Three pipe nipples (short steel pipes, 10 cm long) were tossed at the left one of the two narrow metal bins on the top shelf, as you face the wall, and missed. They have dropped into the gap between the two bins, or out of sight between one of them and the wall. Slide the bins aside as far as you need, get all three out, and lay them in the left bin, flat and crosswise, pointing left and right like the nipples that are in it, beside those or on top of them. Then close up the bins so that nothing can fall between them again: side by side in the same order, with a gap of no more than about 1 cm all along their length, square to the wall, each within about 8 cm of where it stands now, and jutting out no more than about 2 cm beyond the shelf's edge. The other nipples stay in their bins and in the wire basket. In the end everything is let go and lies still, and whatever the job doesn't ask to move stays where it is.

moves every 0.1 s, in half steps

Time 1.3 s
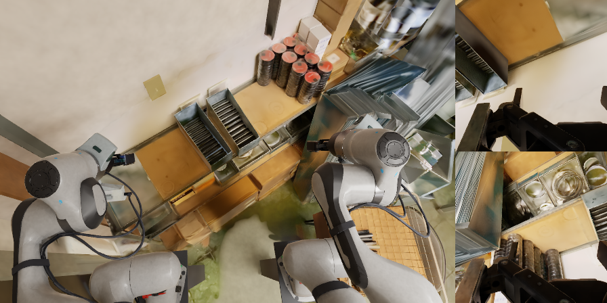C566 R577699346496589545400499493088e576654196 L407696332496588548401502489088e437653185

L514518518496496498462
L528536533490490498462
L555566566483482494463
L578588592479476492479
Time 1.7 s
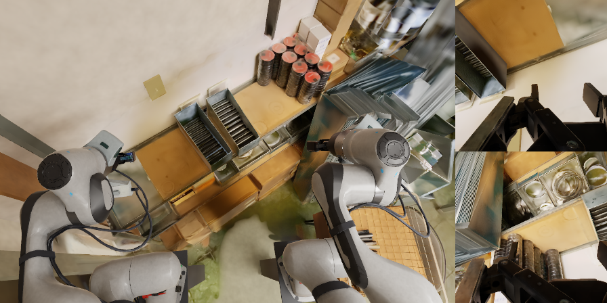C566 R577699346496589545400499493088e576654196 L410701336494590544401502484053e437649190

L594608615474472490495
L602616626471470486500
L603616633469470485500
L603612637470470484500
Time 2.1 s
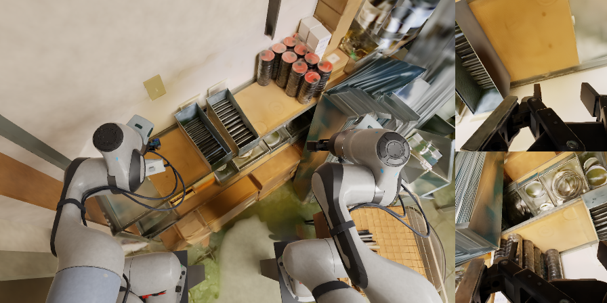C566 R577699346496589545400499493088e576654196 L425719350492595530405502470050e438635213

L601610638470468484500
L598610639470466484500
L596612638469466485500
L593612639471466486500
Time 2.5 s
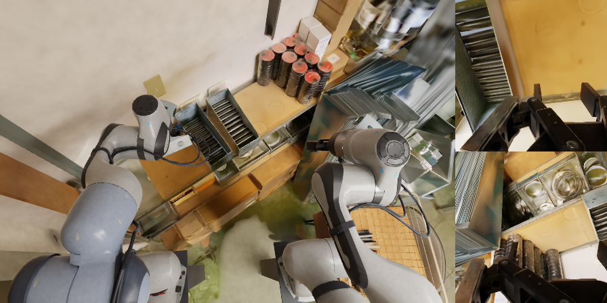C566 R577699346496589545400499493088e576654196 L440737367496599515411503454050e436628247

L582612630472468489500
L573612616471470491500
L548612587478480496500
L529612560487488498500
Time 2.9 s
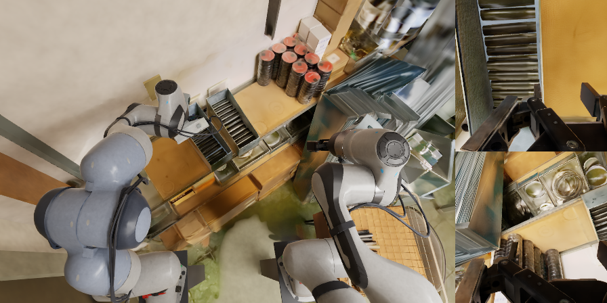C566 R577699346496589545400499493088e576654196 L451755381501600501418502443050e431633276

L514602535495494502500
L506588520
L501568512
L499554511
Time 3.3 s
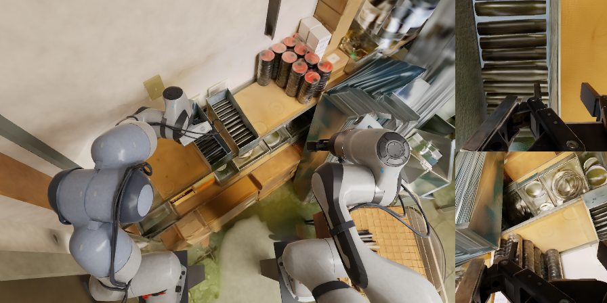C566 R577699346496589545400499493088e576654196 L453771384502600499419501442050e430639288

L498530508
L497512507
L497500507
L497494507502498505500
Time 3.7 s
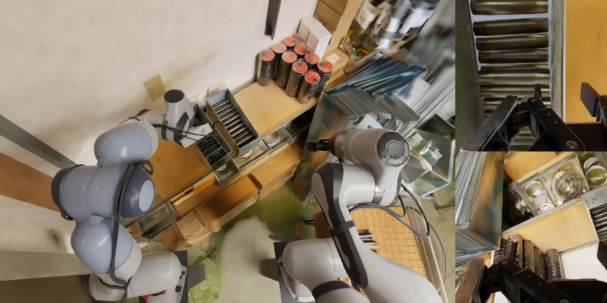C566 R577699346496589545400499493088e576654196 L453774384502600499419501442050e429641290

L497492507502498505500
L497492507502498505500
L497494505
L498496504
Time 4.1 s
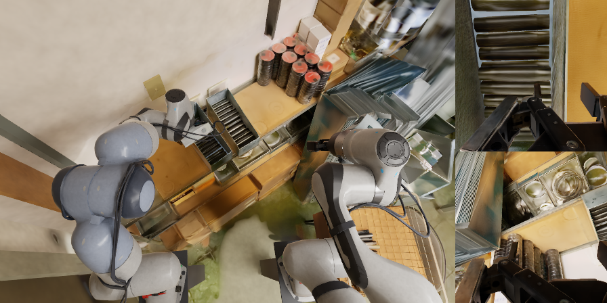C566 R577699346496589545400499493088e576654196 L453774385500600500419500441050e430641290

L497496501
L496498498
L497498496
L497498496
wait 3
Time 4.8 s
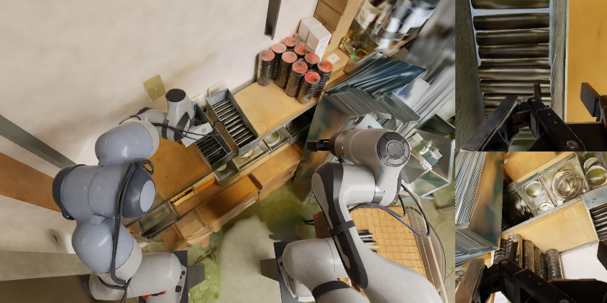C566 R577699346496589545400499493088e576654196 L453773385500600500419500441050e430641290

hold
hold
hold
L500498500500502500460
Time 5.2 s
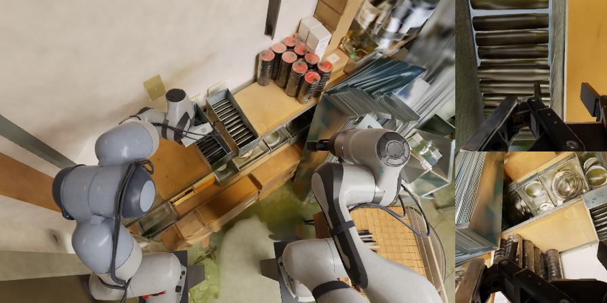C566 R577699346496589545400499493088e576654196 L452773385500600499419499441049e430641290

L500498500502502501460
L500498500500502500460
L501500498500500500468
L501500498500500500483
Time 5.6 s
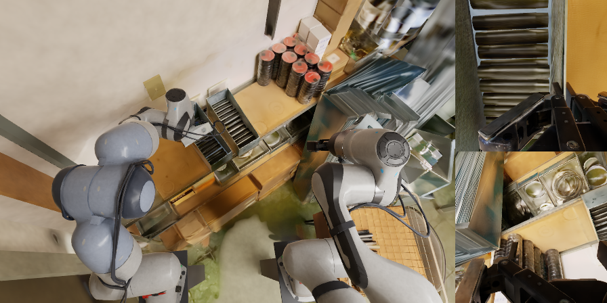C566 R577699346496589545400499493088e576654196 L452773385499600500419499441006e430641290

L501502498501500498492
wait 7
L497492496
L495482496
L495482496
L495482496
L495482496
L495482496
L495482496
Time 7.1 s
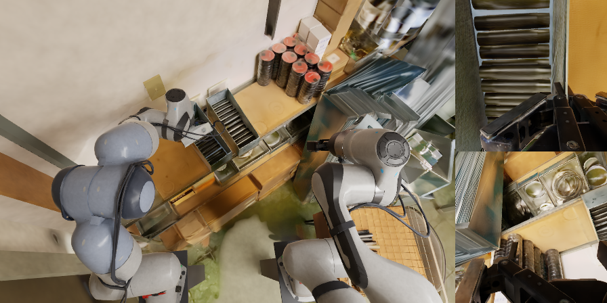C566 R577699346496589545400499493088e576654196 L452773385500600500419500441004e430640289

L496482498
L500482500
L503482504
L504482502
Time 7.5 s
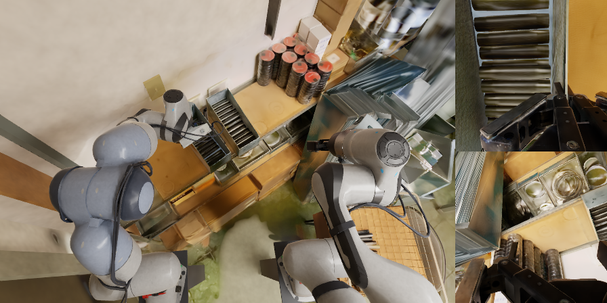C566 R577699346496589545400499493088e576654196 L451773383500600499420500441004e430640288

L500484500
L494484493
L487486490
L482486487
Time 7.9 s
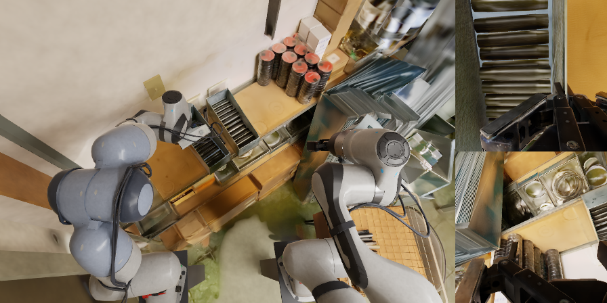C566 R577699346496589545400499493088e576654196 L450773381500600498419499441004e429639287

L477486487
L474488490
L473488492504502502496
L472488493
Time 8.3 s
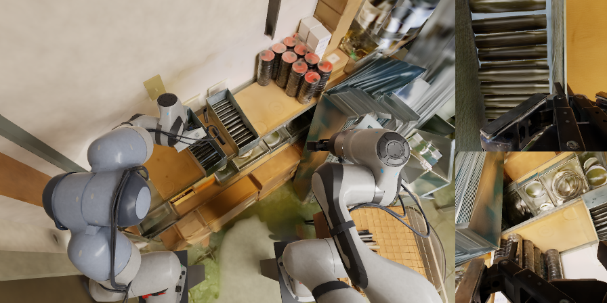C566 R577699346496589545400499493088e576654196 L446773378500600498419499441004e429637285

L472488493
L472490493
L469490494
L469490494
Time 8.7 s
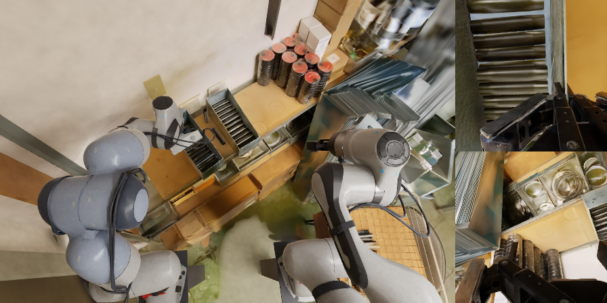C566 R577699346496589545400499493088e576654196 L442773375500600497419498442004e428636282

L468488494506502501496
L465490495
L465490495
L465490495
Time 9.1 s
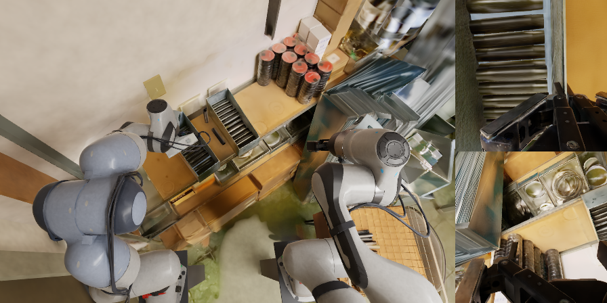C566 R577699346496589545400499493088e576654196 L438773372500600498418499442004e428635280

L467492495
L474492499
L477492502
L479492503
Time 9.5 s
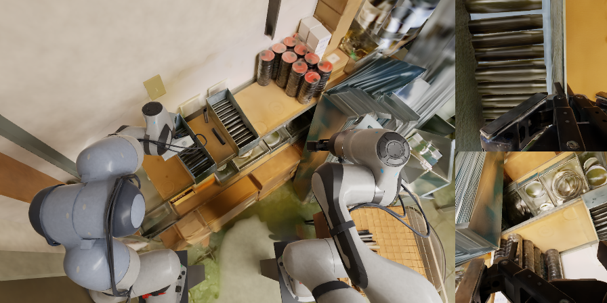C566 R577699346496589545400499493088e576654196 L434773370500600498418499442004e427634278

L479492503
L481492507
L480492506504502500496
L480492506
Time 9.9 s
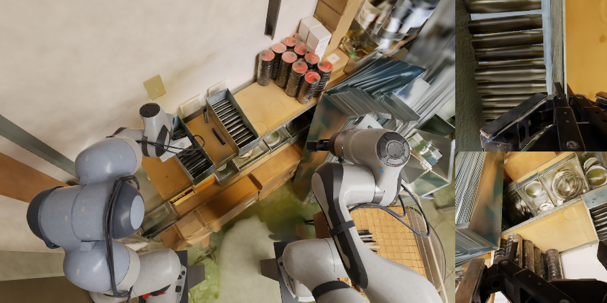C566 R577699346496589545400499493088e576654196 L432773368500600498418499443004e427634277

L483494508
L487494509
L490494511
L492494512
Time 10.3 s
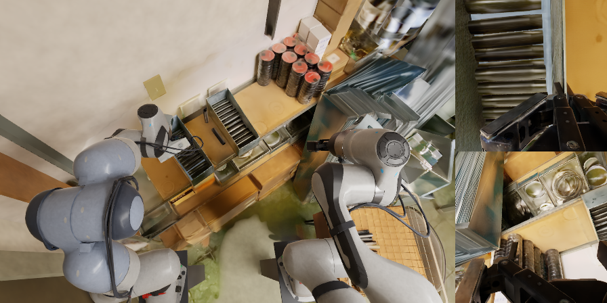C566 R577699346496589545400499493088e576654196 L431772368500600498418499443004e427633276

L491494514
L494494513
L494494513
L498494513
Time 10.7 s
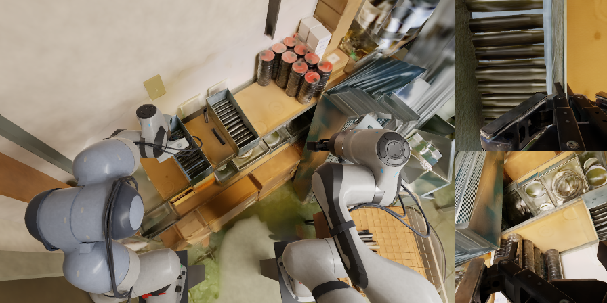C566 R577699346496589545400499493088e576654196 L430772368500600499418500443004e427633276

L502494510
L505494509
L505494509
L506496507
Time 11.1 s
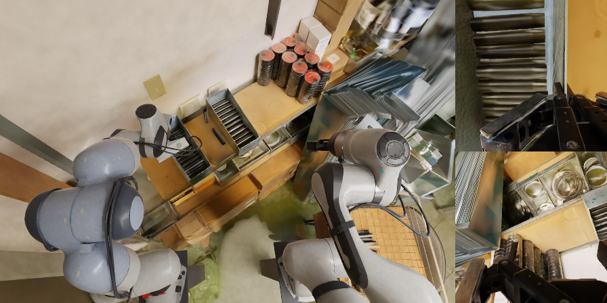C566 R577699346496589545400499493088e576654196 L430772369500600500418500443004e427633276

L506496507
L506496507
L506496507
L504498506
L504498506
L504498506
L504498506
L504498506
L503498504
hold
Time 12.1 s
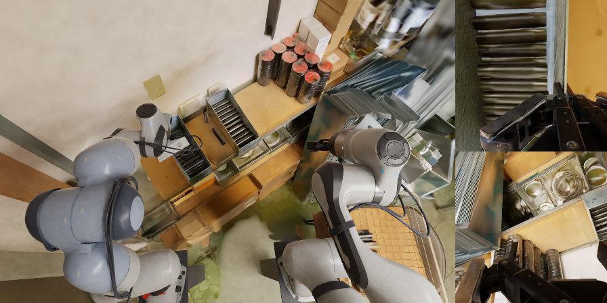C566 R577699346496589545400499493088e576654196 L430772369500600500418500443005e427633276

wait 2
L500512500
L498522499
L498522499
L498522499
L500518500500500500526
L499516502500500500526
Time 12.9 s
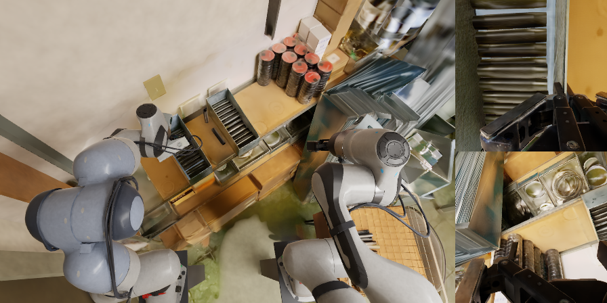C566 R577699346496589545400499493088e576654196 L430771371500600502418501443011e427633276

L499508502500500500525
L499508488493500501513
L499498469489500499500
L498482462487500500500
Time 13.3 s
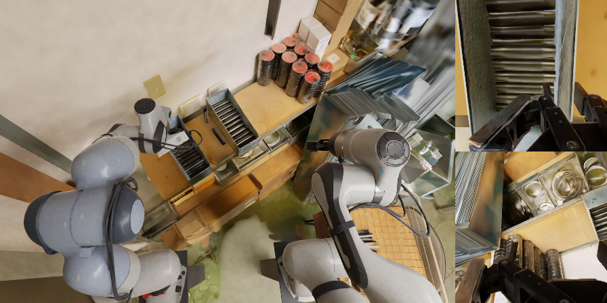C566 R577699346496589545400499493088e576654196 L430764376499600507418503443030e428632273

L506446463487500500500
L515418463486500498500
L560438486484502497514
L599468511485504495514
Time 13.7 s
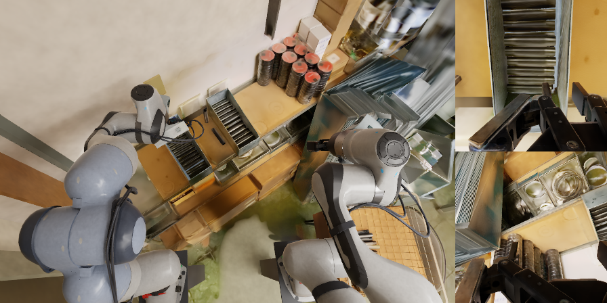C566 R577699346496589545400499493088e576654196 L433746378497600508418502443037e431630266

L631514536483504494513
L647552554481502493500
L647574567478502494500
L640586579478502499500
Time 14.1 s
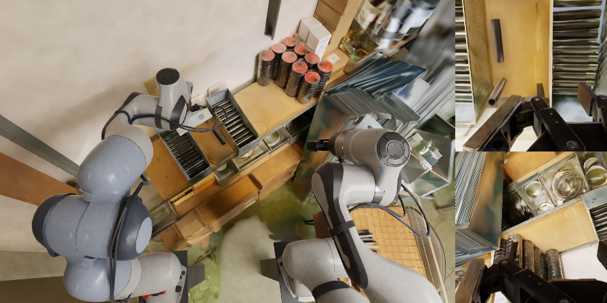C566 R577699346496589545400499493088e576654196 L458739387501600509417506445044e434632272

L632588587479504501500
L628586589479504503500
L617594584480504504500
L608602580480504504500
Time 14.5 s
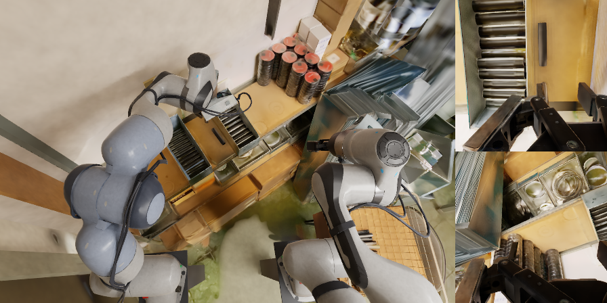C566 R577699346496589545400499493088e576654196 L481740401502600507416506447044e437640289

L568636557482502505500
L530668534482500505500
L497682512483500508500
L478680499486500507500
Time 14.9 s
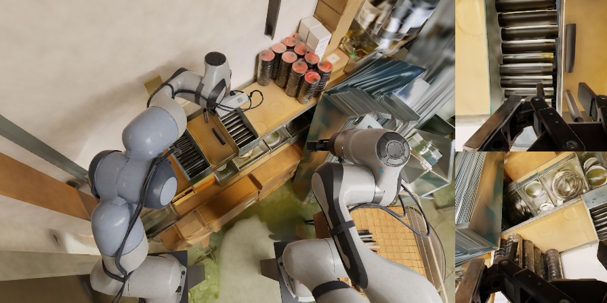C566 R577699346496589545400499493088e576654196 L490752408503600505415505447044e441650300

L475660493488500507500
L476642486488500506500
L477616483488500507500
L478598481489502508500
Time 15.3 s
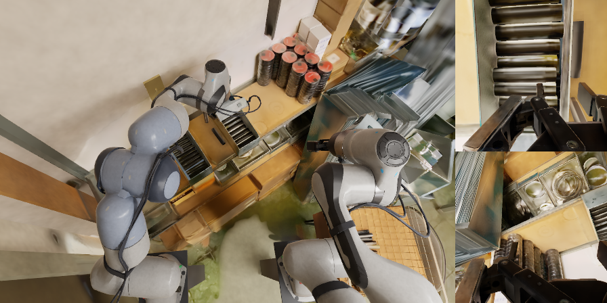C566 R577699346496589545400499493088e576654196 L490761409503600504416505446044e442654304

L476586480489502508500
L478580481490502506500
L476582480490500506500
L477582478490500506500
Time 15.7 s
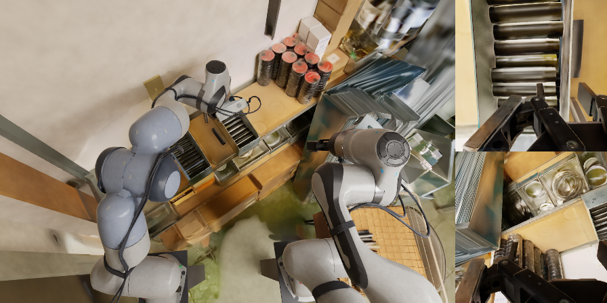C566 R577699346496589545400499493088e576654196 L489763409502600504415503447044e442655305

L480578477490500506500
L489558481492500503500
L494532488
L497504496
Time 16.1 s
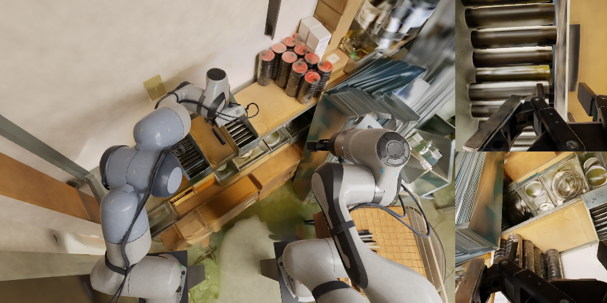C566 R577699346496589545400499493088e576654196 L487773407500600499415500447044e442658308

L498488499
L498482499
L498484499
L497488496
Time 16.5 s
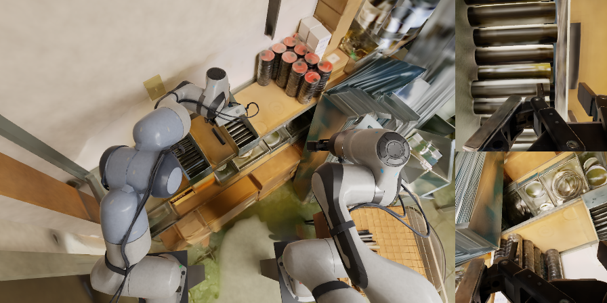C566 R577699346496589545400499493088e576654196 L488772408500600500415500447044e442658308

L498496495
L497500492
L497504492
L497504492
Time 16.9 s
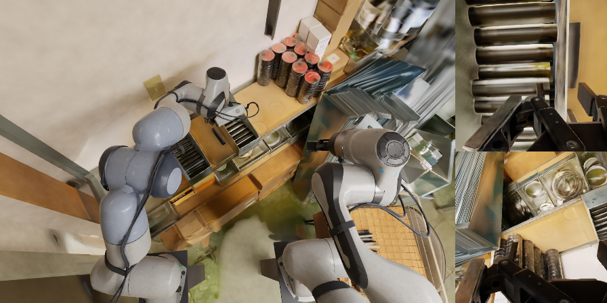C566 R577699346496589545400499493088e576654196 L487772407500600500415500447044e442657307

L498502495
hold
hold
hold
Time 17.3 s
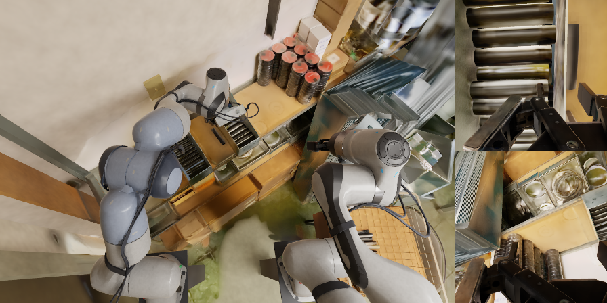C566 R577699346496589545400499493088e576654196 L487772407500600500415500447044e442657307

L498498499500500500460
L500498500500500500460
L501500498500500500460
L501500498500500500474
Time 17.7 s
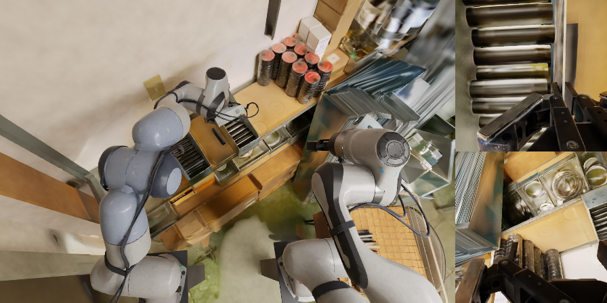C566 R577699346496589545400499493088e576654196 L487771407500600500416500446008e442657307

L501500498500500500489
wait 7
L501490498
L500478500
L500478500
L501478498
L500478500
L500478500
L500478500
L500478500
L500478500
L500478500
L505478503
L510478507
L519478511
L525476516
L534478523
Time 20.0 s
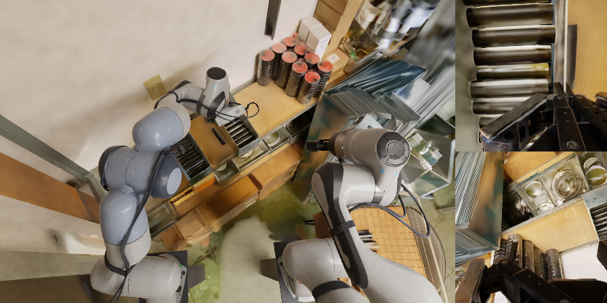C566 R577699346496589545400499493088e576654196 L487771406499600499416499446004e442657307

L541478530
L546478537
L555478542
L562478547506500496497
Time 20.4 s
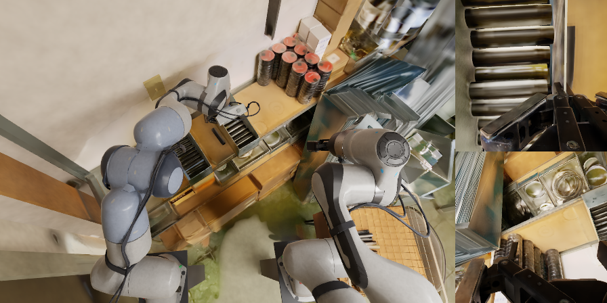C566 R577699346496589545400499493088e576654196 L487771406497600496416496446004e443659308

L568480552506500496496
L574480559509500495497
L577480565510500494496
L580480569512498493496
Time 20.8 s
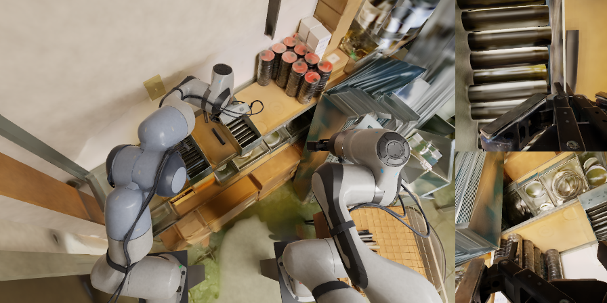C566 R577699346496589545400499493088e576654196 L490771407496600494416493446004e445661310

L579480573513498491496
L578482574513498491496
L575482575513500491496
L573482574513500491496
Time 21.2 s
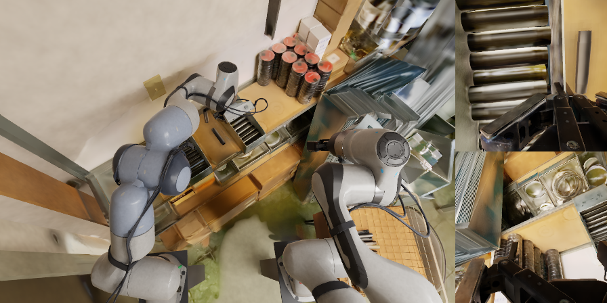C566 R577699346496589545400499493088e576654196 L494771409496600494416493446004e447665311

L573482574513498491496
L573482574513498491496
L574482573513498491496
L574484573513498491496
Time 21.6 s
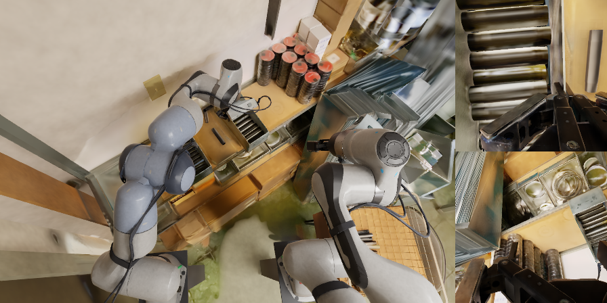C566 R577699346496589545400499493088e576654196 L498771412496600494417493445004e449669313

L574484573513498491496
L574484573513498491496
L574484573513498491496
L574484573513498491496
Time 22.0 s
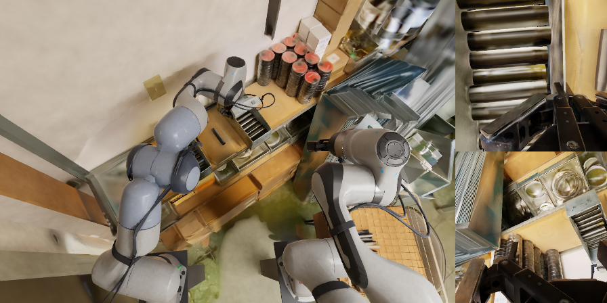C566 R577699346496589545400499493088e576654196 L501771415495600494417492445004e452674315

L575486571513498491496
L573486570514498489496
L574486568514498489496
L566486562514498489496
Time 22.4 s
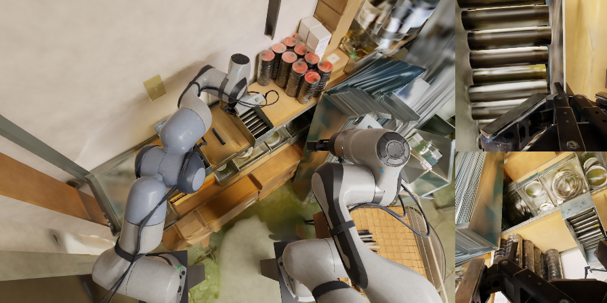C566 R577699346496589545400499493088e576654196 L505771418495600494417492444004e455680317

L565486559514498489496
L562486556514498489496
L562486556514498489496
L562486556514500489496
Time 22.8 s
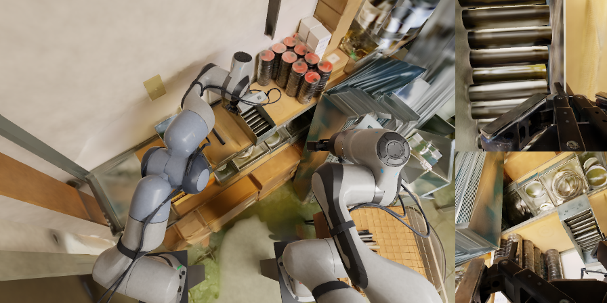C566 R577699346496589545400499493088e576654196 L507771420495600493418492443004e458687318

L565488555514500489496
L561488553514500489496
L557488549516500490497
L552488544517502488496
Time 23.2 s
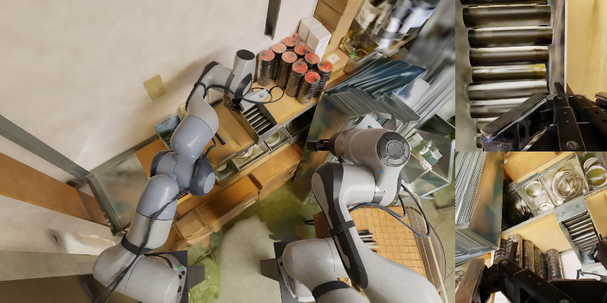C566 R577699346496589545400499493088e576654196 L509771422494600493419491442004e461696319

L548488538515504487496
L545488535514504489497
L544488534514504489497
L543488531514504489497
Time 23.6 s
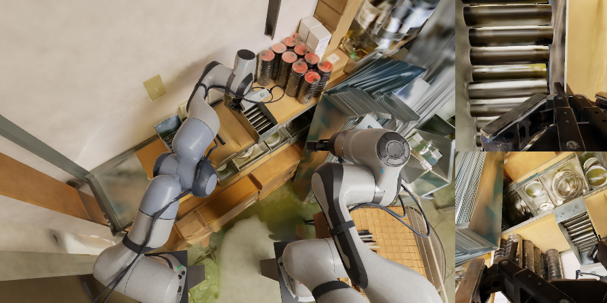C566 R577699346496589545400499493088e576654196 L510771423495600494419492442004e462699319

L543488531514504489497
L543488531514504489497
L543488531514504489497
L543488531514504489497
L543488531514504489497
L543488531514504489497
L543488531514504489497
L543488531514504489497
L500500500500500500497
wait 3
L500508500
L500514500
L500514500
L500514500
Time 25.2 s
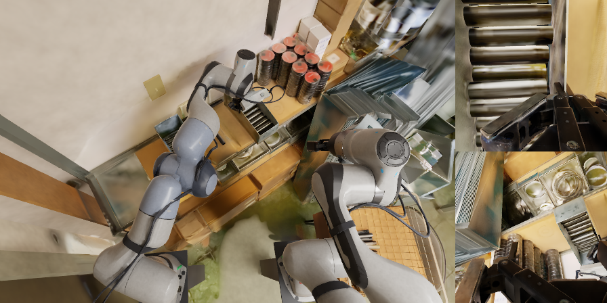C566 R577699346496589545400499493088e576654196 L510771423494600494419492442004e462699319

L500512500500500500527
L502510501500500500527
L503502504500500500526
L507496503498500499513
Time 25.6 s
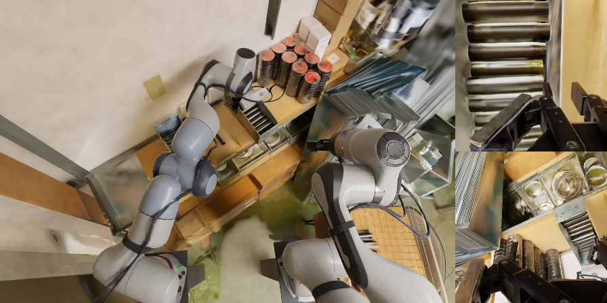C566 R577699346496589545400499493088e576654196 L508769423493600494420491441030e462699319

L512478503
L516464503
L510458494500504496526
L504464486500504496526
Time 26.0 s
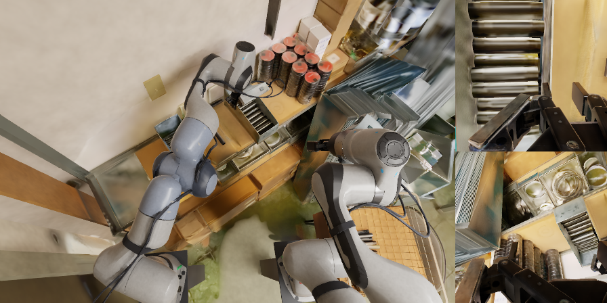C566 R577699346496589545400499493088e576654196 L507760423493600495420491440038e462696319

L488454470500506496525e459350474
L469476454501506494512e438308458
L450494437501506494500e426296445
L422512408500506491500e412286423
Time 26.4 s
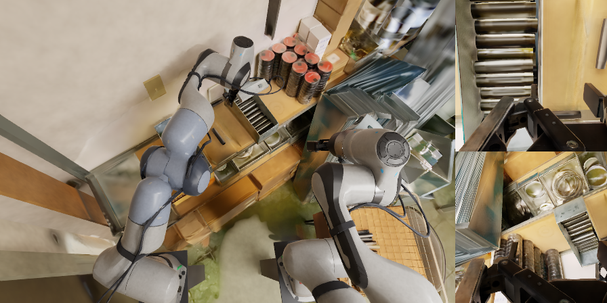C566 R577699346496589545400499493088e576654196 L504753422494600498419494441056e457678315

L427524406497504492500e426328427
L415542389499506488500e425342416
L410552382502508487500
L423584397503508488500
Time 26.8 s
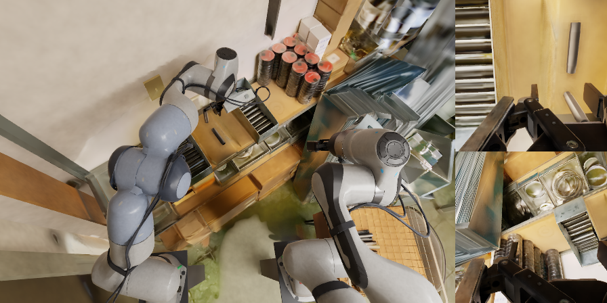C566 R577699346496589545400499493088e576654196 L491755409495600499418495442056e447657305

L435606412502506490500
L465620439501506489500
L488626465501504489500
L503606488502504490500
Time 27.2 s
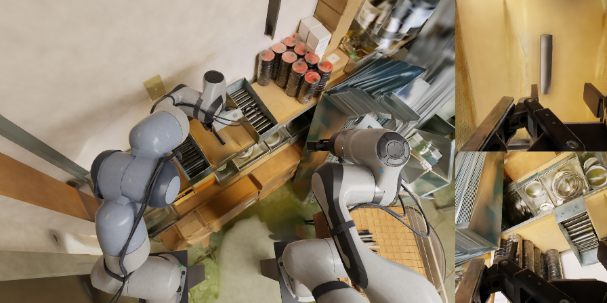C566 R577699346496589545400499493088e576654196 L482769398496600498418496443056e443650300

L509586504502504490500
L512558517504504491500
L511538523503502493500
L510526525503502493500
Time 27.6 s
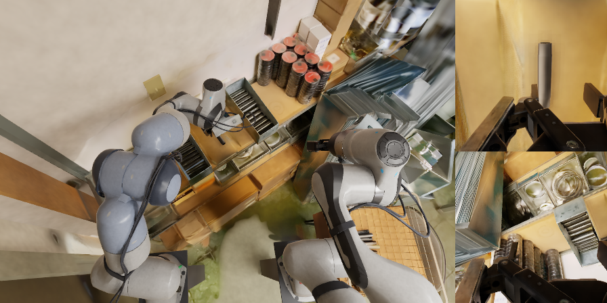C566 R577699346496589545400499493088e576654196 L482776396497600498418496444056e442651302

L510522525503502493500
L512522526503502493500
L512522526503502493500
L512522521503502495500
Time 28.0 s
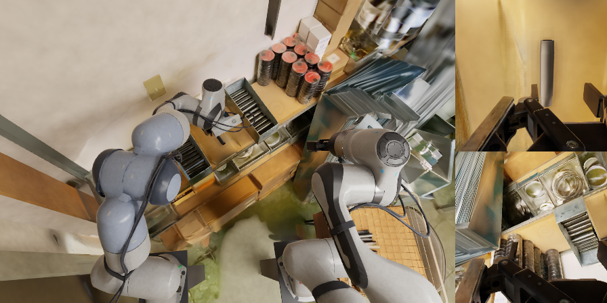C566 R577699346496589545400499493088e576654196 L482776397498600500417498444056e442652302

L512520517
L510512511
L509504509
L506498505
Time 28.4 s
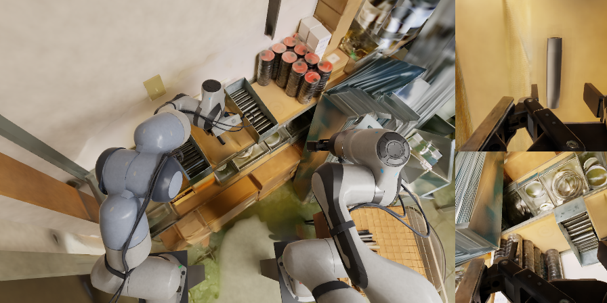C566 R577699346496589545400499493088e576654196 L483779399500600500417500444056e443654304

L504494500
L500494496
L498496495
L496498494
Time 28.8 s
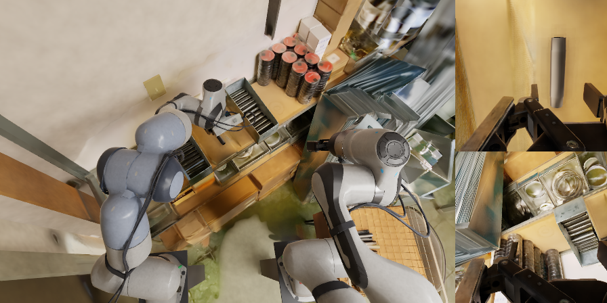C566 R577699346496589545400499493088e576654196 L484779400500600500417500444056e443654304

L494498495
L496498494
L496498494
L496496494
L498498495
L498496495
L498496495
L500496496
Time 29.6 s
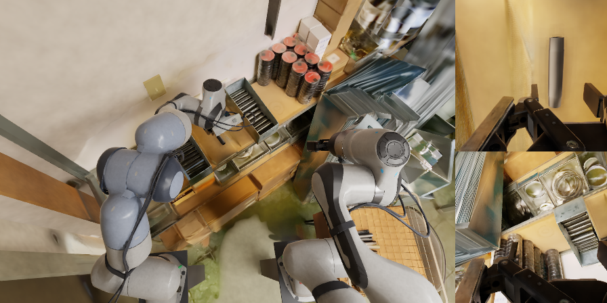C566 R577699346496589545400499493088e576654196 L483779400500600500417499444056e443654304

L499496497
L499498497
hold
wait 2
L501522494
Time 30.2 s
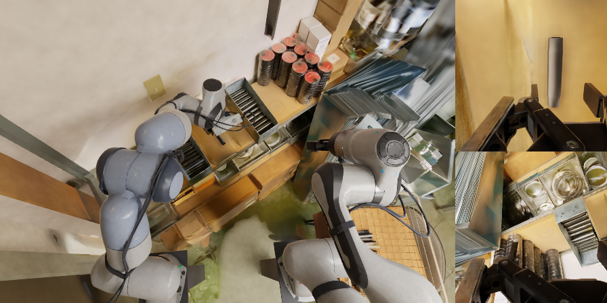C566 R577699346496589545400499493088e576654196 L483779399499600500417499444056e443654304

L502544490
L503558493
L507566499
L507564508
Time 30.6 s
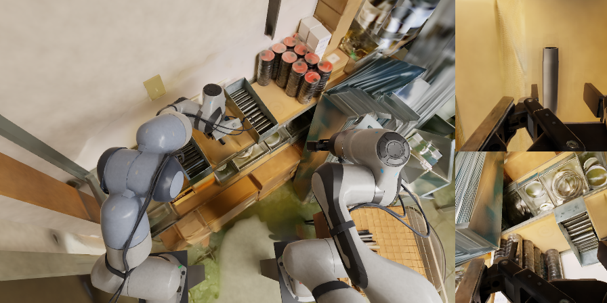C566 R577699346496589545400499493088e576654196 L483784396499600498417498445056e443655305

L507560514
L506544516
L505528518
L504518520
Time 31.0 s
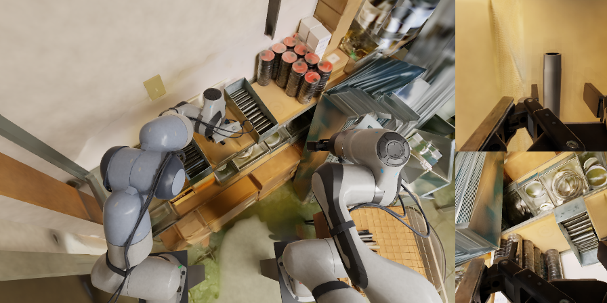C566 R577699346496589545400499493088e576654196 L483789395500600497417498445056e444657306

L506512520
L506510520
L504510520
L503512517
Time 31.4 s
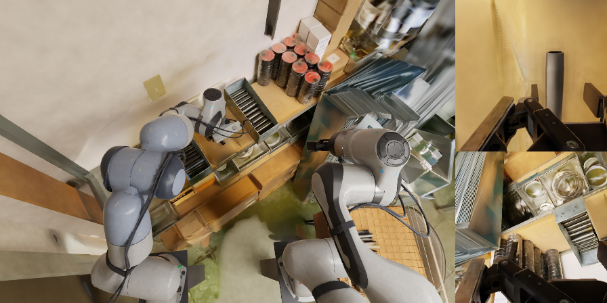C566 R577699346496589545400499493088e576654196 L484789396500600499417500444056e444657307

L502512514
L501510512
L499506511
L498500508
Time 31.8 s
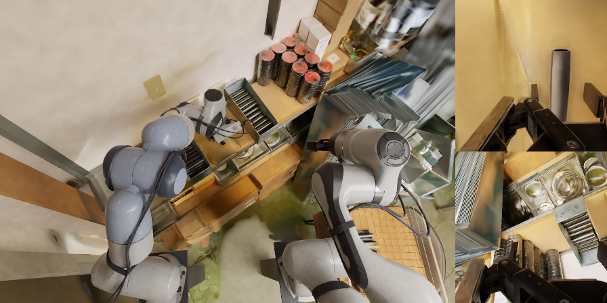C566 R577699346496589545400499493088e576654196 L484791397500600500417500444056e445659308

L498498504
L497496501
L497496496
L497498496
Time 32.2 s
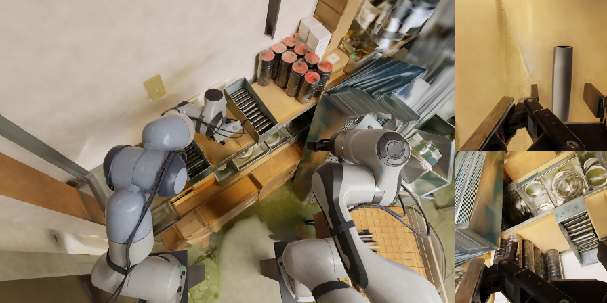C566 R577699346496589545400499493088e576654196 L484791398500600500417500444056e445659308

L498498495
L498498495
L498498495
L498498495
L498498495
L498498495
L498498495498500499460
L498498495498500499460
L497498496498500499460
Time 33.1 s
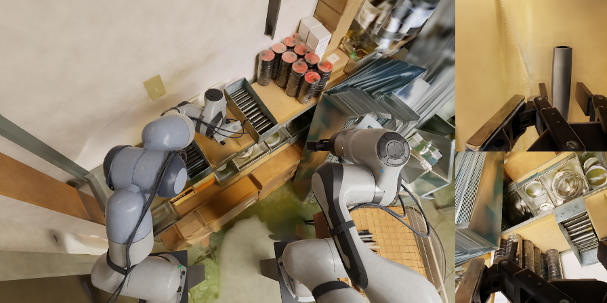C566 R577699346496589545400499493088e576654196 L484791398500600500417500444031e445659308

L499498497500500500461
L499498497500500500477
L499498497500500500479
L499498497500500500479
L499498497500500500479
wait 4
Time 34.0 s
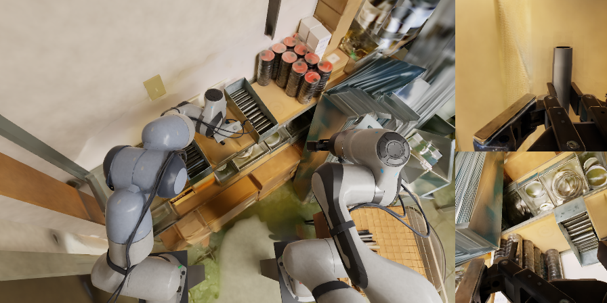C566 R577699346496589545400499493088e576654196 L484791398499600500417499444021e444659308

L498468499500510500490
L498440499502518501490
L496392498504534502490
L495356497504548502490
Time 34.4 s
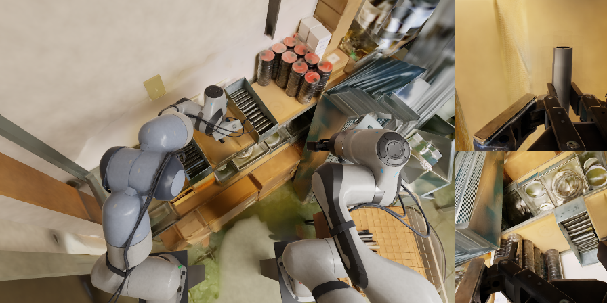C566 R577699346496589545400499493088e576654196 L484783398499600500412499452021e443655304

L492330494505556504490
L488320492505560504490
L473350478505568504490
L459384465503576504490
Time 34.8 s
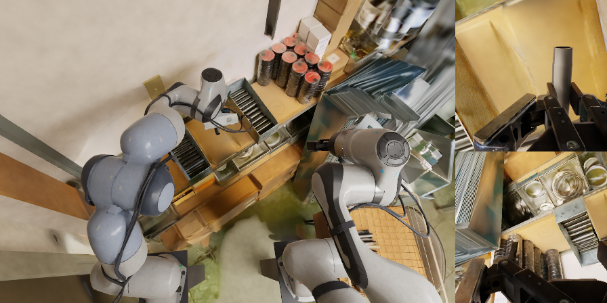C566 R577699346496589545400499493088e576654196 L481757397497600503402497480021e440644294

L443438453500582500490
L433476444496584498490
L428500437495584496490
L431508434494584493490
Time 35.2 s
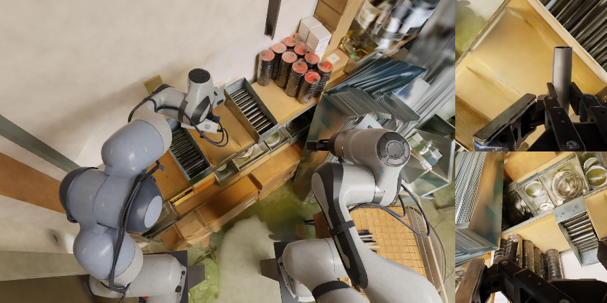C566 R577699346496589545400499493088e576654196 L469752389494600502403494523021e435637284

L438508435496584489490
L440504436496584489490
L440502439499582488490
L441500441499582488490
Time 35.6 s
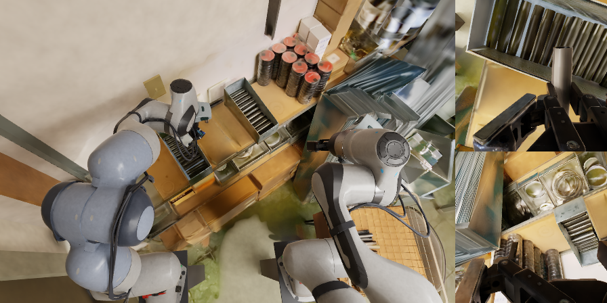C566 R577699346496589545400499493088e576654196 L456754378496600498422498563021e433633276

L449508449501568489490
L456518457502556490490
L477528474505534489490
L491534487505520489490
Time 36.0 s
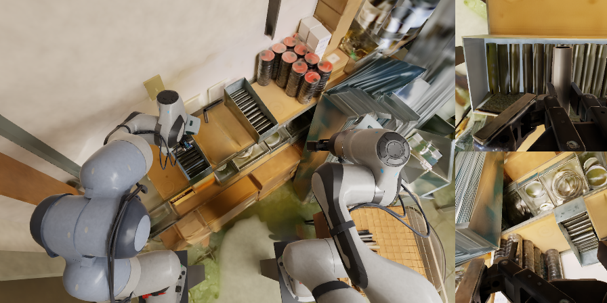C566 R577699346496589545400499493088e576654196 L447758369496600497441500581021e432631270

L505522503507510490490
L512508512507506490490
L515496520507504490490
L516492523506502492490
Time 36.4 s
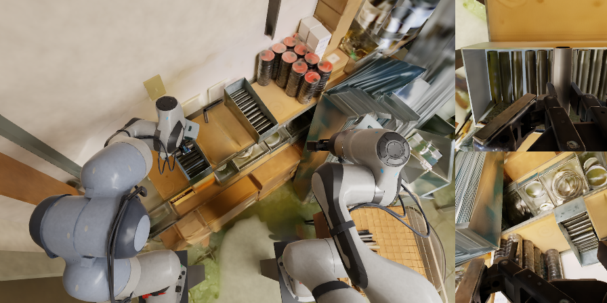C566 R577699346496589545400499493088e576654196 L446762367496600497443500582021e432631270

L515490525504502491490
L515490525504502491490
L514490522504502491490
L509492518503502495490
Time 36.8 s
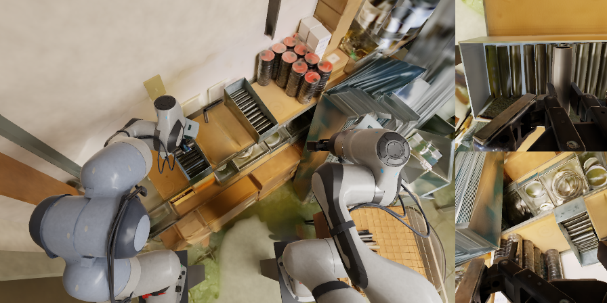C566 R577699346496589545400499493088e576654196 L447761369499600499444500583021e432631270

L506496512
L504500506
L505502503
L504504500
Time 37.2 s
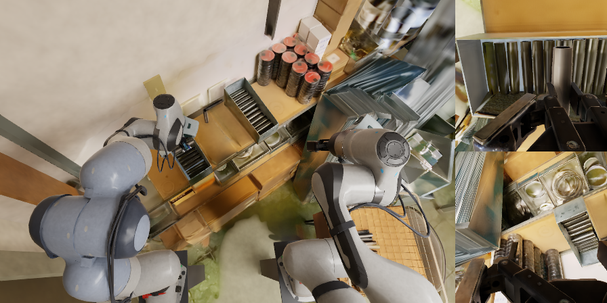C566 R577699346496589545400499493088e576654196 L447760370500600500444500583021e432631270

L504504500
L503504499
L502504501
L500504500
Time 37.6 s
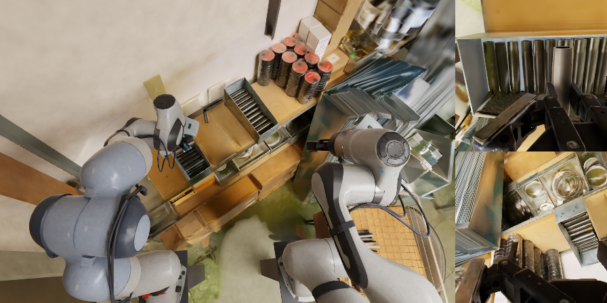C566 R577699346496589545400499493088e576654196 L448760370500600500444500583021e432631270

hold
hold
hold
hold
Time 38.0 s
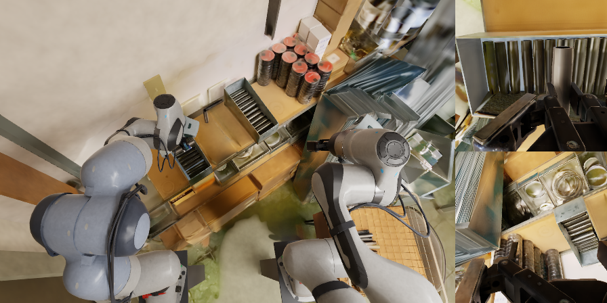C566 R577699346496589545400499493088e576654196 L448761370500600500444500583021e432631271

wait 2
L502506492
L504512486
L504532486
L502550486
L501566489
L498578495
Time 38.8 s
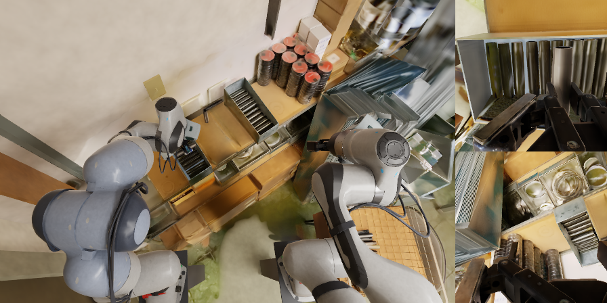C566 R577699346496589545400499493088e576654196 L449766369501600498444503583021e431633274

L496582498
L494582499505498503490
L493580501506498505490
L494578499506498505490
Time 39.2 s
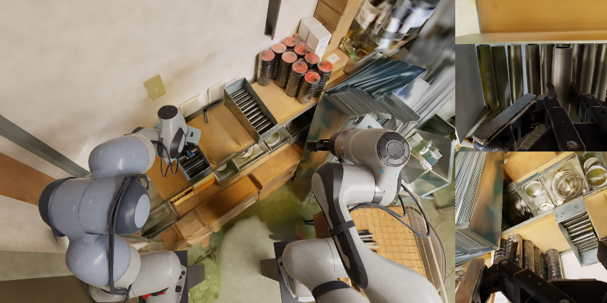C566 R577699346496589545400499493088e576654196 L449778369503600498444504583021e430636282

L494566499506498505490
L496554498505500504490
L496534498505500504490
L496516500506500505490
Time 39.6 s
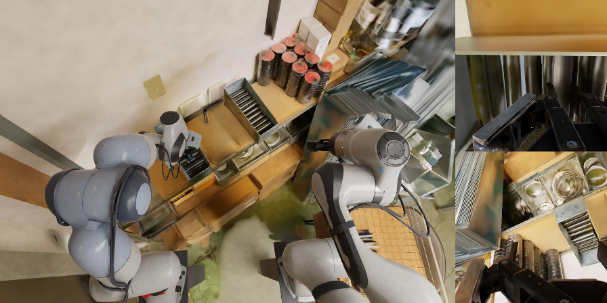C566 R577699346496589545400499493088e576654196 L449786368503600497444504583021e428639287

L496504503506500505490
L496500503506500505490
L496500503506500505490
L496500503506500505490
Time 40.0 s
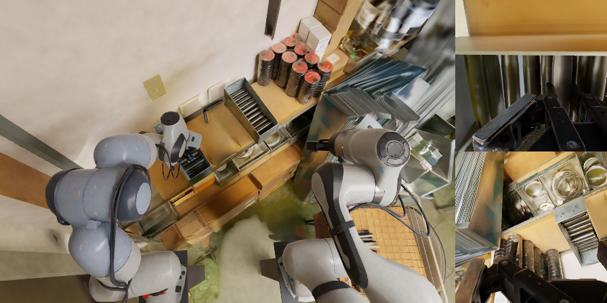C566 R577699346496589545400499493088e576654196 L449786369502600498444503583021e428639287

L498500499505500504490
L500500496
L499500493
L498500495
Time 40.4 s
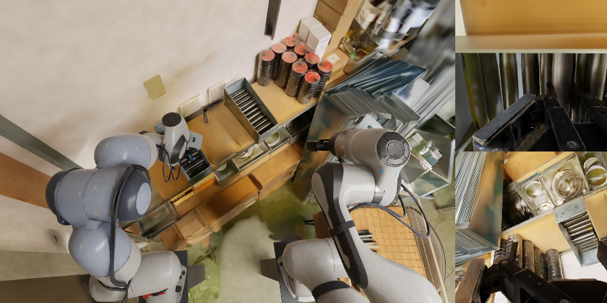C566 R577699346496589545400499493088e576654196 L449786369501600500444501583021e429639287

L497498496
L497498496
L497498496
L497498496500500500514
L497498496500500500507
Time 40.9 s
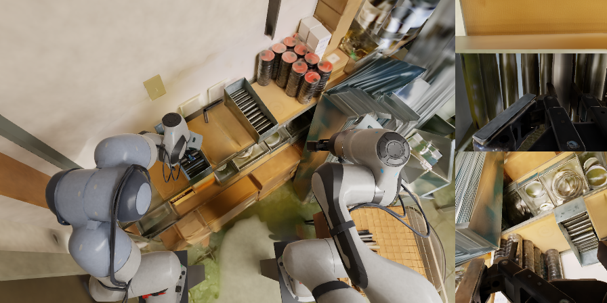C566 R577699346496589545400499493088e576654196 L449786369501600500444501583025e429639287

L497498496500500500507
L497498496
L497496501
L499496502
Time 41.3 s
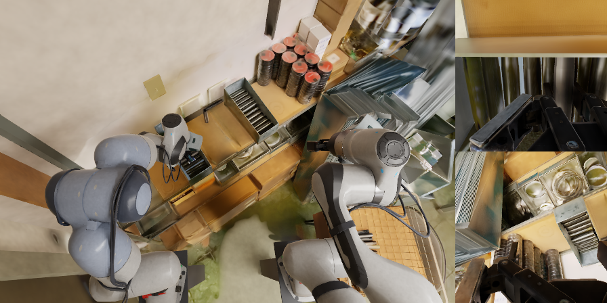C566 R577699346496589545400499493088e576654196 L449786368501600500444501583028e429639287

L499496502
hold
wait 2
L500474500
L500444500
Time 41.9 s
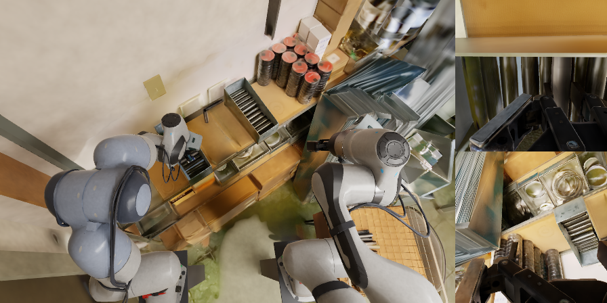C566 R577699346496589545400499493088e576654196 L448785369500600501443500583028e429638285

L501400498
L505364494
L512338497
L519328502
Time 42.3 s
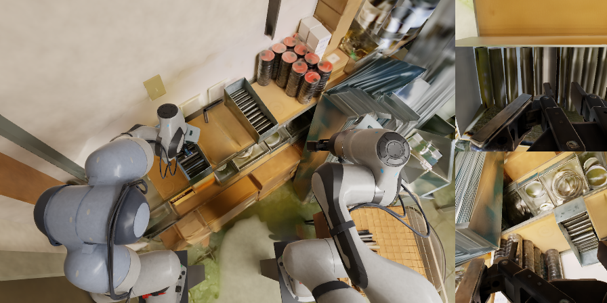C566 R577699346496589545400499493088e576654196 L447767369498600501443498582028e431633275

L533366515502520510524
L543412527508538521524
L555464539509554533523
L561496549510560540510
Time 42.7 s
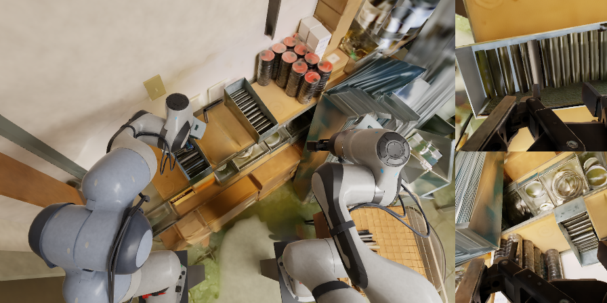C566 R577699346496589545400499493088e576654196 L450752372485598509460485591052e435630265

L566510558509560542500
L569516568511560543500
L571520575511560543500
L570520577511560543500
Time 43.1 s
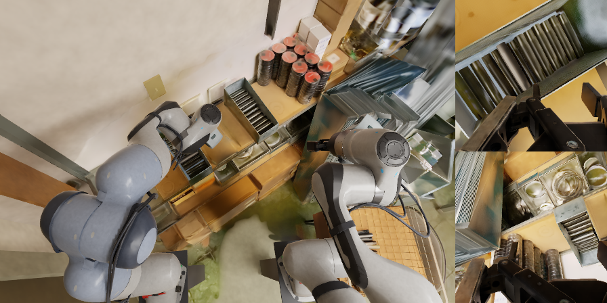C566 R577699346496589545400499493088e576654196 L457752380466590526497472596052e437631270

L568520576511560543500
L566520575510558545500
L562520574512558545500
L559524572514558546500
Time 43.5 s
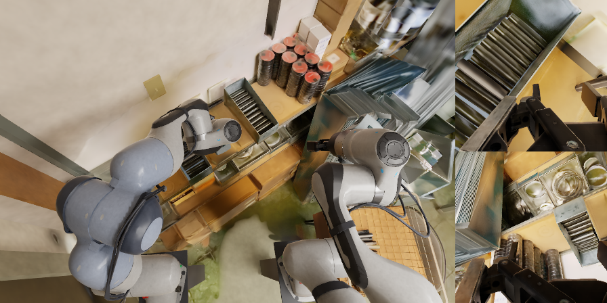C566 R577699346496589545400499493088e576654196 L465753389457578546536468588052e439634277

L555530570513556548500
L551538570514554549500
L546558579516544556500
L545578588517534563500
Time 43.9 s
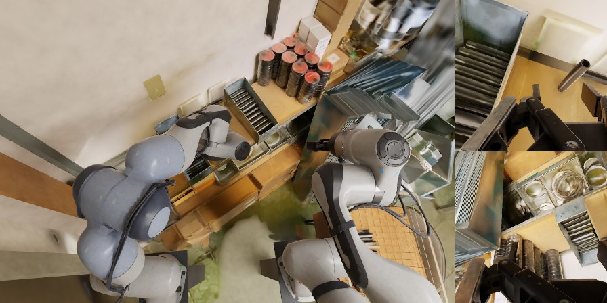C566 R577699346496589545400499493088e576654196 L470756397454560565568476570052e443640286

L541600590519526567500
L539620591519522568500
L525618587516516556500
L510608582513510544500
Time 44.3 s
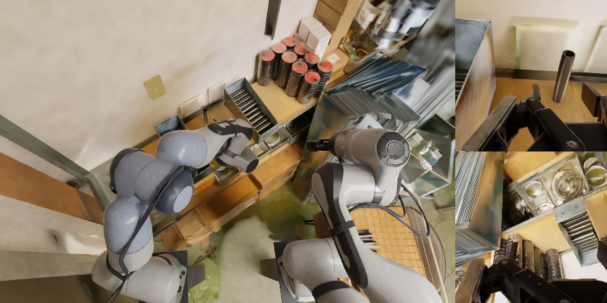C566 R577699346496589545400499493088e576654196 L474768407448537577581494558052e452653300

L488586585508504526500
L472566586504500515500
L469546580503500508500
L471536570
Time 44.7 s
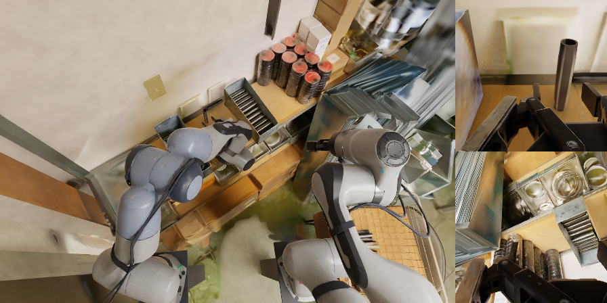C566 R577699346496589545400499493088e576654196 L469777417446530579582499557052e455664308

L481534555
L487534547
L495532533
L501530525
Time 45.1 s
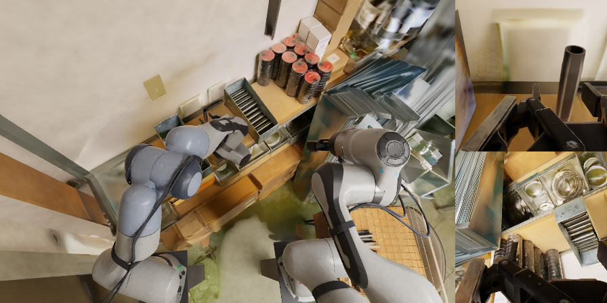C566 R577699346496589545400499493088e576654196 L466778423446529579582498557052e454667311

L506528516496500505500
L507528514496502505500
L506526512496502505500
L506526512496502505500
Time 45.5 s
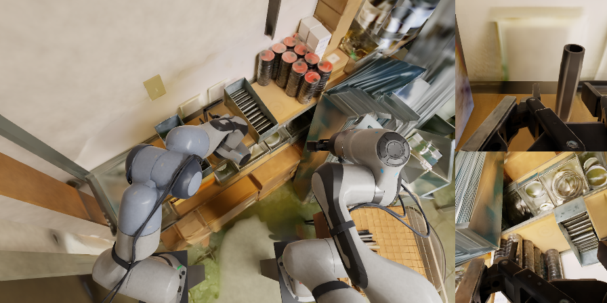C566 R577699346496589545400499493088e576654196 L466779423446529579582498557052e454668311

L505524509
L505518509
L502508505
hold
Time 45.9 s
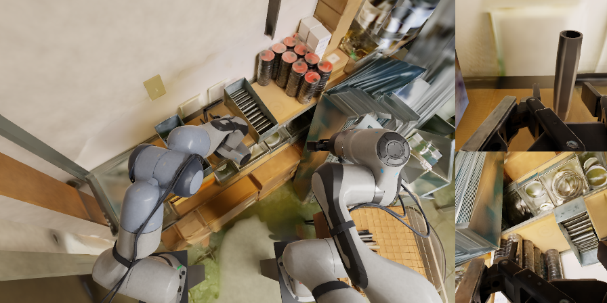C566 R577699346496589545400499493088e576654196 L467782424446530578582500557052e454670313

L502494501
L501492498
L500494496
L500496496
L500496496
L500496496
L498496495
L497496496
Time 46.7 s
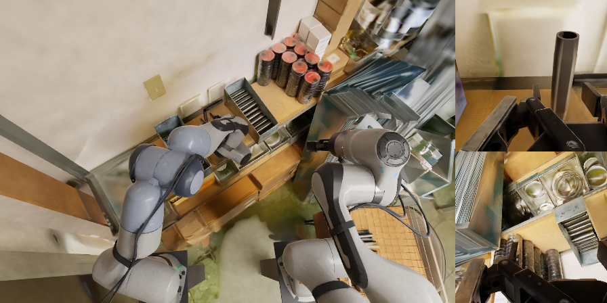C566 R577699346496589545400499493088e576654196 L467782425446529579582500557052e455671313

L497496496
L498494495500500500488
L502494492500500500488
L500496491498500499460
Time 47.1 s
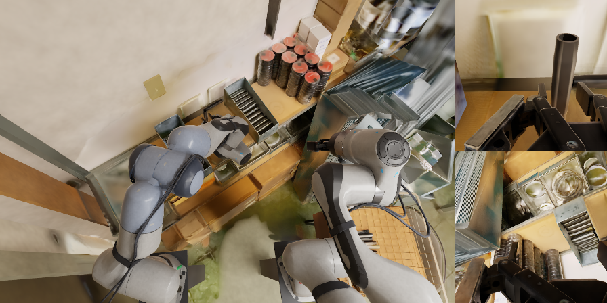C566 R577699346496589546400499493088e576654196 L467781425446529579582500557040e455670312

L500498491498500499460
L499500493498498499461
L498502495500498500477
L498502495500498500479
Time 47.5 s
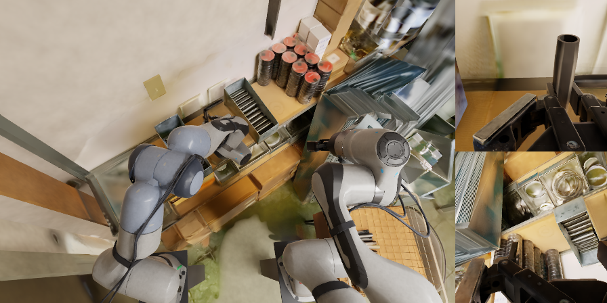C566 R577699346496589546400499493088e576654196 L468781424446529579583500556021e455669312

L498502495500498500479
L498502495500498500479
L498502495
L498502495
L497502496
L497502496
L503474488
L510446478
L515414463499496493490
L520386454497494488490
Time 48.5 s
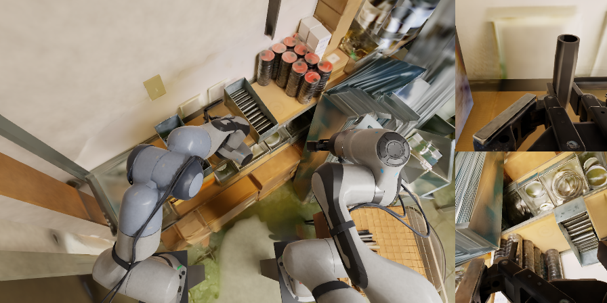C566 R577699346496589546400499493088e576654196 L469776421446531578582499557021e454665309

L516376439489488468490
L509382429482482449490
L499392422478478434490
L487402419476478429490
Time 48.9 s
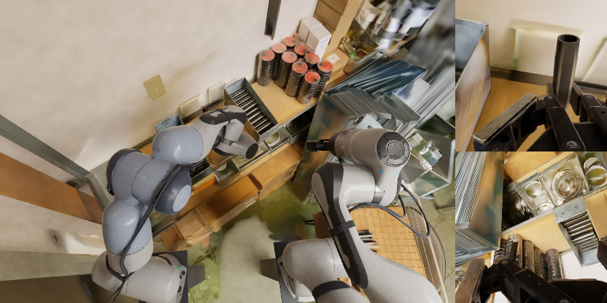C566 R577699346496589546400499493088e576654196 L472761410448550569573484567021e449649297

L479422422478472430490
L477440423481468432490
L480460431484460435490
L485474438485456438490
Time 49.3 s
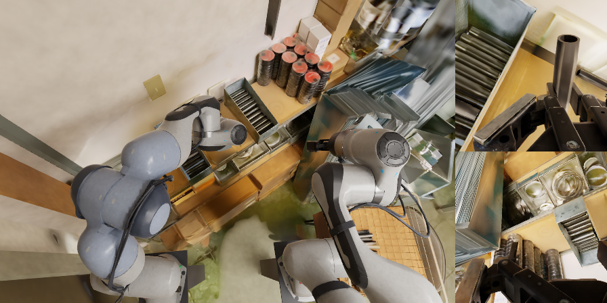C566 R577699346496589546400499493088e576654196 L468754397458574552548469582021e440638283

L487482443484454440490
L487484447486452440490
L486484451486452440490
L483482452488452441490
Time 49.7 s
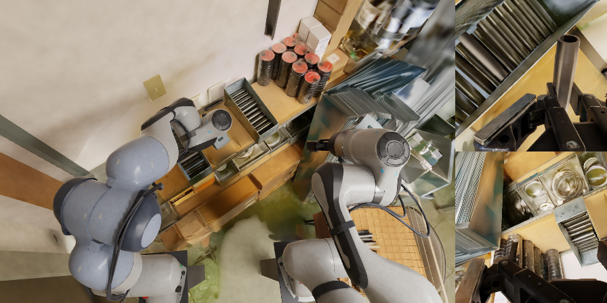C566 R577699346496589546400499493088e576654196 L466755386472590533512469594021e437634276

L481480451491452440490
L478478452491452440490
L478478452492452441490
L478476454493452444490
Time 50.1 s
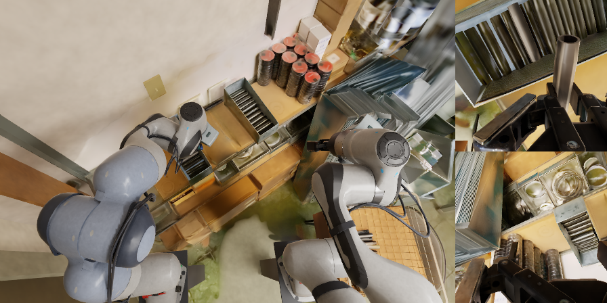C566 R577699346496589546400499493088e576654196 L463756376495598519476481595021e435631268

L478478457493450444490
L479480461493450444490
L473492467497460454490
L469504472500468467490
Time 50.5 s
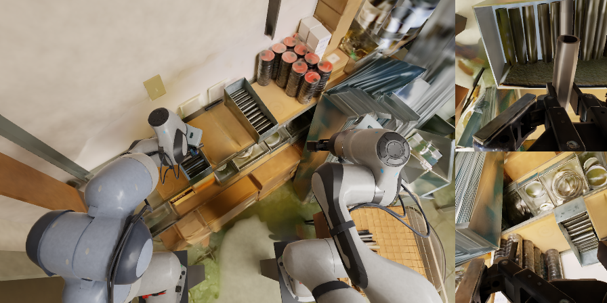C566 R577699346496589546400499493088e576654196 L460757366519597513448499586021e435629260

L471516486502482481490
L478522499507492490490
L489510515509498495490
L498498523508500497490
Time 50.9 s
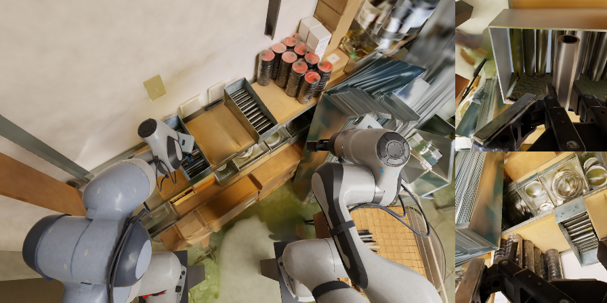C566 R577699346496589546400499493088e576654196 L456762361523596513443503582021e435628259

L503490530508502497490
L505484536508502497490
L505484536508502497490
L505484536508502497490
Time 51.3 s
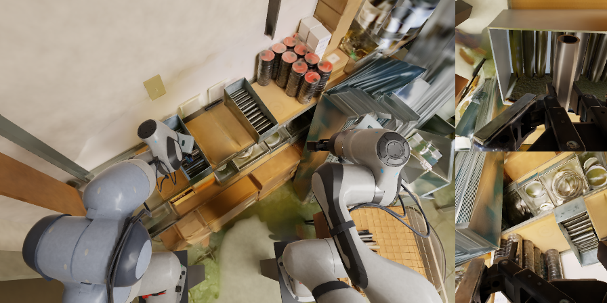C566 R577699346496589546400499493088e576654196 L456762361523596514442502582021e435628259

L505486531507502499490
L506490525
L504498515
L503504508
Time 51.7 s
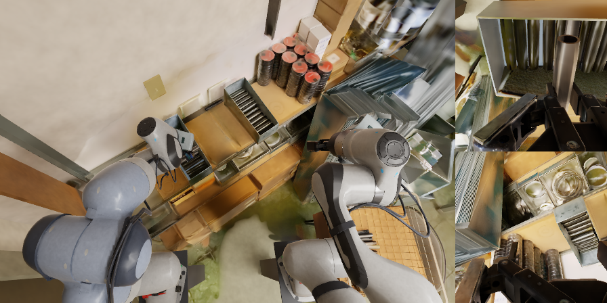C566 R577699346496589546400499493088e576654196 L456760365524596517443500582021e435629260

L501506503
L502506501
hold
hold
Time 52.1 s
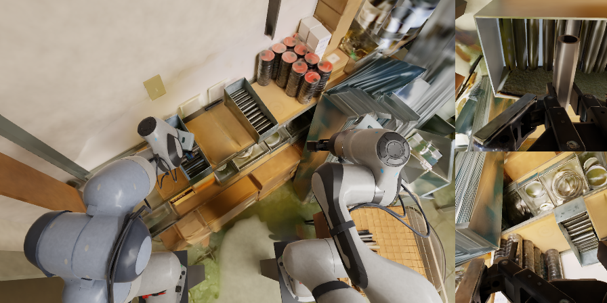C566 R577699346496589546400499493088e576654196 L457761365524596516443500582021e434629261

hold
hold
hold
L498496499
L496498498
L496498498
L496498498
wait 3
L498506495
L495516491
L495534491
L495552491
L499570493
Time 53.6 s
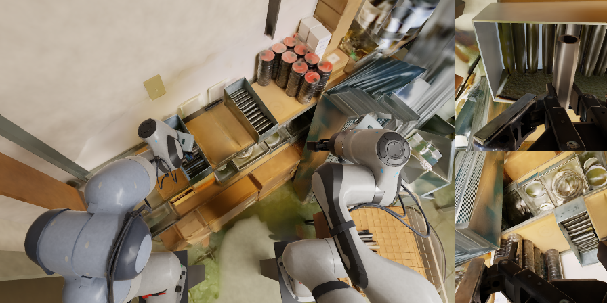C566 R577699346496589546400499493088e576654196 L456764365524596517443500582021e434629263

L500580496
L504584497
L504584497
L505582498
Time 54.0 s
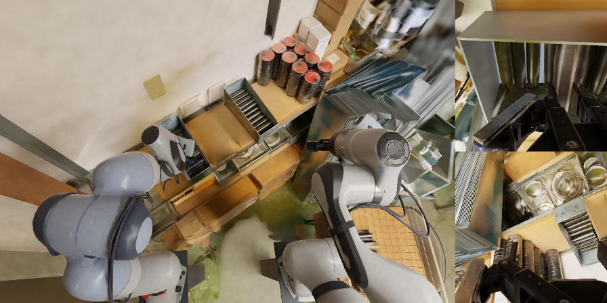C566 R577699346496589546400499493088e576654196 L455774364524596517443500582021e433632271

L505580498
L506568501
L507556503
L506536507
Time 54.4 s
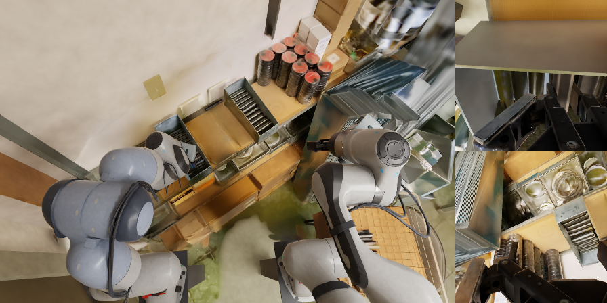C566 R577699346496589546400499493088e576654196 L455783363523596516443500582021e432635279

L506522507
L504512506
L503508504
L503508504
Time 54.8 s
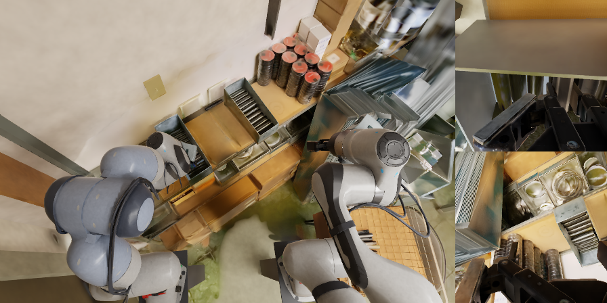C566 R577699346496589546400499493088e576654196 L456784364524596516443500582021e432635281

L502508501
L502508501
L502508501
L502506501
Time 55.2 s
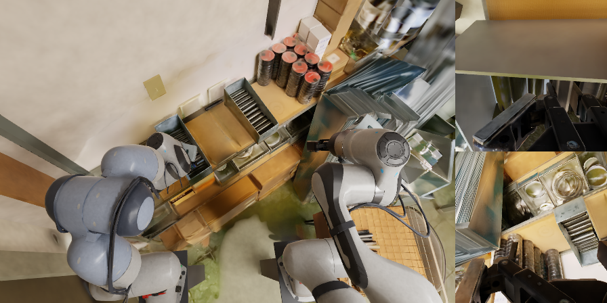C566 R577699346496589546400499493088e576654196 L456785364524596516443500582021e432636281

hold
hold
hold
hold
hold
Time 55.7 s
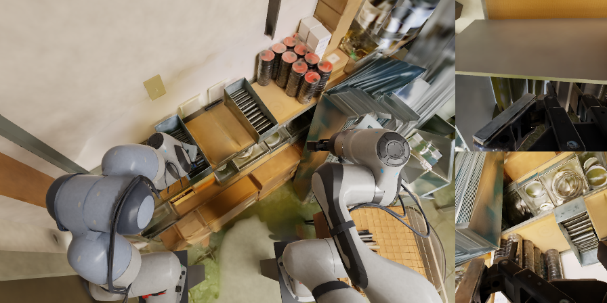C566 R577699346496589546400499493088e576654196 L456786364524596516443500582021e432636282

L498498499500500500514
L498498499500500500506
L498498499500500500506
hold
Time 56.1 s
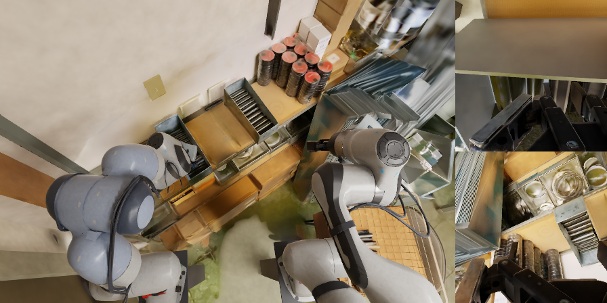C566 R577699346496589546400499493088e576654196 L456786364524596517443500582028e432636282

hold
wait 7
L499468497
L499438497
L500390496
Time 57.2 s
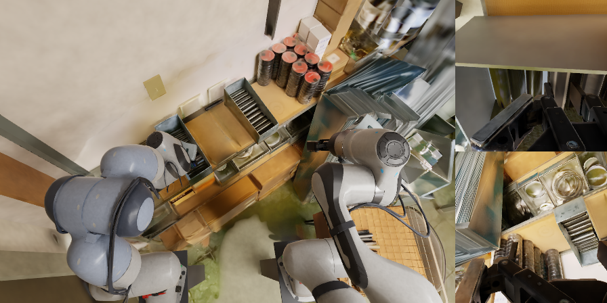C566 R577699346496589546400499493088e576654196 L456782365525595517443500582027e432635279

L498350495
L496324498
L496316500
L513362548505496518505
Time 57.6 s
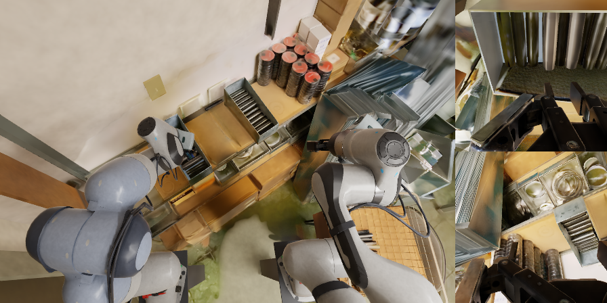C566 R577699346496589546400499493088e576654196 L458759367526595517444500583027e434629263

L531412599510494531505
L551466644511492538505
L570502675512492536500
L577522698513492533500
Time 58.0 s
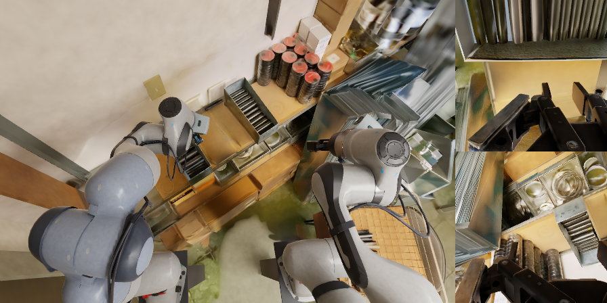C566 R577699346496589546400499493088e576654196 L464747383505597525444482581032e436630265

L578534709514492531500
L576536713513490533500
L570532712513490537500
L561538704515490538500
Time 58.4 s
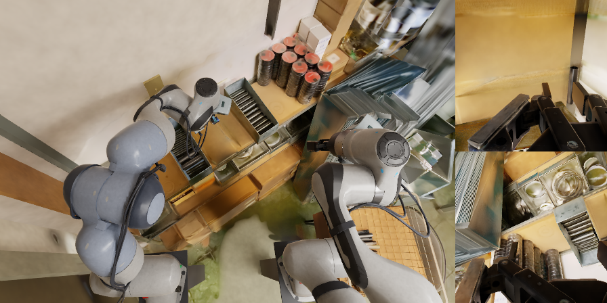C566 R577699346496589546400499493088e576654196 L475750409490594531447468578032e438641289

L553546693519490540500
L529576658515490529500
L511604627510492520500
L492622596509494513500
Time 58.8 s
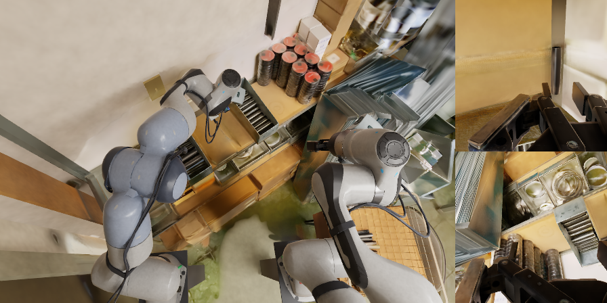C566 R577699346496589546400499493088e576654196 L482760428479592534449460576032e446657306

L478628576508494511500
L481604559509494509500
L488578549510496507500
L496542540512498508500
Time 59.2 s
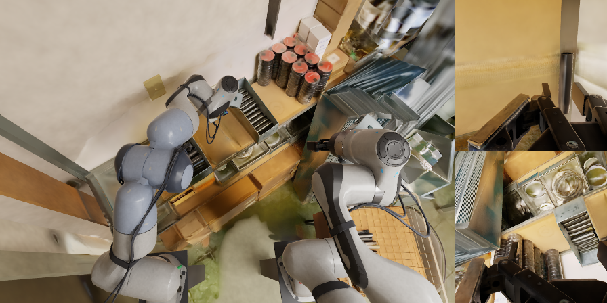C566 R577699346496589546400499493088e576654196 L479776433478592533448460576032e447668313

L498516532512498508500
L499502526512498508500
L498500523512498508500
L497502521509498509500
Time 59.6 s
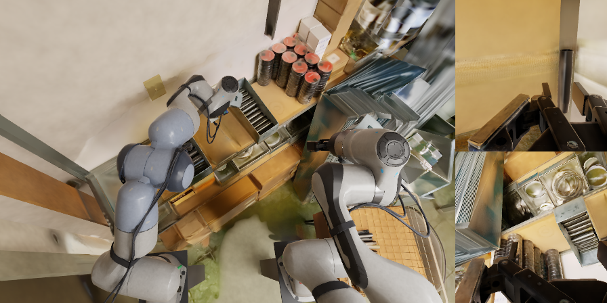C566 R577699346496589546400499493088e576654196 L480776435478591534448460575032e448670314

L493506519509498509500
L497508516508498506500
L498508513505498504500
L500506509
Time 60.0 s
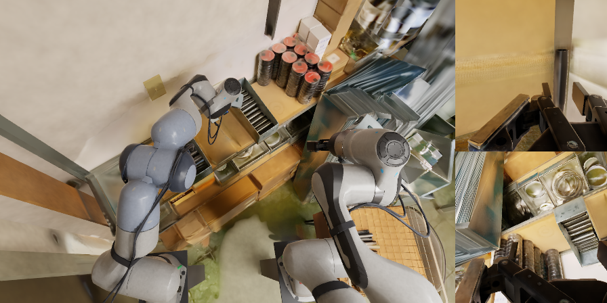C566 R577699346496589546400499493088e576654196 L479777437475590536449456574032e449671315

L499502506
L496500503
L496498500
L497496496
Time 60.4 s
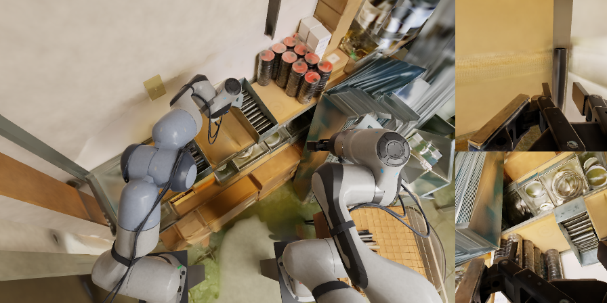C566 R577699346496589546400499493088e576654196 L479778438474589537449455573032e449672315

L499498497
L500498496
L500498496
L500498496
L500498496
L500498496
L493512506
L486526516
L477536529
L472544540
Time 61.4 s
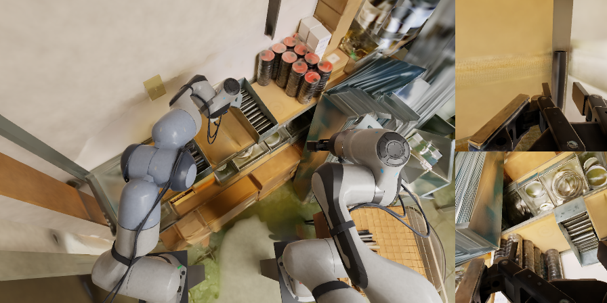C566 R577699346496589546400499493088e576654196 L477779439474589536448455573032e449674316

L476546542
L483546536
L492540527
L499534522502506501500
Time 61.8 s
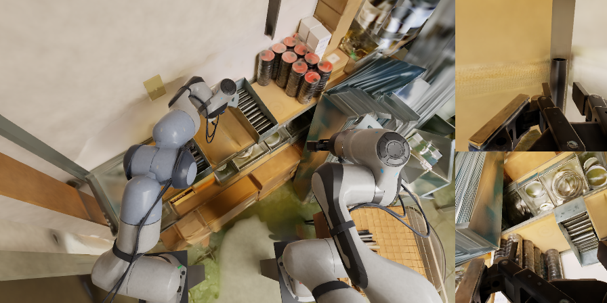C566 R577699346496589546400499493088e576654196 L474786442473590535447456572032e448679319

L502524519502508501500
L503516517502508501500
L502512514502506501500
L502510514502506501500
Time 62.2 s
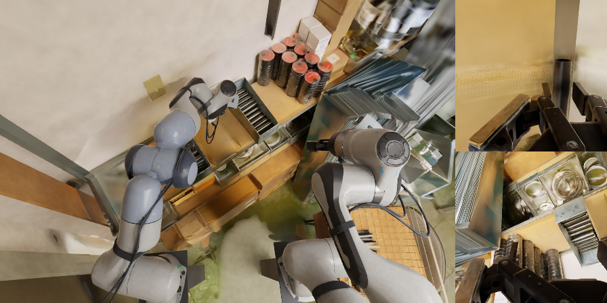C566 R577699346496589546400499493088e576654196 L474788442473590536447455572032e448681319

L502510514502506501500
L502508514502506501500
L503508512503506499500
L503506512502506501500
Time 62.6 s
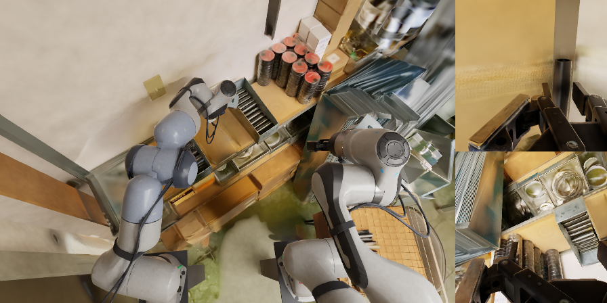C566 R577699346496589546400499493088e576654196 L474788443474589536447455572032e448681320

L501506512502506501500
L502506510
L503506508
L503504504
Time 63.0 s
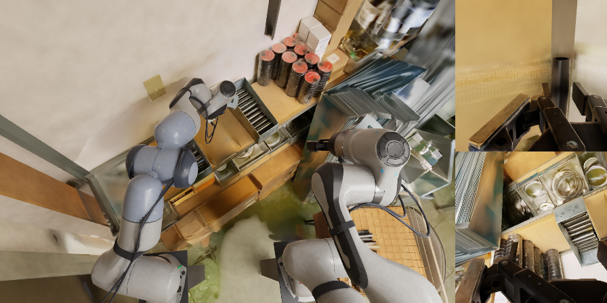C566 R577699346496589546400499493088e576654196 L474789444474589537449455573032e448682320

hold
hold
hold
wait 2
L496498500498500499492
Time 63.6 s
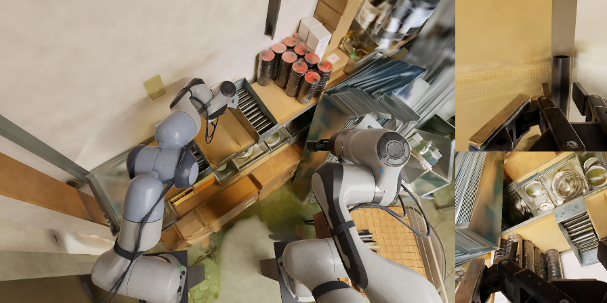C566 R577699346496589546400499493088e576654196 L474789444474589537450454573032e448683320

L495498502498500499492
L496498500499500497492
hold
L496500498499498497476
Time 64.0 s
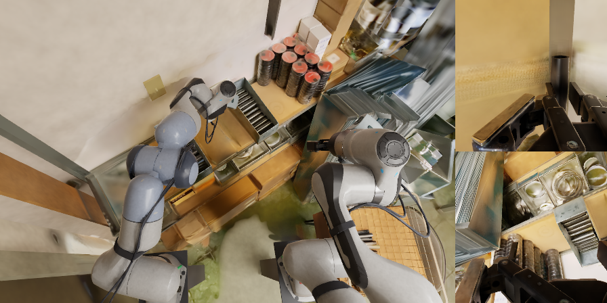C566 R577699346496589546400499493088e576654196 L474789445474589538450454574023e448683320

L496500498499498497477
L496500498499498497478
L498500499499498497480
L499500497499500497480
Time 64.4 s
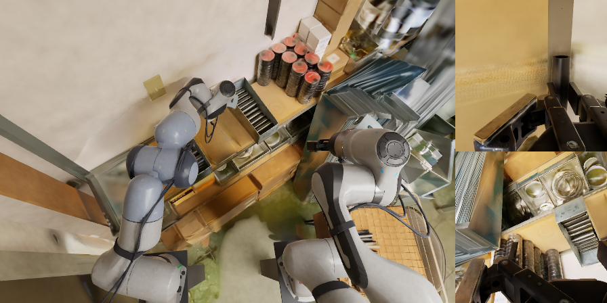C566 R577699346496589546400499493088e576654196 L473789445474589538450454573020e448683320

L502502496499500497480
L504502497
L504502495
L505502494
L504502495
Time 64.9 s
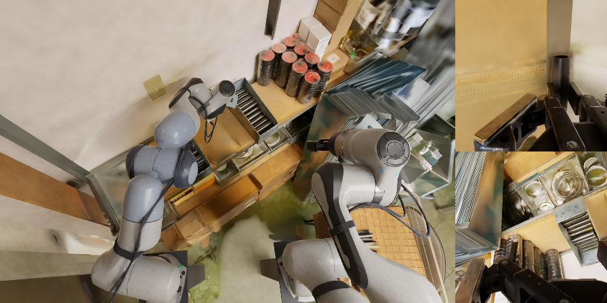C566 R577699346496589546400499493088e576654196 L473788445474589538450454573020e448683320

L512478484
L518454471
L527414453
L532380438
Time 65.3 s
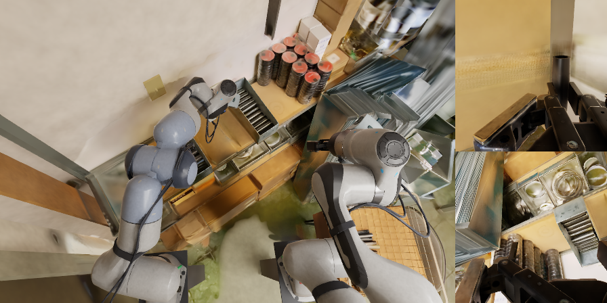C566 R577699346496589546400499493088e576654196 L477784443476589538450455574021e448679319

L530352419487494494490
L529338401475492488490
L530342375465494481490
L528350361460496477490
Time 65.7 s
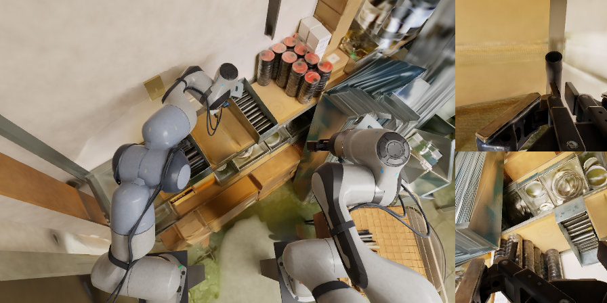C566 R577699346496589545400499493088e576654196 L483761433483594528444467576010e445664311

L494394340463498480486
L460436328466500484495
L500500500500500500500
L500500500500500500500
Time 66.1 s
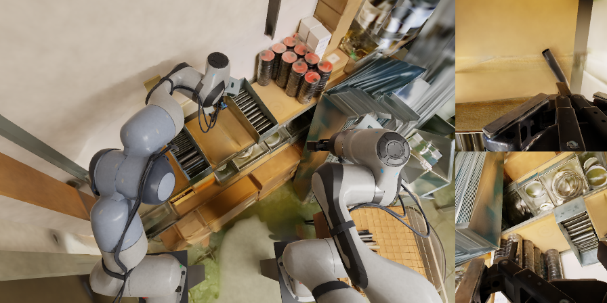C566 R577699346496589545400499493088e576654196 L482749418491598517442481579000e439652303

L518508526
L518512522
L508508519
L501502516
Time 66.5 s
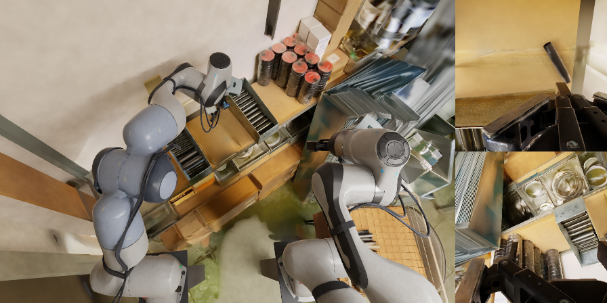C566 R577699346496589545400499493088e576654196 L485751420493598517442482580000e440653304

L498500514
L493498510
L494498504
L494500499
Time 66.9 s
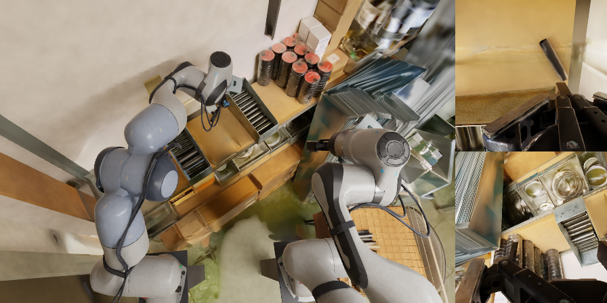C566 R577699346496589545400499493088e576654196 L485751422492598519442480579000e440654305

L495500496
L495500496
L497500496
L497498496
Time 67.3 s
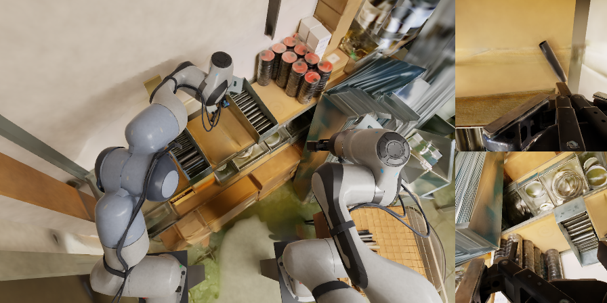C566 R577699346496589545400499493088e576654196 L485751421491598518442480579000e441654305

hold
hold
hold
L496522509497486496540
L491546518496472494540
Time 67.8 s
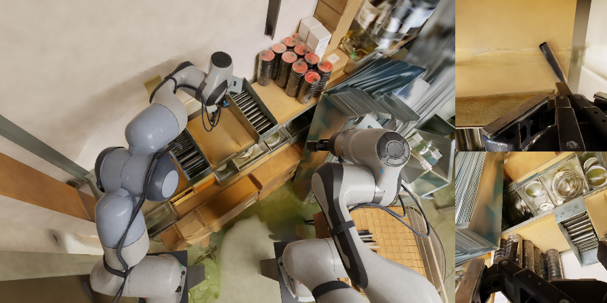C566 R577699346496589545400499493088e576654196 L484751421490598518439480577008e441656306

L490580535494452490540
L490608549492440485532
L497624554489434481519
L502628556488434479507
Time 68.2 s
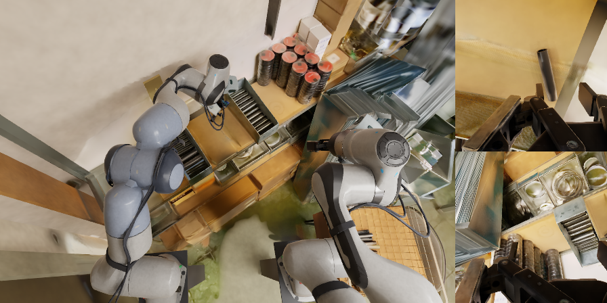C566 R577699346496589545400499493088e576654196 L479765426489599512418484555046e442665312

L509614546490450480500
L513596537492468483500
L517582526495482487500
L516572518497490488500
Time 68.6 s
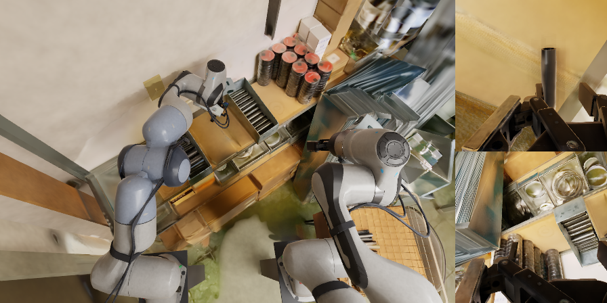C566 R577699346496589545400499493088e576654196 L478781431491599507410488541046e444678319

L516556512498494490500
L517546510501496489500
L517538510501498489500
L515534510501498489500
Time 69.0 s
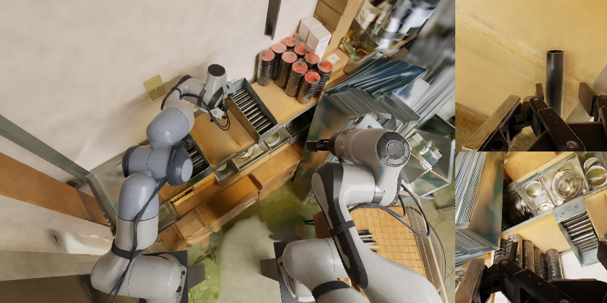C566 R577699346496589545400499493088e576654196 L478788431491599506409489540046e444683321

L515524510502498490500
L515514510502498490500
L514508507502498492500
L514504507502498492500
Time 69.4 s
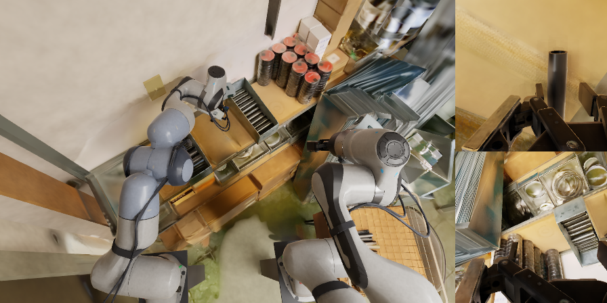C566 R577699346496589545400499493088e576654196 L479790432491599507409489540046e444685321

L514504507500498491500
L513504506500498491500
L511506505500498491500
L507506503
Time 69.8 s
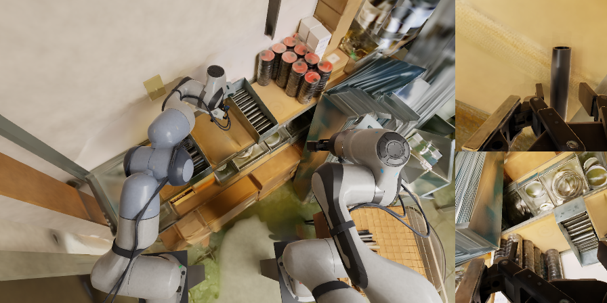C566 R577699346496589545400499493088e576654196 L480790433494600507408492539046e445685322

L504504502
hold
hold
hold
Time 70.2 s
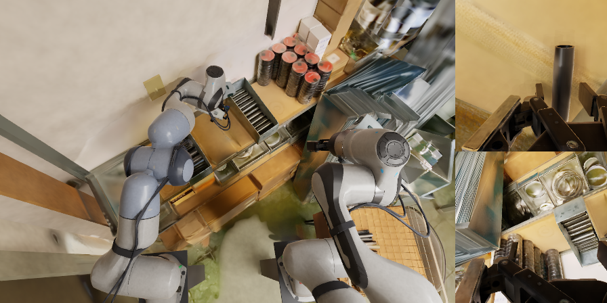C566 R577699346496589545400499493088e576654196 L480791433495600507408493539046e445686322

hold
hold
hold
L499500497500500500460
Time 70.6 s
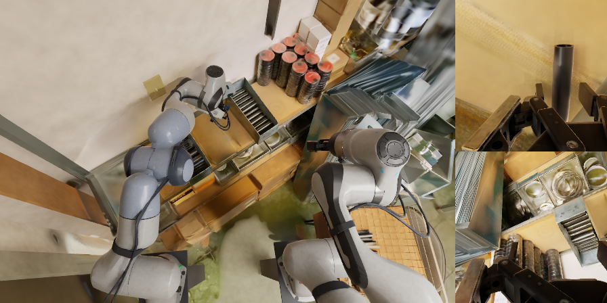C566 R577699346496589545400499493088e576654196 L480791433495600507408493540046e445686322

L499500497500500500460
L499500497500500500460
L499500497500500500472
L499500497500500500479
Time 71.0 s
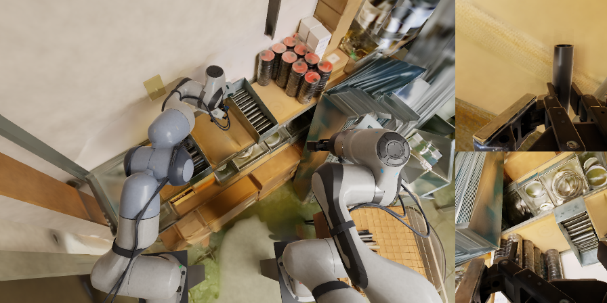C566 R577699346496589545400499493088e576654196 L480791433495600507408493540021e445685322

L499500497500500500479
L499500497500500500479
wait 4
L499474493
L498446486
L495406473499502502490
L495374460497504501490
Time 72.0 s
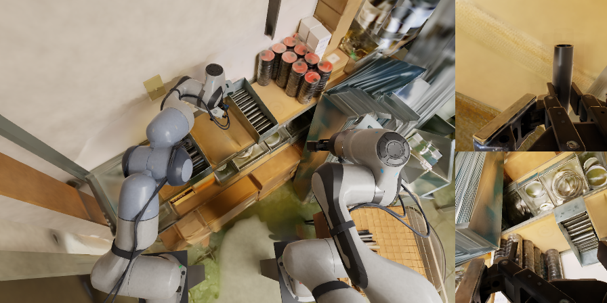C566 R577699346496589545400499493088e576654196 L480785433495600508409492540021e444681320

L486352431494520499490
L477344403489534499490
L465352377487544500490
L457362358487548500490
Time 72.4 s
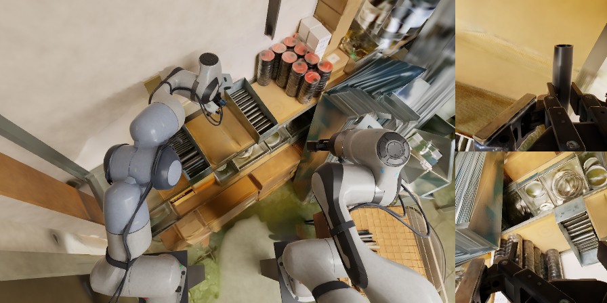C566 R577699346496589545400499493088e576654196 L479764424498600507416495555021e439664312

L451394337486544498490
L449422323486536493490
L445458312485530490490
L444482310487526490490
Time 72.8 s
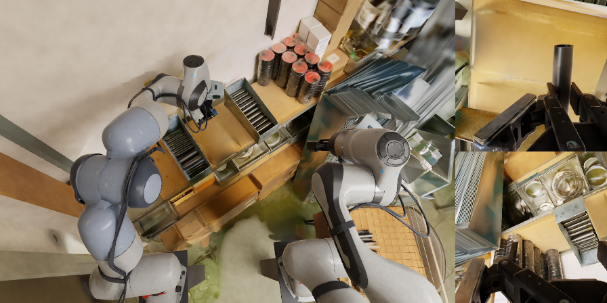C566 R577699346496589545400499493088e576654196 L472753401505600498429504570021e432645296

L444494314490524489490
L447498318490522489490
L448494320492522489490
L450492326492522489490
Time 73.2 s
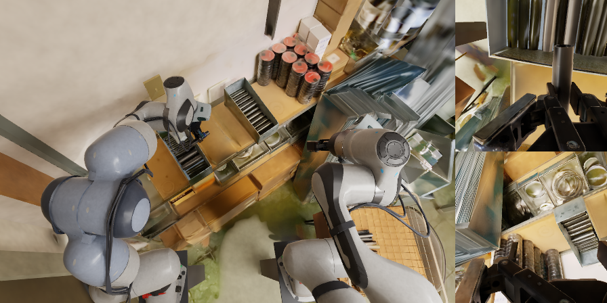C566 R577699346496589545400499493088e576654196 L464756374513599489438516577021e430635279

L456508355496518494490
L461528382500512496490
L476536424503508499490
L487538456
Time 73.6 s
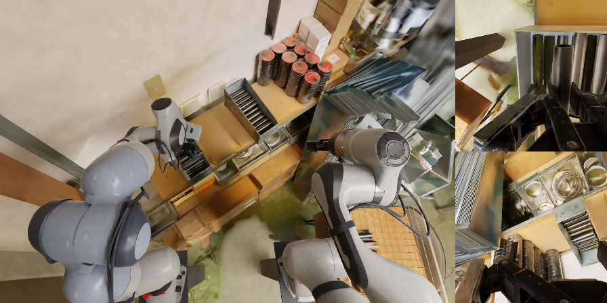C566 R577699346496589545400499493088e576654196 L458762356515598486443520580021e433630267

L498520486
L505502503
L510488511
L511484514
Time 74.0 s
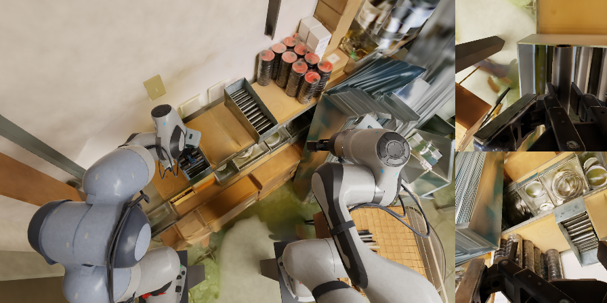C566 R577699346496589545400499493088e576654196 L457765354514598486444519580021e433630267

L511484514
L512484512
L508486511
L506490505
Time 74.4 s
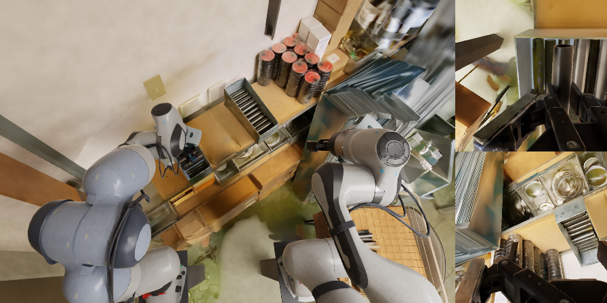C566 R577699346496589545400499493088e576654196 L458763355515598488444518581021e433630267

L503494499
L500498496
L498500495
L498500495
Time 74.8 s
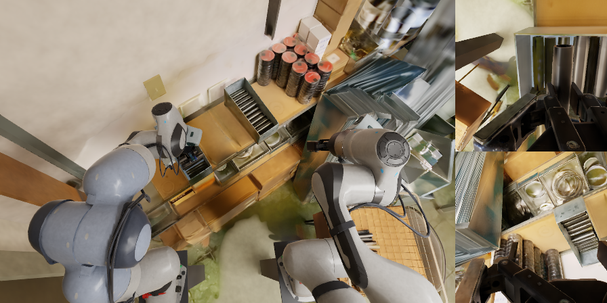C566 R577699346496589545400499493088e576654196 L458763356515598488445518581021e433630267

L497498496
hold
hold
hold
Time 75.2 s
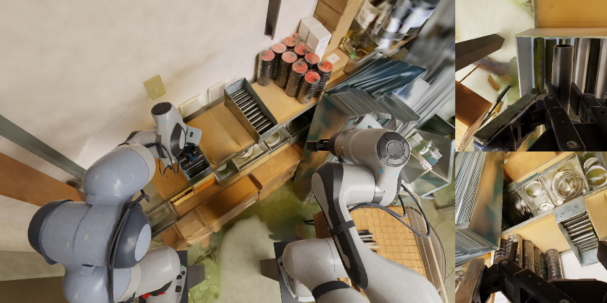C566 R577699346496589545400499493088e576654196 L458763355515598487445519581021e433630267

hold
L501510498
L502520496
L500538496
L500554496
L500572500
L501584503
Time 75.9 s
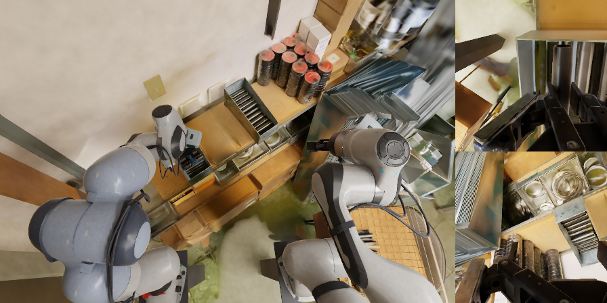C566 R577699346496589545400499493088e576654196 L458767354515598487444520581021e433631268

L500590504
L500592504
L496590505
L496588505
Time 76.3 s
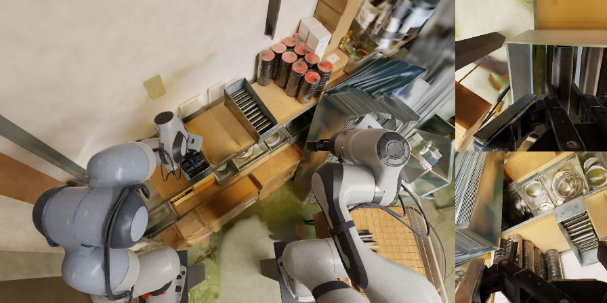C566 R577699346496589545400499493088e576654196 L459777354517598487445521581021e430633276

L493576506
L494566504
L496548503501500507490
L498534504501500507490
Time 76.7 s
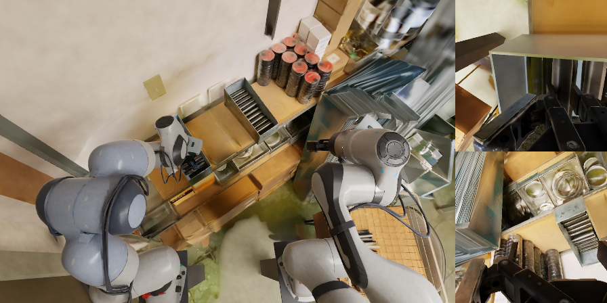C566 R577699346496589545400499493088e576654196 L458783354518597486445522581021e428636281

L500526504501500507490
L499522506504498506490
L498522508504498506490
L499522506501498507490
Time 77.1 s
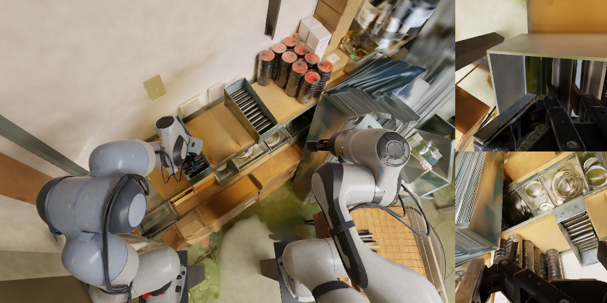C566 R577699346496589545400499493088e576654196 L458784354517598487445521581021e428636282

L499520502
L502516501
L500510504
L497502505
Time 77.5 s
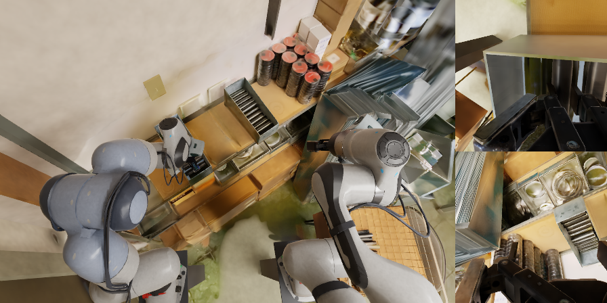C566 R577699346496589545400499493088e576654196 L458786354515598486444520581021e428637283

L500500500
hold
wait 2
R491510518498498499462 L500500500500500500514
R482520538495494497462 L500500500500500500507
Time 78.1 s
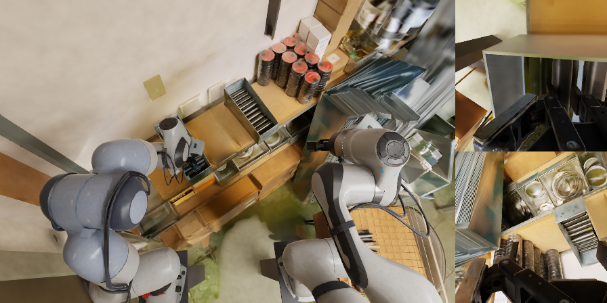C566 R577700346496589545400499492079e577653197 L458786354515598486444519581024e428637283

R468536571491490496463 L500470500500500500507
R457548599486484496480 L499440497
R450560625483482494500 L497390496
R445566640479480492500 L498344490
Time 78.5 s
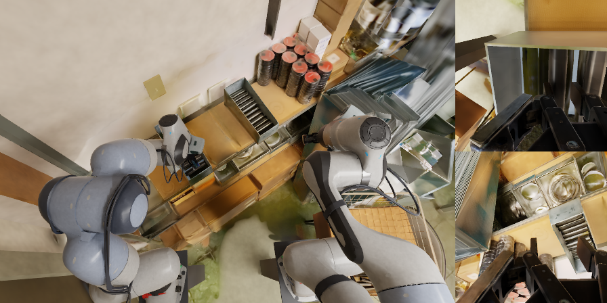C566 R571706356495591541401501486050e578643210 L458780356514598486444519580028e429635280

R444570651479478492500 L494312490
R442572656477478493500 L487300490
R442572656478478494500 L478346490500478500522
R442570656480480495500 L476400491500454500522
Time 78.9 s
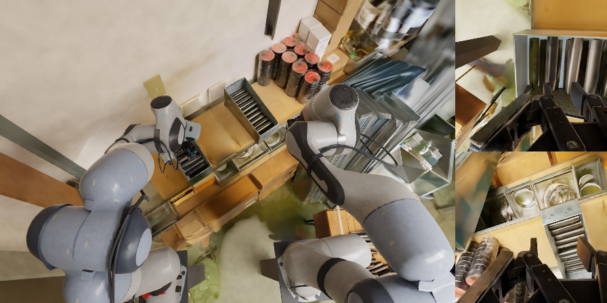C566 R562716375496595530403503475050e577630238 L455755358511599488439516577035e434629264

R444570655480480495500 L472452493499432502521
R445570653482480496500 L471482495497420501508
R445568653481478498500 L468496498496416503500
R447570650479478497500 L463498504500414504500
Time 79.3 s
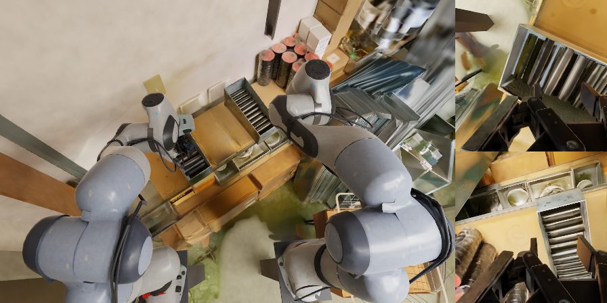C566 R553726395496598521406504465050e570628267 L450751359511599492413513547050e435629260

R446570647480480495500 L456498508501414507500
R445568649480480495500 L452498508503414508500
R443570648480480495500 L447498508501416512500
R442570650480478495500 L446498507500416513500
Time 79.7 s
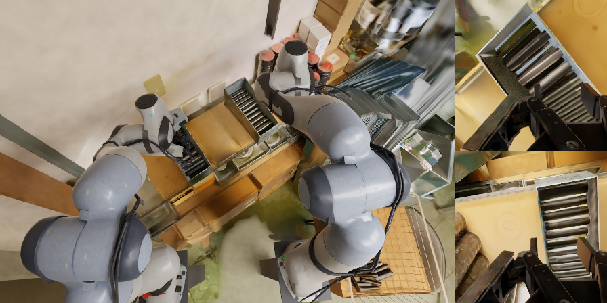C566 R546736414498599511411503455050e562636292 L444752362509600497400509503050e434629260

R445574644482480496500 L448500507500416513500
R448576637481480498500 L453502506501416512500
R459584615485484499500 L460508505501420512500
R469588598488486501500 L465512503499422511500
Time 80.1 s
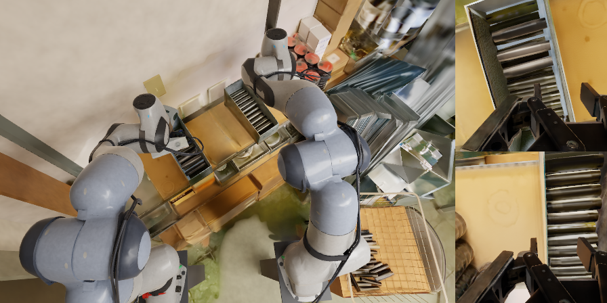C566 R538748430502600502415502447050e556652313 L437752365502600500409502460050e434629260

R482592571492492503500 L467546504498446508500
R491592547496496505500 L468580507500470504500
R498582528 L479600503500488500500
R500572518 L489608499497494496500
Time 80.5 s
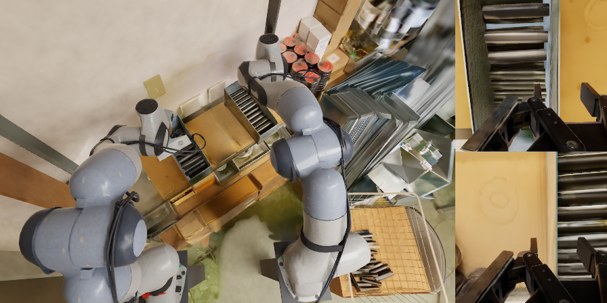C566 R536762436503600498416501445050e553663322 L433761366499600501417499444050e431630266

R499558515 L495594496
R500550513502498505500 L496576498
R501532512502498505500 L495544497
R501520512502498505500 L493520497
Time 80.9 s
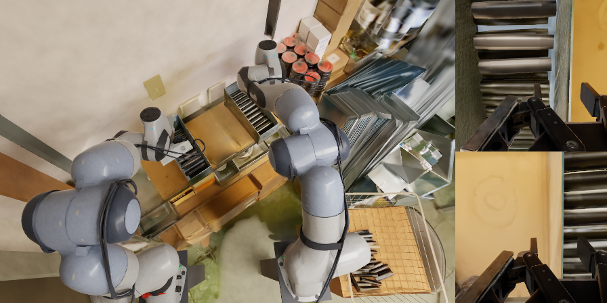C566 R536768436503600498416501445050e553666324 L434773366501600499418500443050e426633275

R501510512502498505500 L492502498
R501504512504500506500 L492492498
R501504512504500506500 L492492498
R502504510502500505500 L492492498
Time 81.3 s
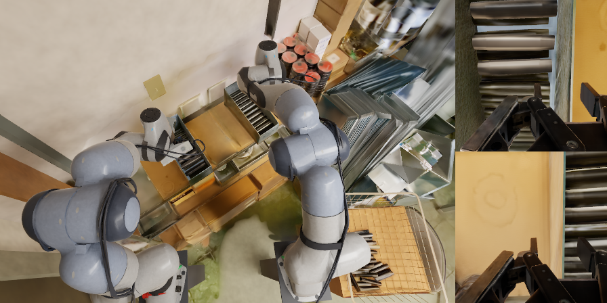C566 R536769437502600499416501445050e553667324 L434774366501600499418500443050e425633276

R502506505 L492492498
R500506504 L492492498
R498506504 L495492497
R496504503 L497494496
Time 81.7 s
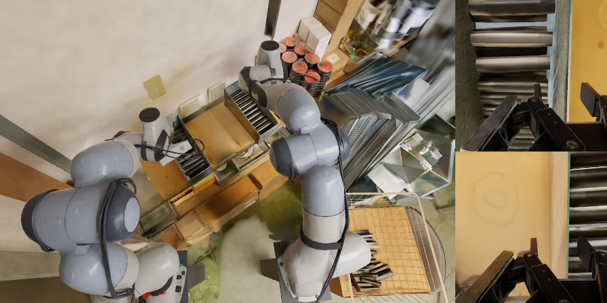C566 R536769438500600499416500445050e554667324 L433773366500600500418500443050e425633275

L500496496
L501498494
L502500492
L502502492
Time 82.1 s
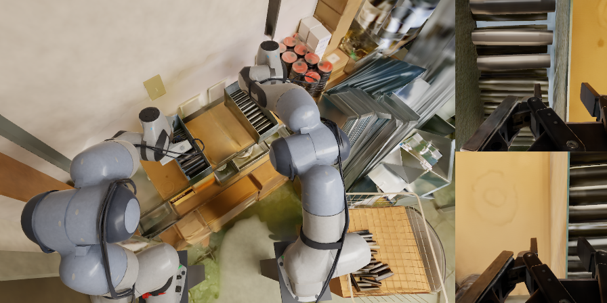C566 R536769438500600499417500445050e554667325 L433773366500600500418500443050e425633275

L502502492
L499502493
L500500496
hold
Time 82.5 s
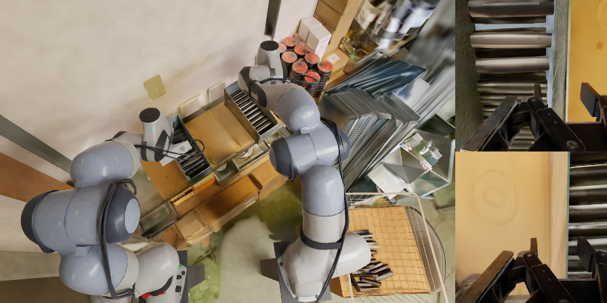C566 R536769438500600499417500445050e554667325 L433773365500600500418500443050e426633275

hold
hold
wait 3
R503500499500500500460
R503500499500500500460
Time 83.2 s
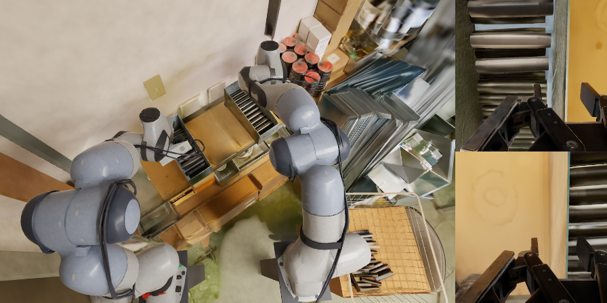C566 R536769438500600499417500445040e554667325 L433773365500600499418500443050e426633275

R501500498500500500460
R501500498500500500468
R501500498500500500484
R508498502501500498493
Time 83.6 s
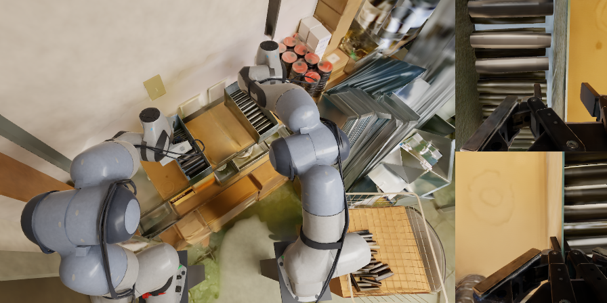C566 R535770437500600499417499445006e554667325 L433773365500600499418500443050e426633275

R510498502501500498495
R510498502501500498495
R510498502501500498495
R510498502
R510498502
R510498502
R510498502
R506486501
R500474500
R500474500
R500474500
R500474500
R500474500
R500474500
R500474500
R500474500
R500474500
R495474496
R490474493
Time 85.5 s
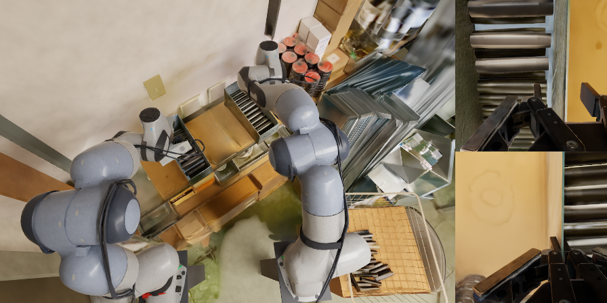C566 R535769437500600499417499445006e553667325 L433773365500600499418500443050e426633275

R481474489
R474474485
R467474482
R457474478
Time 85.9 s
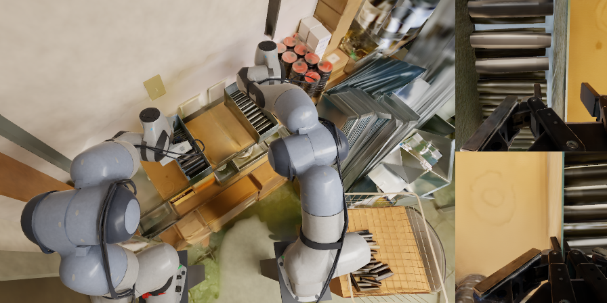C566 R535769437502600499417501445006e553667324 L433773365500600499418500443050e426633275

R450476474
R440476472
R433478468
R428478466499500506495
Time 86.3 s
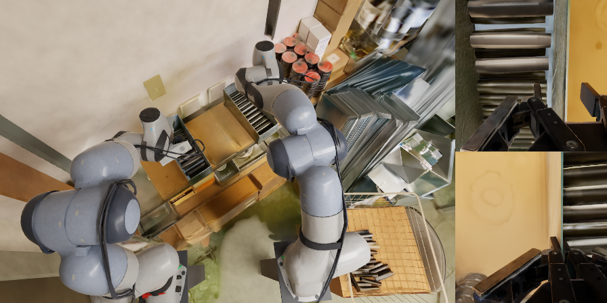C566 R534769437504600499417503445005e552667324 L433773365500600499418500443050e426633275

R424480464501500507495
R423482461501502507495
R423482461500502509495
R422484463500502509495
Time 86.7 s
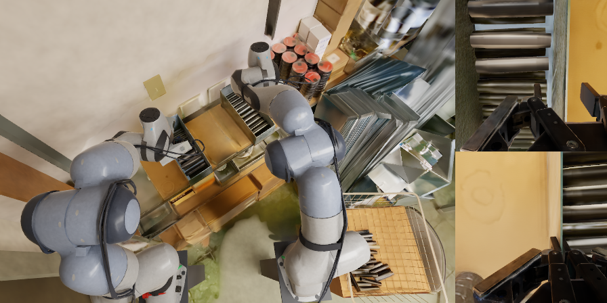C566 R529769435504600499416503445005e550666323 L433773365500600499418500443050e426633275

R421484465500500509495
R421484465500500509495
R421486465500500509495
R420486464500502509495
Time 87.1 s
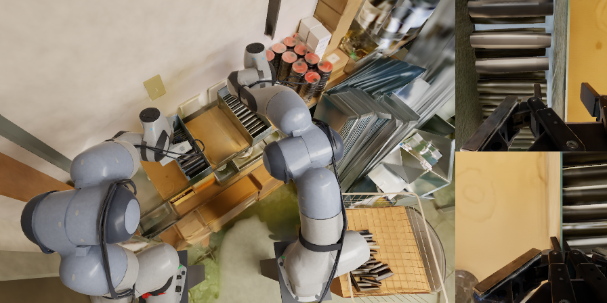C566 R526768434505600499417504445005e549666322 L433773365500600499418500443050e426633275

R420488462502502510495
R420488462501502512495
R418488463501502512495
R418490463501502512495
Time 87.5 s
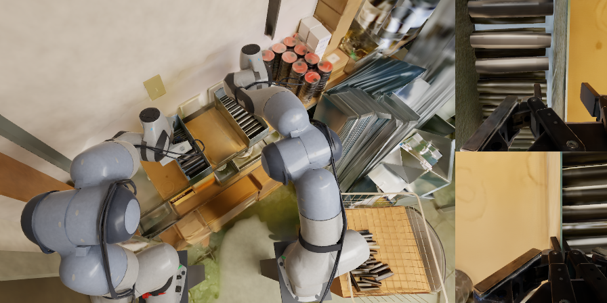C566 R522768432505600499416504445005e547665321 L433773365500600499418500443050e426633275

R418490463501502512495
R415490464501500512495
R423490466501500512495
R425492467501500512495
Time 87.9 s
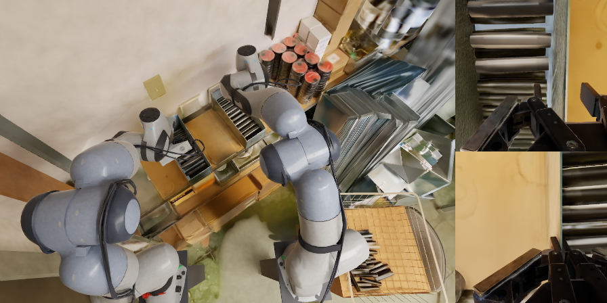C566 R518768430505600499417504445005e546664321 L433773365500600499418500443050e426633275

R427492468501502512495
R427492468501502512495
R425492467501502512495
R423494466501502512495
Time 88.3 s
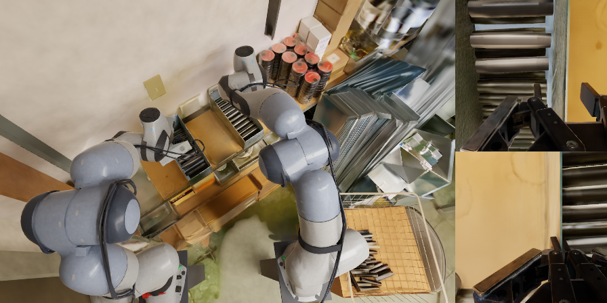C566 R516768429506600499416504445005e545664320 L433773365500600499418500443050e426633275

R427494468501502512495
R432494470501502512495
R436494472501502512495
R439494474501500512495
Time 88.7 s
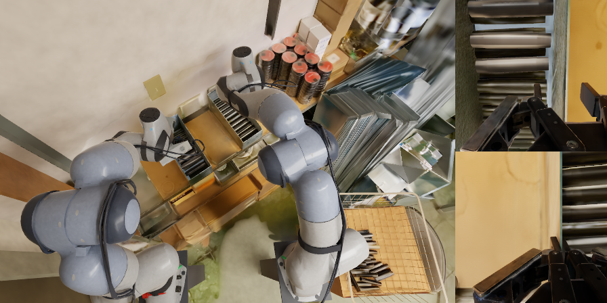C566 R514768429506600499416504446005e545664320 L433773365500600499418500443050e426633275

R441494474501500512495
R445494476501500512495
R453494478499502511495
R460494481499502511495
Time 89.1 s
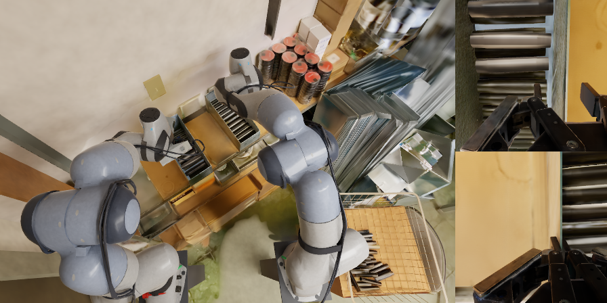C566 R511768427504600499416503445005e544663319 L433773365500600499418500443050e426633275

R467492485500502509495
R476492491501500507495
R485492495499500506495
R492490498
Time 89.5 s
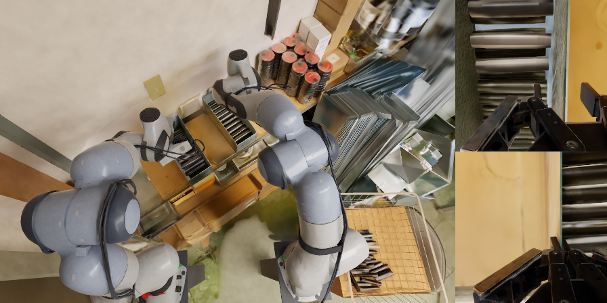C566 R508768425502600499416501445005e544662318 L433773365500600499418500443050e426633275

R497492501
R499492502
R501492503
R500492504
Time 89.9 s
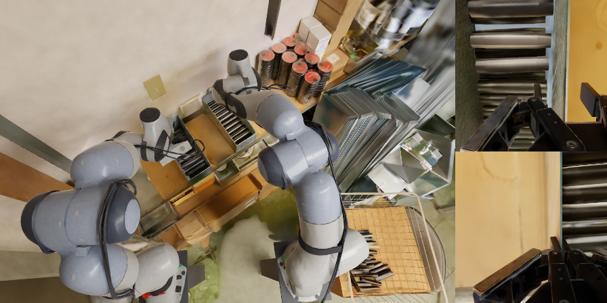C566 R507768425501600499416500446005e544662318 L433773365500600499418500443050e426633275

R500492504
R500492504
R502492505
R502494505
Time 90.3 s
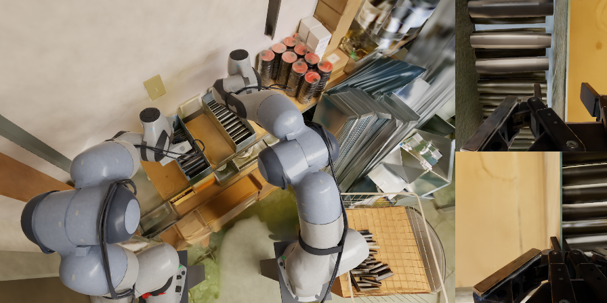C566 R507768425500600499416500446005e544662318 L433773365500600499418500443050e426633275

R502494505
R502494505
R501508503
R500522500
R500522500
R500522500
R500520500500500500527
R499518502500500500527
R498508504500500500527
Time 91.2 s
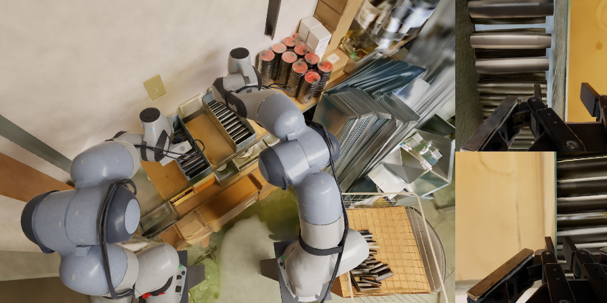C566 R505763426497600501416498446024e545661317 L433773365500600499418500443050e426633275

R510516498495500496514
R523524493493500492500
R532526493490500489500
R541512493490500489500
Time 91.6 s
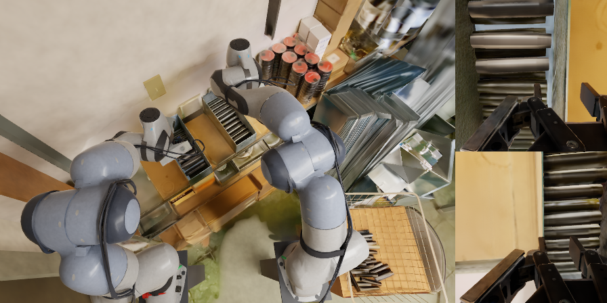C566 R503752426495600503416497446032e546656314 L433773365500600499418500443050e426633275

R549498494490500489500
R583504493490500489510
R614518492491498487510
R641542492491498487509
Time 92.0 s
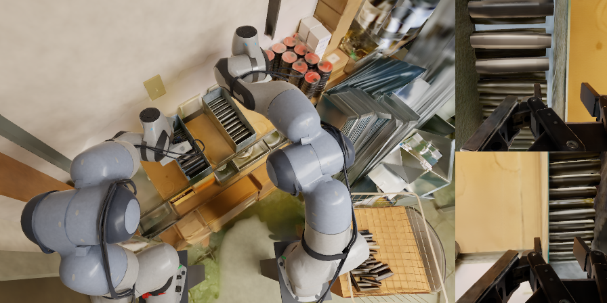C566 R509739426495600503416497445042e549652311 L433773365500600499418500443050e426633275

R657562486491498487500
R657574481491498487500
R649576480491498487500
R621578482493498488500
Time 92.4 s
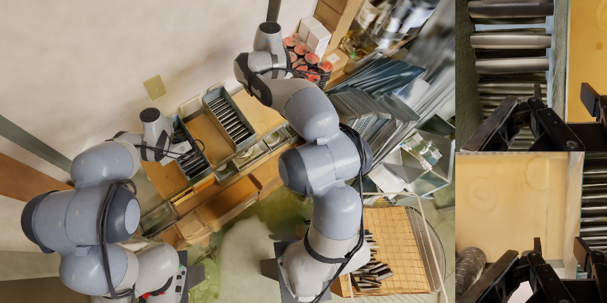C566 R528736425496600503417498444042e556647308 L433773365500600499418500443050e426633275

R598578484492498489500
R566580487492498489500
R545584493492498489500
R533586496494500490500
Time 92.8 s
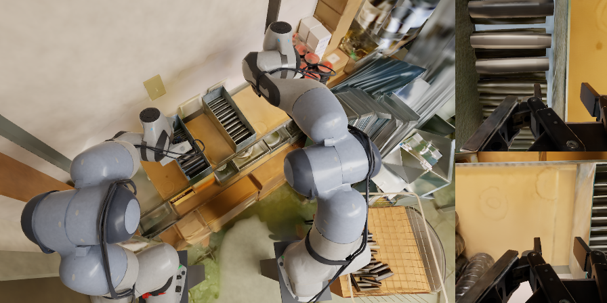C566 R535735424496600503418498443042e558645306 L433773365500600499418500443050e426633275

R530586497494500490500
R530586497492500489500
R530584497492500489500
R528576502494500490500
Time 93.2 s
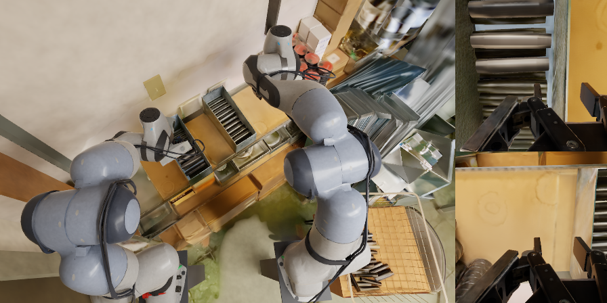C566 R536740422497600501417498444042e558645306 L433773365500600499418500443050e426633275

R523560508495500491500
R513538510497500492500
R506516510499498493500
R502496510
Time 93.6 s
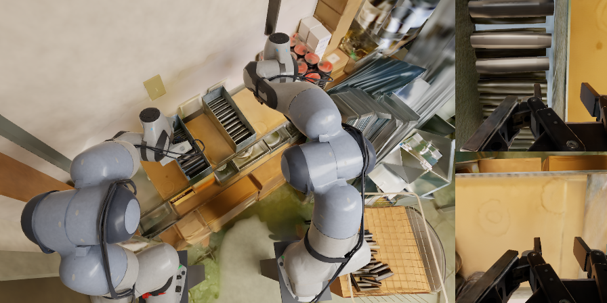C566 R538748423499600499418499443042e557648309 L433773365500600499418500443050e426633275

R501486507
R501488503
R504494497
R503500493
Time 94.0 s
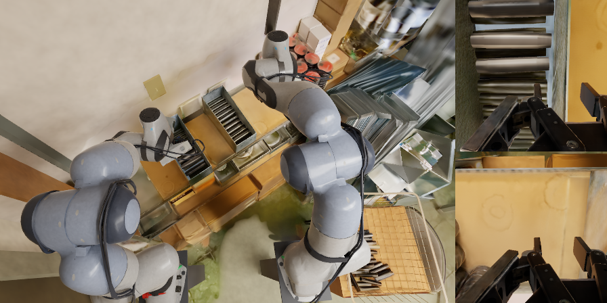C566 R538746424500600500418500442042e557648309 L433773365500600499418500443050e426633275

R503502495
R500502496
hold
hold
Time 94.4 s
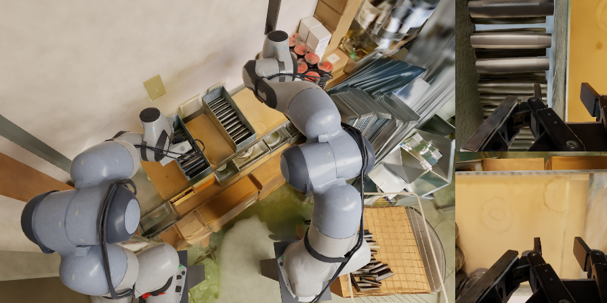C566 R539746424501600499418500443042e557648309 L433773365500600499418500443050e426633275

hold
hold
L500500500502500501460
L500500500502500501460
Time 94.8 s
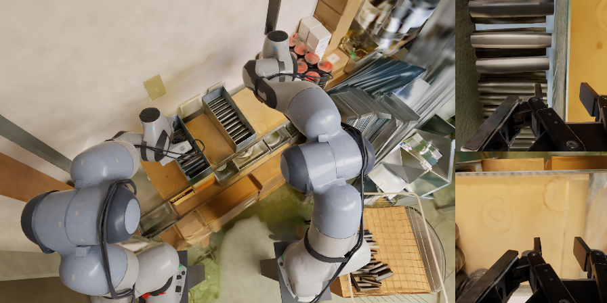C566 R539746424501600499418500443042e557648309 L433773366500600500418500443040e426633275

L498500499500500500460
L499502497500500500468
L499502497500500500483
L499500497500500500493
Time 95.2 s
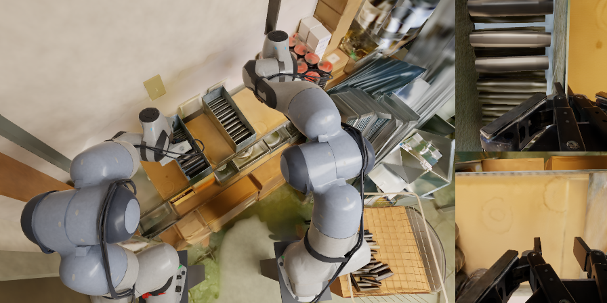C566 R539746424501600499418500443042e557648309 L433773366500600500418500443004e426633275

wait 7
L503492504
L504482511
L504482511
L504482511
L504482511
L504482511
L504482511
L504482511
L504484511
L502484510
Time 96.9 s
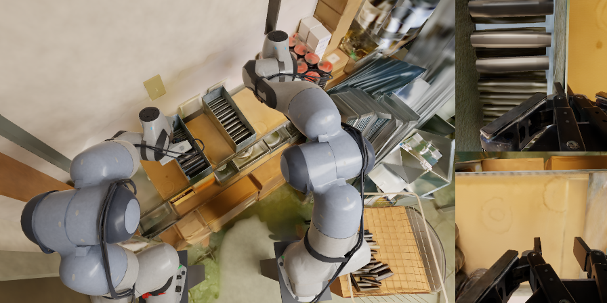C566 R538746424501600499418500443042e557648309 L433773366501600499418500443004e426633275

L506484512
L508484515
L517484521
L522484528
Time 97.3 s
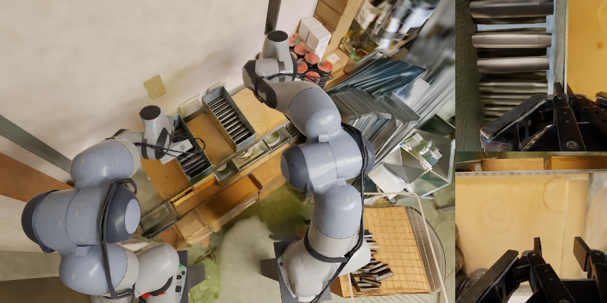C566 R538746424501600499418500443042e557648309 L434772366501600498417500444005e426633275

L528486535
L530486539
L530488543505496503496
L529486547505494503496
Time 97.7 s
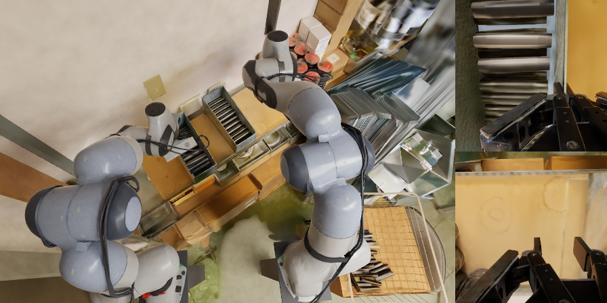C566 R538746424501600499418500443042e557648309 L440772369502600497417500445005e426634277

L525486550505494504496
L520486551506494505496
L517486552506494505496
L515486553507496508496
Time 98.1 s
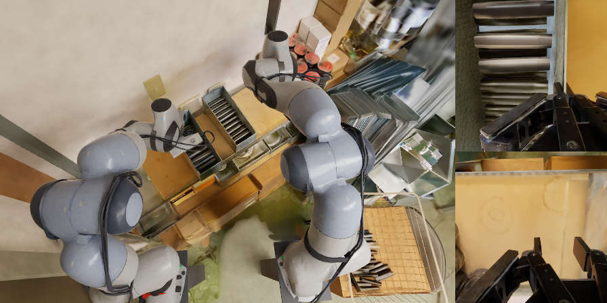C566 R538746424501600499418500443042e557648309 L445772372503600496417501444005e426636281

L512486554507496508496
L512486554507496508496
L512488554507494508496
L511488556507494508496
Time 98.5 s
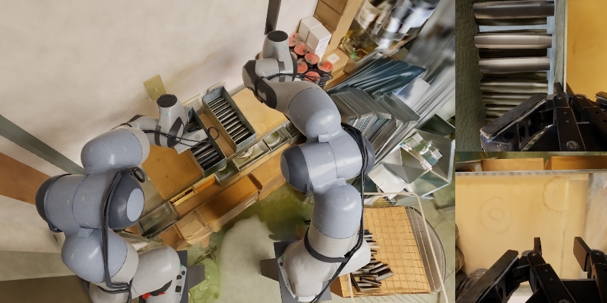C566 R538746424501600499418500443042e557648309 L450772376503600496417501444005e426637284

L511488556507494508496
L511488556509494509496
L509490555509494509496
L508490557509494509496
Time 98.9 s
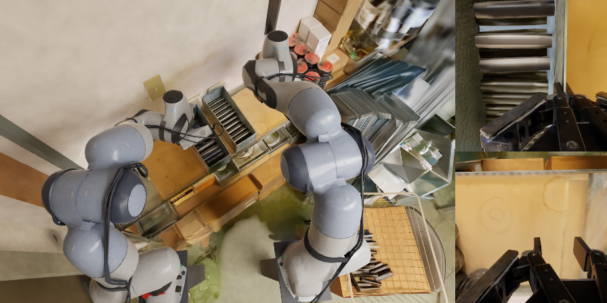C566 R538746424501600499418500443042e557648309 L455771380503600496418500443005e426639287

L508490557507496508496
L508490557507496508496
L498490550507496508496
L497492547509494509496
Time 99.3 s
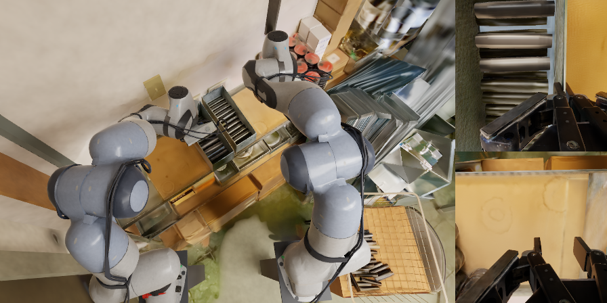C566 R538746424501600499418500443042e557648309 L459771383504600496418500443005e426641290

L494492546509494509496
L488492539509494509496
L488492539509494509496
L489494537509496509496
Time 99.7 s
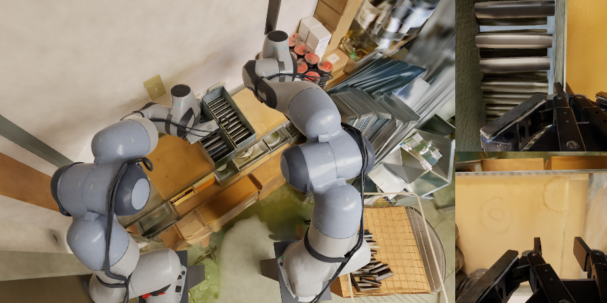C566 R538746424501600499418500443042e557648309 L461771385504600496418501443005e427642292

L491494538509496509496
L493496539509496509496
L493496539509496509496
L495498539509494509496
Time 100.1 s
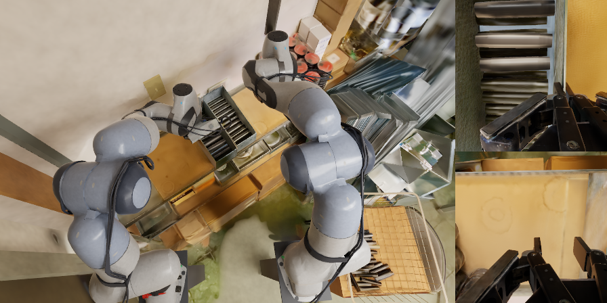C566 R538746424501600499418500443042e557648309 L462771386503600496418500443005e427643293

L490498535507494508496
L488498534509496509496
L486498535510496507496
L486498535510496507496
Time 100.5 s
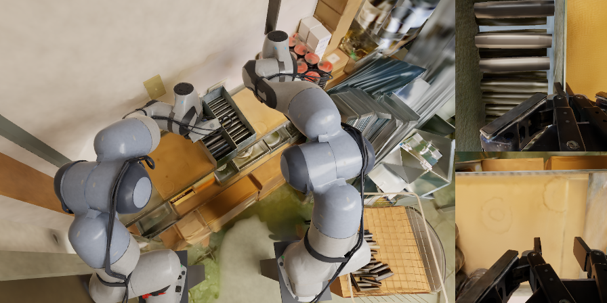C566 R538746424501600499418500443042e557648309 L462771386503600495418500442004e427643293

L486498535510496507496
L486498535510496507496
L486498533510496507496
L486498533511496505496
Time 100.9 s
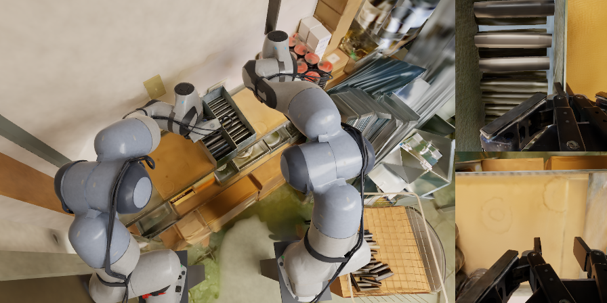C566 R538746424501600499418500443042e557648309 L462771386502600495419499442004e427643293

L486498533511496505496
L486498533509496504496
L486498533509496504496
L486498533509496504496
L486498533509496504496
L494510517505498503496
L500522500500500500496
L500522500
L500522500
L500520500500500500528
L500518500500500500528
L501510503500500500528
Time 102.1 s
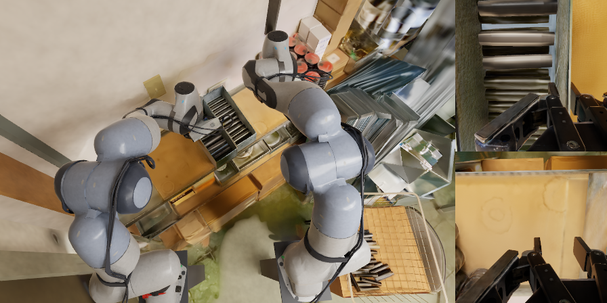C566 R538746424501600499418500443042e557648309 L463770388503600497418500442023e428643293

L498506499499500502515
L489488486
L488464483
L487426476
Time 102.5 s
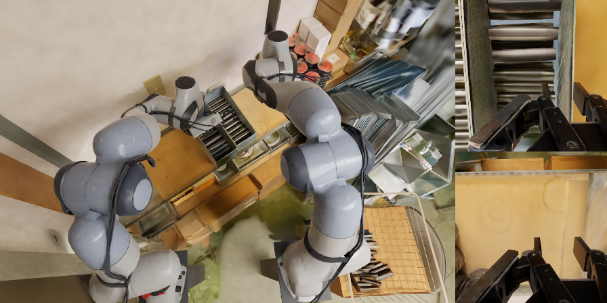C566 R538746424501600499418500443042e557648309 L464763390502600498418501442032e428641291

L486400469
L466406435493500501500
L442428402492500503500
L423460377492500503500
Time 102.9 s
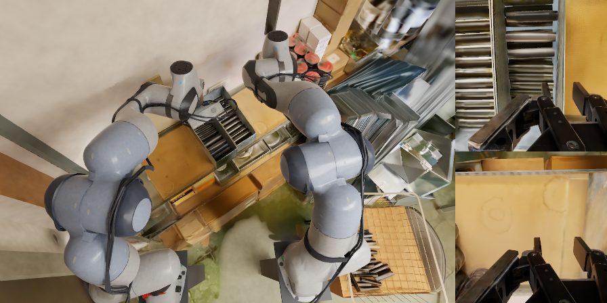C566 R538746424501600499418500443042e557648309 L466742387504600500418503443032e431635279

L412486359491498505500
L413508366491498505500
L420520378490498506500
L436534410493496506500
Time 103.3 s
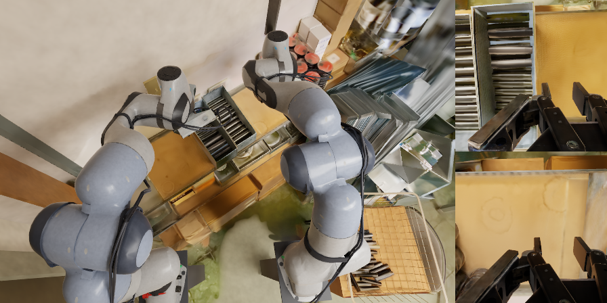C566 R538746424501600499418500443042e557648309 L460734374503600499417502444032e435630264

L447542435491496505500
L455548454492496503500
L459552465491496500500
L459552470491496500500
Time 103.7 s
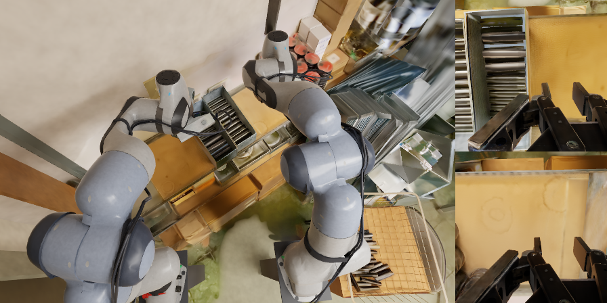C566 R538746424501600499418500443042e557648309 L458734371502600499418501443032e436629260

L459550470491496500500
L465544475493498501500
L478532485
L494516495
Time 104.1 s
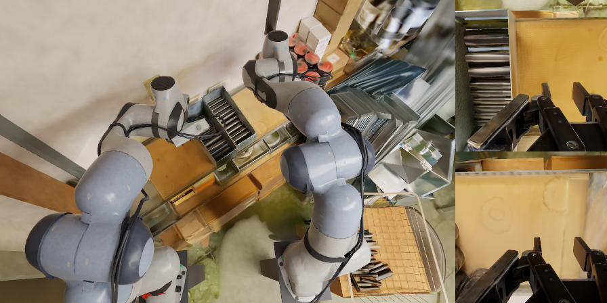C566 R538746424501600499418500443042e557648309 L453740367502600495418499442032e436629260

L502506501
L505498504
L506498505
L505498503
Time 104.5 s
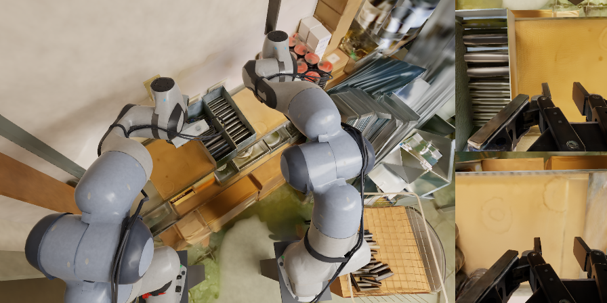C566 R538746424501600499418500443042e557648309 L453740367502600496418499442032e436629260

L505498503
L505498503
L504498502
L503498504
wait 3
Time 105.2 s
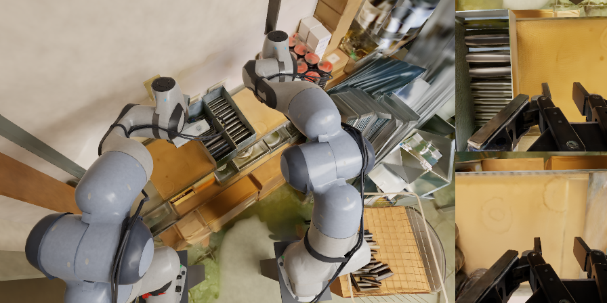C566 R538746424501600499418500443042e557648309 L454740367502600496418499443032e436629260

hold
hold
hold
hold
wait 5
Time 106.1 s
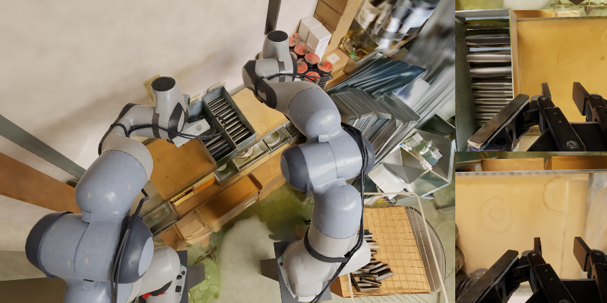C566 R538746424501600499418500443042e557648309 L454740368502600496418499443032e436629260

hold
hold
hold
hold
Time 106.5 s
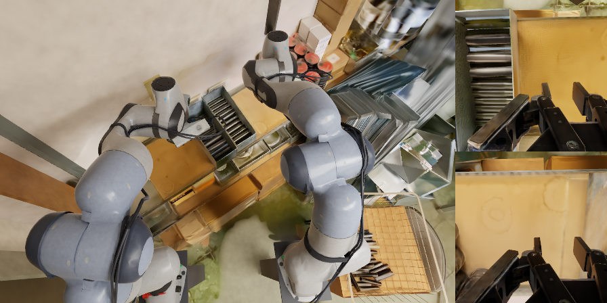C566 R538746424501600499418500443042e557648309 L454740368502600496418500443032e436629260

done
